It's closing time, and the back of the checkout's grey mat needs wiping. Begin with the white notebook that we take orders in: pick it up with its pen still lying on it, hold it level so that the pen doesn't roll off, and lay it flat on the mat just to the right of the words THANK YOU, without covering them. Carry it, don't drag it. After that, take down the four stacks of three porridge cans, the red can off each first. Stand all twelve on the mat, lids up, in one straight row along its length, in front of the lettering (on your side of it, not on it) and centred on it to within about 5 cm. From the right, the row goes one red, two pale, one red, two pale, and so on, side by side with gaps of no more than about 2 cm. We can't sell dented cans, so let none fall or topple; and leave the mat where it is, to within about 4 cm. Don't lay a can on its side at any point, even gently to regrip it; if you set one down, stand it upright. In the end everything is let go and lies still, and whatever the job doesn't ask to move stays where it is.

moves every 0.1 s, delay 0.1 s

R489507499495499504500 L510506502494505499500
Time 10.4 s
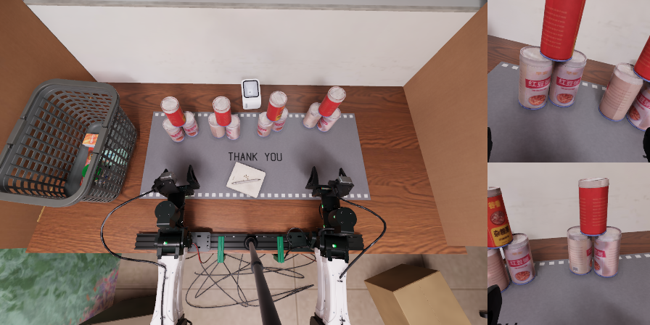C572 R574679306505504600600505495093 L445681309493512599598483509092

R479514498489498507500 L520512503488510497500
R474514497486499510493 L527514504482513496494
R481507497486504512493 L530505505483516495494
R486499498488507514491 L530497506486516494491
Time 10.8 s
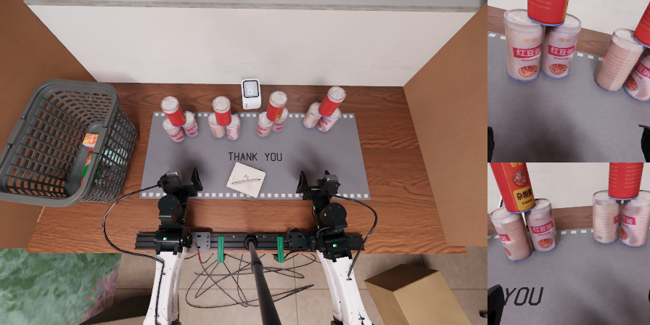C572 R562690304493525597599511505086 L451689310503532595598482503087

R488497499488508516494 L530499506485517493494
R487498500487507516492 L531500505485517492491
R484498500487506517494 L531498505485518492493
R481498500486504518491 L530497506485518492490
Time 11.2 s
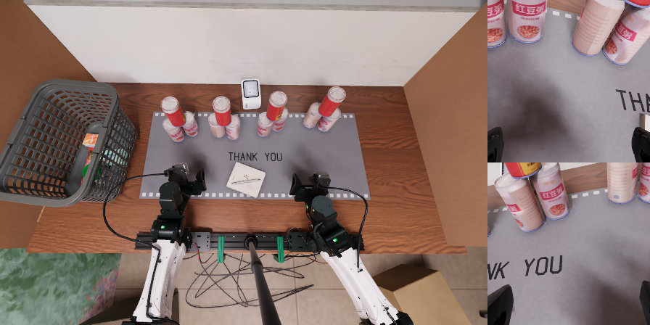C572 R556695302491543590598522499076 L459695310519551584597475493075

R478498501486503518493 L530497507485518493493
R475497501486502518491 L529497507486519493491
R470499501486500519494 L528497507486519493494
R469500500485499519491 L529497507486519493491
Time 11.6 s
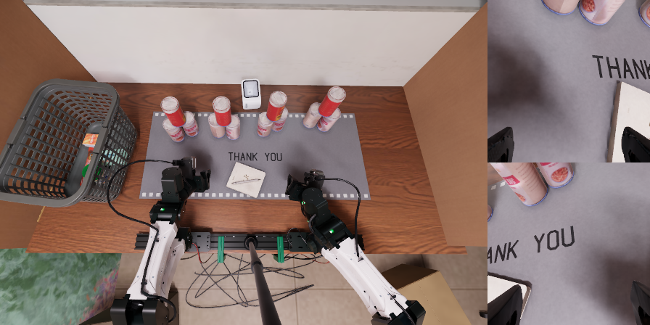C572 R548700300486561578593534490063 L468700310537568563592465484062

R468501500484498519494 L528497508487519493493
R465500500484497519492 L528497508487519493491
R464501500484497519494 L529498508487519493494
R463501500484497519491 L531497509488519492492
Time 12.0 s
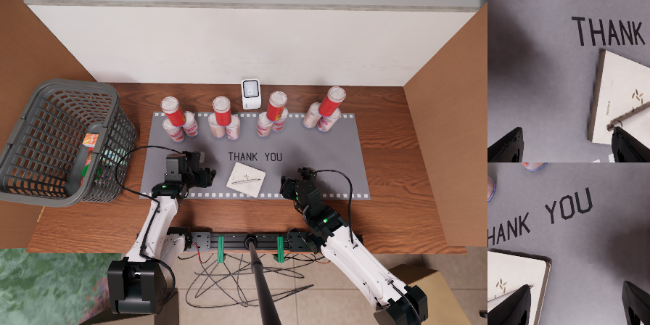C572 R541704298477572566589543484053 L475705310548577542588456480052

R462501500484497520494 L531498510488519492494
R461500501485498519495 L531500509488518492495
R463499501486498518500 L530499510489516492500
R468496503490498515500 L525498509493513493500
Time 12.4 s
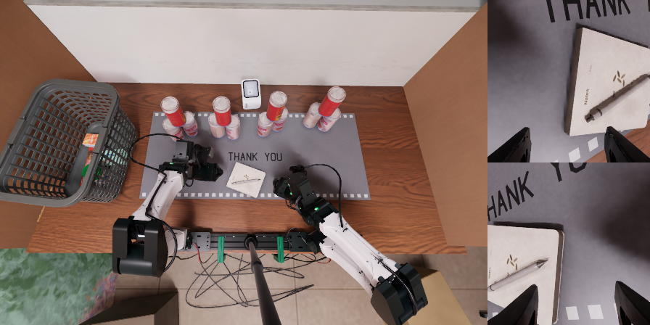C572 R532710296466580549583550475046 L483708310558580517581447476045

R471494503493498513500 L522497509496511493500
R474493504496498510500 L520498508498508494500
R476492504497499508500 L519498508498507495500
R478492505499499507500 L517498507498506496500
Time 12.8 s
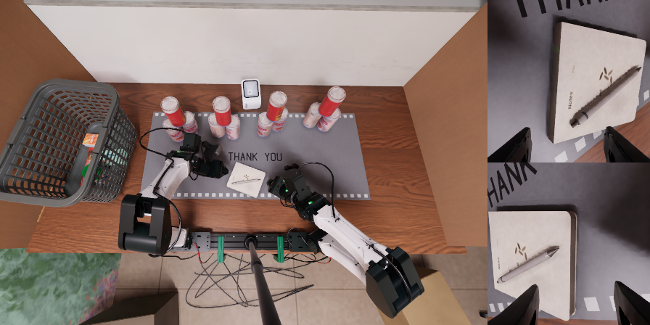C572 R526712295459581541579554471046 L488710311561579507577442473045

R480491506500499507500 L515497507499505496500
R482491506500499506500 L514498507499504496500
R483492505499499505500 L513498506499504496500
R482492505499499505500 L514498506498504496500
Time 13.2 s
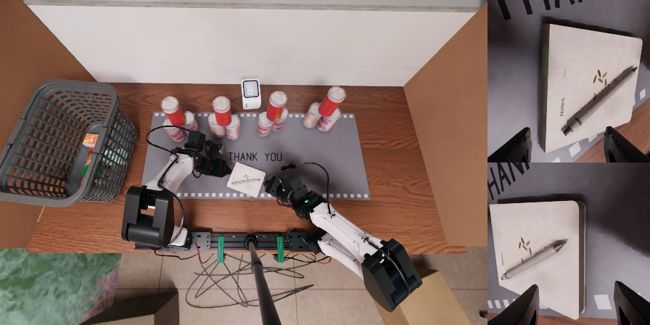C572 R524714294457582539578555469046 L491711311562578503576441473045

R484490507501499505500 L512497506499503496500
R486488507502499505500 L510496506500503497500
R488487507502499504500 L507495505501502497500
R489488507502499504500 L507495506501502497500
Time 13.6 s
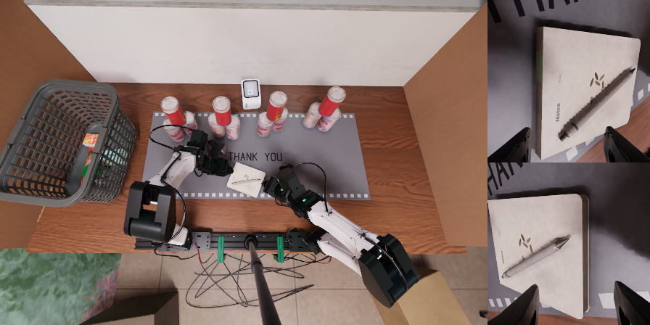C572 R523714294456581538577556468046 L492711312563578502575440472045

R489488507503499503500 L507495505501502497500
R490488507503499503500 L507495505501502497500
R492489506502499503500 L505496504501502498500
R496494504 L503498502
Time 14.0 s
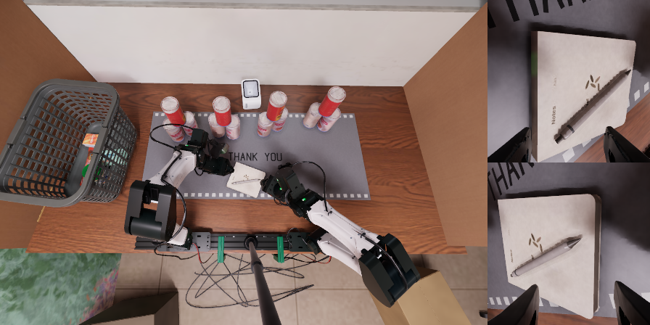C572 R520711295454580539576558470046 L493710313564577501574439471045

R498498501 L502499501
hold
hold
hold
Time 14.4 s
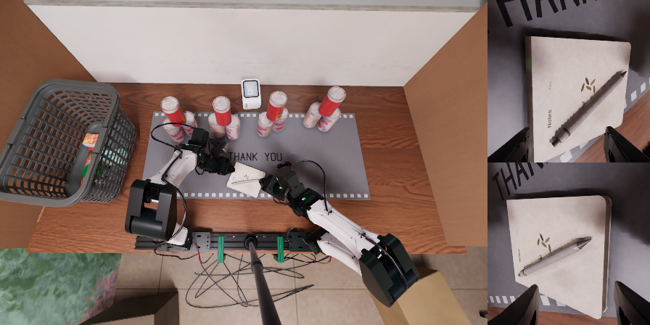C572 R520711296453579538575559471046 L494710313565576501573438470045

hold
R498511502 L501512501
R496520503500501500500 L502521502
R499525499 L502523500
R504530492496501496500 L501524494497500500500
R506530489496501496500 L500523491496500500500
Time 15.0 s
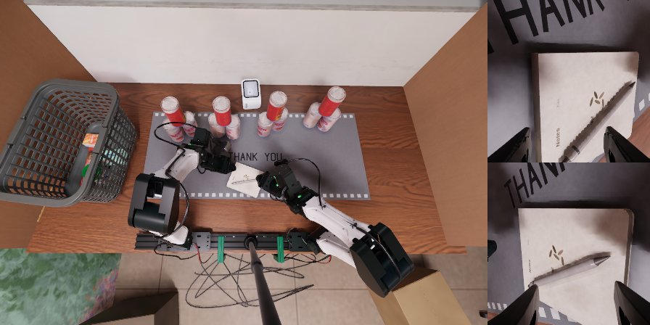C572 R516713300450576541573563472046 L495714316565576502572439468045

R506529489496501496500 L500522490496499501500
R508527489497501496500 L500519490497499501500
R511524489497501496500 L498516490497499501500
R513523487497501495500 L495515490496499501500
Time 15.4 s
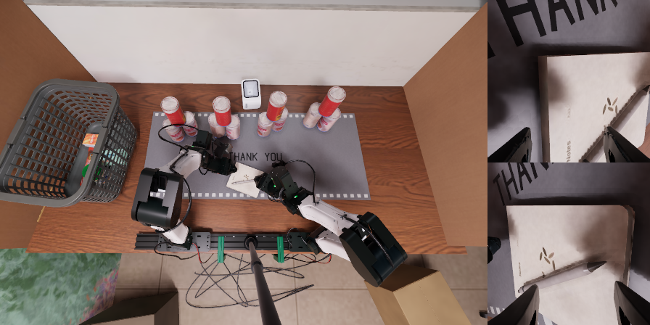C572 R515718299449576541573563473046 L496719315565576502572439467045

R514521487497501495500 L493515490496498501500
R514521487497501496500 L492515491497498501500
R514520488497502496500 L493514491
R514518488497502496500 L493511492
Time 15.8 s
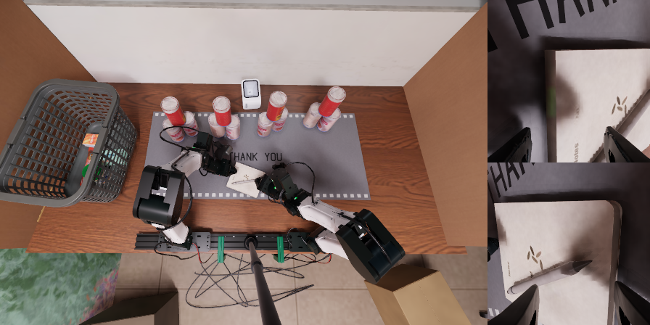C572 R516720298450576540573563472046 L495722314565576500572438468045

R513515490497501496500 L493509493
R512513491498501496500 L493508494
R511512491498501496500 L494508494
R511513491497501496500 L494507494
R511513492497502496500 L494507494
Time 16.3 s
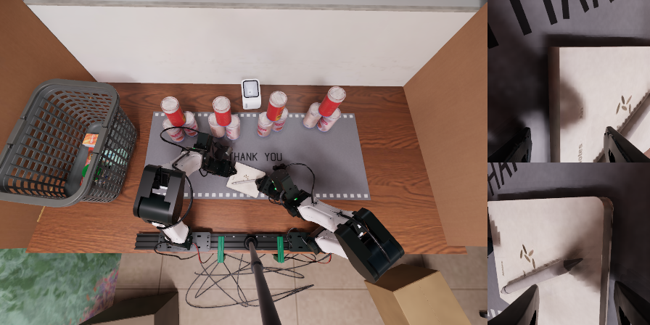C572 R517722297450577540573562472046 L495722314566575500572438468044

R509510494498501496500 L494507494
R508508496499501497500 L494507494
R508507496499501497500 L494507494498499503500
R507507496499501497500 L495506494498500503500
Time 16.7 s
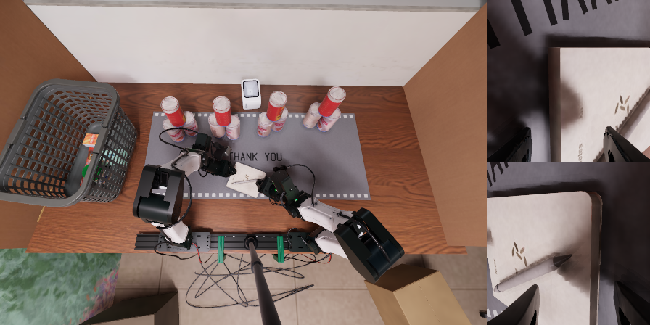C572 R517722297450577540573562472045 L495722314568574501570436469044

R507507496498501497500 L495506495498500503500
R507507496499501497500 L496506496499500503500
R506507496499501497500 L496506496499500503500
R505506496499501497500 L496506496499499503500
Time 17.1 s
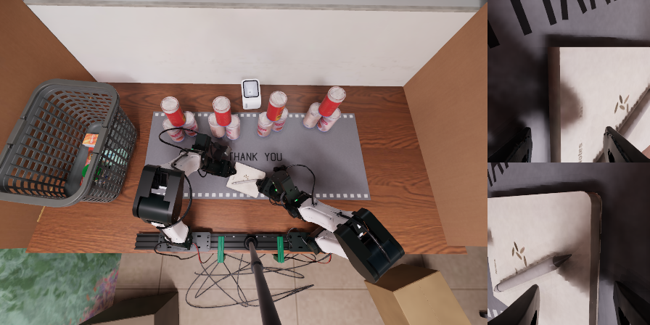C572 R517722296450577540573562472045 L495722314568574501570436468044

R505505497499501497500 L496506496498499503500
R505505498499501497500 L496506495498499504500
R505505498 L496506496498499504500
R504505498 L496506496498499504500
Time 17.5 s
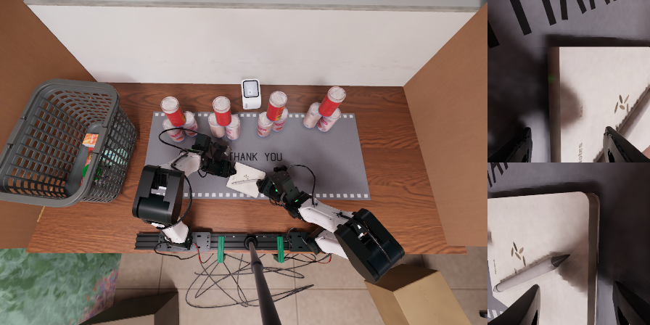C572 R518722296451577540573562472044 L495722314568573501570436468044

R504505498 L496506496498499503500
R504505498 L496506496498499504500
R504505498 L496506496498499504500
R504505498 L496506496498499504500
R504505498 L496506496498499504500
R504505498 L496506496498499503500
R504505498 L496506496498499504500
R504500500 L497501496498499504500
R503496501 L498496497498499503500
R495497504 L504497495498499503500
R486497508 L511498495499499503500
R483497508500499501500 L513498495499500502500
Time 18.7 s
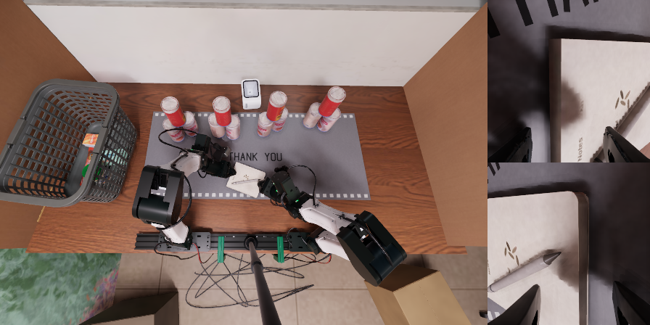C572 R518722296454579540575559471044 L495722313567575500571436470044

R482497506499498503500 L514497493499500500500
R480494502498497506500 L516494492498501496500
R477491499498495508500 L519490490496503492500
R473487498498493510500 L524484487495504487500
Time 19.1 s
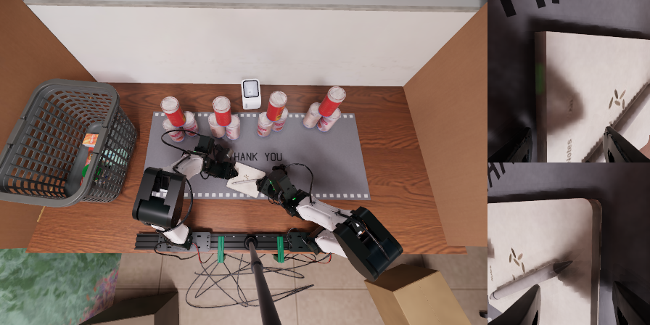C572 R517722298454579541575559470044 L498722311566575499571436471044

R468482497498491513500 L528478487495505483500
R469478499499491512500 L528473490496505483500
R468474499499491513500 L527468492497505483500
R471467500499491513500 L530462494497505482500
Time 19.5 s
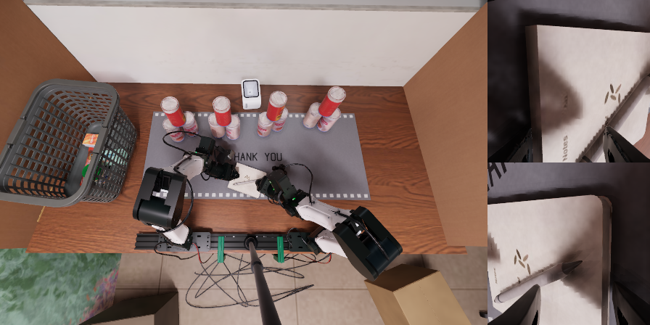C572 R517722298454579540575559470044 L499722309568573497570434471044

R473461501500490513500 L532456495498504483500
R478455505501489515500 L538450501500504483500
R481448512504489516500 L541445507502503485500
R485443519507487517500 L545445512503502486500
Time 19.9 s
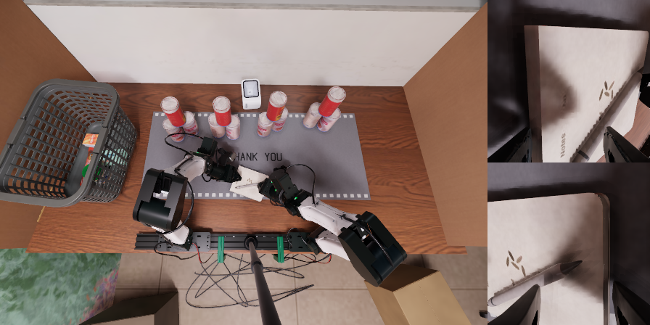C572 R521722293455584531577554466044 L503718306570571491567430475044

R487439525510486518500 L546448514504500488500
R490442529512485519500 L547455513502499489500
R492444531513484520500 L549461513502499490500
R492446532515483520500 L550465513502499491500
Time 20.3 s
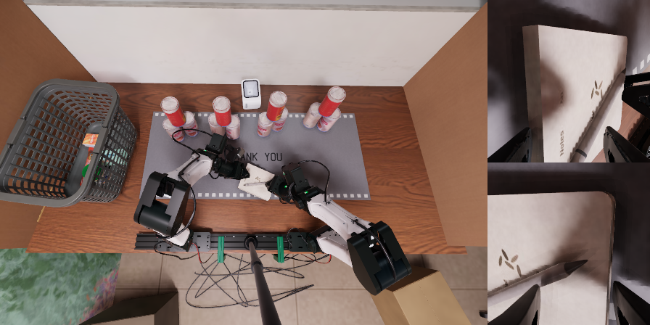C572 R531719295453584527576554465044 L513712309572570494566430475044

R493447533516482520500 L551469512501499492500
R494448534517481520500 L551473511499499493500
R494450535517481520500 L551477509498499493500
R495449537518482520500 L552477508498499493500
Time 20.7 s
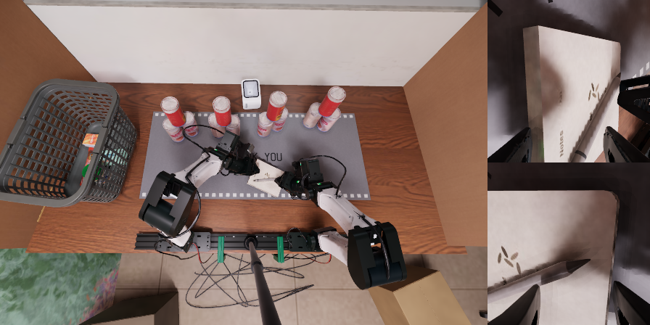C572 R540718298448582523575557467044 L523711313570571498569431477044

R496449539520482520500 L553477507499499493500
R498449542521483520500 L555476506499500492500
R499449543522484520500 L556475505499500492500
R501449544522484520500 L557475503498500491500
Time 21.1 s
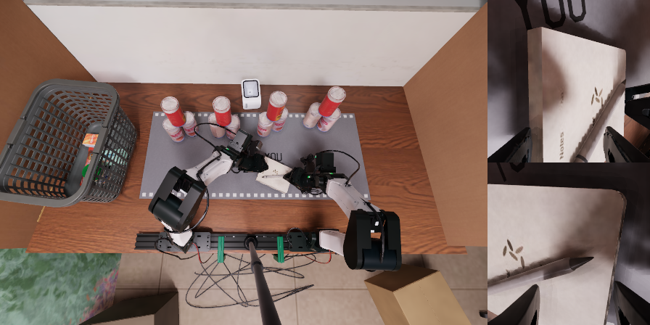C572 R549717303445581521575559470045 L532712317568573503572434481044

R502450545523485519500 L559473502499501491500
R503452546524486519500 L560473501499501491500
R505453546524487518500 L562471501499502490500
R506454547523487518500 L563470500499502490500
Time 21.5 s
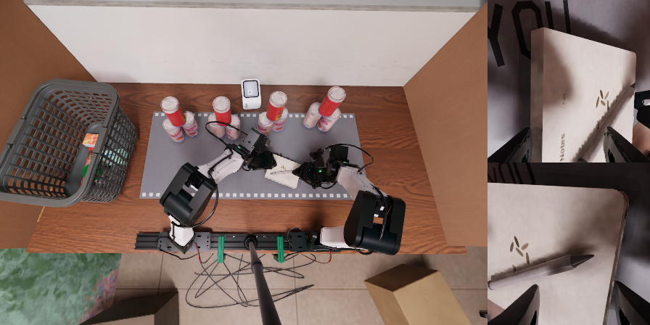C572 R558716307443580519575561474045 L540713321565575506575436485044

R507456548524488517500 L564470499499502489500
R508458548524489516500 L565469498499502489500
R509459547523490515500 L566468496499502489500
R510460547523491515500 L566468495499503489500
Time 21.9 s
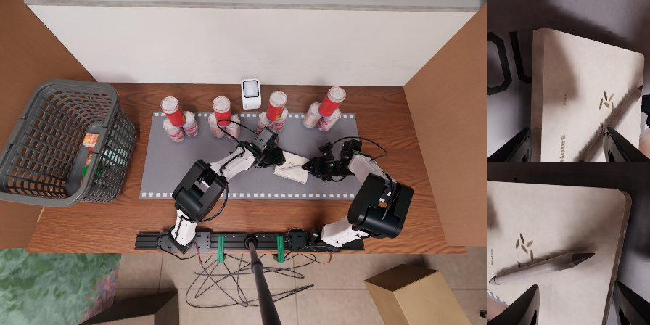C572 R568715313441579518576562479045 L549714326563577511577437490044

R510463547522492514500 L567467494499503489500
R509467545522492514500 L565468493499503488500
R508470544521493514500 L564470492500504488500
R503476541520494513500 L559474489499505488500
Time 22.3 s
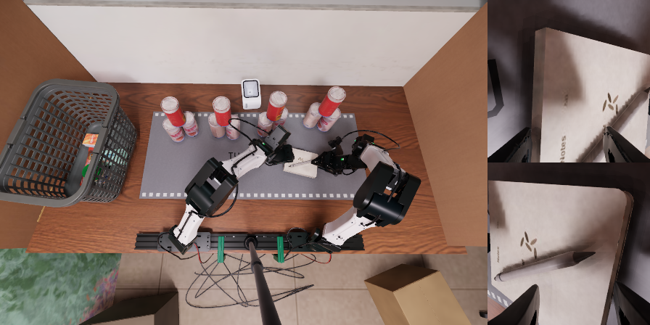C572 R578715318439577516576563485045 L559715330562577515579439494044

R500481539519495513500 L556477488500505488500
R495485535518496512500 L550480487500505488500
R494488533517498511500 L546482488500506488500
R492489531516499510500 L542481489501506487500
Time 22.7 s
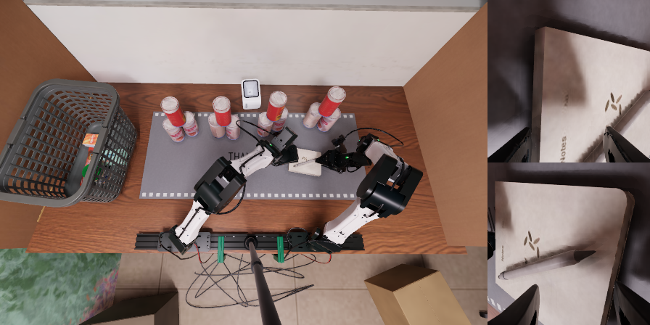C572 R583719320438577516576564490045 L562721330559579516580440497044

R491490529514499510500 L540481491502506487500
R491488527513500509500 L536479491502506489500
R491489526512499508500 L533482490501506490500
R494492523511499505500 L528486492501504492500
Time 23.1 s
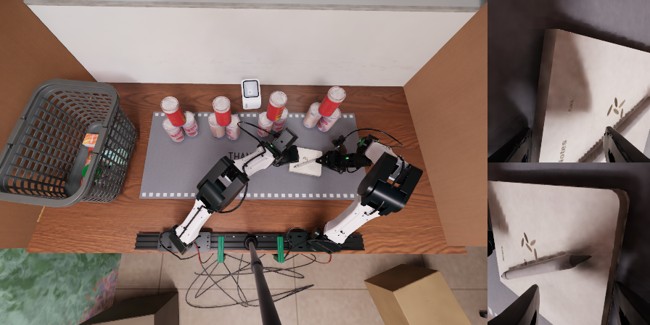C572 R584721321438577517577564492045 L564722332560578518579439497044

R498495522509499503500 L524491495502503494500
R502496520508499500500 L519494498502501496500
R506498518507499498500 L514497501503500498500
R512499517507499497500 L508498502503499499500
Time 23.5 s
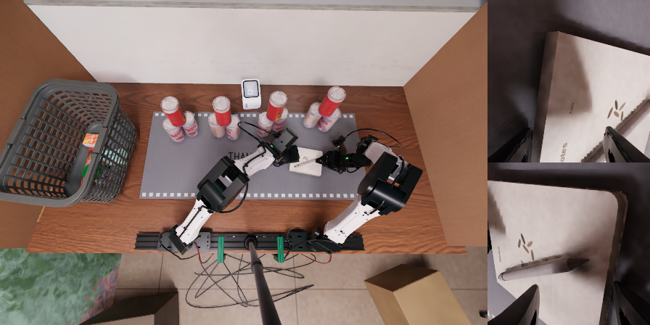C572 R584721321438577517577563492045 L564722333560577519579439497044

R518499517506499496500 L502498502503499500500
R523497517507499496500 L496497502
R528496518507499496500 L490495501
R528487518508500496500 L490486500
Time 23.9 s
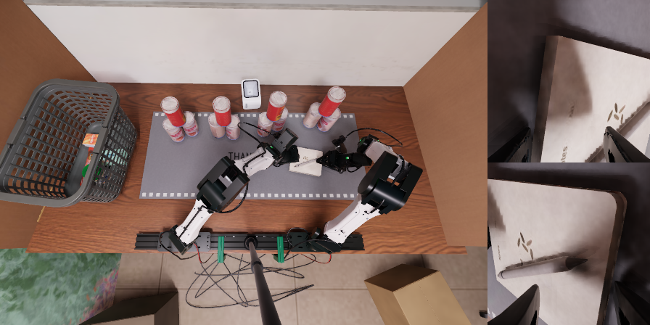C572 R586721321438577516577564492045 L564722333561576521579438496044

R523478519508500496500 L491477500
R515461520509499496500 L496459502
R511445524511500497500 L501441504502500498500
R510451527514500497500 L508441509505500495500
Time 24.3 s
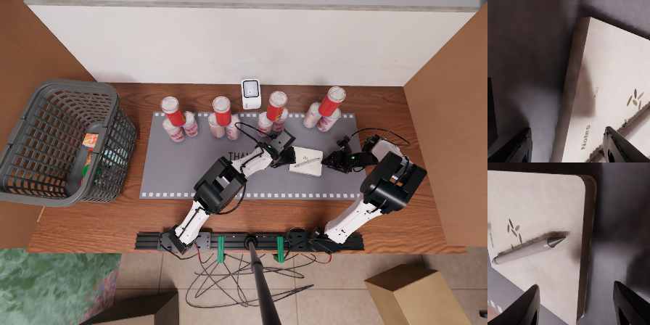C572 R589718318439578509577562488045 L558723329554583515584445501044

R511459530516501496500 L516441515508501491500
R509469528515501497500 L515449515509501490500
R507474525514501498500 L512456512507501492500
R507474525514501498500 L512459511507500492500
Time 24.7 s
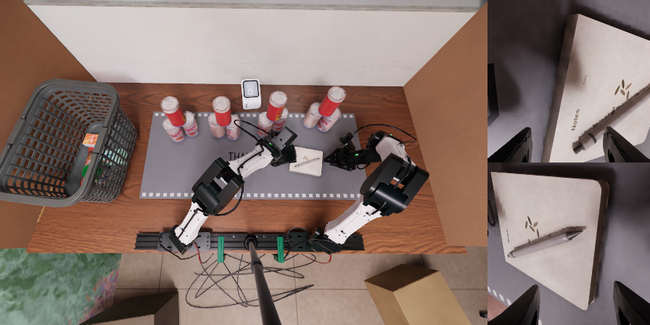C572 R590714319440579511579561490045 L559718330555582516583444500044

R507474525514501498500 L512459511507500492500
R506476522513501499500 L511463510506500493500
R503482516510501501500 L508473507504500494500
R500491509505501502500 L504489503502500497500
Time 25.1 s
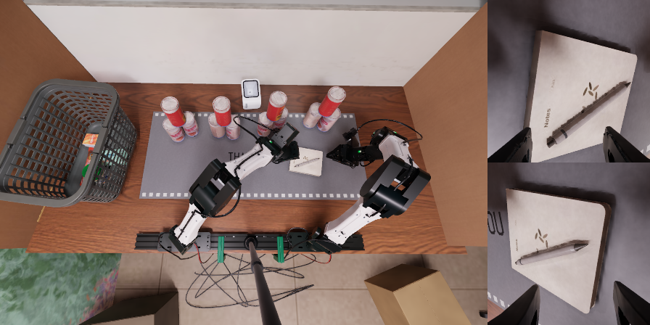C572 R592708324442579519580560495045 L561707333560577521579439496044

R500498504
L500505499
L500505499
L500505499
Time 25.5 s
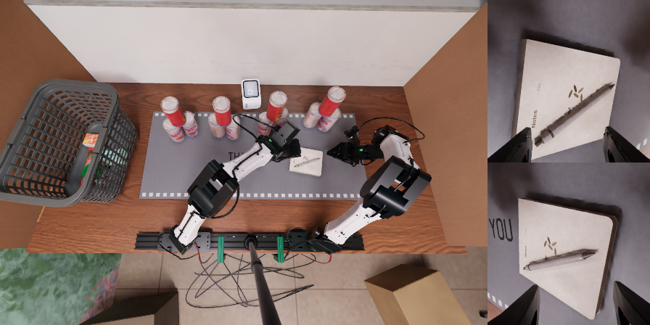C572 R592707325441578521579561496045 L562706333561576522579439496044

L500505499
L499505499
R500502500 L499505499
R500502500 L499505499
R500502499 L499505499
R500502499 L499505499
R500502499 L499505499
R499495505501501497500 L490495498500501503500
R498488511502502495500 L481484497502502504500
R497481514503504492505 L473472498504503505506
R495474517504505490505 L470457499508504504506
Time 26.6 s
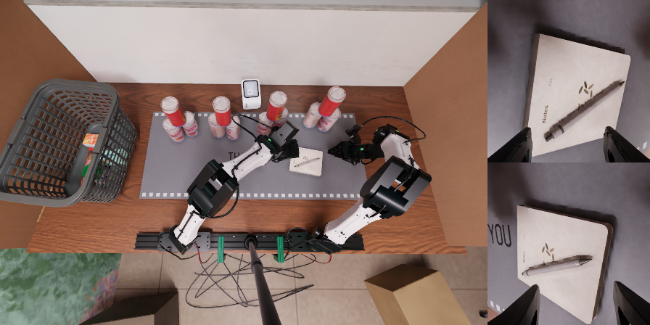C572 R593707328443579524581559496046 L557707332557580520582442497046

R494472516504505490500 L472451499510504504500
R495474514503506490507 L471453498511505505506
R496477513502506489507 L470459498510505507506
R496477513502507489500 L468461499510505508500
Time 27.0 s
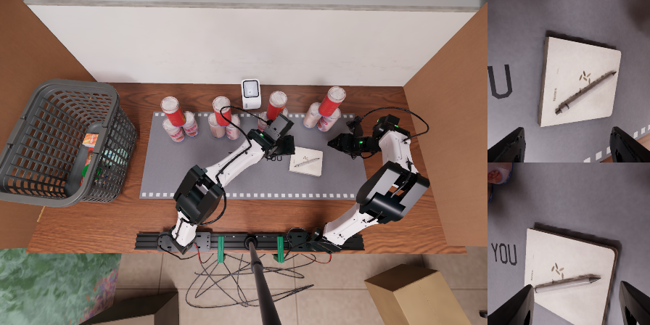C572 R591699334454583532586550496055 L547693331553582523585448490055

R498482509501505491500 L478469502509504505500
R499482509502506491507 L480463503511504504507
R499482510503506490507 L477458502511504505507
R497479512504506489500 L472450502513505506500
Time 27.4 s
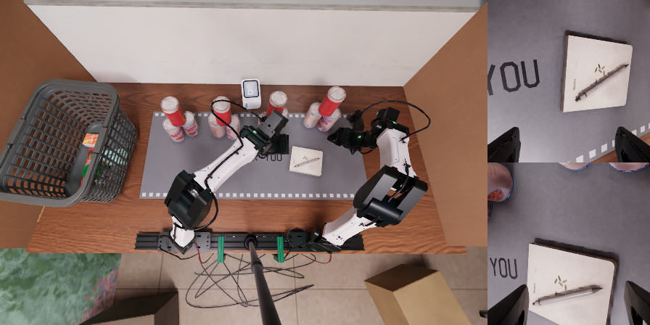C572 R591696338461585536589544494061 L540688329548584524588454486061

R497482507502505492500 L481455506513504503500
R498482508502505491508 L480456506513504503507
R499482510503506490508 L475459504511505506507
R498478513504507488500 L468457503512505507500
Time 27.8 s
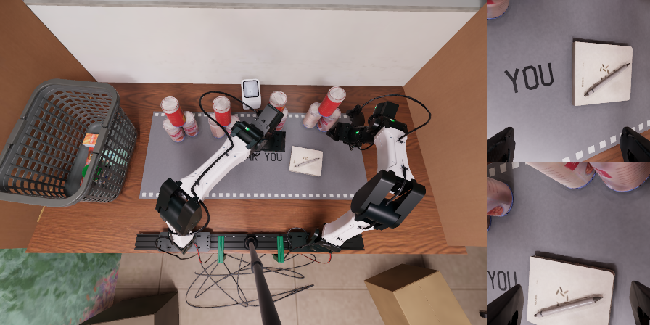C572 R590693342468586540592538491069 L533679330544585528589460479068

R499480508503506491500 L478461506512504504500
R501479509504506490507 L475462507512505504507
R501479510504506490507 L470465509511505506507
R499476512505507488500 L462465511512505508500
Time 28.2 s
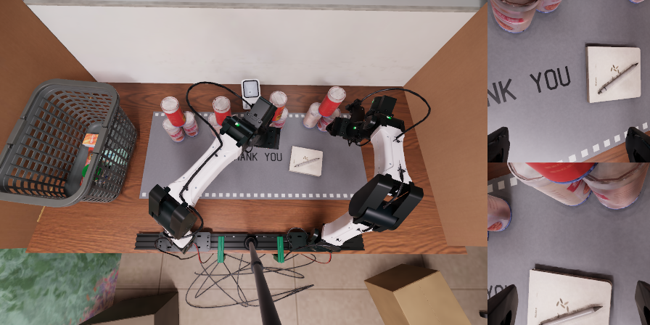C572 R590689345477587544594531489075 L525671332541585533591467474074

R498474513506507488507 L460465516514506508507
R500472513506508487507 L460467517514507508507
R501473514506508487500 L459472518513507508500
R501473514506509487507 L459478520512507509507
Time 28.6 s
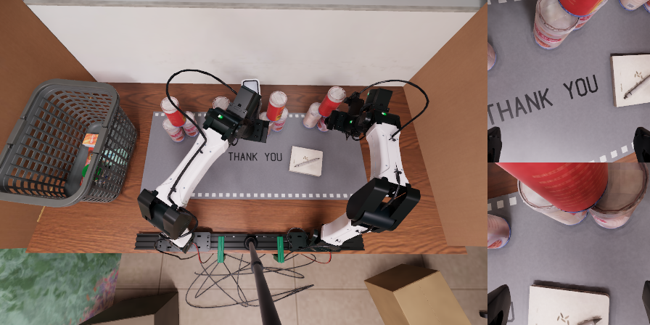C572 R588683351488586550597521486083 L511664339535585540592477468082

R501472514506509487507 L460482521512507509507
R502471513506509487500 L460484521512507509500
R503477509505508490500 L473485513510506506500
R503478510505508490500 L474485514509506506505
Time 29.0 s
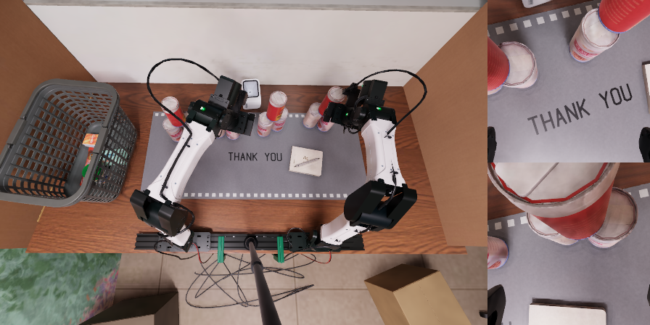C572 R588677356499584554598512482088 L499663346530584545592487463088

R503477511505508489500 L472486515509506506505
R501474514506507489500 L468486519509506506500
R501480511504507491500 L475487516508506505500
R503487509502507492500 L482488514507506504500
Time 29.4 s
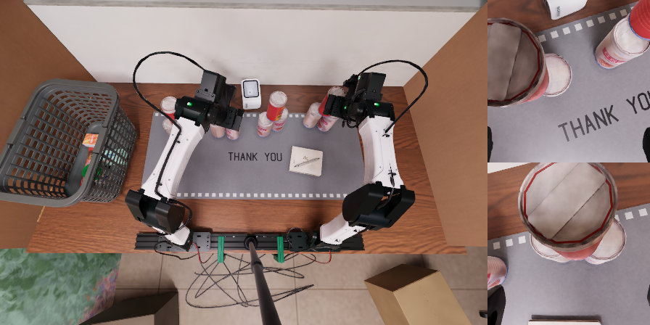C572 R587670360507580559598506480088 L490662351527583549592493461091

R503492508500506494500 L486490512506505503500
R502497508499505495500 L488492512505504502500
R501500507498505496500 L490494510504504502500
R500502505498504496500 L493495509503504501500
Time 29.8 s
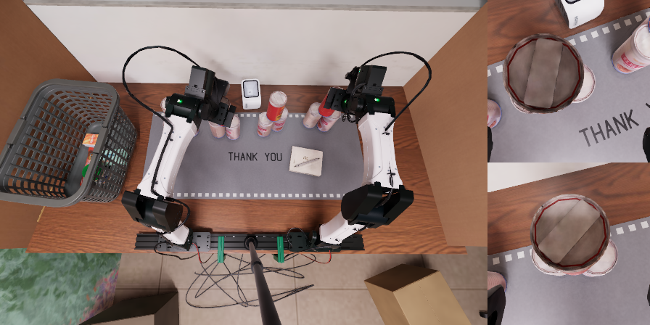C572 R588665363512578561597503477088 L484661354525582552591498459091

R500502505498504496500 L495496509502504501500
R500502504498504496500 L496497509502504500500
R501502504498504497500 L496499508501503500500
R500502504498503497500 L496500507501503500500
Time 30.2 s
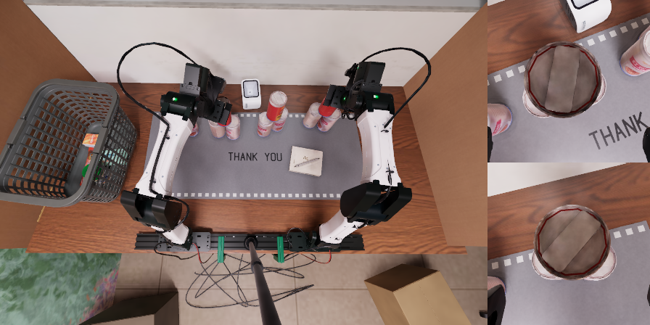C572 R587664364514578562597502476088 L481660356524581553591500458091

R501503504498503497500 L498499507501503500500
R500505503498503497500 L501499506501503500500
R500506501498503498500 L503499504501503500500
R500507500497503498500 L503499503
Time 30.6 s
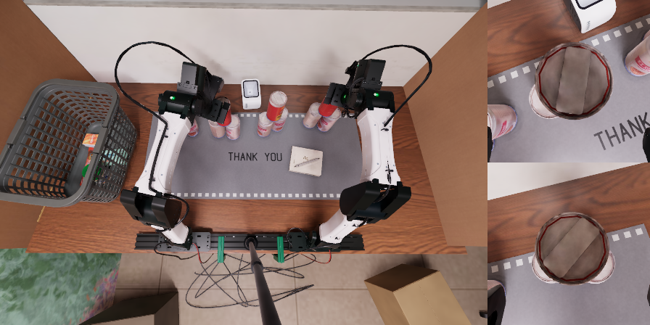C572 R587663365515577562597501476088 L480660356524581553591500458091

R500507500497503498500 L503498503
R500507501498502498500 L503498503
R500506501498502498500 L503499503
R501504500 L502500501
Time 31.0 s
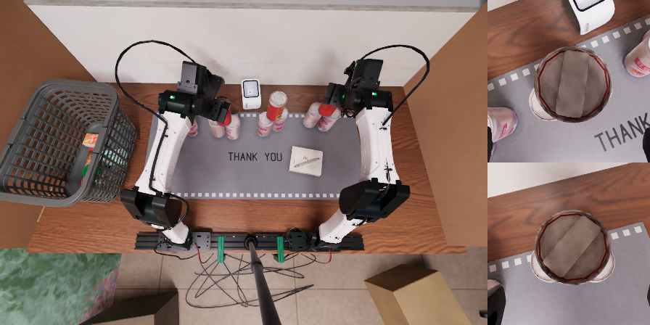C572 R587664365516578561597499474088 L481660357525581553590501456091

R501503500
hold
hold
hold
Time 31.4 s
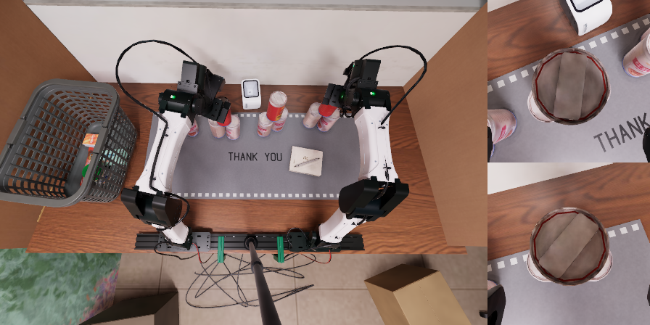C572 R588665365518578559596498473088 L481660357526581553590500456091

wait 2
R504511507 L507512506
R509522515 L514524512
R510528516 L515531511
R510534514 L513540506494499501500
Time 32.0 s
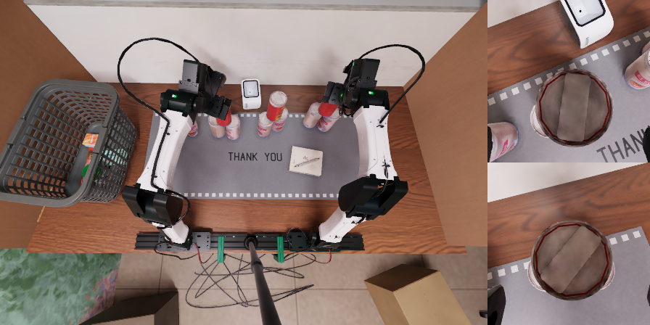C572 R588667370518577562596499473088 L484661362527578556589501455091

R509533512497499501500 L510538506495499501500
R509532510497499501500 L508534506496498501500
R508531508496499501500 L507531503495498502500
R505528505496499501500 L505528501495498502500
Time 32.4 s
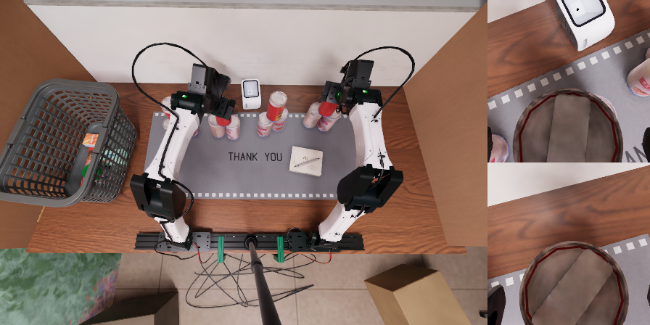C572 R590673375519576562596499472088 L486669366528579555589500455091

R504525504497498501500 L504524501496499502500
R503520504 L502522500497499502500
R503520502497498501500 L501521499497499502500
R503522502497499501500 L501522499496499502500
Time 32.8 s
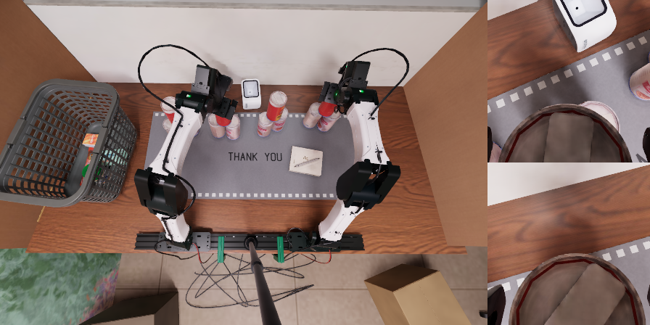C572 R590677377519577561596499473088 L487672368528578555589500455091

R502521503497499501500 L501522499496499502500
R502518502497499501500 L501521498496499502500
R503515500497499501500 L500517497496499502500
R503511500 L500515495496499502500
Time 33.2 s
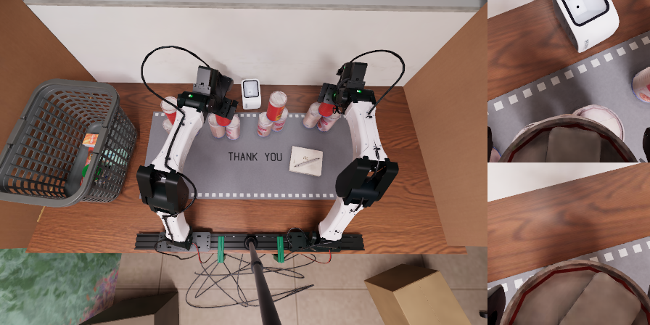C572 R590680378519578560596498473088 L487675369528579555589500455091

R503507499 L500514495497499502496
R503507499 L500513495497498502500
R503507499499499501494 L500512495497498502492
R503507499499499501494 L500513495497499502494
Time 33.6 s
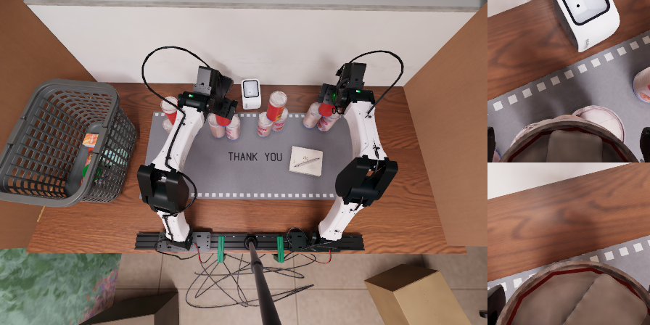C572 R590680378519578560596498473086 L487675369528579554589500455085

R502507500499499501460 L501511495497499501460
R502507499499499501460 L501507497498499501460
R502507499499499500460 L501503498499499500460
R501507499499499500460 L501503498499500500460
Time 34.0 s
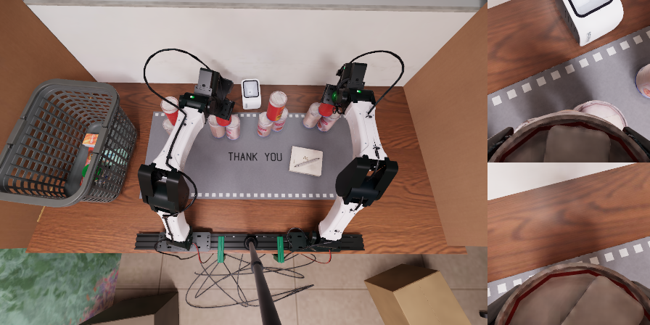C572 R591680378518577561596498473064 L487677369526580554590500456065

R501507498498500500460 L501503498499500500460
R501507497 L501503498
R501507498 L501503498
R500506498 L501503498
R500506498 L501503498
R501506498 L501503498
R500506498 L501503499
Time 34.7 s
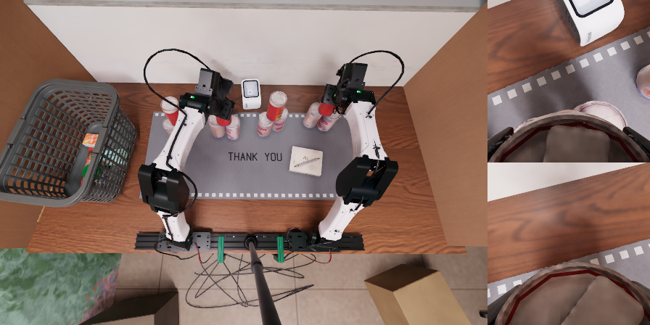C572 R591680379518577561596499474064 L487677369526580554590501456065

R500506498 L500503499
R500506498 L500503499
R500505498 L500503499
R500505498 L500503499
R500505498 L500503499
R500505498 L500503499
R500505498 L500503499
R500505498 L500503499
R499492498 L500491499
R499479498 L499480499
R498457501 L499461502
R497436505503501500490 L498443507503501499490
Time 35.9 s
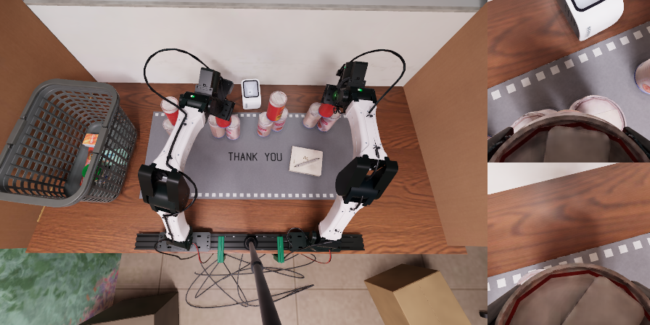C572 R590680375517584551596497474064 L487677365523586545590498456065

R500420500508502499490 L500426508508502498490
R501422506515502499490 L501427512513502497490
R501426508520502498490 L501436513516502496490
R504419500519503498490 L502432507514503496490
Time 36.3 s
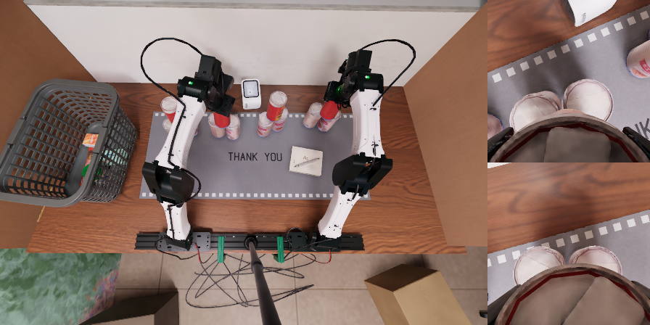C572 R590674373516587547596496473064 L487668365523587543590498456065

R504427496516503498490 L501444503511503497490
R503428501518503498490 L502447507514503496490
R507436492518504497490 L506452495514504496490
R510442476516505497490 L511453481513505496490
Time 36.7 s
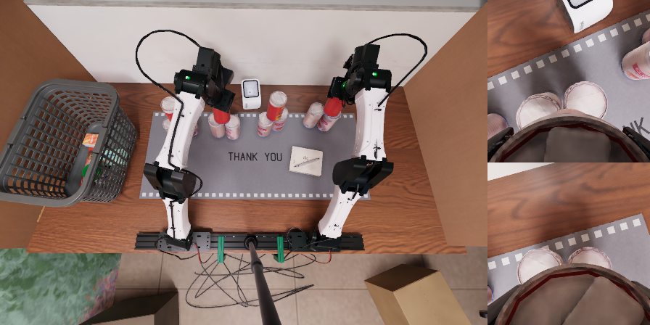C572 R591669373517586548596497472064 L487665365523587543590498456065

R514442462515505497490 L514450470513505496490
R511431469517505497490 L509443475514504496490
R506423484520503496490 L502437487517502495490
R500429495520501496490 L496443497516500495490
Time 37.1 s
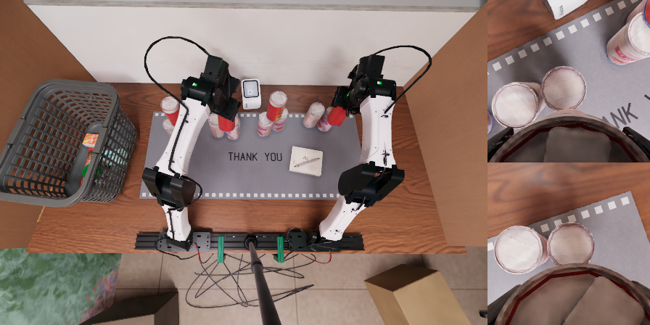C572 R596670363519587545595497467064 L493664357525588540587498451065

R503442484517502496490 L499455487514501496490
R508449470516504497490 L504461475513502496490
R510448460516504496490 L507462465513502496490
R514446459518505496490 L511461464514503495490
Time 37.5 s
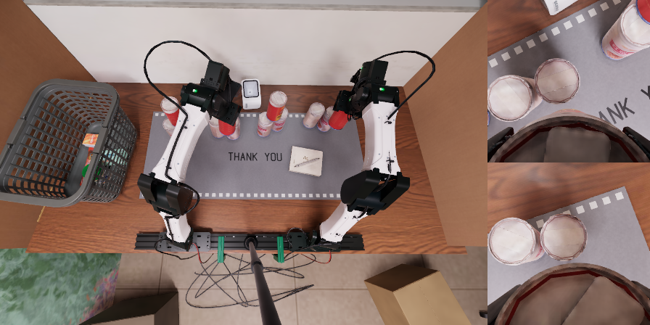C572 R597672356520588544594496465064 L494667350525588539586498449065

R514449461518505495490 L510464467515503494490
R512457463517505496490 L507471470514502494490
R511466466515504496490 L506478473512502495490
R510471468515504496490 L506482475512502495490
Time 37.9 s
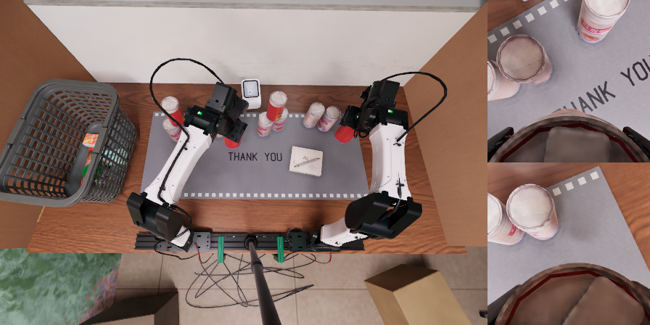C572 R602674342523586545591497459064 L499671337529587540583498445065

R510472470515503495490 L507482477512502495490
R510473471515503495490 L508483477512502495490
R511473473515503494490 L509482478512502495490
R511475474515503494490 L509483480512501494490
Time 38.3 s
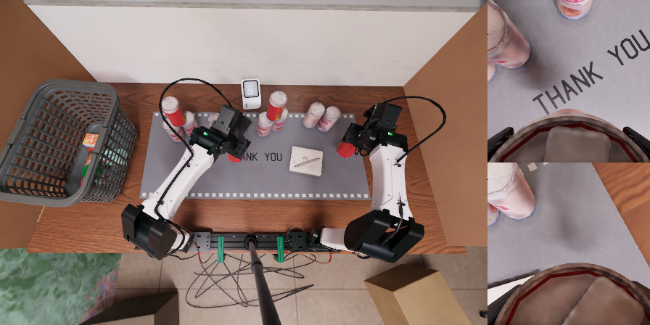C572 R606682330526586544588497453064 L503680327530587538580498441065

R511477474514503494490 L509484481512501494490
R512478475514503494490 L509485482512501494490
R512478477514502494490 L510486482511501494490
R513479478514502493490 L511485482511501493490
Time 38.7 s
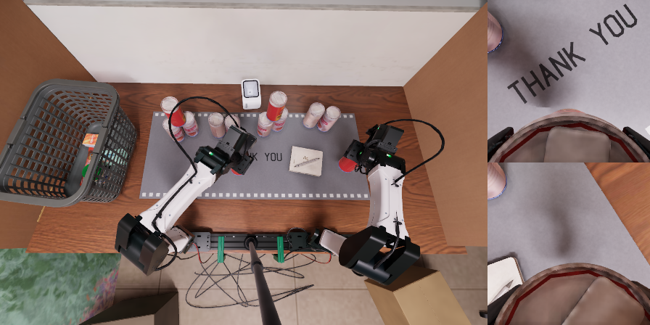C572 R610689317529586543585497448064 L506688316532587537578499437065

R514480479513501493490 L513485483511500493490
R514481479513501493490 L514484483511500493490
R515483481513501493490 L514486485511500493490
R515484482513500492490 L514488487510499492490
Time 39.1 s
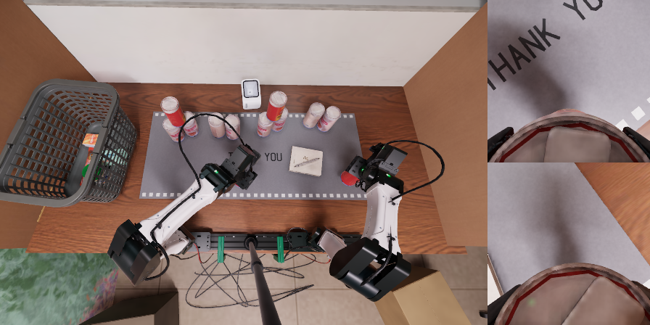C572 R614696305531585542582498443064 L510695305533587537575500433065

R516485483512499492490 L514489488510499492490
R513491490511498492490 L512494496510498492490
R511494499511497491490 L509496504510497492490
R508493506511496491490 L507494510509496493490
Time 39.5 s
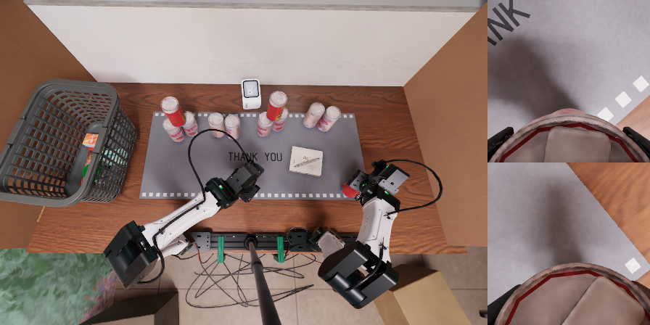C572 R616707296532585542580499440064 L512705297535586537573500432065

R508490510510497492504 L506492513508497494490
R509486514510497492500 L508489515508498494490
R509485515510497492500 L509489515508498494490
R506488512508498494500 L507491514507498495490
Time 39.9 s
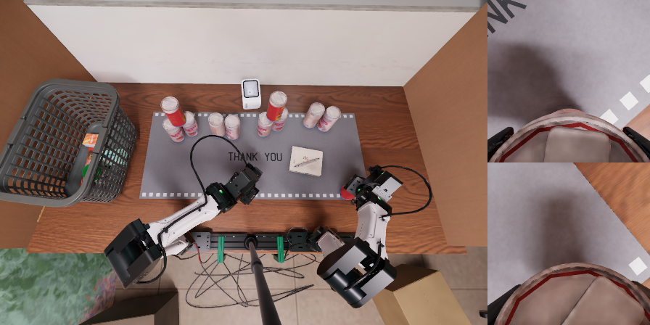C572 R618710296534582546581499441064 L512707298537584540574500433065

R504490510506498495500 L505492512505498496490
R503493508505498496500 L503495510504498498490
R502495507504498497500 L503497509503498498490
R501495506503499498500 L502497508503498498490
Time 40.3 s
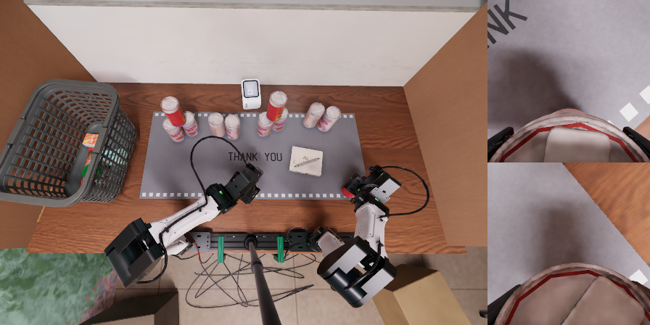C572 R619710298537579549581499441064 L513707299538582543574500433065

R501498505 L501499507
R500500504 L500501506
R500501503 L500503506
R498502502 L499504505
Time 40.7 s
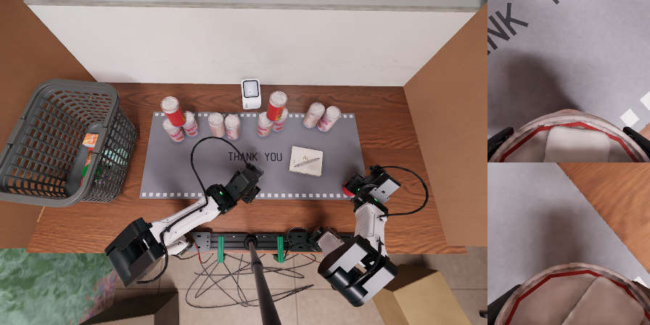C572 R620710299538578550581498441064 L514707300540580545575500433065

R498502502 L499504504
R498502501 L498504504
R498501501 L498504503
R497500501 L498504503
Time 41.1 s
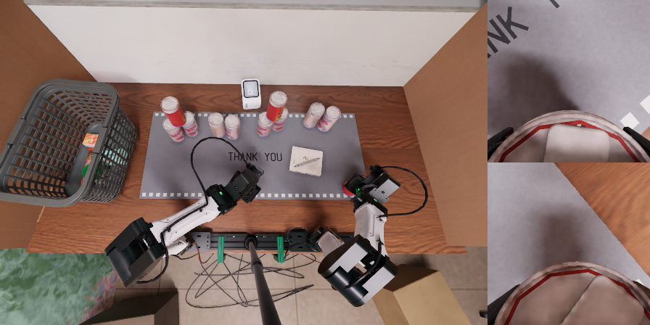C572 R620710299538577551581498441064 L514707300540580545575500434065

R497500501 L498504503
R497501501 L498504503
R497501501 L498504503
R497501501 L498504503
R497501501 L498504503
R498501501 L498504503
R498501501 L498504503
R498500501 L498504503
R498500501 L498504503
R497499501500499500528 L498503503499499501528
R497499501500499500528 L498503503499499501528
R500480503502499499516 L498491504499499501523
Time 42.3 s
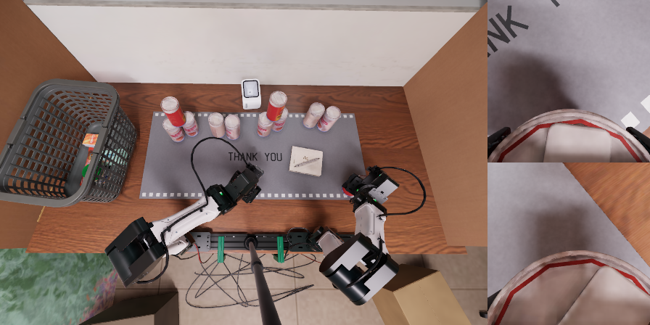C572 R617715296534581547581499441091 L513711299537582543575501434091

R506454509505499496500 L503469507
R509431513507497494500 L508449510504500495500
R514412519510495492500 L515431515507500491500
R514427518510495491500 L515439516508500490500
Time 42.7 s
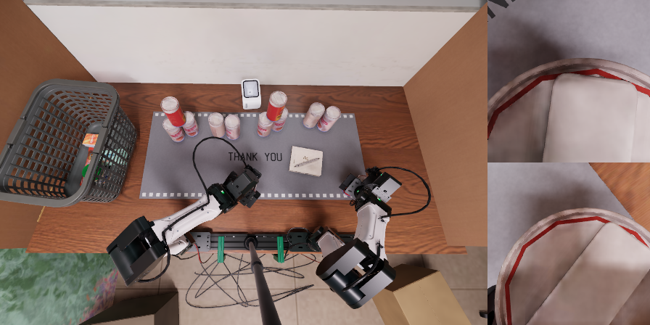C572 R616705295531584544582501442091 L511707297532586539575502434091

R509436524510488492500 L513438515507502491500
R502442526507481494500 L507435512505504495500
R500448537507476494500 L502432523505506494500
R499456546508474494500 L498434534507508492500
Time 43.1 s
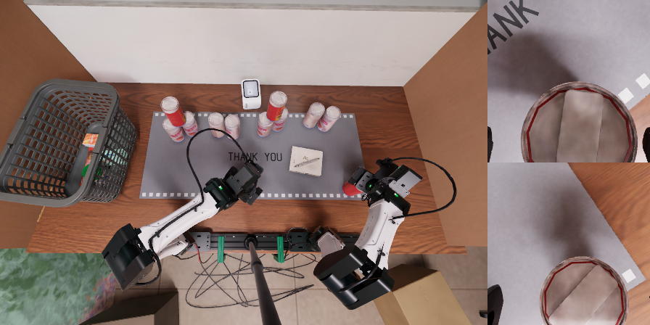C572 R618691302525582552589501455091 L510693301533586538574501433091

R497469537507479495500 L496449530506508493500
R493475537506478496500 L493462529505511495500
R492476540507477495500 L490471533504513496500
R494476537507480495500 L491476531504512497500
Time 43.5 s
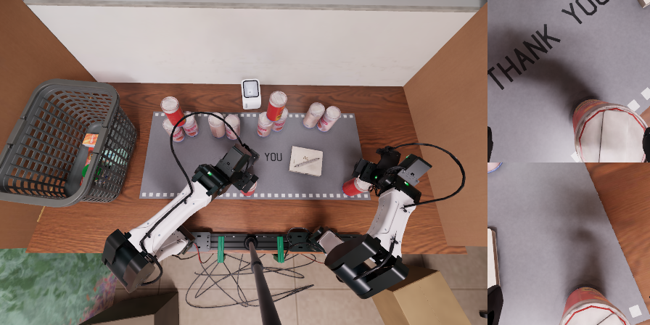C572 R616691310513582555596503474091 L504687310535586536572500430091

R493478537507479495500 L491479532504514498500
R494478540508478495500 L489479534505515497500
R495478538508480495500 L490479533506514497500
R494479538508479495500 L489480533505515497500
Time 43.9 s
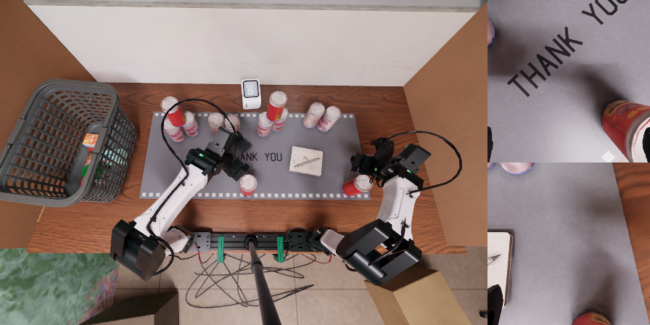C572 R615692317503582557599504489091 L499688318537588532567499426091

R494478541508477495500 L488480536505516498500
R494477537508479496500 L490480535506513497500
R492480537508478496500 L489481536507514497500
R492480539508477496500 L486480537506515498500
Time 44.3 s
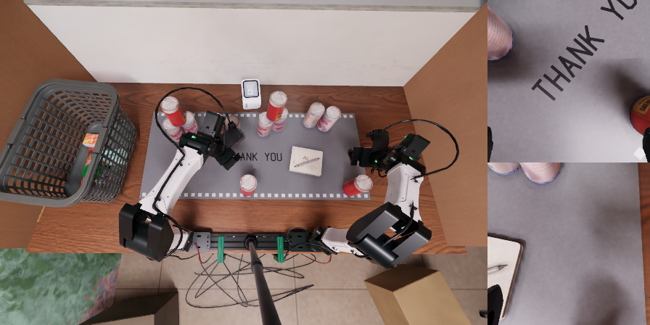C572 R614693325492582557600504507091 L493689325538589525559497419091

R493480537508479496500 L487480536506513498500
R492481537508479496500 L486482537507513498500
R491481539508478497500 L485482539507514498500
R492481537509480497500 L486481536507512498500
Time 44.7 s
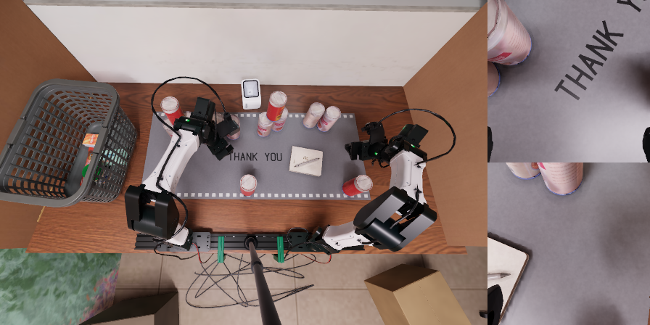C572 R613695335479581554596505528091 L486690336539590519551496414091

R491482539509479497500 L484483538507513498500
R490483540508477497500 L483483539507513498500
R492482539509479497500 L485482538508511497500
R491483541510479497500 L483484538507511498500
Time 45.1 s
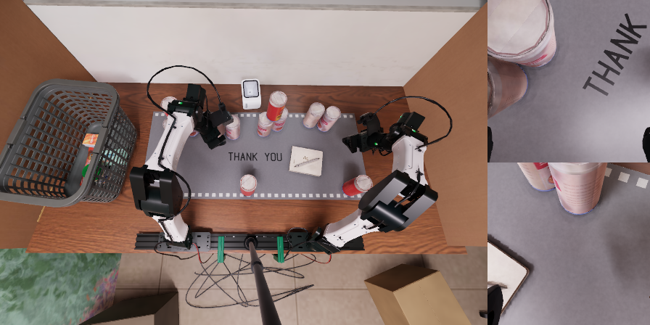C572 R611696342470581550590507544091 L480691345540591515544495410091

R490483541509479497500 L484483536507511498500
R490483542510480497500 L484484537508510498500
R490485538510483497500 L486485532508508498500
R492484532509486498500 L489484526508507497500
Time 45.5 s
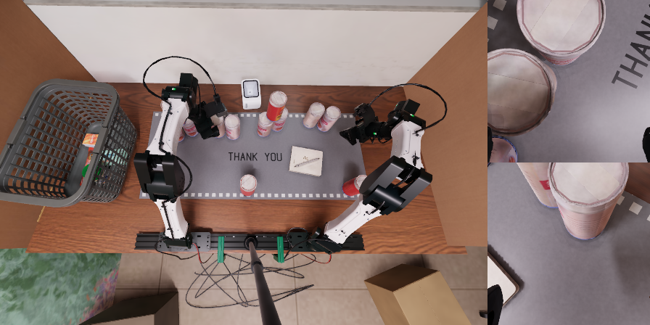C572 R610697352461580546581506558091 L475692353540591511538495408091

R493483528508489498500 L492483521507505497500
R493483526508491498500 L493483518507504497500
R493483523508492498500 L494484517507504497500
R492483520507493499500 L495484515506503497500
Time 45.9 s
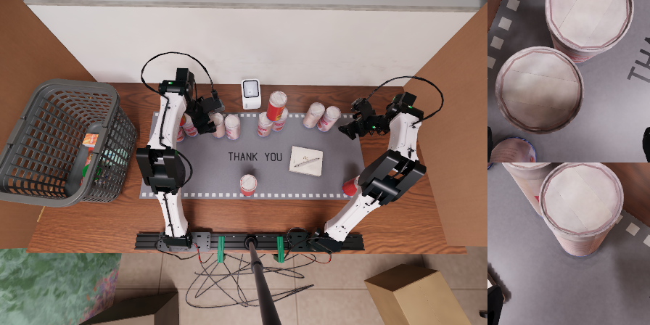C572 R610698358458580543576505565091 L473692357540591510535495406091

R493484519507494499500 L495484515506503497500
R493485519507494499500 L495484515506502497500
R493485519507494499500 L494485514506502497500
R493484517506495499500 L495485512506502497500
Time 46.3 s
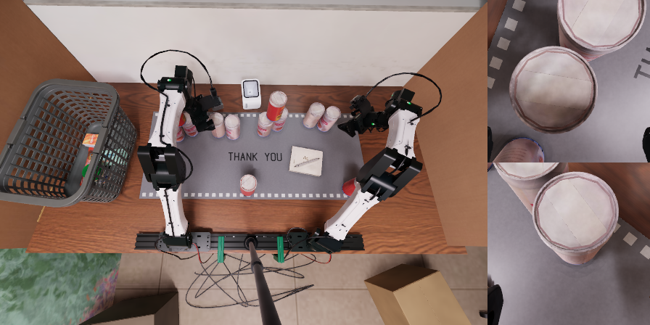C572 R610698361457580542574504567091 L472692359540591510534495406091

R493484514506496499500 L497485510506502497500
R494483511506497499500 L498484509506502497500
R494483510506497499500 L499483508506501497500
R494483510506497500500 L499484508506501497500
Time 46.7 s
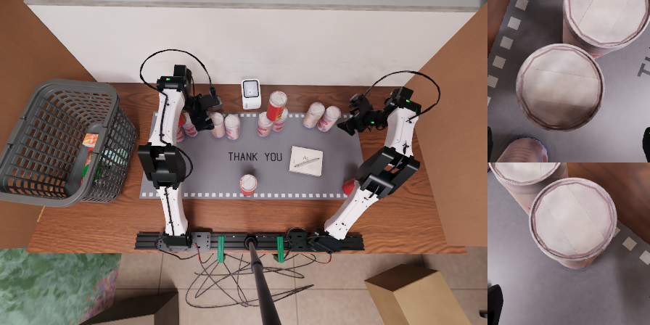C572 R609698361456580542573504568091 L471692359540591510533495406091

R494483510506497499500 L499484508506501497500
R495486508505497500500 L499486506505501498500
R496492504503498500500 L499490503503501499500
R499496502 L500494501
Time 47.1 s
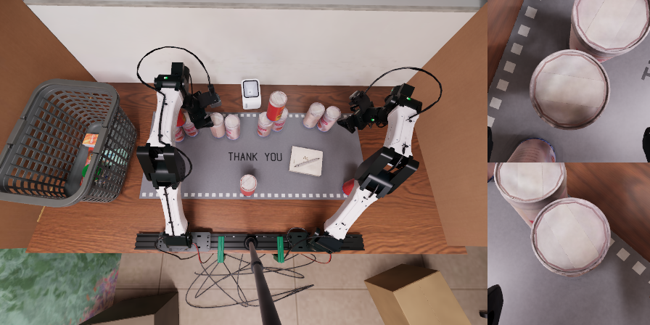C572 R608694364456578544572501570091 L471689361542590513532499405091

L500497501
hold
hold
hold
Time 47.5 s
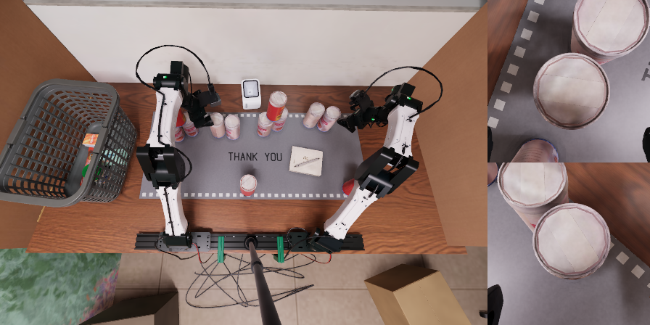C572 R608694364455578545571501570091 L471688362543589514532500405091

R492511505 L506513498
R483522511 L513527496
R479527509 L516531491
R479527506496502502500 L518523490
R486525506496503501500 L518512495
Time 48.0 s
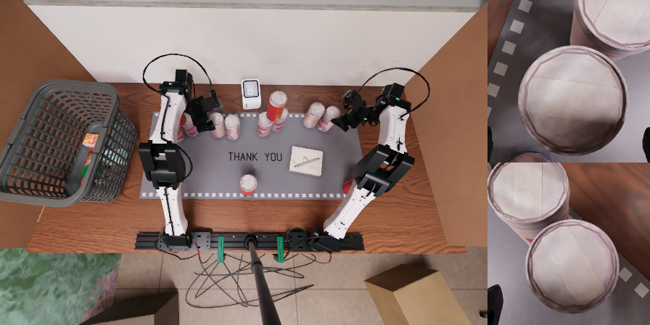C572 R602700369455576546569497572091 L473701362543590512532497405091

R490525505496504501500 L516508497
R492524504495503501500 L513507496
R495522499494503501500 L510502496
R498522499494503500500 L509502496
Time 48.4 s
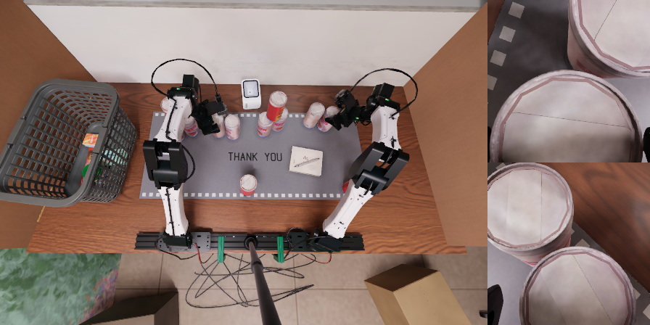C572 R598704372454576546569498572091 L476705362543589512532498405091

R499520501496503500500 L508502498
R499521501496503500500 L508504498
R498522500495503500500 L508506497
R497522499494503500500 L508509497
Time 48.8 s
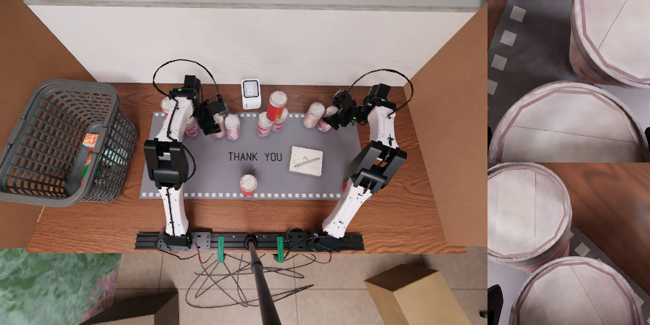C572 R598706374454575547570498572091 L477705363543589514532500405091

R497522499495503500500 L508511497
R499520499495503499500 L507512496
R500518497495503499500 L507512495
R502516496495503499500 L506512494497499501500
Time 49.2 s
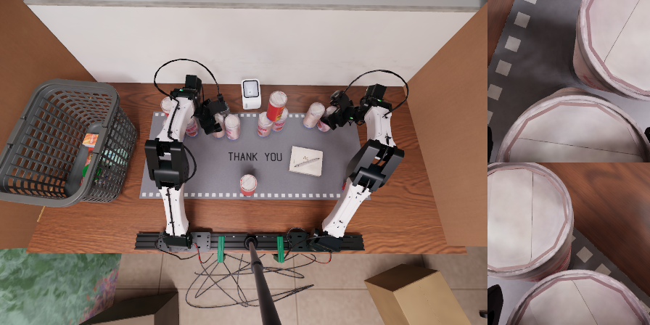C572 R596708375454575547570498572091 L478705364543589516532501405091

R502515496496503499500 L505512494497499501500
R502515496496502499500 L505513493497500501500
R502514495495502499491 L505512494497500501491
R502511496496502500491 L505509495498500501491
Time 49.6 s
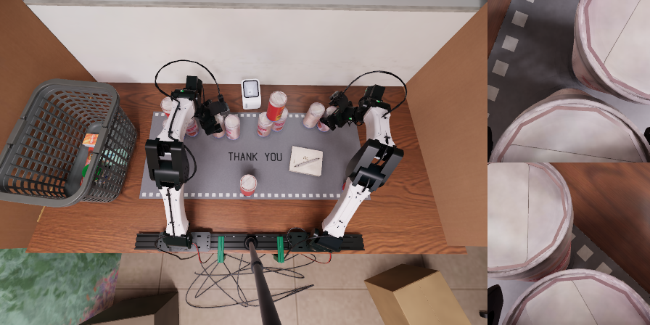C572 R597710374455577546571499571086 L479707363544589514532500405085

R501508497497501500460 L503506498499500501460
R500505498498501500460 L500505498499499501460
R500503498499500500460 L499503498499499501460
R499503498499500500460 L499503498499500501460
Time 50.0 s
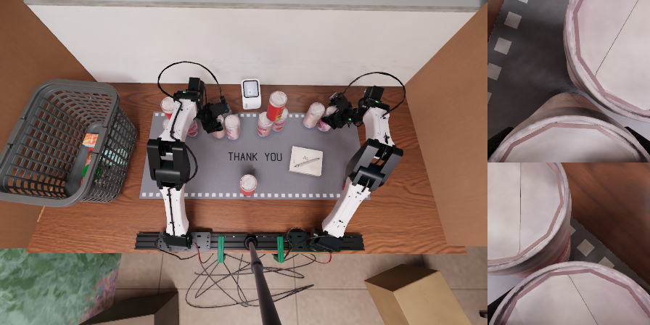C572 R597711374456577546571500570064 L480708363543589515532500405064

R499503498499500500460 L499503498499500501460
R499503498 L499502498
R499503498 L499502498
R499502498 L499502498
R499502498 L499502498
R499502499 L499502498
R500502498 L499502498
R499502498 L499502498
R499502499 L499502498
R500502499 L499502498
R500502499 L500502499
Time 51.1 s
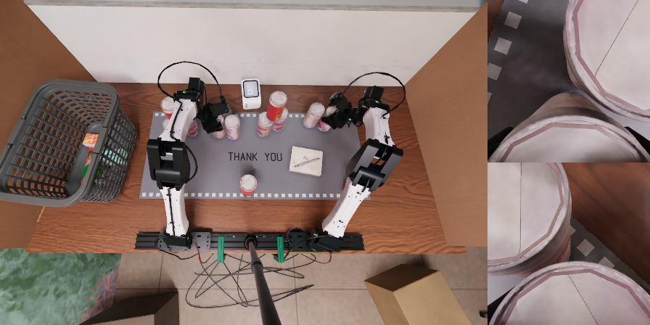C572 R597711374456577546571500570064 L480708363543589515532500405064

R500502499 L500502499
R500502500 L500502499
R500502499
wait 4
R500502499
R500490500 L499495499
R500477500 L500487499
R501458501500503500490 L500477501
R503440507503505499490 L500466503
R505430505508512498490 L501453512504500498490
R506420502514518497490 L503441521509500496490
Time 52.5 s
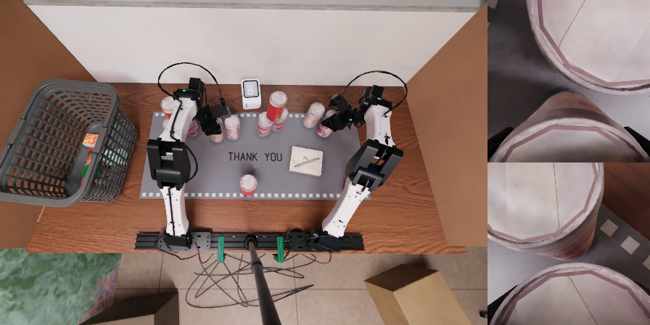C572 R596709367459583537576510564064 L478706358538592503533490406064

R504424501515514498490 L505444524513500495490
R501423504515509499490 L506453523514500494490
R501425501517511499490 L504450515511499495490
R501429488515516499490 L503438511510499495490
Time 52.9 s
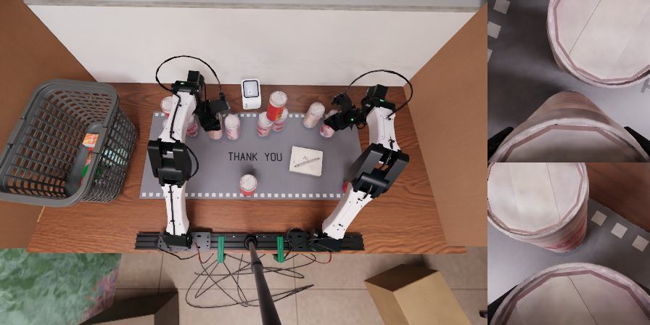C572 R597704365465584542583507555064 L478701359538593505533491406064

R501429477513521499490 L498435502512498494490
R502429490515516498490 L499447506514498494490
R503430491516517498490 L496451492512498494490
R503437488516519498490 L492450482513498494490
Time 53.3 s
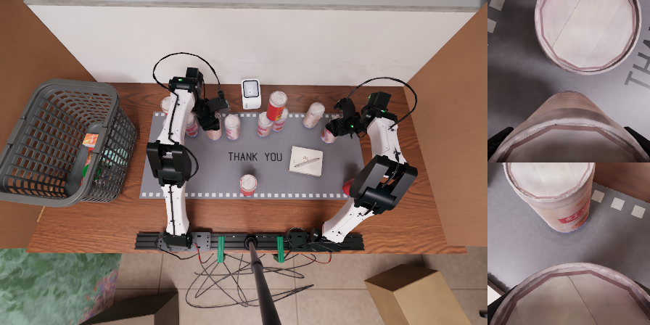C572 R596698356475584548592505538064 L477697356537593502534489407064

R502441478513522498490 L489448473515497494490
R503441478513524497490 L493449471516496494490
R505441480515525496490 L499454470515496494490
R506444480515526496490 L507460470513496494490
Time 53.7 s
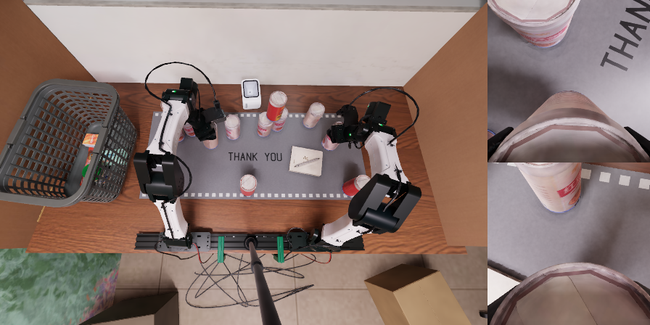C572 R595695344489585551599503516064 L474694342537593506537491408064

R507449479514527497490 L512465471512497494490
R508452480514527497490 L518466472512496494490
R509454481514527496490 L524467473512497494490
R510456481514527496490 L526467473512496494490
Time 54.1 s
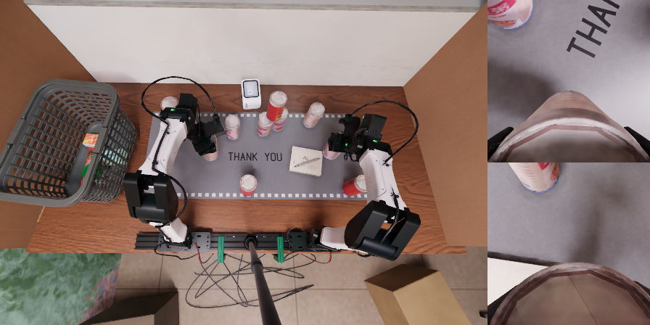C572 R594694332504586551600501490064 L477695329536593507540492409064

R511456481515528495490 L525468475512496494490
R511458480515528495490 L525470475511495494490
R512460479515529495490 L525472476511495494490
R513463477514529495490 L525474475510495493490
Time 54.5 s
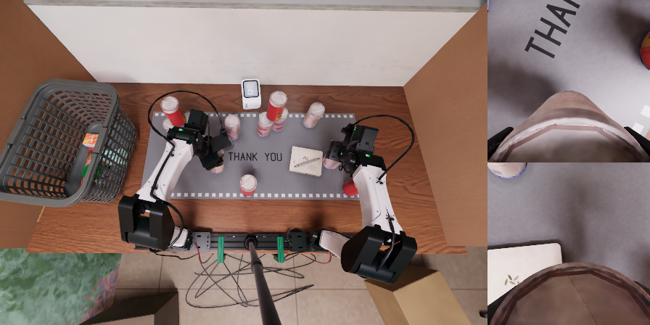C572 R593693322520585548594497466064 L483695315535593510542494410064

R514466476514529495490 L524475475510495493490
R516468476514530495490 L524476475510495493490
R517469475514530494490 L524478476510495493490
R520474475514530494490 L522484479509494493490
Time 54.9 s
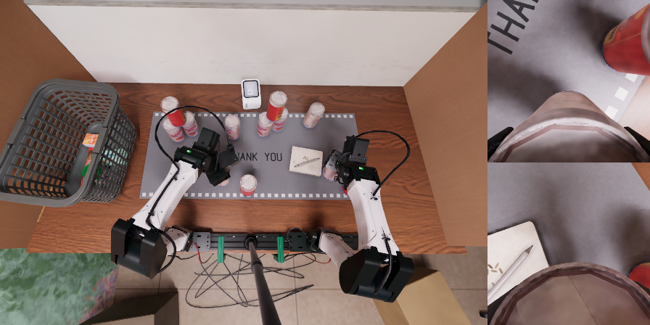C572 R594695309535585539580493441064 L490697301534593512544496410064

R522477475514530494490 L521490482509494493490
R524484476514530494490 L516497493508495493490
R524489478514529493490 L512501501508496492490
R520484488514522494490 L509493509508497493490
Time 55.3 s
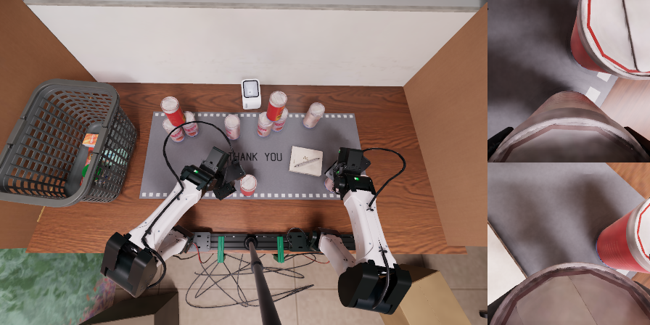C572 R598701298547584527562491422064 L492705294533593514548497412064

R518490496514516494490 L510490511508498493490
R516494503514512494490 L512488514509500492490
R515498503512510494490 L512489514508500492490
R513496505511508494504 L511489512507500492490
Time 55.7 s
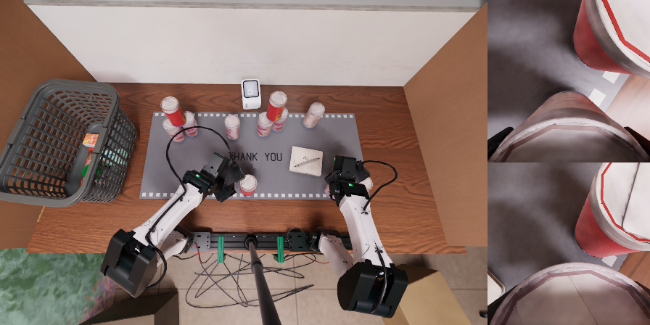C572 R599707295550583525555492417064 L492708295533593517549498413064

R513492510511506494500 L510492510506501493490
R512490512510505494500 L509494508504501494490
R512488513510504494500 L508496507503501495490
R510490510508503496500 L507497506503501495490
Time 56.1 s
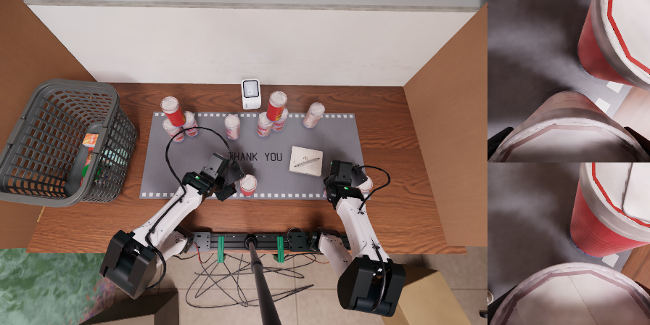C572 R601711296553580527552495414064 L493708296536591520549500413064

R508493508506503497500 L506498505502501496490
R507496506505502497500 L505500504501501497490
R506495506504502498500 L505500504501501497490
R505498504503502499500 L505501503501501497490
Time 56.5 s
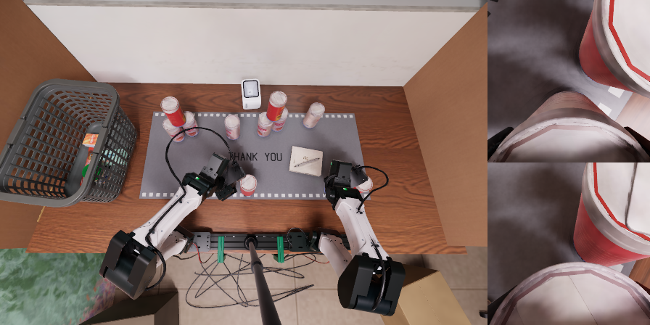C572 R602711297555578529550496414064 L494708297537590521549501413064

R504500503 L504502503
R504500503 L503503502
R503502502 L503504502
R502501502 L503504502
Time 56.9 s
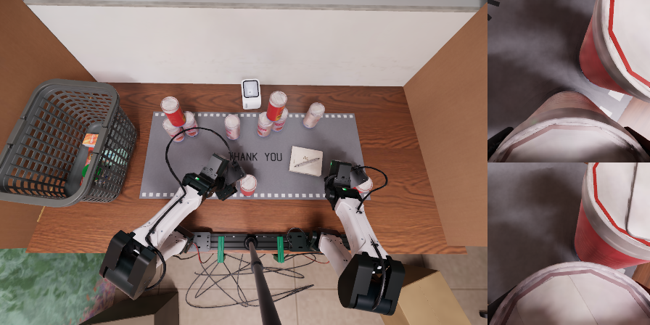C572 R602711298556577530550497413064 L494708297538590522549501413064

R502500501 L503503502500501499504
R502499501 L502502502500501499490
R502500501 L502502502500501499493
L503502502500501498493
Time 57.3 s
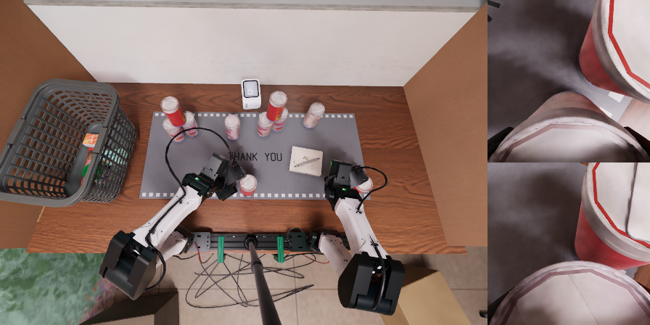C572 R602711298556577530549498413064 L494708297538590522549501413064

L503502502500501499493
L502502502
L502502502
L502502502
L503502502
L503502502
L503502502
L503501502
R501499501501500501528 L503501502500501498528
R501499501501500501528 L503500502500501498528
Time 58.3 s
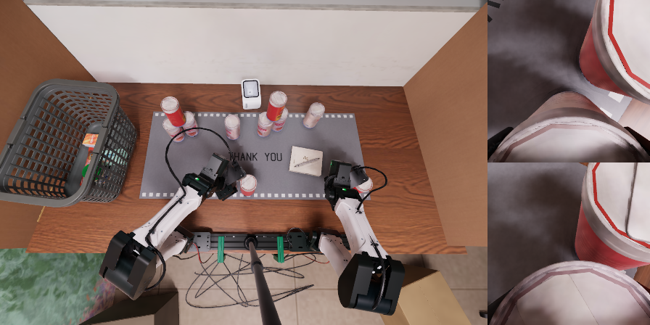C572 R602713297556578528549496413075 L494710296537591521549500413075

R502481505503500500516 L504486503501501498516
R502461510505499500500 L507465509504501496500
R503440514507499499500 L509448511505501495500
R505425520511499498500 L513431519509501493500
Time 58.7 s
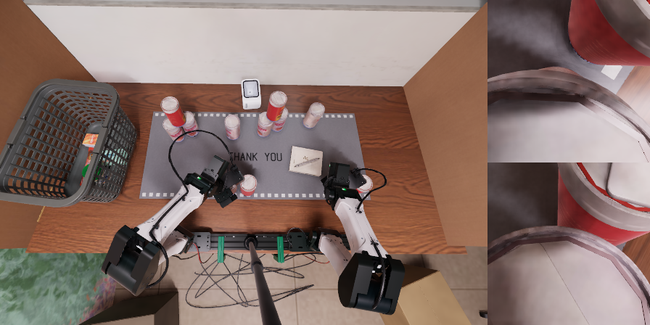C572 R601710293554581522550490414091 L491711292532594513549495413091

R502422528510496499500 L514423522511501492500
R498424533508492501500 L512422522510501493500
R494443543506490502500 L509434530509501493500
R490462549504488502500 L508446539509501494500
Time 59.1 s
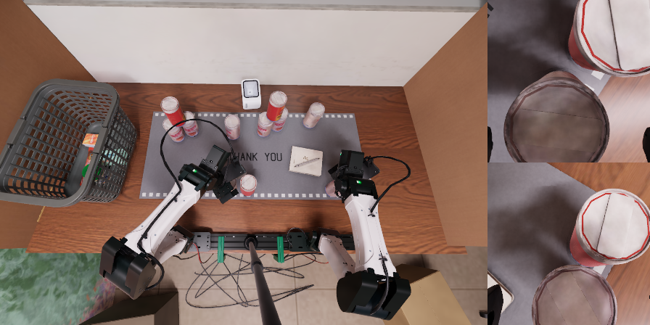C572 R601690302551581528555494417091 L493691297534593516549497413091

R488476547502489502500 L505460541507501495500
R485481547502488503500 L504470541505502496500
R484482549503488503500 L503474543506502495500
R484484549503488503500 L503476544506503495500
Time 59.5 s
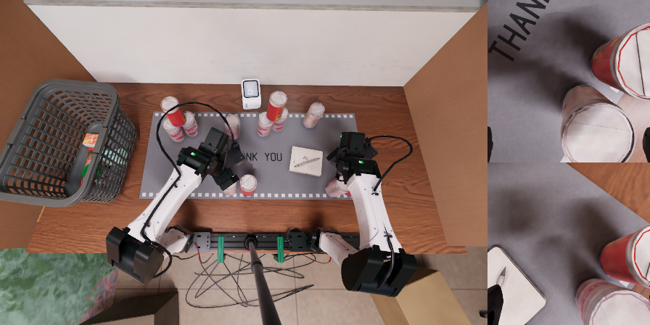C572 R597690314545585528563492423091 L492688309532594516551497414091

R484485551503487503500 L503478544505503495500
R484484553504487503500 L503479545506503495500
R484483553504487503500 L503481545506503495500
R483484553504487504500 L503481545506503495500
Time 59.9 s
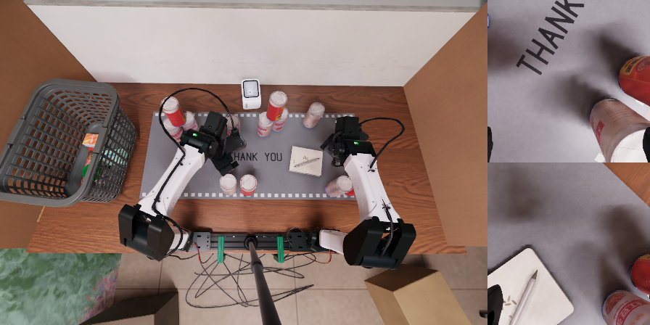C572 R593691325540587529571491430091 L492689319531594515550497414091

R482484554504486504500 L503481546505503496500
R482485552503486504500 L502481545505503496500
R481485552503486504500 L501482546506502496500
R481486551503487504500 L501482546506502495500
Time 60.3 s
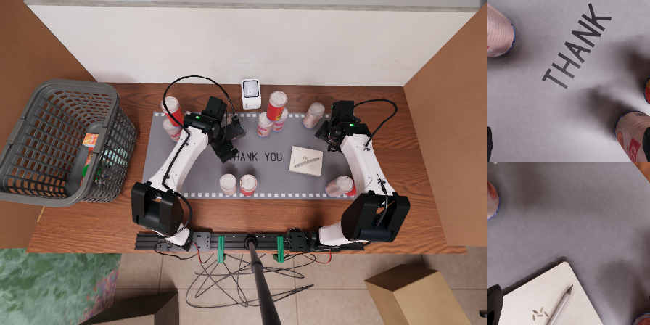C572 R588692341532590531579493440091 L491690332529595513550497413091

R481486550503487503500 L501482545506502495500
R481487550503487503500 L500483546506502495500
R482487549503488503500 L500483545506502496500
R483486546503489503500 L500482542506502496500
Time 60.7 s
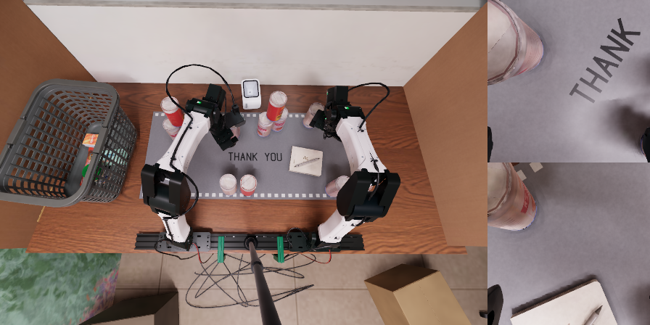C572 R584693353525592531585494448091 L490692344529595512550496413091

R486485537504491503500 L501482533506502496500
R487484533505493502500 L500481529506502495500
R488484529505494502500 L500480527506502495500
R488484528505495502500 L499481526506501495500
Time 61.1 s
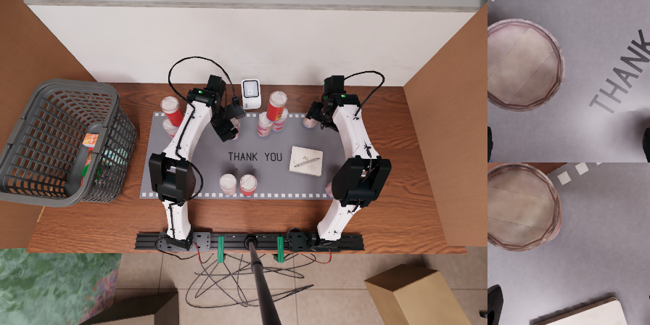C572 R582694361522592531588495453091 L490692351528595512549496413091

R490486524504495502500 L500482524506501495500
R491485522505496501500 L500482520506501495500
R491485520505496501500 L500482519506501495500
R491484519505496501500 L500481518506501495500
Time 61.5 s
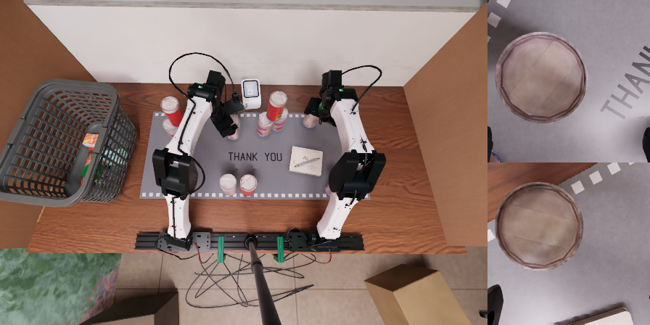C572 R581694364521593531589495454091 L490693354528595512549497413091

R492485519505496501500 L500481518506501495500
R492486519505496501500 L500482518506501495500
R493486516505497501500 L500482516506501495500
R493485513505497501500 L500482513505501495500
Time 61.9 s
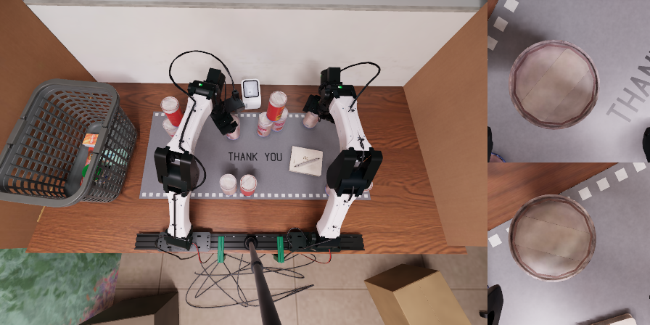C572 R580695367520593531589496455091 L490693356528595512549497413091

R494484511505497501500 L500481511505501495500
R494484511505497501500 L500481511506501495500
R494485510505498501500 L500481511506501495500
R494485510505498501500 L500482510506501495500
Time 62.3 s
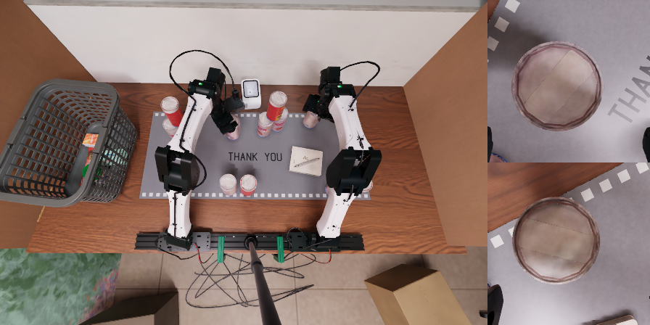C572 R579694368520593532590496456091 L490692357529595513549497413091

R495488508504498500500 L500484509505501496500
R497492505 L501489505503501497500
R499497502 L502492503502501498500
L501497500
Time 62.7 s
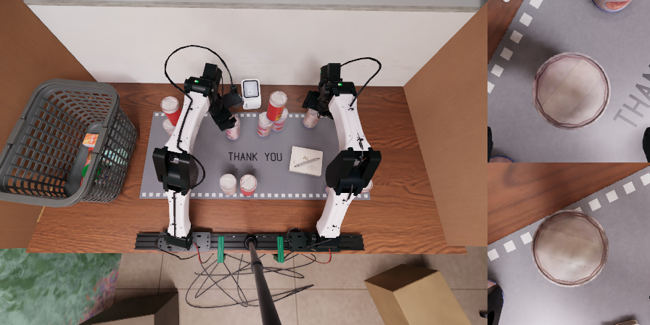C572 R578691370519592535590498457091 L490688359532593517548499412091

hold
hold
hold
hold
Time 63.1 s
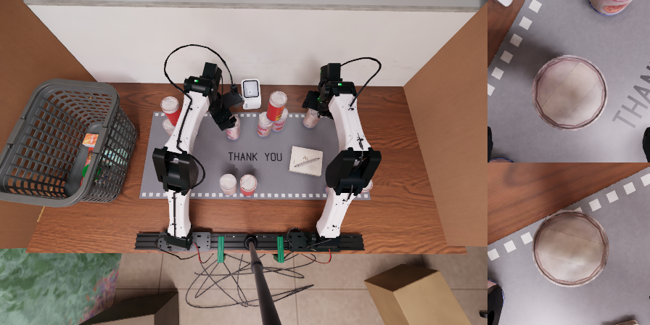C572 R578691370519592535590498457091 L490688359533593516548499412091

R505512504 L506515499
R510526508 L512529499
R511533506 L513534494
R511543500494500500500 L513531492
R512543500494501501500 L514525495
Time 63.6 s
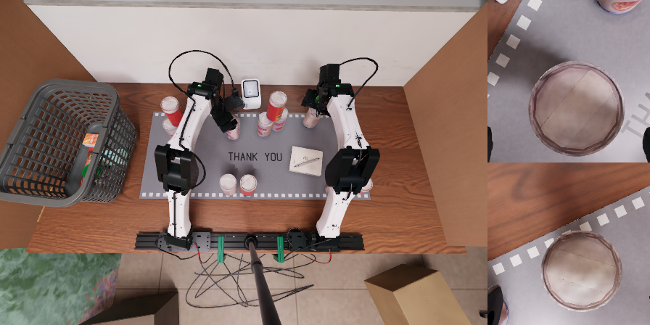C572 R578696375519590539591499459091 L492697361533593517548499412091

R512537501495501501500 L512524496
R511532499496501500500 L510524496
R509528498496501500500 L508524496497499502500
R507525497496501500500 L507524496497499502500
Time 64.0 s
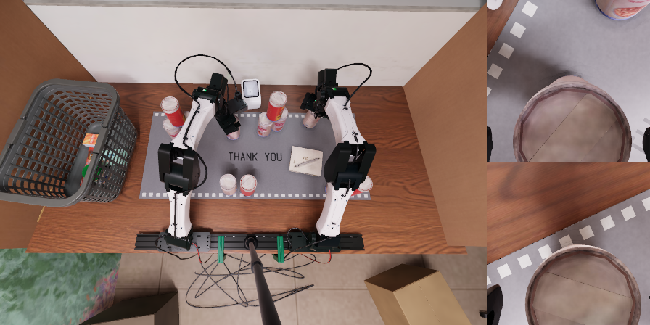C572 R580703377518590539591499459091 L494700362534592519547500412091

R507523497496502500500 L506524496497499502500
R507521497496502500500 L505523495497499502500
R507519498497502500500 L505521496497499502500
R507517500 L505521495497499502500
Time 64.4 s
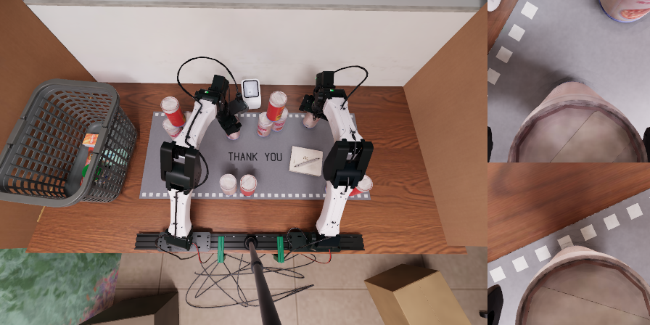C572 R580708378518591537591498459091 L495704363534592519548500412091

R507513500 L505520495497499502500
R507511498 L505517494497500502500
R507508498 L504515493497500502500
R507506498 L504514493497500502500
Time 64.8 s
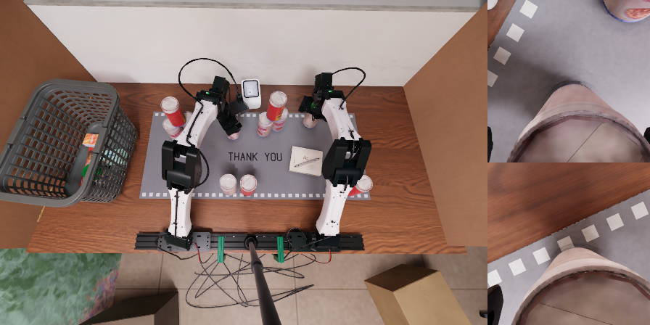C572 R580710378518591537591498459091 L495706364534592519548500412091

R507507497 L505513493497500502500
R507507497499502500491 L504513494497500502491
R507507497499501500491 L503512495498500502491
R505508496498501500460 L501508497499499502460
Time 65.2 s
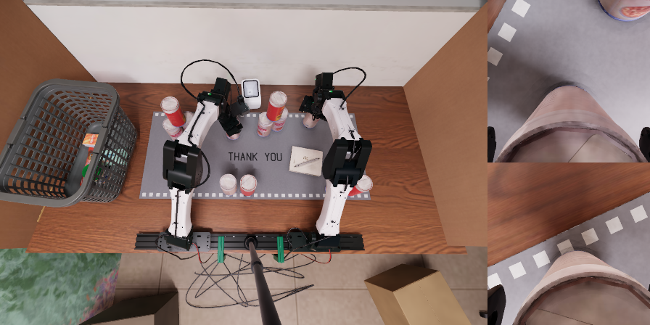C572 R581710379518591537591499458083 L497708362534593517547499412083

R502508495498501500460 L499503499499499502460
R500505497498500500460 L499501499499499501460
R500505497498500500460 L499501499500500501460
R500505497498500500460 L499500499500500501460
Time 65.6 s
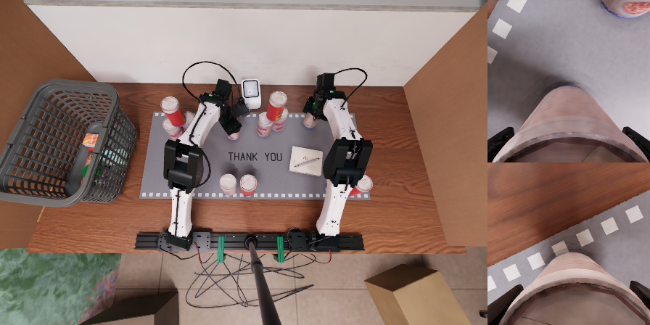C572 R582710379519591537591499458064 L497709362533593517548499412064

R500505497
R500505497
R500505497
R500504497
R500504497
R500504498
R500504498
R500504499
R500504499
R500503499
R500503499
R500503499
R500503499
R500503499
R500503499
R500503499
R500503499
R499490499 L500489500
R499477500 L500477500
R498455502 L500458503
R497435509504502500490 L502439513504500497490
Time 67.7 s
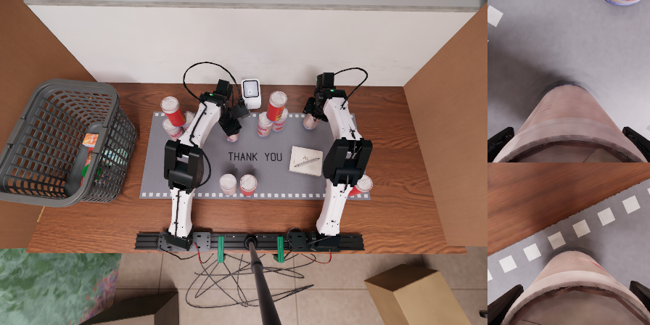C572 R582710374518594528591495458064 L495708357527596509548494413064

R496418505510505499490 L500426516510500494490
R498421514518505499490 L501437517513500493490
R499427517520504498490 L501455513511500493490
R499414505519506498490 L496443504510500493490
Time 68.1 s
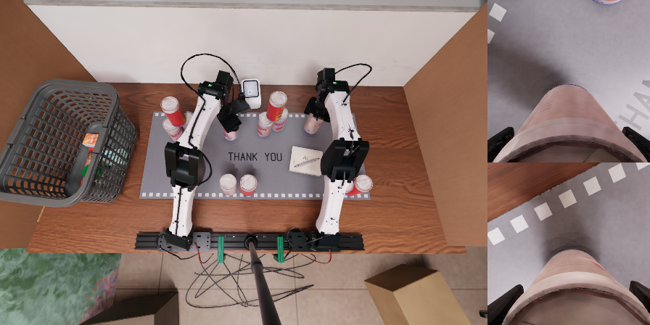C572 R581707370518597518589492456064 L495700357527596508548493413064

R499414506519505497490 L496443506511500493490
R499416512522504497490 L498445510513500493490
R499418518524502497490 L499449516514500492490
R498420517523501497490 L499450515514499492490
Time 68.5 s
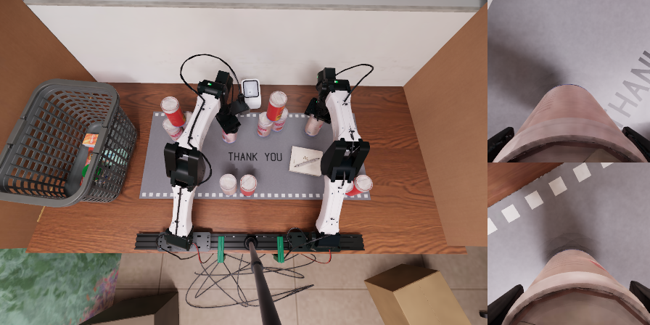C572 R581705368518597515588491453064 L494697355526596505548492413064

R498421516522501497490 L499451515514499492490
R498422516522501497490 L499454514513499492490
R498426514521501497490 L501456513512500493490
R498434495517503498490 L495462497510500494490
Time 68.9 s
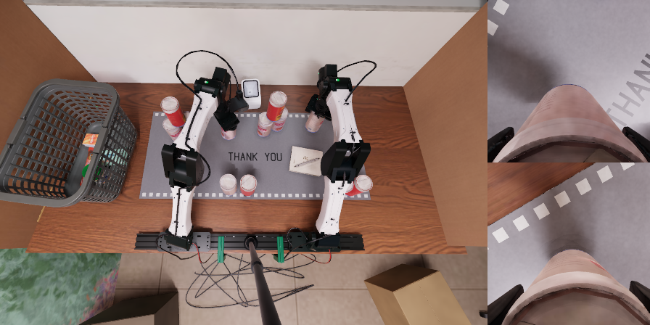C572 R581697371520595523587493451064 L492690358528595512549497413064

R498448476512506498490 L488476479505501496490
R499468458505508499490 L481491465
R500489465499506500490 L484506472495501500490
R500502466498507500490 L484515474495501500490
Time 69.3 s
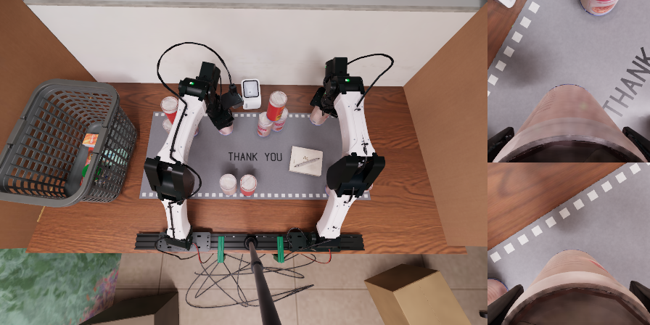C572 R580680364523591535584499446064 L488678352532592521549503413064

R499508462497508500490 L482520471495501500490
R498506452497509500490 L478518463494501500490
R499498466500507500490 L484511473496501500490
R500496467501508500490 L485509474497501500490
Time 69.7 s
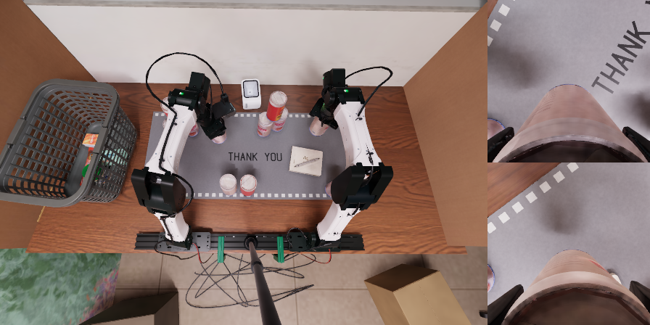C572 R579682352525592530580497441064 L481680343532593519549502413064

R501501462501509499490 L485513470496501500490
R500507452498510499490 L480517462494501500490
R500507465498507500490 L485516473495501500490
R501507467499508500490 L488514473496501500490
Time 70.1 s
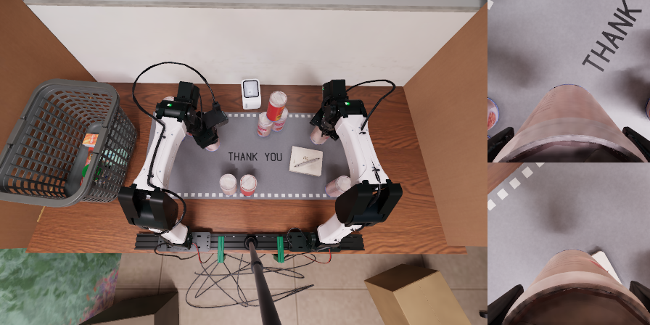C572 R578680342527591530575499434064 L475679334531593520549502413064

R501511461499509499490 L489516468495501499490
R500515452497510499490 L486517459494501499490
R500511466498508499490 L490516470495501499490
R502511467499509499490 L494516469495502500490
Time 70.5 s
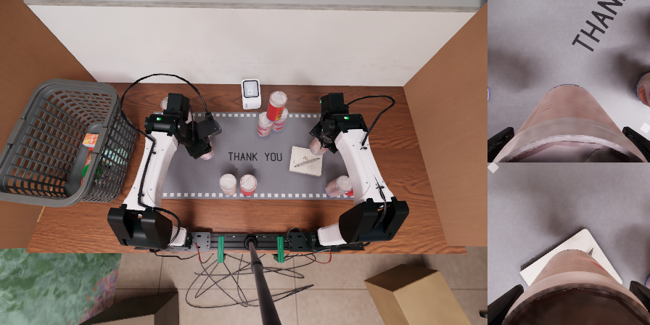C572 R577681330530591528570500428064 L470678323532592522549504413064

R502515461498509499490 L497518464493502499490
R501518452497510499490 L496519457493501499490
R502513465498508499490 L498517468493500499490
R503514465497508498490 L502518466493500499490
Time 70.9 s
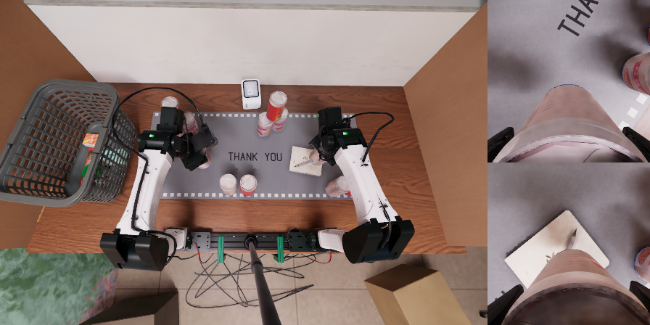C572 R576683320531591527565501424064 L469678313532592523548505413064

R503517460496509498490 L505522463492500499490
R502521451495509498490 L506524456491500500490
R503517463496508498490 L506521468492500500490
R509518465497508498490 L511531476491500500490
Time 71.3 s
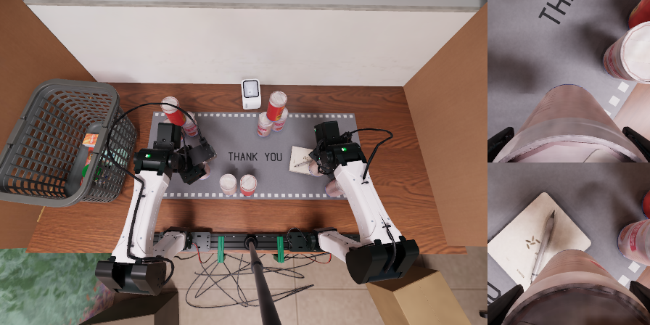C572 R575685309532591525559501419064 L469678303533591524548506412064

R513523463496509498490 L516543481490499500490
R515527458496508498490 L518550481490499500490
R517535471496508498490 L513554484490498501490
R518542483496506497490 L507553489491497502490
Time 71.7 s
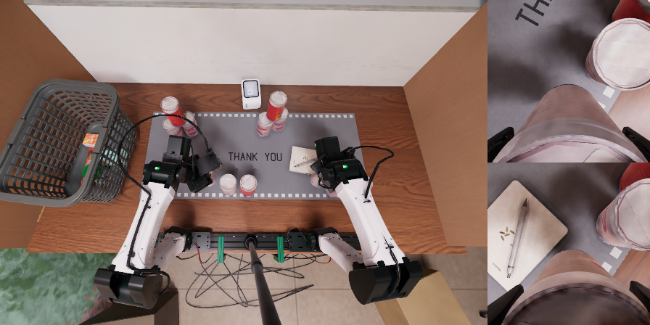C572 R577689299533591524554503416064 L475687299535591524546505411064

R517544490494505497490 L503551491490497503490
R513542487492503497504 L500547490490497503504
R510537488492502497500 L499543490490498503500
R507534489492501497500 L499540490490498503490
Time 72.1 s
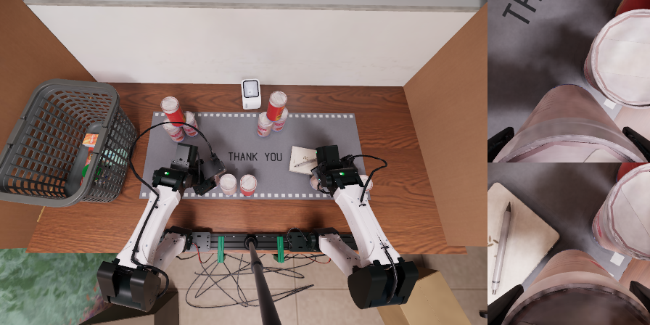C572 R580699300534590525551505414064 L476696300535590525548506412064

R507531488491501497500 L499537490490499503490
R507528487491501497500 L499534489489499503490
R507526488492501497500 L498533489489499504490
R507525488492500497500 L498532489490499503490
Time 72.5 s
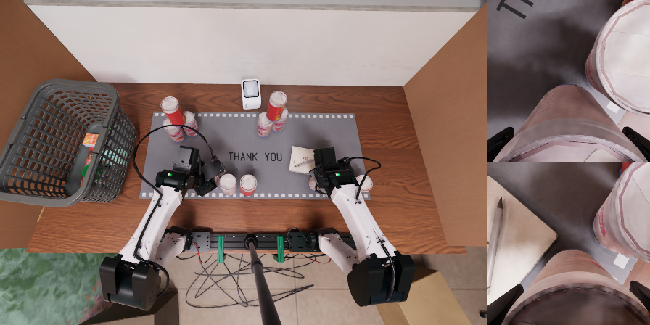C572 R580703300534591525550504414064 L476700300535590524548505412064

R507522488492500497500 L498530489490499503490
R507522487492501497500 L498530488490499503504
R507522488492501497500 L499529489490499503490
R507523487492501497500 L498529489490499503493
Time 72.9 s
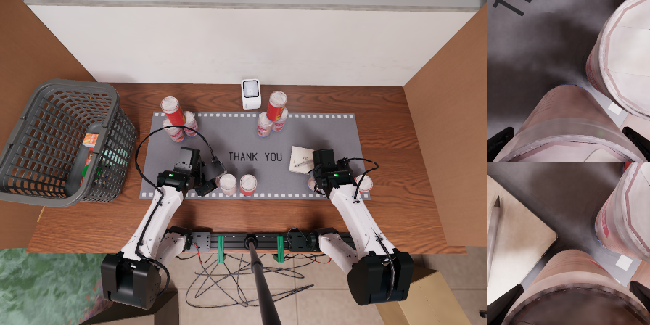C572 R580705300534591525550504414064 L476702300535590525548506412064

R507522486492500497500 L498529488490499503493
R507519486492501497500 L498528488490499503493
R507517487492501497500 L498526488490499503490
R507516488492501497500 L498524488490499503490
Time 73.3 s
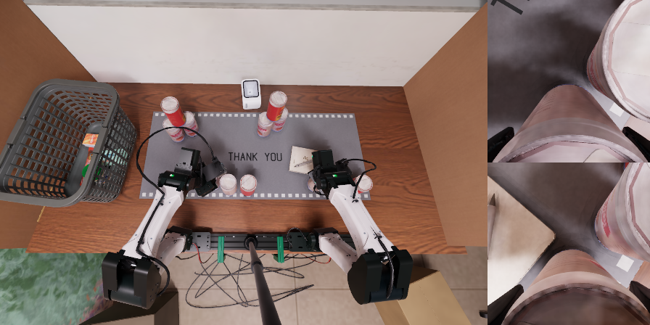C572 R580707300535591524550504414064 L476704300535590525548505412064

R507516488492500498500 L498524488490499503490
R507516488493500498500 L499524488490499503490
R506513489494500498500 L499524488490499503490
R503508493496500498500 L498520490491500503504
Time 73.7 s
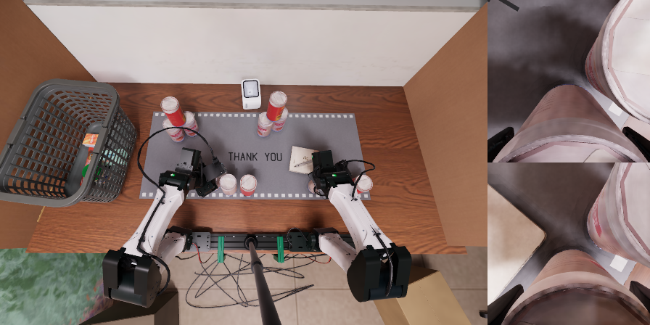C572 R581710298536591520550500413064 L476707298534592521548502412064

R502503497 L498511494495500502500
R502503497 L499505498498500501490
R502503497 L499503498
R502503497 L499503498
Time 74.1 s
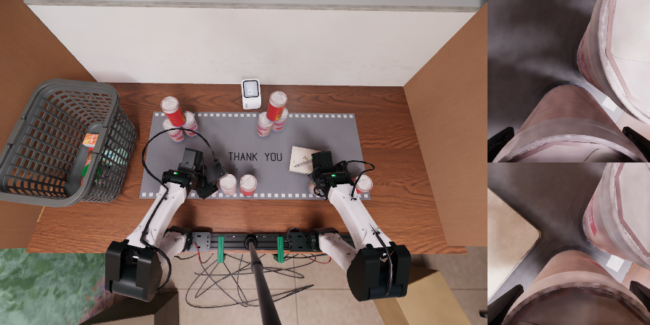C572 R581710298536591520550499413064 L476709297533593518548500412064

R501503497 L500503498
R501503497 L500503498
R501503497 L499503498
R500503497 L499503498
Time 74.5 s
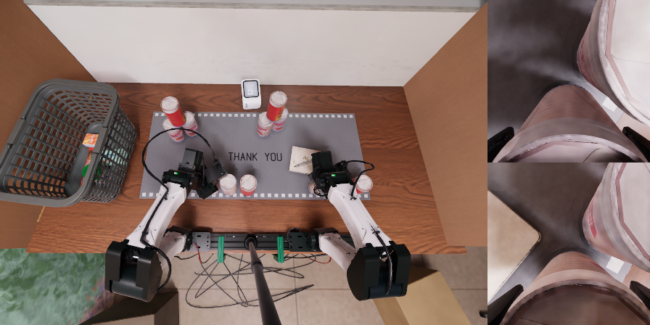C572 R582710298537591520550499413064 L476709297533593518548500412064

R500502497 L499503498
R500502497 L499503498
R499502497 L499502498
R499502498 L499502498
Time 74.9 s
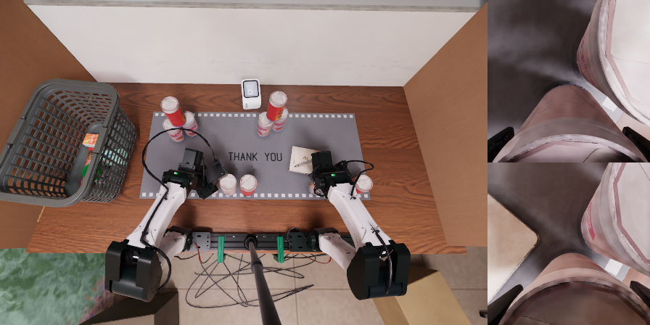C572 R582710298537591520550498413064 L476709297533593518548500412064

R499502498 L499502498
R499502498 L499502498
R499502498 L499502498499500501504
R499502498 L500502499499500501490
R499502498 L499502499499500501493
R499502498 L499502498499500501493
R499502498 L499502499499500501493
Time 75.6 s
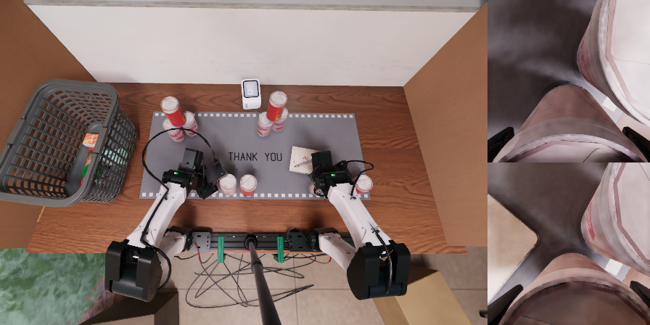C572 R582710298537591520550498413064 L476709297533593518548500412064

R499502498 L499502498
R499501498499500501528 L499501499499500501528
R499501498499500501528 L499501499499500501528
R498484502501500502516 L500486499500500500516
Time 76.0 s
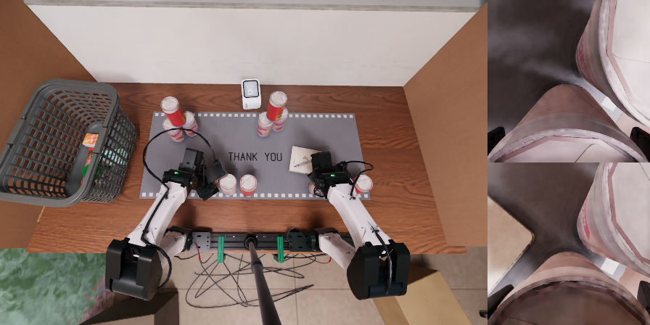C572 R582712295538591515550493414091 L475710296532593515548498413091

R497466508504500502500 L500471501
R497444513507499502500 L501451507504500499500
R496428519510498502500 L504434516509500498500
R490424528513493502500 L501428521511495497500
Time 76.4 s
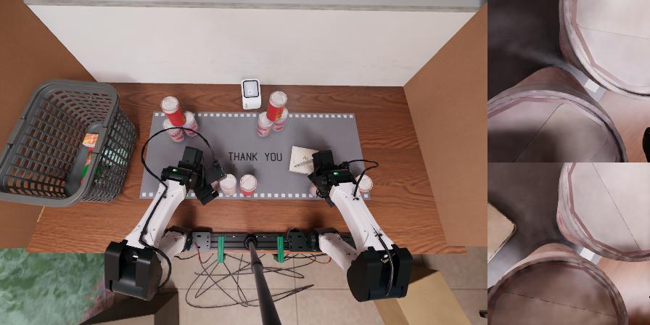C572 R583701292538592511551489415091 L475702294531595510549493413091

R484426535514487501500 L497428523511490497500
R477442538512485500500 L490440528510487497500
R472456540511483500500 L484452532509485497500
R470467540508484500500 L480462533507485498500
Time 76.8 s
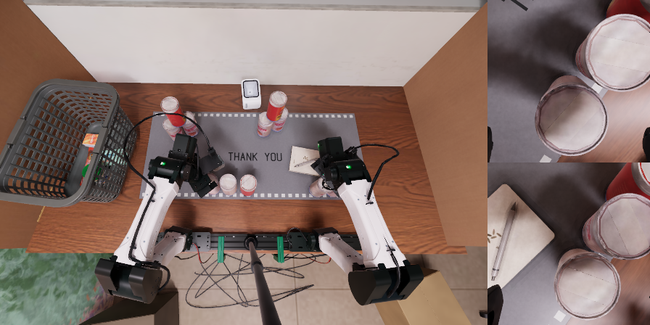C572 R578685302537590524562496422091 L473684301531593520556499417091

R479475529507489500500 L486474523505490498500
R477475531508489500500 L484476525505490498500
R473475535509487500500 L481475529505488498500
R468473542510485500500 L478473536506486497500
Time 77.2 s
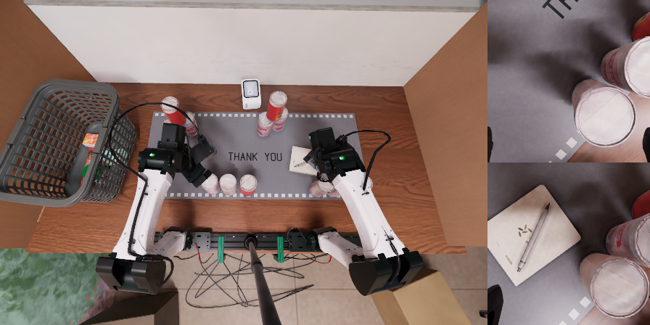C572 R571681310534589531573495432091 L467679310529592525567500425091

R467474542510484500500 L477474537506485497500
R467473542510483500500 L476474537506485497500
R467474540509483500500 L477474536506485497500
R467473540509483500500 L476474536507485496500
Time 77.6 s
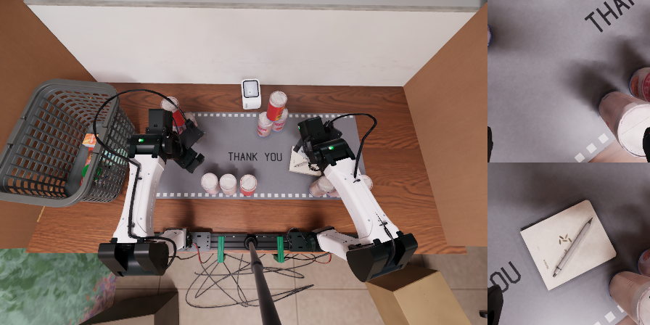C572 R563679320531587540583497444091 L460675320526591531576500435091

R466473541508482500500 L476474537507484496500
R465473540508482501500 L476474538507484496500
R463473540508482501500 L477474538507485497500
R461474539508482502500 L476474538507485497500
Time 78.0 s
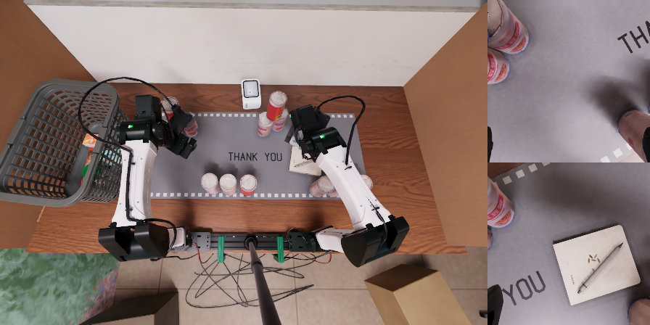C572 R555675333526584548591495459091 L452671333523590537586500448091

R459474540508481502500 L474473538507485497500
R468477528506486503500 L481477527506489498500
R467477528506486504500 L480478525506489498500
R465475531507486504500 L479477527506489498500
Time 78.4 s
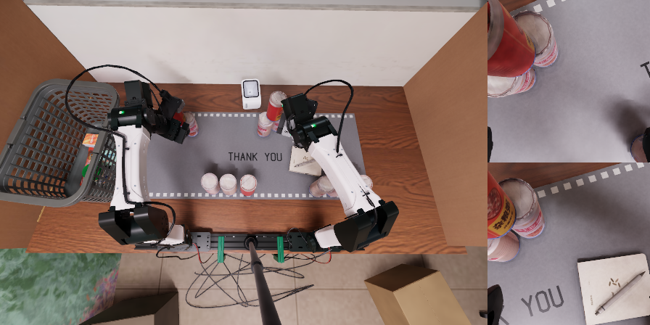C572 R550673340522582553595494470091 L447668341521589542590500456091

R461474534507485504500 L476476530506488499500
R466477528506486504500 L480480523504490499500
R469478524506489505500 L482482519504492499500
R471478521505491505500 L482482517504493500500
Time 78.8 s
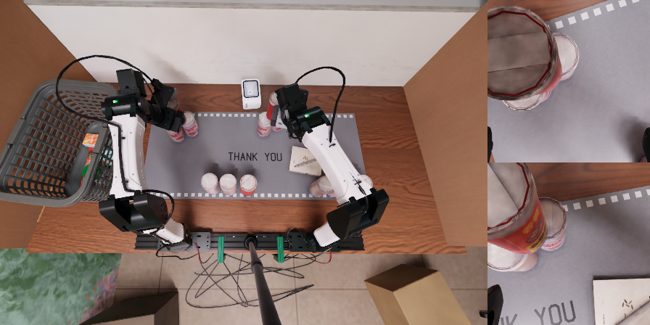C572 R543671350517580557598493481091 L441664350518587545594499465091

R472478520505492506500 L483482515504494500500
R474480516505493506500 L486484513503495500500
R477482512504494506500 L487484511504495500500
R477482511504494505500 L487485510504496500500
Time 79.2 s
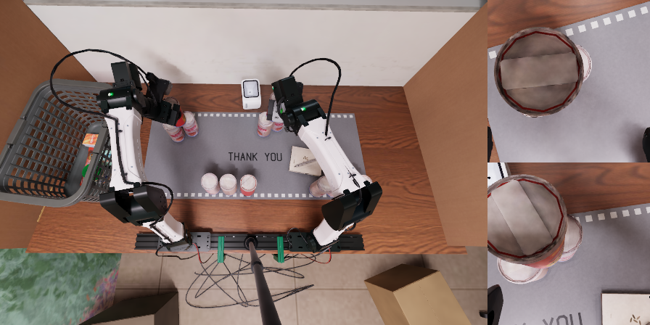C572 R540669354515580559599493485091 L439663353517587546595499467091

R478482511504495505500 L487485509504496500500
R478483510504495505500 L488485509503496500500
R479483510504495506500 L489486508503496500500
R481483508504495506500 L490487507504497500500
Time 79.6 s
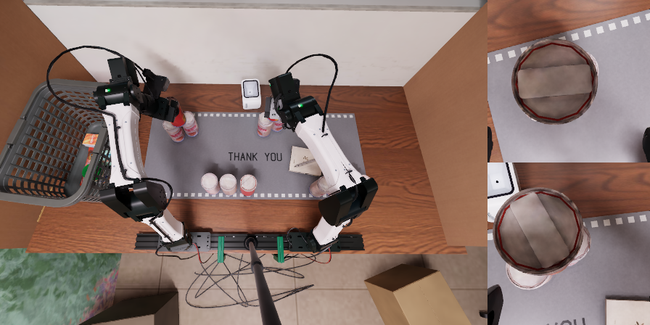C572 R538669356514579559599493487091 L437662356516587547595499469091

R483484506503496506500 L491487505504497500500
R484484504503496506500 L492487504503497501500
R484484504504497506500 L493487503503497501500
R484484504504497506500 L493489503503498500500
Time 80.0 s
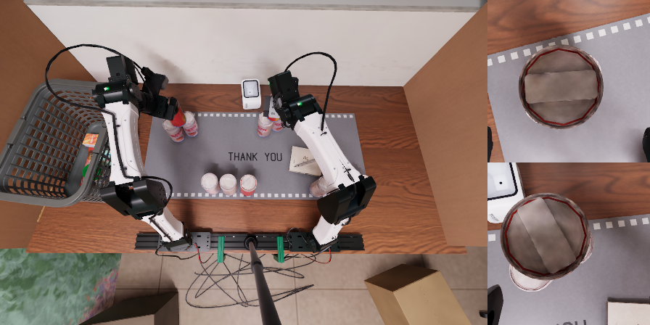C572 R537668357513579559599493488091 L436662356516587547595499470091

R485485504504497506500 L493489502503498500500
R487487503503498505500 L494489502503498500500
R492493502501498503500 L495491501503498500500
R495496501 L497494501
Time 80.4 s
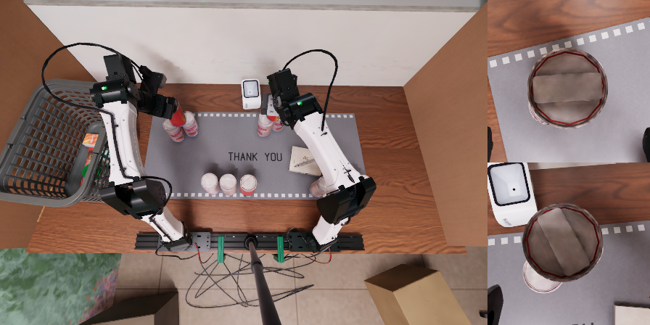C572 R533664358508578562600497491091 L435660357515586549596499471091

L498496500
L499496500
L500496500
L501497500
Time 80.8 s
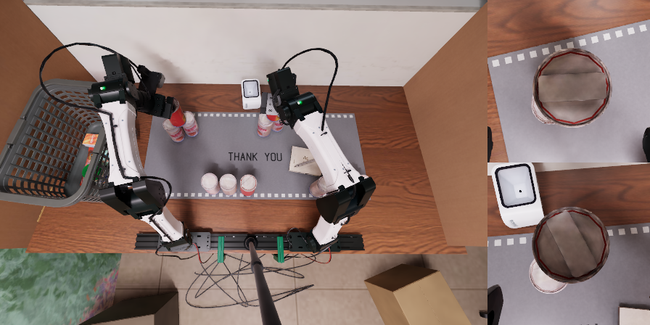C572 R533665358507578562600498491091 L434660357515586549596499472091

L501497500
L501497500
L501497500
L501497500
L501497500
L501497500
L501497500
L501498500
L501498500
L501498500
L501498499
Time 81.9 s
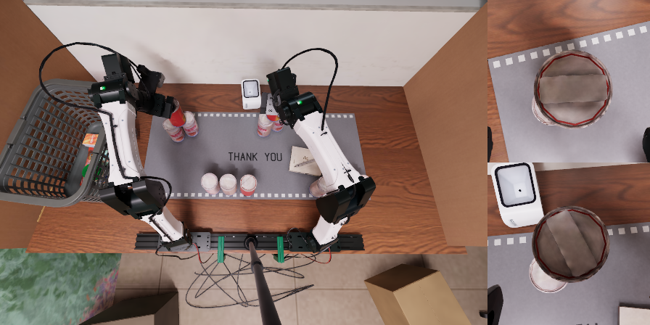C572 R533664358507578562600498491091 L434660357515586549596500472091

L501498499
R504511509 L507511505
R507522517 L512523512
R509528519 L514531509
R511537516496500499500 L514539507494500499500
R510538515496500498500 L509538507494500500500
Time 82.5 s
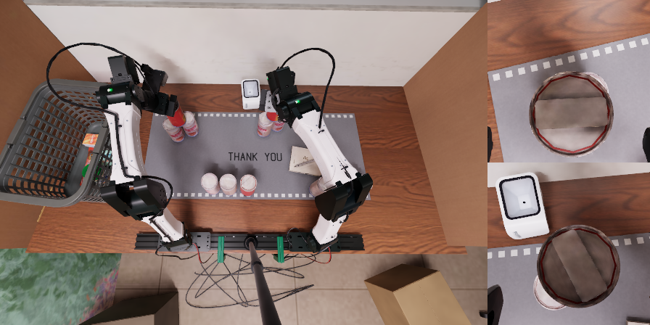C572 R533668364506576565600500490091 L437663362515583554596501472091

R508535513496499498500 L505537507494499501500
R507531510496499498500 L504538506494499501500
R507524505496499498500 L503535503493499501500
R507522504496499498500 L502535502492500501500
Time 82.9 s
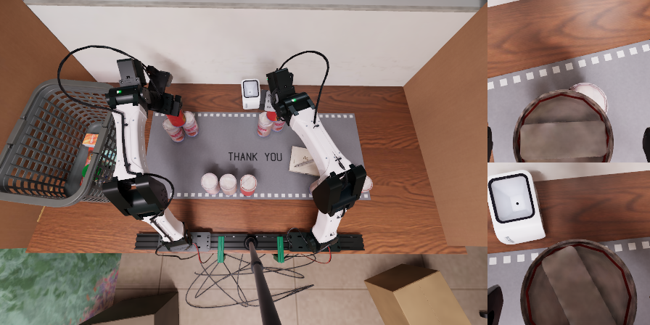C572 R533674368507576564600499490091 L438667365515582555596501472091

R506521504497499499500 L500534503492500501500
R506521505497499499500 L500537504492500501500
R506521505497499499500 L500539504492500501500
R506522504496499498500 L501539503492500501500
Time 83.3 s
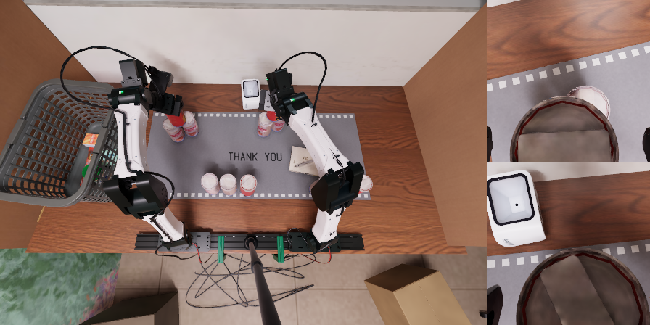C572 R533677370506576564600500490091 L438668367515582556596501472091

R506521504496499498500 L501539503491500501500
R506518504497499499500 L501537502491500501500
R506513503 L501534501492500501500
R506509502 L501530500493500501500
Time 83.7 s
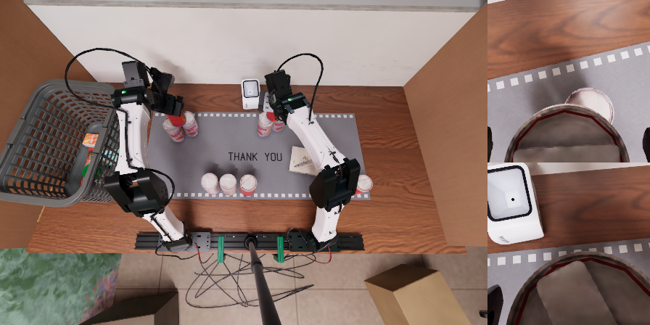C572 R533680371507577563600499491091 L438671368515582555596501472091

R506509501 L501529499492500501500
R506509501 L502530498492500501500
R506509501498500499491 L501530498492500501491
R506510501498500499491 L501526498493500500491
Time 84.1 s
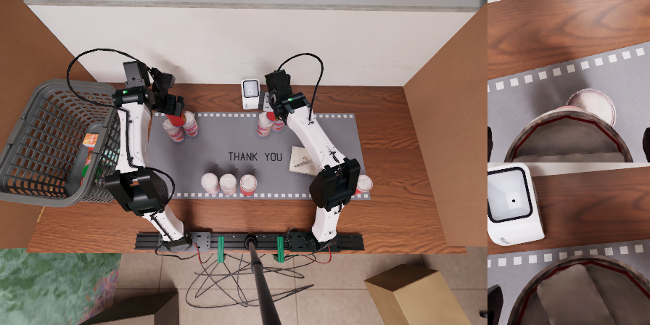C572 R533680371506577563600499491088 L438674368515584553596501472087

R506509501498500499460 L500516499496500500460
R504508500499500499460 L500506499498500500460
R502507498499499499460 L500501500500500500460
R501507498498500499460 L501501499500500500460
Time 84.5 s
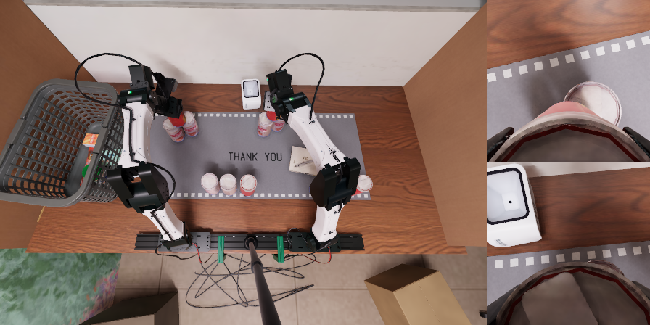C572 R534680372506577564600499491064 L438678368515585550596500472064

R502507497498500499460 L501501499500500500460
R502506497
R502506497
R502506497
R501506497
R501506497
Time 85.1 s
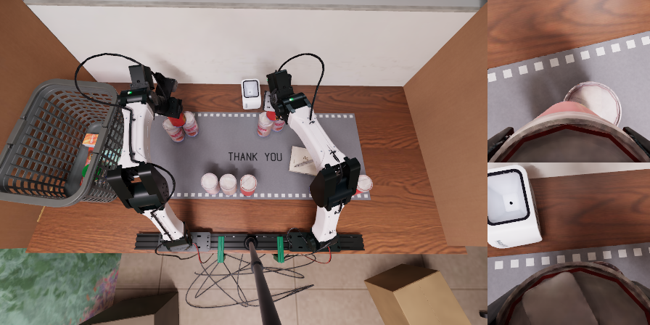C572 R534680372506577564600499491064 L438678368514585550596500472064

R502506497
R502506497
R501506497
R501506497
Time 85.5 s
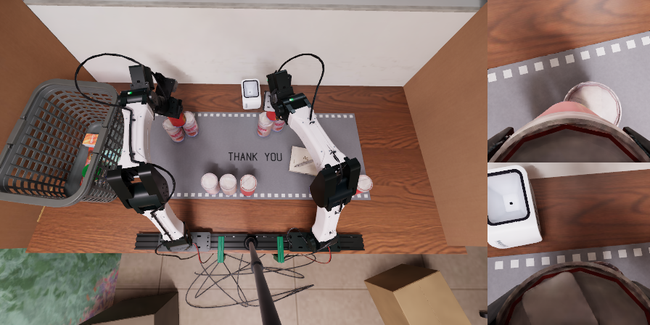C572 R534680372506577564600499491064 L438678368514585550596500472064

R501506497
R501505498
R501505498
R501505498
R501505498
R501505498
R501504499
R501504499
R501504499
R501504499
R501504499
R501504499
R501504499
R501504499
R501504499
R501504499
R500491499 L500490500
R500479499 L500479500
R498459501499501500490 L498461503
R494440507503502501490 L495445509504501501490
R496427502509507503490 L494430509509505502490
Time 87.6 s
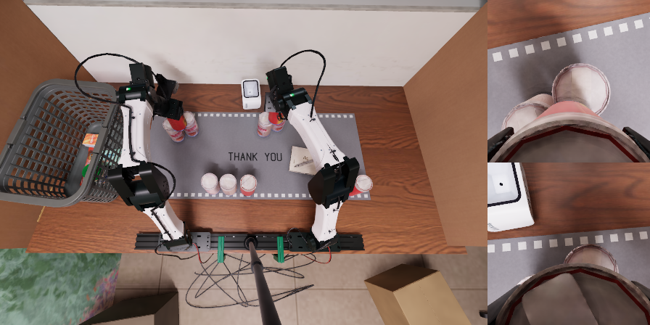C572 R536680367511585551599492492064 L439677363517591538596494473064

R495429506516507505490 L494434511514505502490
R500416499520511506490 L496430505516508502490
R499423500520509505490 L496447504513507501490
R502434490520511505490 L498461493513509501490
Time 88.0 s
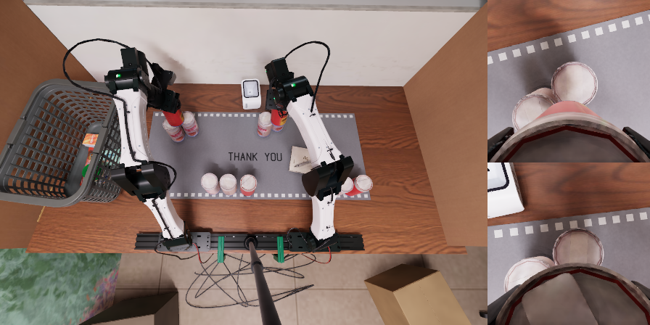C572 R537673364516587548598491484064 L440664362518590539594496467064

R505448481520512504490 L499474482513510500490
R511452467518514504490 L501477467511511500490
R513446463520515504490 L503468462514512500490
R514442466522516504490 L505463465517513500490
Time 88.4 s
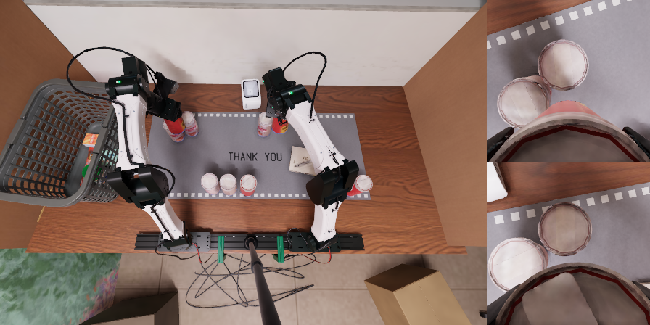C572 R539678354522587544596488476064 L441671353522591534592493461064

R514445468522517504490 L506467467517514500490
R514452470521517504490 L506474468515515500490
R514458470521518504490 L506479469514515500490
R514460472521518503490 L505480470514515499490
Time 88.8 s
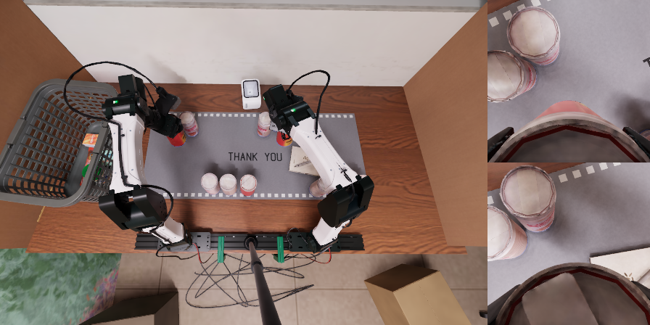C572 R544679340529586542592486463064 L444673339527591533586493450064

R514460472521518503490 L506480471515515499490
R514461473522519503490 L506480472515515499490
R514463473521519503490 L507481473515515499490
R514466473521519503490 L507483474515515499490
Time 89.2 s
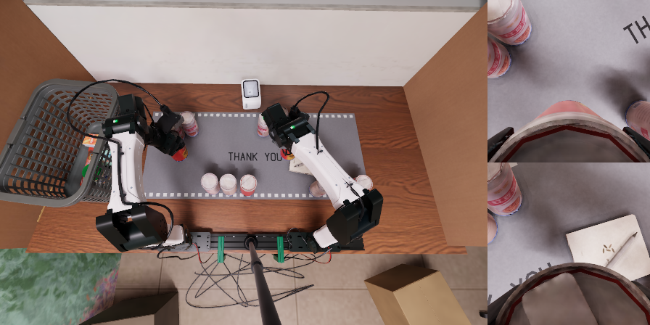C572 R548682327538584538585484450064 L447677326532590529579491439064

R514468473521518503490 L507485474515516499490
R514470474521518503490 L507486475515515499490
R514472475521518503490 L507487475514515499490
R514474476521518503490 L508489475514515499490
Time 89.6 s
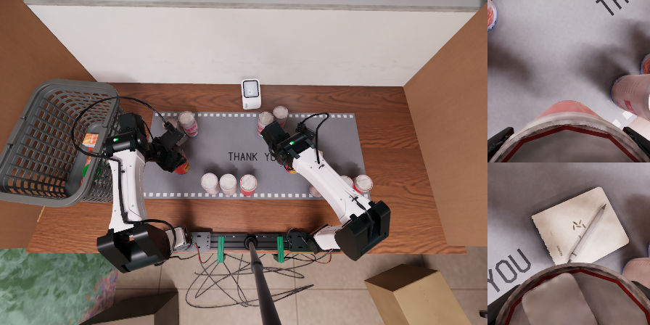C572 R553685315546583533576483437064 L449681313537589526571492430064

R513476477520517503490 L508490475513515499490
R513480478520516504490 L511494476513514498490
R513484480521515504490 L512498478513514498490
R514486481520515503490 L513500480512513498490
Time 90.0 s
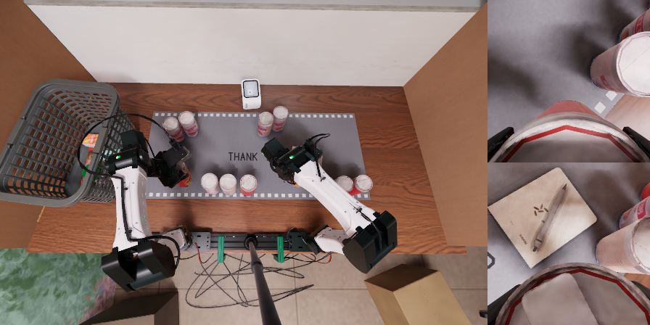C572 R558689302552581527565483426064 L453686300541589522561491421064

R515494489519514503490 L514505492513512498490
R516501498519513503490 L516510502513511498490
R516504504518511502490 L517511508512510498490
R511508510517509502490 L515513508510508497490
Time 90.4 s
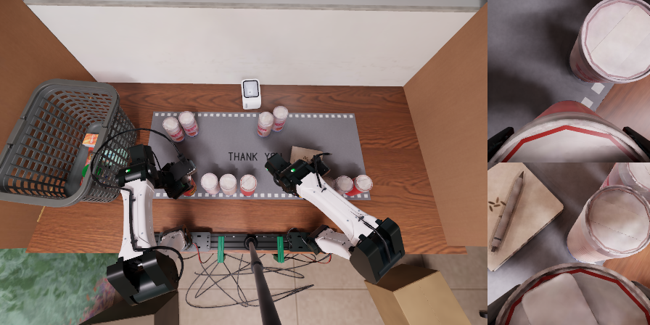C572 R564697294556580522555484418064 L456696295543588519553493415064

R507508515517506502490 L509511510510505497490
R503506517516504501490 L506508511510503497490
R501502518514502500504 L505505512509503497490
R500499518513501500500 L504501513509502497490
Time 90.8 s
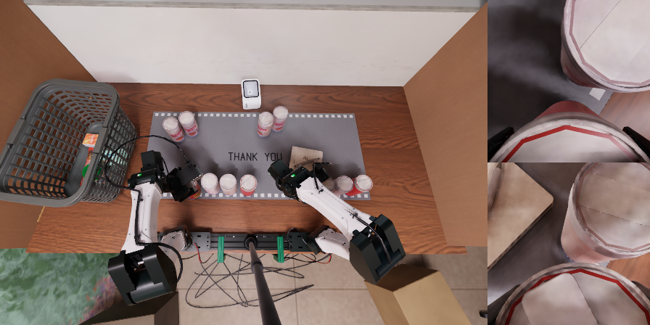C572 R566707293556580521550488414064 L458705294543588519550494414064

R499496519513501500500 L504499514509502496490
R498493519513501500500 L504496514508502496490
R497491519513500500500 L504493514508502496490
R497494517511501500500 L503494513507502497490
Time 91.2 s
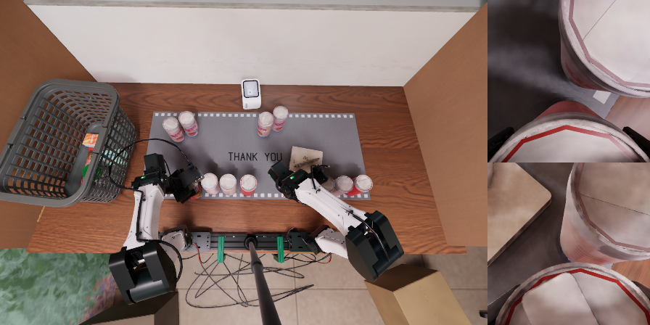C572 R567710294557579523550489414064 L458708295544588521550496413064

R496497516510501501500 L502497511506502497490
R495497514509501501500 L502497510506502498490
R495499513508501502500 L501499509505502498490
R494501511507501503500 L500501507504501499490
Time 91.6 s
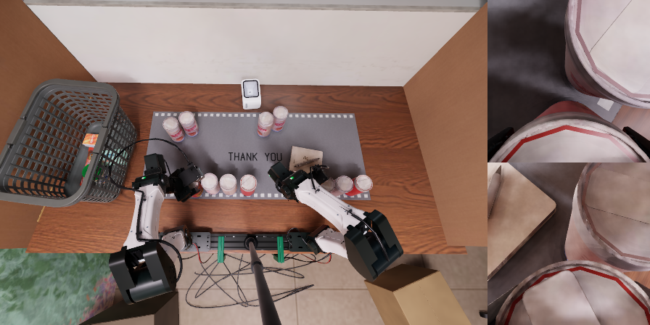C572 R568710296558577526550491414064 L459708296545586523550498413064

R493503510506501503500 L500502506503501499490
R493504509505501504500 L500503505
R492504508504501504500 L499502504
R492504506503501505500 L499502504
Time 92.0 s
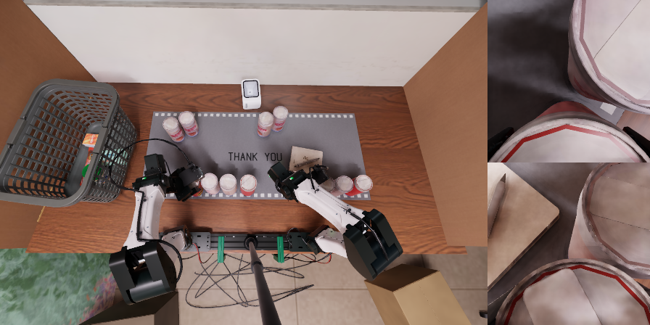C572 R569710297560575528550493414064 L459708297545586525549499413064

R491504506503501505500 L499502504
R491504506503501506500 L499501504
R491504506503501506500 L499501504
R491504506503501506500 L499501504
R491504505503501506500 L499501504
R491504506503501506500 L499501504
R491504505503501506500 L499501504
R491504505503501506500 L499501504
R491504505503501506500 L499501504
R491504506503501506500 L499501504
R491504506503501506500 L499501504
R491503505503501506528 L499501504502501500528
R491503505503501506528 L499500504502501500528
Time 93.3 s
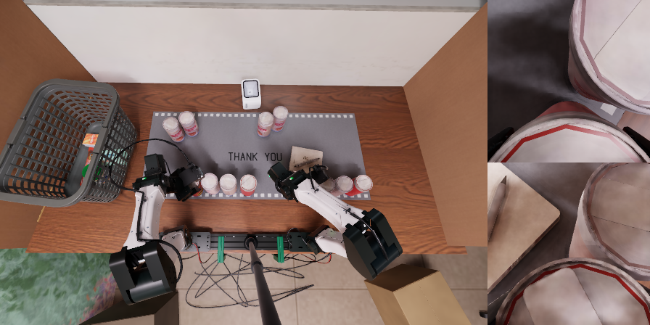C572 R568712296559576527550491414083 L460709296546586523549497413079

R490483508504501506516 L498486504502501500523
R492463511506500504500 L497467509505501501500
R491441514508499504500 L496448513506501501500
R490427518510499505500 L495434518509501502500
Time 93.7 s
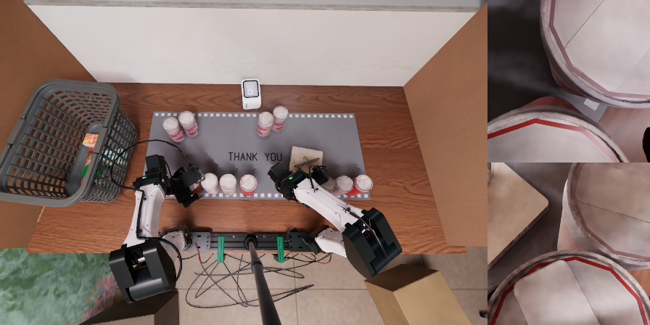C572 R568706294559577523550487414091 L460705293547586518549491413091

R482428529510496506500 L490430526510500503500
R475434538509493506500 L486431531509498505500
R471455542507491505500 L481450538507498505500
R470474543504490503500 L477469541505497505500
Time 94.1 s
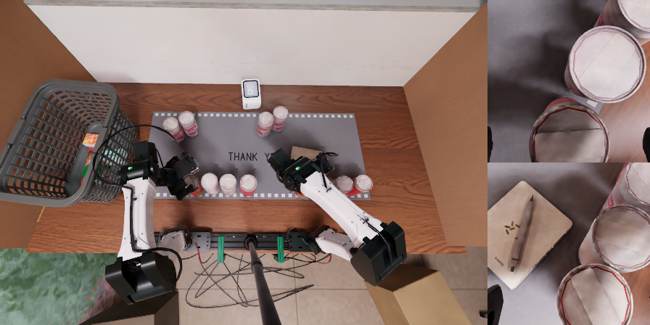C572 R561688304554579530554495416091 L458686302545587522550496413091

R471486541502490501500 L476482540502497504500
R478486532503492501500 L480485529503497504500
R478486532504492502500 L478487530503496504500
R474486536505492503500 L476489534504496504500
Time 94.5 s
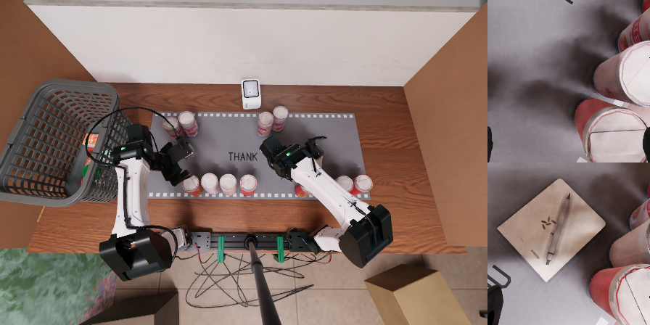C572 R555689311552580531560492420091 L454685309543588521551495414091

R469488543505491503500 L472491540503495504500
R477488532504493502500 L478491530503496504500
R477488532504492502500 L477490533504496504500
R474487537504491503500 L475489537504495505500
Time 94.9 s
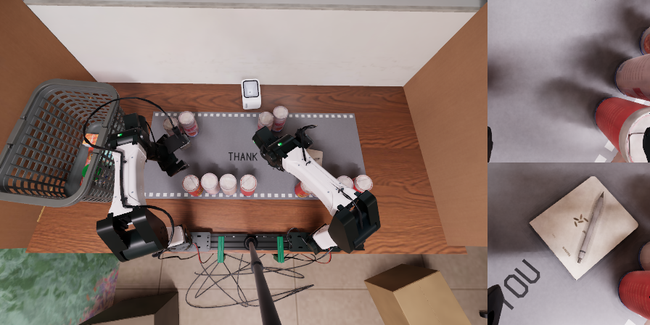C572 R547691321548581534566492425091 L448686319540589519553494416091

R469488544504490503500 L471491543503495505500
R478488533504492502500 L476492532503495504500
R478488532504492502500 L475492532503495504500
R475487536504492503500 L473491535503495504500
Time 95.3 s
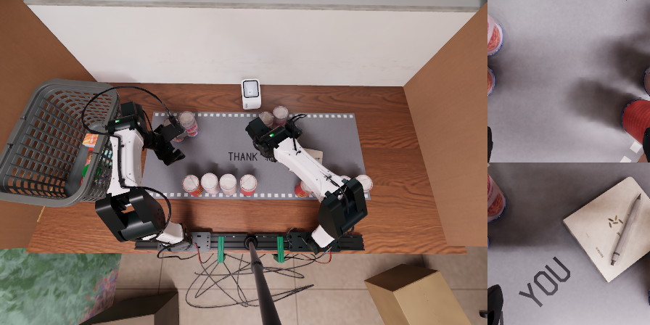C572 R540692330544582536571492430091 L443687329537591520556495417091

R469488544505491503500 L470492541503495504500
R477488533504493502500 L476493530503495504500
R477488533504493502500 L476493529502496504500
R475486536505493503500 L474491533503496504500
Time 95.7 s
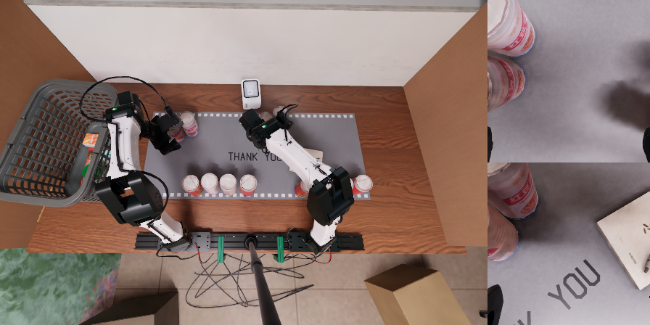C572 R533694338541583538576493435091 L438688337535592519558495419091

R473487539505493502500 L472492538503495504500
R478488532504494502500 L475494529502495503500
R481487528504495502500 L477493525502496503500
R484485525504496502500 L479492522503497503500
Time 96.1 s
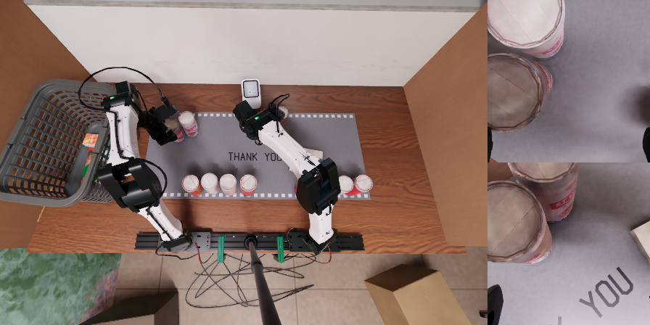C572 R526696347537584541579494439091 L433689346533593519560495420091

R486484523504497501500 L479492521504497503500
R488486520504498501500 L481492517503497502500
R489486518505498501500 L482492515503497502500
R490485517505498501500 L484492514503497502500
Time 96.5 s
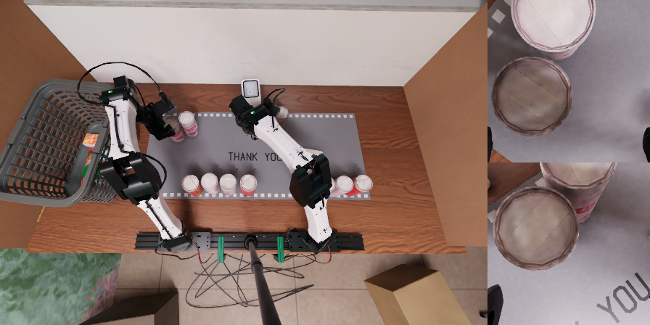C572 R522697352536584541580494441091 L430689351531593520560496420091

R491484515505498501500 L484492513503498502500
R491484515505498501500 L484492512503498502500
R491485515504498501500 L484493513503498502500
R492485513504499501500 L485493511503498502500
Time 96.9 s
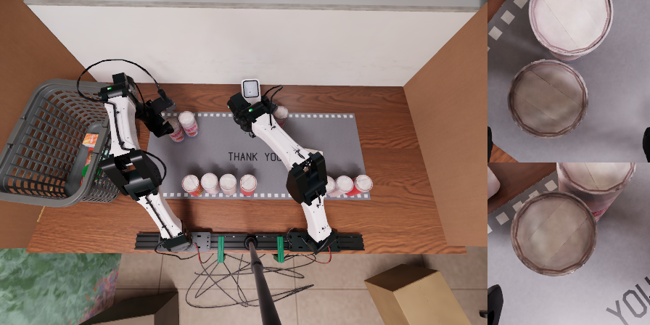C572 R521697354536584541581494442091 L429690353531593519561496421091

R494485511504499501500 L486493509503498502500
R495484509505499502500 L488492506503498501500
R496483508505499502500 L488491505504498501500
R497484507505499501500 L488492505504498501500
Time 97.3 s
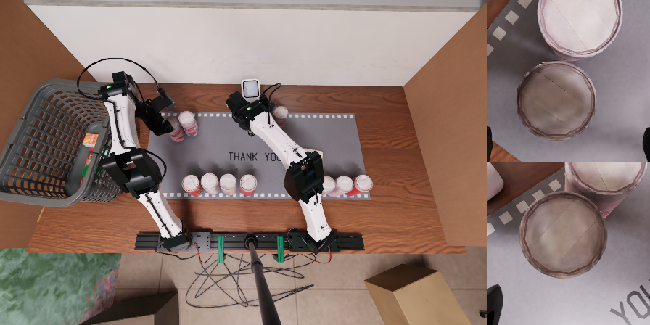C572 R520697355535584541581494442091 L428690354531593519561496421091

R497483507505499501500 L489492504503498501500
R498485507505500501500 L491492504503498501500
R499487505504500500500 L495495504
R501492503 L499499501
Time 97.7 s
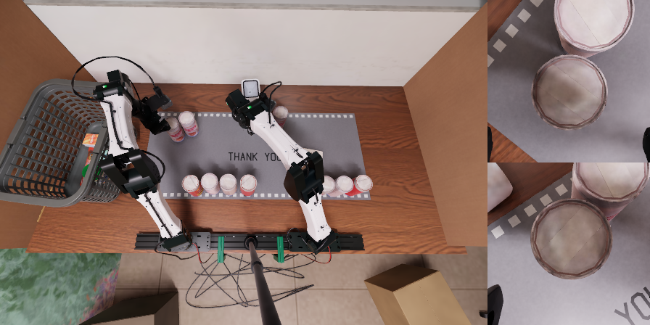C572 R519694356534584543582497443091 L426688355530593522562499422091

R501495501
R502497500
R501497500
R501498500
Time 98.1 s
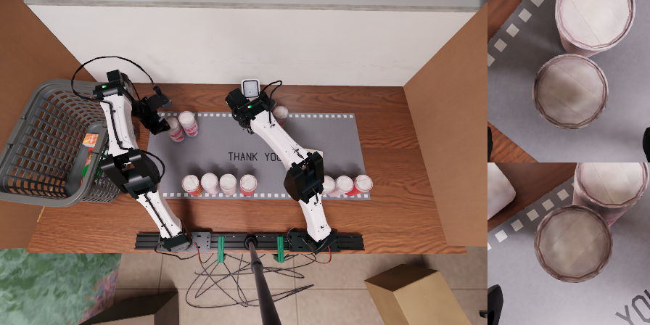C572 R520694357535583544582497442091 L426688355530593522562499422091

hold
hold
hold
R505511506 L506513501
R511522512 L512527501
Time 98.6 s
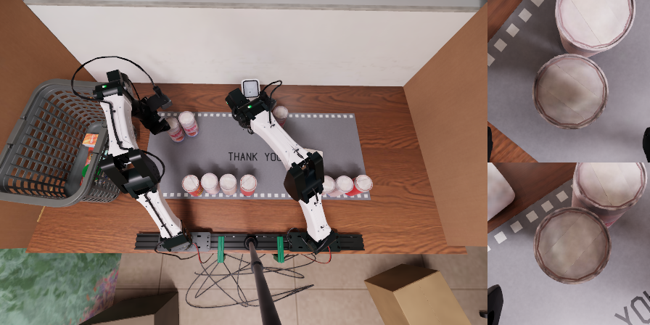C572 R519694359534582546582499442091 L425691357529593523563500422091

R514528512 L516529497
R518533508496500498500 L518521497
R513533508496499499500 L517512502
R510534505495499499500 L515509502
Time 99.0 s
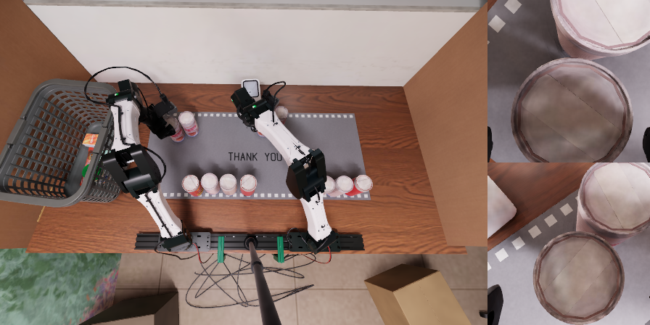C572 R524699364534581548581501441091 L428703357530593521564497423091

R508535503494499499500 L513507501
R505533500494499499500 L510500500
R504534498493498499500 L509499501
R503533498493498499500 L508500502
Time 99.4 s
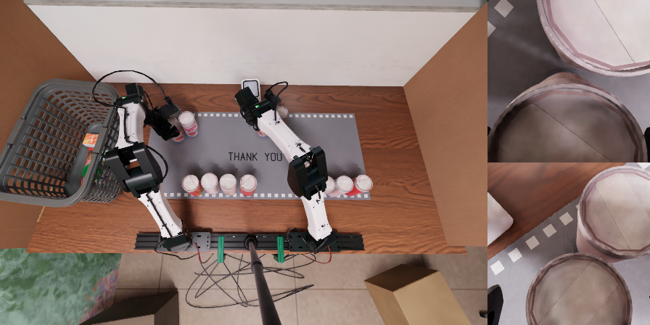C572 R525701367534580549581501442091 L429706358530593522564498423091

R503533499493499499500 L508503502
R504533499494499499500 L508505501
R503532500494499500500 L508506501
R503529499494499500500 L508508500
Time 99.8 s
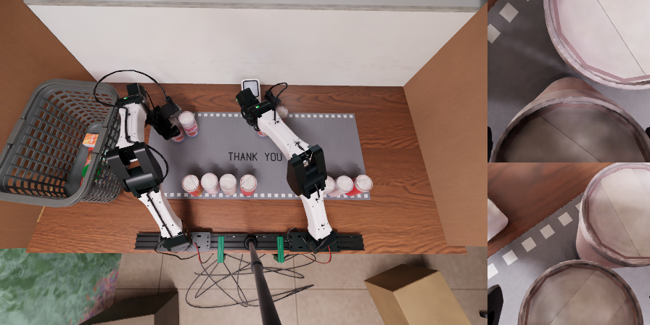C572 R526704368535580548581500442091 L430707359529593524564499423091

R503529498494499500500 L508509499
R501527497495499500500 L508508498
R500524496495499500500 L507507498
R501524494494499500496 L507507498498502501496
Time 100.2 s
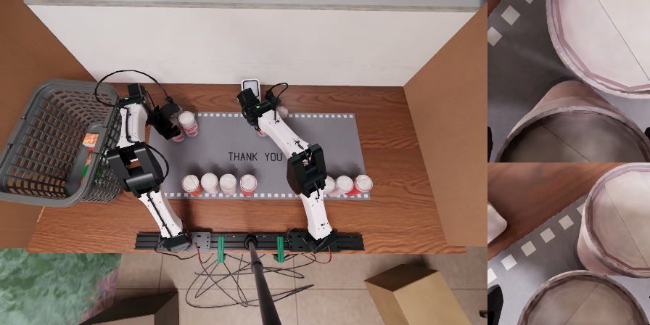C572 R527705369535580548581500442091 L430707360529593524564500423091

R501524494494499500500 L507507498
R501524494494499500492 L507507498498502500492
R501521495495500500494 L506507498498502500494
R501514497497500500460 L503506498499501500460
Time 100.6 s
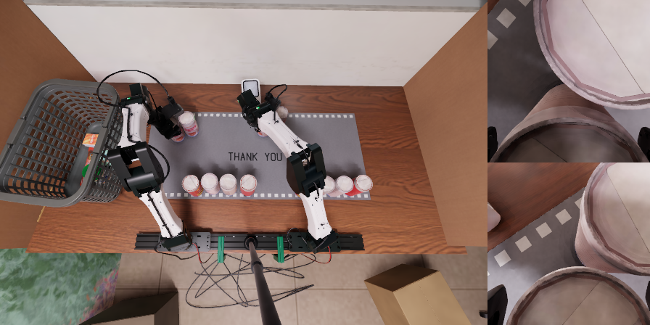C572 R527710367535582545582497443083 L432708360529593523563499422083

R500506499499500501460 L501505499499500500460
R500501500500500501460 L501504498499500500460
R500500499500500500460 L501504498499500500460
R500500499500500500460 L501504498499501500460
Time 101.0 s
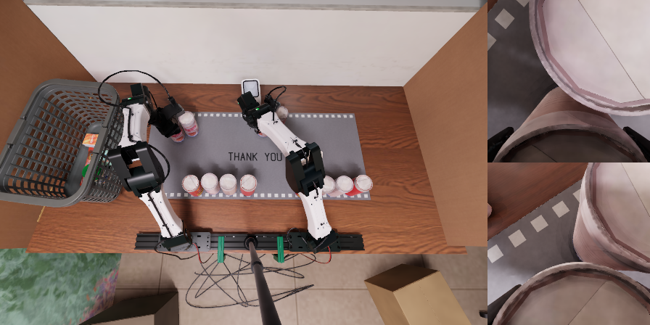C572 R527711367534582545582497443064 L431708360529593523563500422064

L501504498
L501504498
L501504498
L501504498
L501503498
L501503498
L501504498
L501503498
L501503498
L501503498
R500489500 L501492498
R500477500 L500481499
R499457501500501501490 L499463501
R497438505502502501490 L498445507
R497425503508504502490 L496430509507501501490
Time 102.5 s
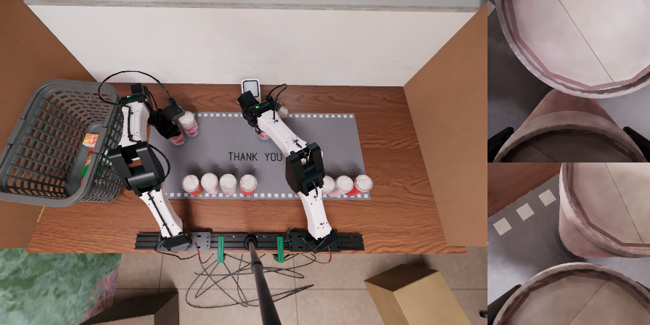C572 R528706362537586535582488444064 L432704355530594512563490423064

R499417498513506503490 L496419508512503501490
R505433482513508503490 L497432494513503501490
R508442473514508503490 L498450482512504501490
R508445466514508502490 L499458470511504500490
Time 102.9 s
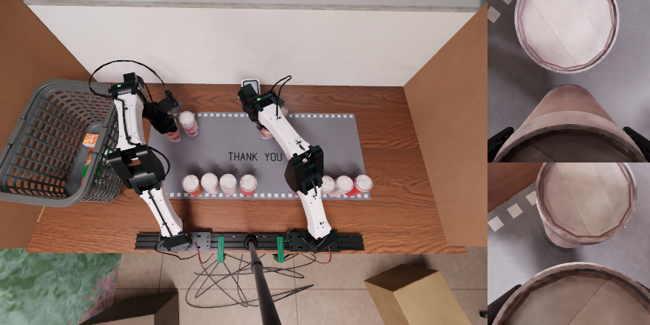C572 R531700357538587531578487439064 L433695352531595511560489421064

R508449463514507502490 L497457466512503501490
R508455464515508501490 L496457467514503501490
R510460464514508500490 L498461467514503501490
R511463465514509500490 L499466467513504501490
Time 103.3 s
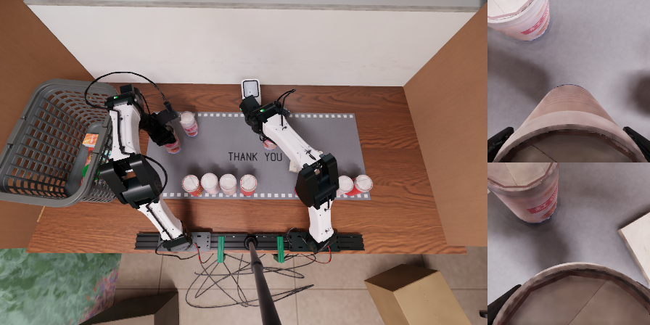C572 R533698342540587529575488435064 L433694338531595510558489419064

R511464466514509500490 L499470467512504500490
R511465467514509501490 L499471468512504500490
R511466467514508501490 L499472469513504500490
R511469466514508500490 L501473469513504500490
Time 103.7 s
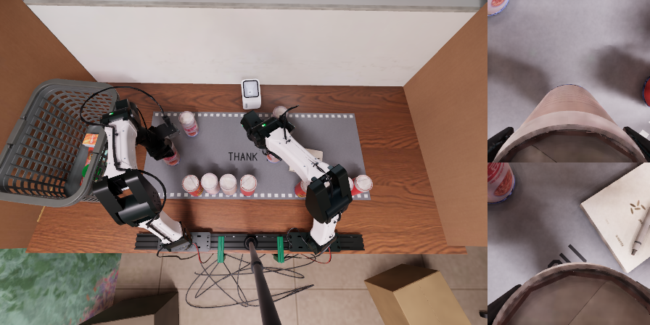C572 R537697328543586527569488429064 L433694324532594509555489417064

R511471467514508500490 L502475469513504500490
R512473467514508500490 L504477470513504500490
R513475467513508500490 L506479471512504500490
R514476468513508500490 L507480472512504500490
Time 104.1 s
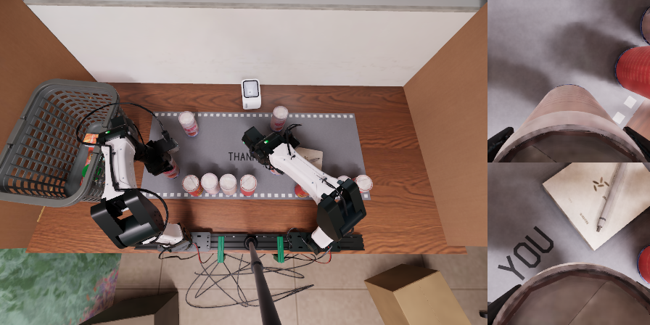C572 R540697315545586526564489424064 L435694310532594509552490415064

R515480469513507500490 L509485474512504500490
R516484469512507500490 L511490475512503500490
R517487470511506499490 L512493478511503500490
R513498479511505500490 L508501488510502499490
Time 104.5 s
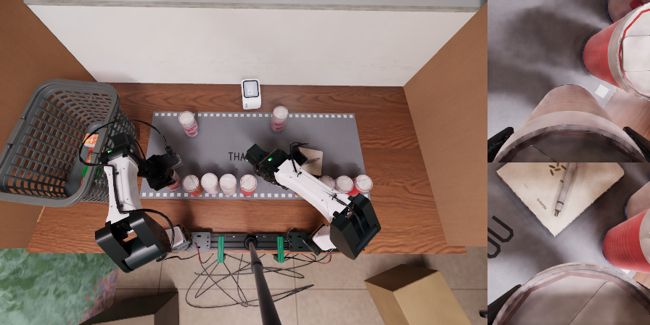C572 R545699301547585524559490420064 L439697297532594508549491413064

R509505488511504500490 L504507498510501499490
R506507495510502500490 L502508504510500499490
R502505502510501500504 L502504505509500499490
R500501506510500500500 L501500508509499499490
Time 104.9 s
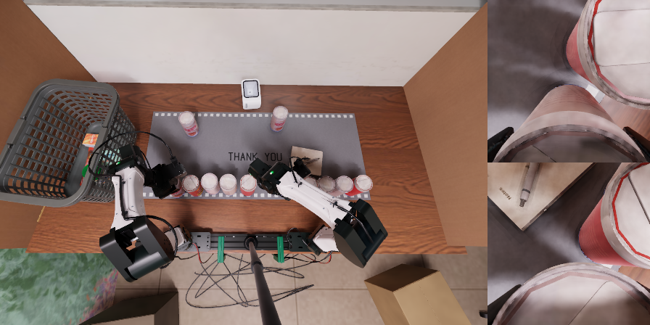C572 R548708296548585524556492418064 L440706294532594509547492412064

R498498508509499500500 L500497510510499499490
R499497508508499499500 L499495510509499499490
R499495507507499498500 L500493510508499499490
R499495507507499498500 L500495510508499499490
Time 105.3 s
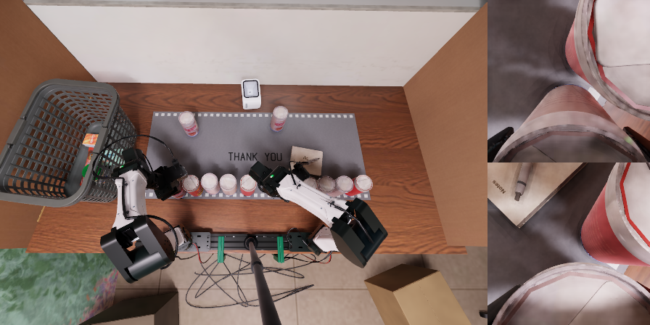C572 R548710296547585525556494417064 L440708294532594510548494412064

R499496508507499498500 L500498510507499499490
R499496508507499498500 L499500509507499498490
R500498507506499497500 L499501508505499498490
R500499506505499498500 L500502506504500499490
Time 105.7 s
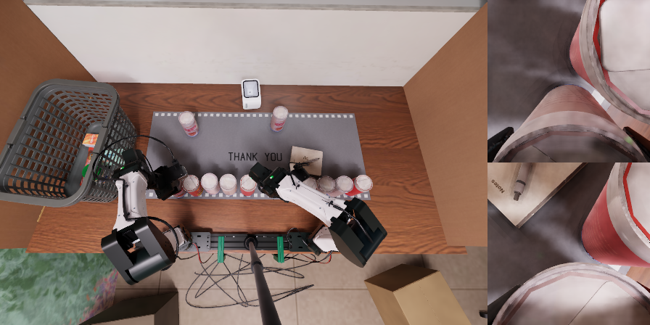C572 R548711296547584527556495417064 L440708295532594513548496412064

R500500505504499498500 L499503506504500499490
R500500504504499498500 L499503506504500499490
R500500503503500498500 L499503506503500499490
R499500503 L499503505503500499490
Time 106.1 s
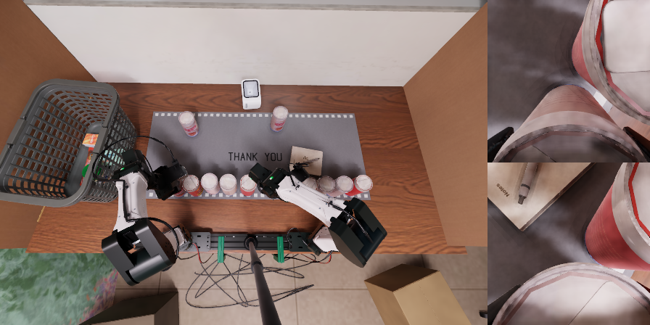C572 R548711297547583529557496418064 L440708295532594515548497412064

R499500503 L499503505503500499490
R499500503 L499503505
R499500503 L499503504
R499500503 L499503504
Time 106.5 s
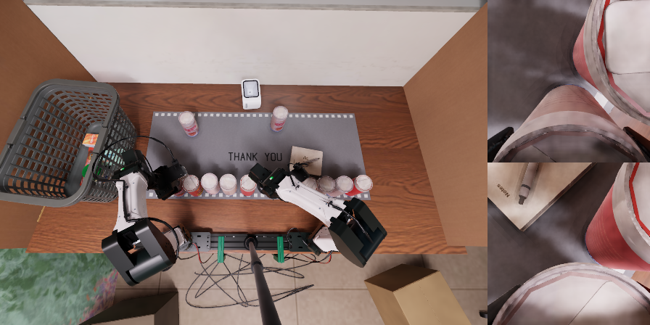C572 R548711297547583529557496418064 L440708295532594515548498412064

R499500503 L499503504
R499500503 L499503504
R499500503 L499503504
R499500503 L499503504
R499500503 L499503504
R499500503 L499503504
R499499503502500499528 L499502504502500499528
R499499503502500499528 L499502504502500499528
R500483502502500499516 L499488504502500499523
R499467503 L498468506504500500500
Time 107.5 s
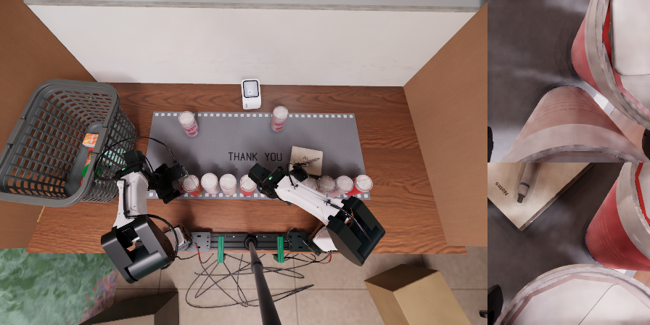C572 R549712297549583528556494418091 L440710295533593513548495412091

R496447506504498501500 L497448509505499501500
R490431512507496505500 L494433515508498502500
R489429521507488507500 L494430522509491504500
R490435529504481506500 L495433527508483504500
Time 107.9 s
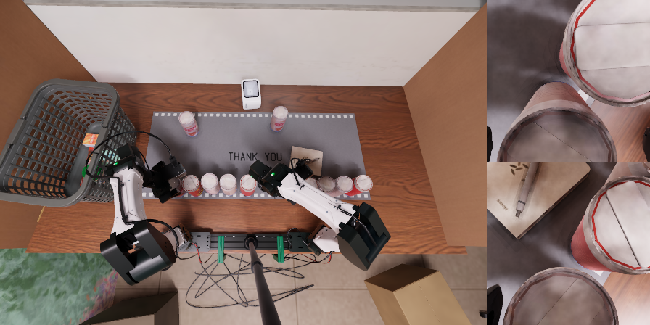C572 R548697297548583528558494419091 L440696295534593512549493413091

R493453538501476503500 L498449535506478503500
R496467543499473501500 L501462541504475503500
R497478533499477500500 L501476532502479502500
R495483532497475499500 L499485535500477501500
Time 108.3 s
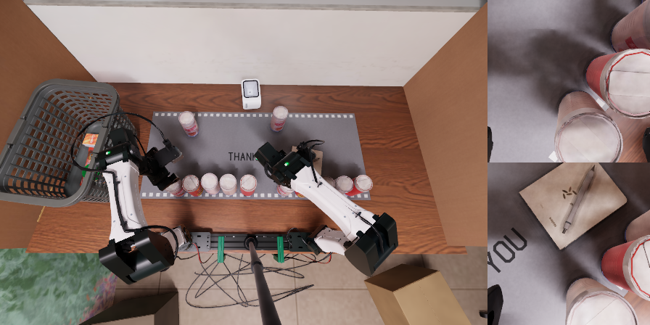C572 R548688309538584537575495434091 L442685307529594520565496424091

R493487537497474501500 L498487540501475502500
R493487530498479501500 L497487533502480502500
R493491530496477500500 L498488532501478502500
R491492536496474501500 L498487537502477503500
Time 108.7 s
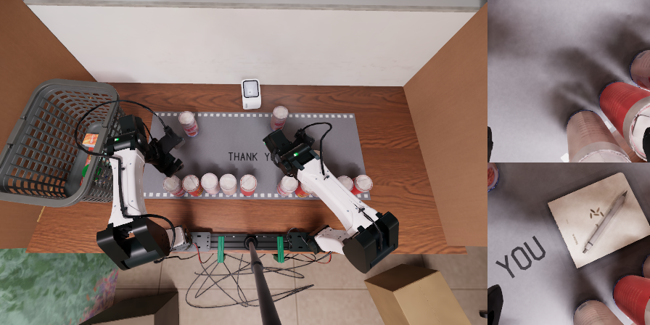C572 R547688317531586540584494447091 L442686315525595521577494436091

R490492544497471502500 L499489546502474503500
R490493544496469501500 L499490546501472502500
R488493544496468502500 L498490547501470503500
R488492546497468502500 L497489548502470503500
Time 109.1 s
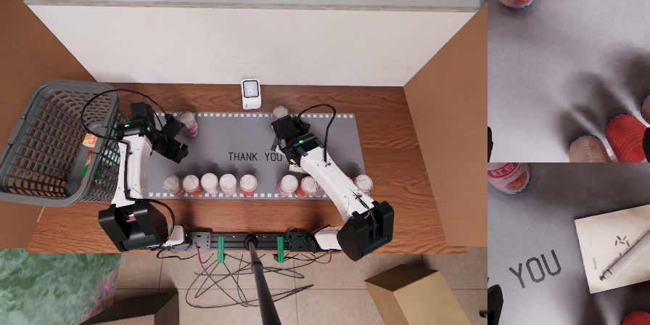C572 R547690330520588542595493468091 L443688329518596523589495454091

R487491547498468503500 L497489549503470503500
R486491547498468503500 L497488549503470503500
R487489534500474503500 L496487537503477503500
R487489535501476504500 L496487537503478503500
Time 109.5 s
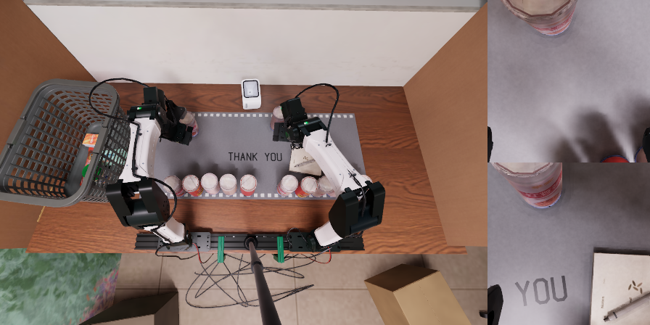C572 R547692342508591540600494493091 L444690344510596525597496477091

R487487536501477504500 L496487537504479503500
R488487539501479504500 L498488537504481503500
R490490532501482503500 L498489530503484502500
R490489526502485503500 L497487526503487502500
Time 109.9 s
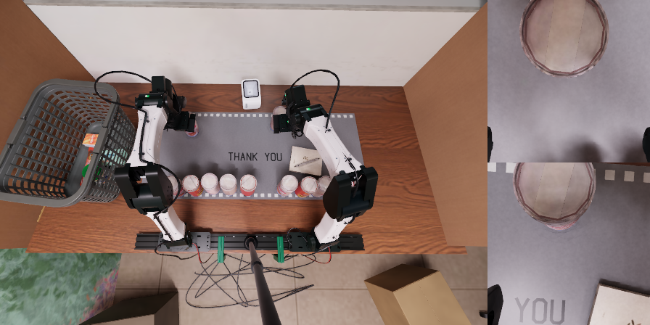C572 R546693353499592539599496512091 L444691355504597525600497495091

R491487522502488503500 L496486523503490502500
R492486519502490503500 L497486520504492502500
R493486518503492503500 L498487517504493502500
R494487516503493503500 L498487515503494502500
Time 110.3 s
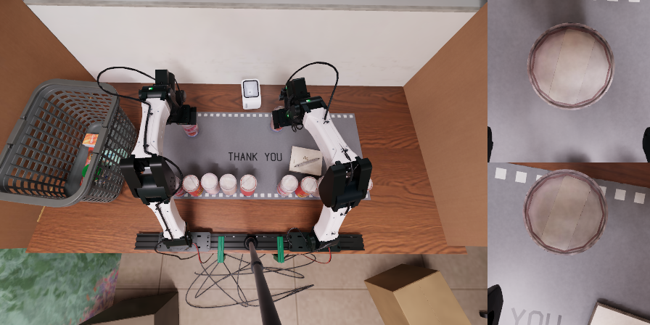C572 R545694358496592538598496519091 L444691360502597525600497501091

R494487514502494503500 L498487514503495502500
R495487514502494503500 L497487515504495502500
R495487514503494503500 L497487514504495502500
R495487512503495503500 L497486512503496502500
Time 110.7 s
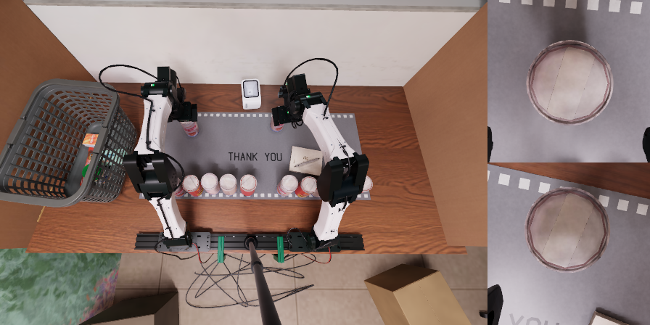C572 R545694361495593537597497522091 L444691362501597525600497504091

R495487508502496503500 L498486509503497502500
R495487507503497503500 L498486507504498502500
R495486506503497503500 L497486506504498502500
R496486506503497502500 L497486505504498502500
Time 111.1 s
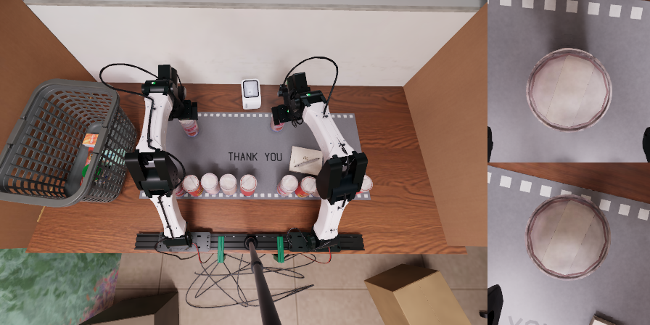C572 R545694361494593537597497524091 L444691363501597525600497505091

R496486506503497502500 L497486505504498502500
R496486506503498503500 L498488504503498502500
R497489504502498502500 L498491503
R498494502 L499494501
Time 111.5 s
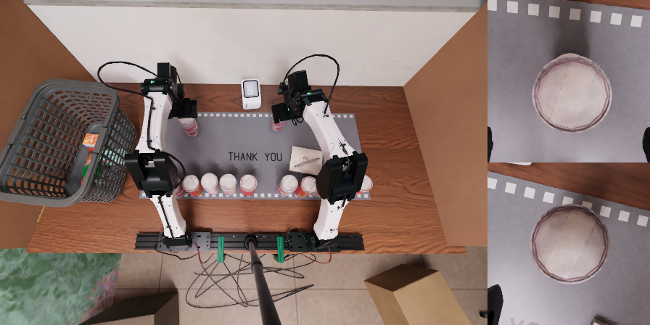C572 R544691363492592538597498525091 L443688365499596527600499507091

R499497501 L499498500
hold
hold
hold
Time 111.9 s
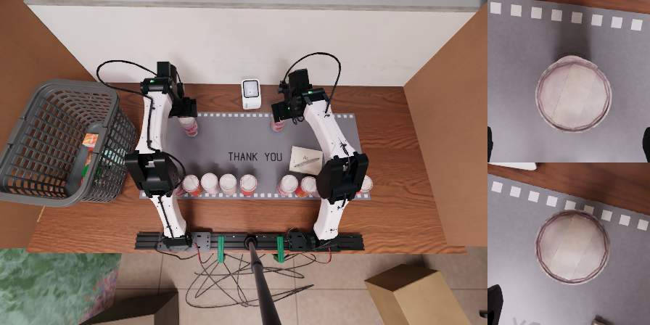C572 R544691363491592539597499526091 L443688365499596527600499507091

R496514505 L501514504
R492527510 L502528508
R491531511 L503534507
R494535507 L502540502496500500500
R495533505 L501540502496500500500
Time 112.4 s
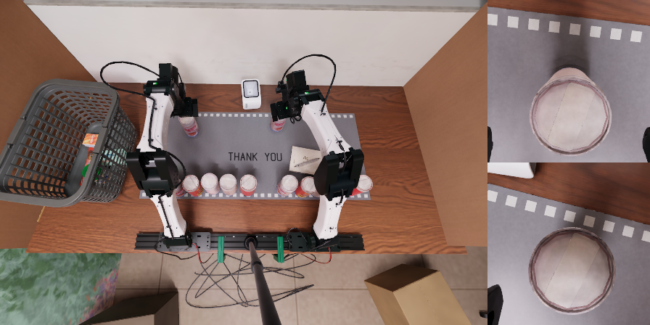C572 R543697368491591540597498526091 L443693369498595531600499507091

R495531503 L500539501496500500500
R495529501 L500537499495500500500
R496523497497501499500 L500528497496500500500
R496521496 L500525498496500500500
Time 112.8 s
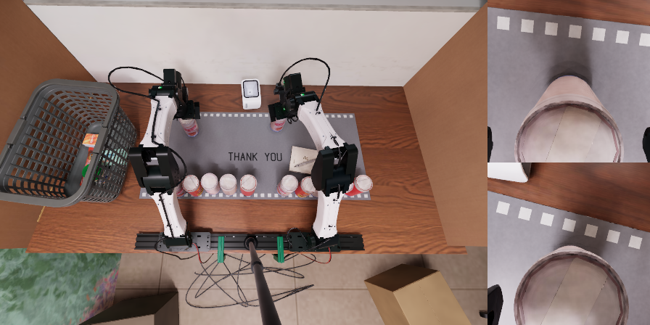C572 R542703371491591540597498526091 L443700370498595530600500507091

R497520497 L500524498497500500500
R497521497 L500525499497500499500
R498523496497501499500 L500525497496500499500
R498522496497501499500 L501525497496500499500
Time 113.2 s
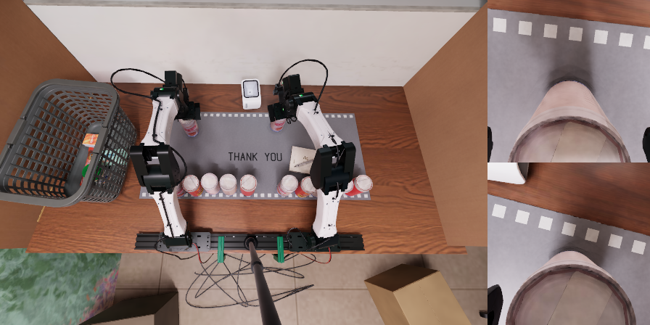C572 R542706373490591541597498526091 L443703371498595531600500507091

R498521496497501499500 L501525497496500499500
R498519495497501499500 L501523496496500499500
R499516494497501499500 L501521495496501499500
R499513494 L501518495497501499500
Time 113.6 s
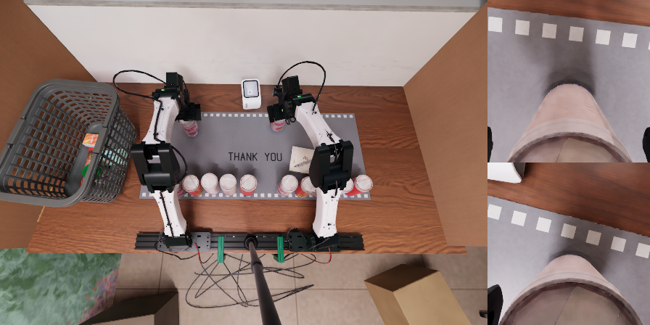C572 R542708373490591541597498526091 L443705372498595530600500507091

R498512494497501499496 L501517496497501499496
R498512494 L501516495496501499500
R499512494498501499492 L501516495497501499492
R498510494498501500494 L501514496497501499494
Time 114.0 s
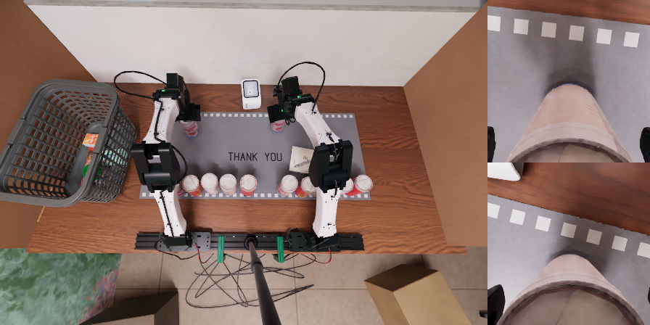C572 R542710373491591540597499526086 L443707371498596529600500507085

R498506496498500500460 L501509497498500500460
R497501498500500500460 L501504499499500500460
R498500499500500500460 L500501500500500500460
R499500499500500500460 L500500500500500500460
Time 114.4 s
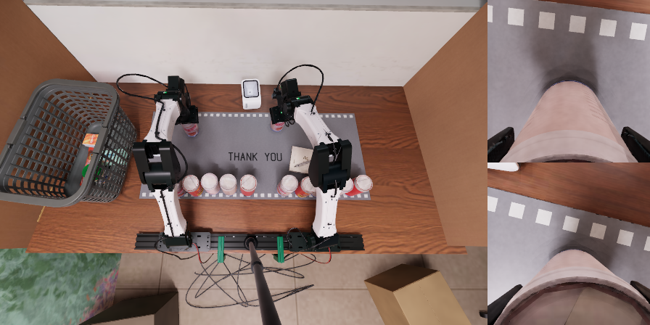C572 R542711372491592539597499525064 L443709371498596528600500507064

R499500499500500500460 L500500500500500500460
hold
R499489499 L500489500
R500477500 L500477500
R501458501501498500490 L500458501501499500490
R501438507503497500490 L500439507504497500490
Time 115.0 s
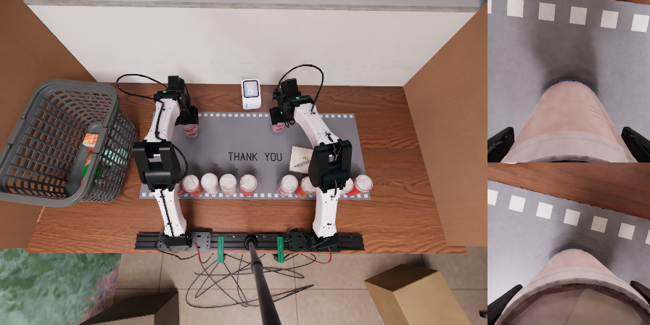C572 R542710367492595532597500526064 L443709366499598520600500507065

R497424507508491502490 L493425508508492500490
R493415503513485503490 L485419504511486501490
R491430487512482504490 L476438491511483502490
R488438474512481504490 L467454482510481502490
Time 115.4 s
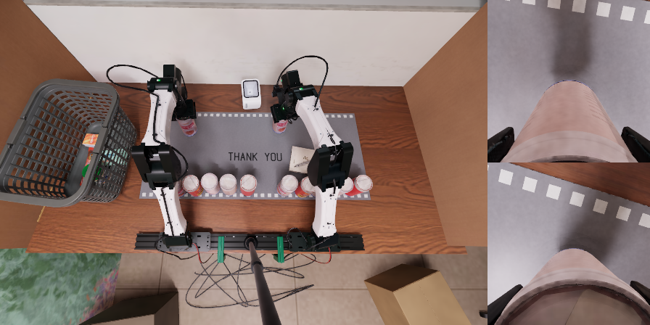C572 R542701364491596526594500534064 L443695365498598519599499514065

R486441468513481505490 L460460473509480503490
R483448464512480505490 L458459470510479504490
R483458464511479505490 L460459471511480504490
R485465465510480505490 L464462472510481504490
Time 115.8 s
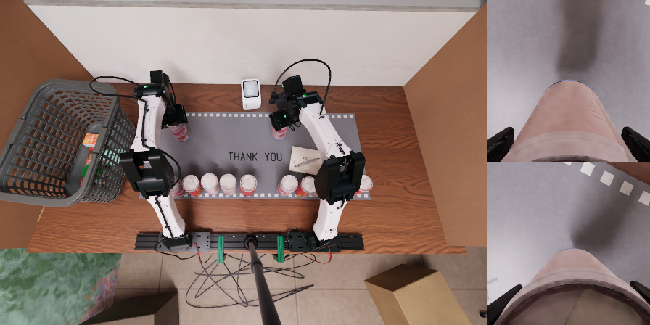C572 R539696351485595527587500549064 L432695355494598517595500532065

R486468465509480505490 L465466471510481504490
R485467464509479505490 L465469470509480504490
R485466468510480506490 L467470470509481504490
R483466468510480506490 L469469469509480505490
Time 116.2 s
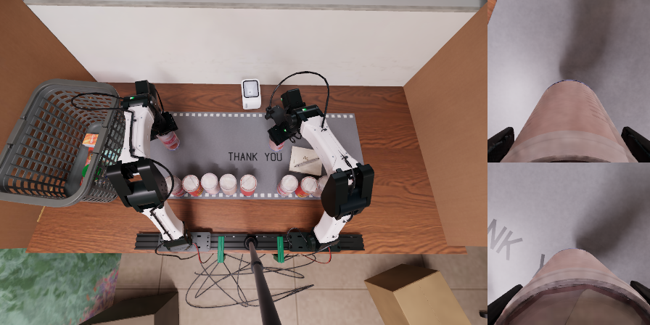C572 R537696338479595522577502564064 L422695345491598516587500549065

R483468467510479506490 L471470467509480505490
R484471468509480506490 L475471467509481505490
R484472467509480507490 L478472465509481506490
R484473466509480507490 L483474462508481506490
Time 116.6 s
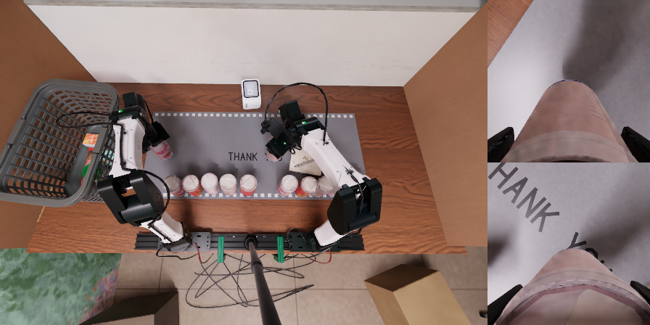C572 R534696324474595518563503578064 L415695331487598514576501565065

R484474466509481507490 L486475462508481506490
R483475465509481507490 L487477462508481506490
R484478464508481507490 L488479461508481506490
R485480463507481507490 L489481460507481506490
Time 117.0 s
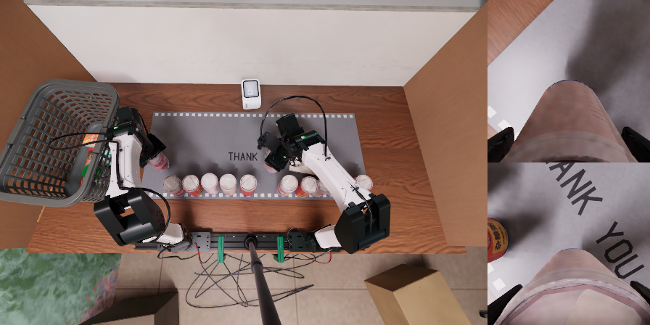C572 R532696312471595514550502587064 L414695319484598512566502575065

R488483464507482507490 L489484460507481506490
R490487463507483508490 L489488461507482507490
R491489464507484508490 L490491462507483507490
R491499473506487508490 L490502471506486507490
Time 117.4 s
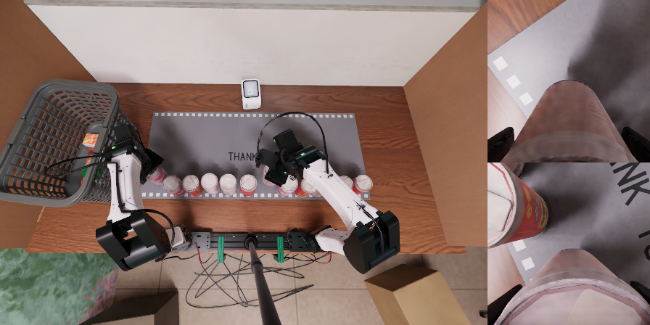C572 R531699297468594509534502594064 L413698303481598510552502585065

R491506484506490507490 L490509481506489506490
R492508491505493507490 L490511488505492505490
R494506495504495506504 L491508493504494505490
R493501500504496506500 L491503498505496506490
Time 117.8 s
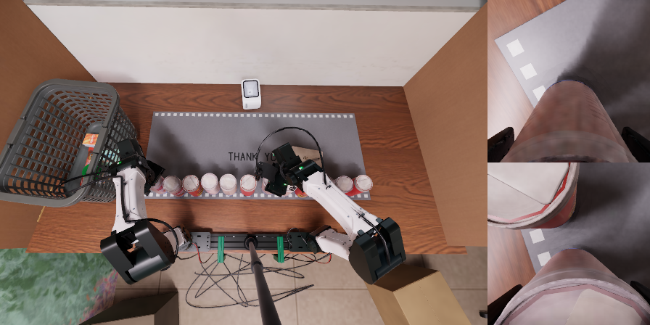C572 R531708293467594508530502595064 L413706299480598509547502588065

R492498503505497507500 L491499501505496506490
R492497504504497507500 L491498501504497505490
R492496502503497506500 L491495502504497505490
R492495502503497506500 L490495503504497505490
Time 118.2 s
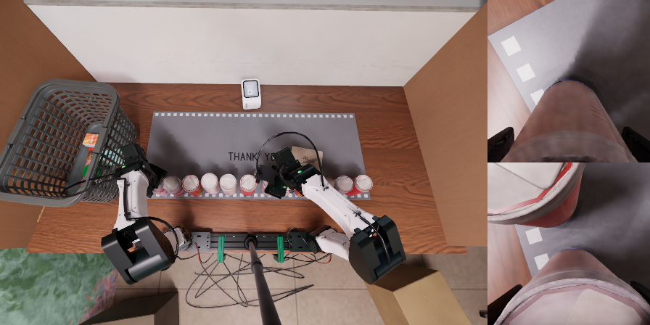C572 R531710294466593510529500596064 L413709299480597510547501588065

R493497502502497505500 L491496502504497505490
R494498501501497505500 L491498501503497505490
R494499500500497504500 L493500499502497504490
R494499499500498504500 L494502498501497503490
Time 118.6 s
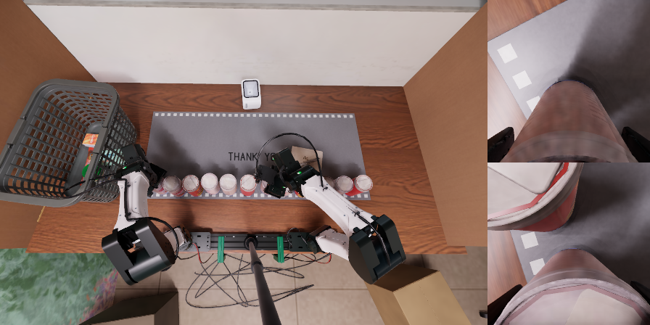C572 R530711295464593512529499596064 L412709300478597512547499588065

R495500499500498504500 L494503497501497503490
R496500499500498503500 L495502497500497502490
R497500498500498503500 L496502496500497502490
R498500498499498502500 L496502496500497502490
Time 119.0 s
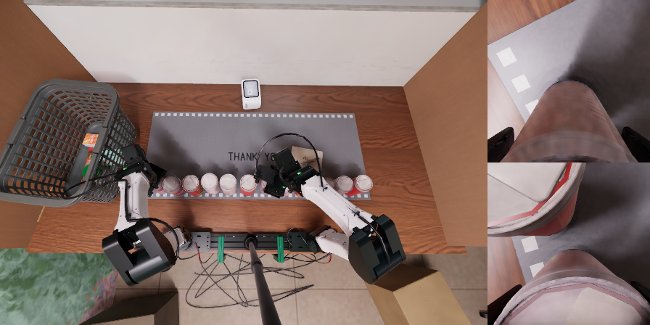C572 R529711295463592512528499596064 L412709300477596513547499588065

R498500498499498502500 L496502496500497502490
R498500498 L496502496499497502490
R498500498 L496502496499497502490
R498500498 L496502496499497502490
L496502496499498502490
L495502496
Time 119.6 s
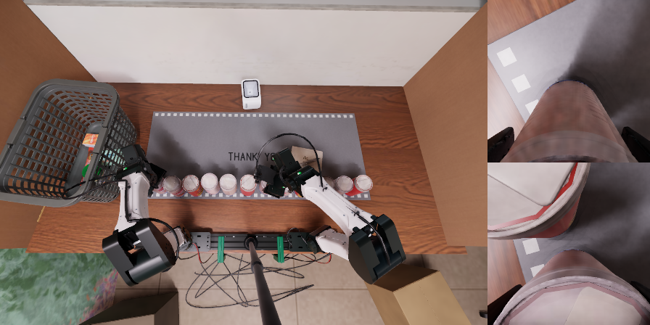C572 R529711295462592512527499596064 L412709300477596513546499589065

L496502496
L496502496
L496502496
L496502496
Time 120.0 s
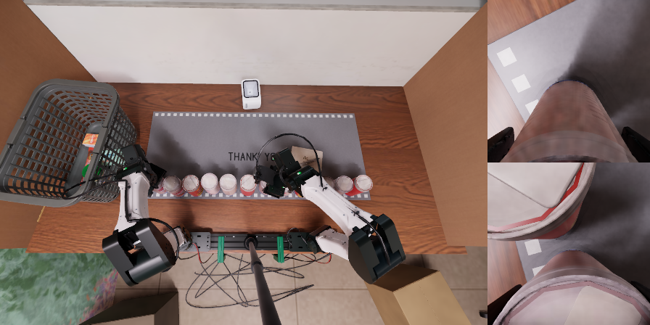C572 R528711294461591511526499596064 L412709300477596513546499589065

R501500500500500500528 L496502497499498502528
R500499500500500500528 L496501496499498502528
R501487501501501500516 L496490496499498502523
R501475503 L495474499501498502500
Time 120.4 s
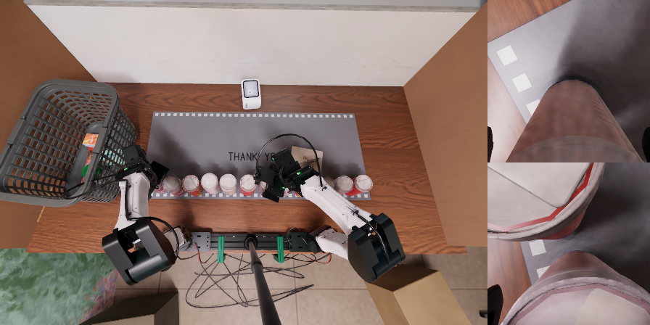C572 R528712293461591509526502597091 L412711299477597512546500589091

R500458507503501500500 L495457502502498502500
R497443511506501502500 L491442509506498504500
R494431516509501503500 L490432512508498505500
R495427516510501504500 L492430509507498505500
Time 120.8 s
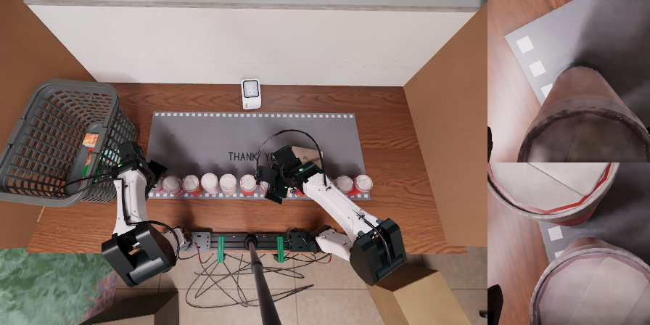C572 R530698291463593503526506596091 L412697298478597508546503589091

R499430514509501503500 L494432507507498504500
R502434512509501503500 L496435506507499504500
R504440511509500503500 L498441504506499504500
R506444509509500503500 L499446503506499504500
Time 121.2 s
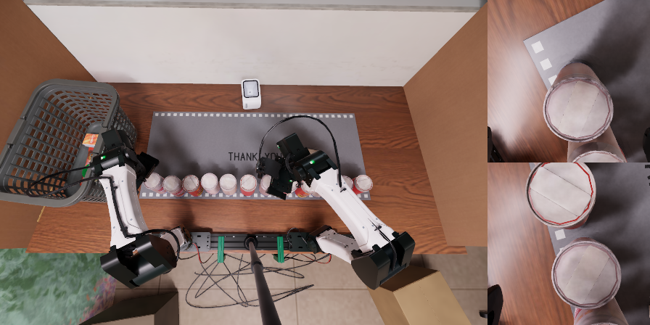C572 R530683291463593504527507596091 L412682298478597509546502589091

R504459508509500503500 L499463503505499503500
R501473508509500502500 L498477503505499503500
R501482506507500501500 L499487502503499502500
R501483506507500501500 L499488501503499502500
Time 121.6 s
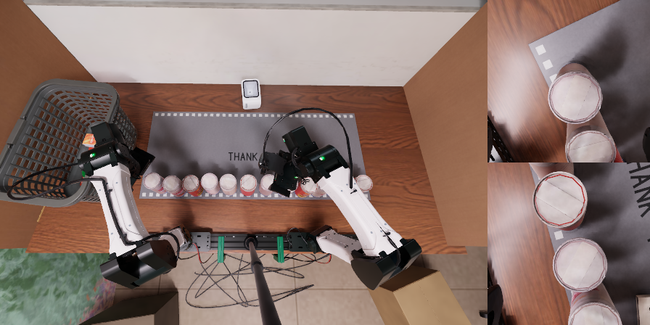C572 R531678292462592505526505596091 L412675298476597511545501589091

R501483506507500501500 L499488501502499502500
R501484506507500501500 L499488501502499502500
R502487505506500501500 L499490501502500502500
R503492503504500500500 L500494501
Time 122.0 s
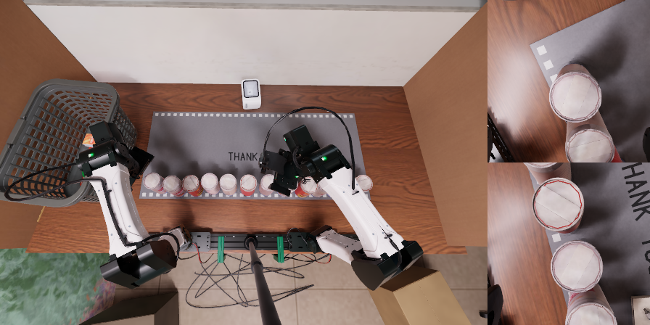C572 R530675293460591509526502597091 L412673298475596511544501590091

R503496503 L500496500
R502499502 L500497500
R502501502
hold
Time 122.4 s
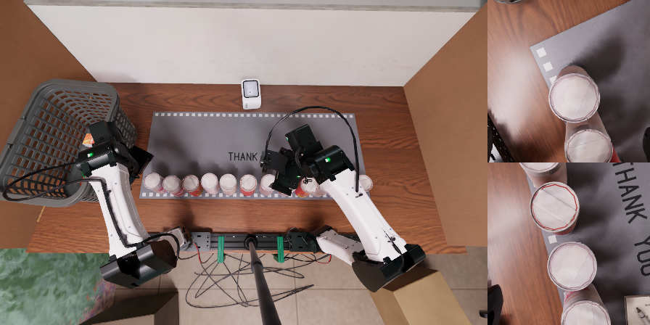C572 R531673294460591511526500597091 L412673299475596512544501590091

hold
hold
hold
hold
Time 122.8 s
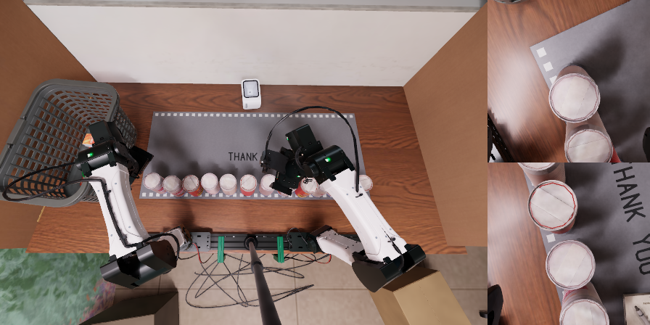C572 R531673294461591511526500597091 L412673299475596512544501590091

hold
hold
hold
hold
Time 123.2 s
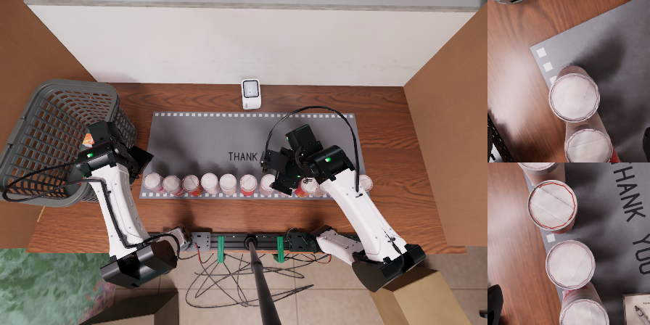C572 R531673294461591511526500597091 L412672298475596512544500590091

hold
hold
hold
hold
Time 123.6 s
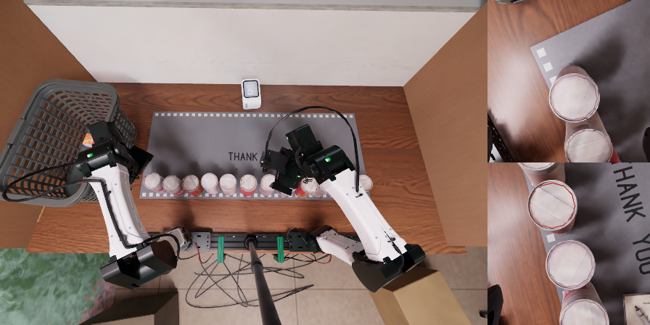C572 R531673294461591511526500597091 L412672298475596512544500590091

hold
hold
hold
hold
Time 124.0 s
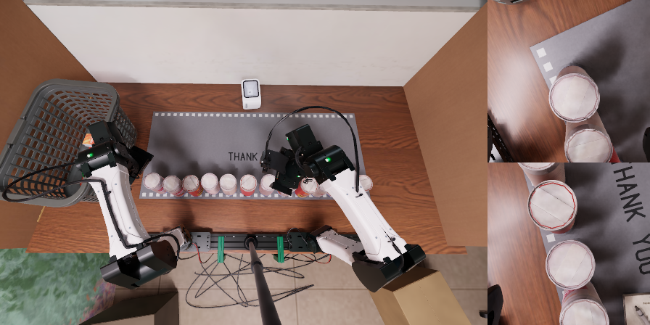C572 R531673294461591511526500597091 L412672298475596512544500590091

done
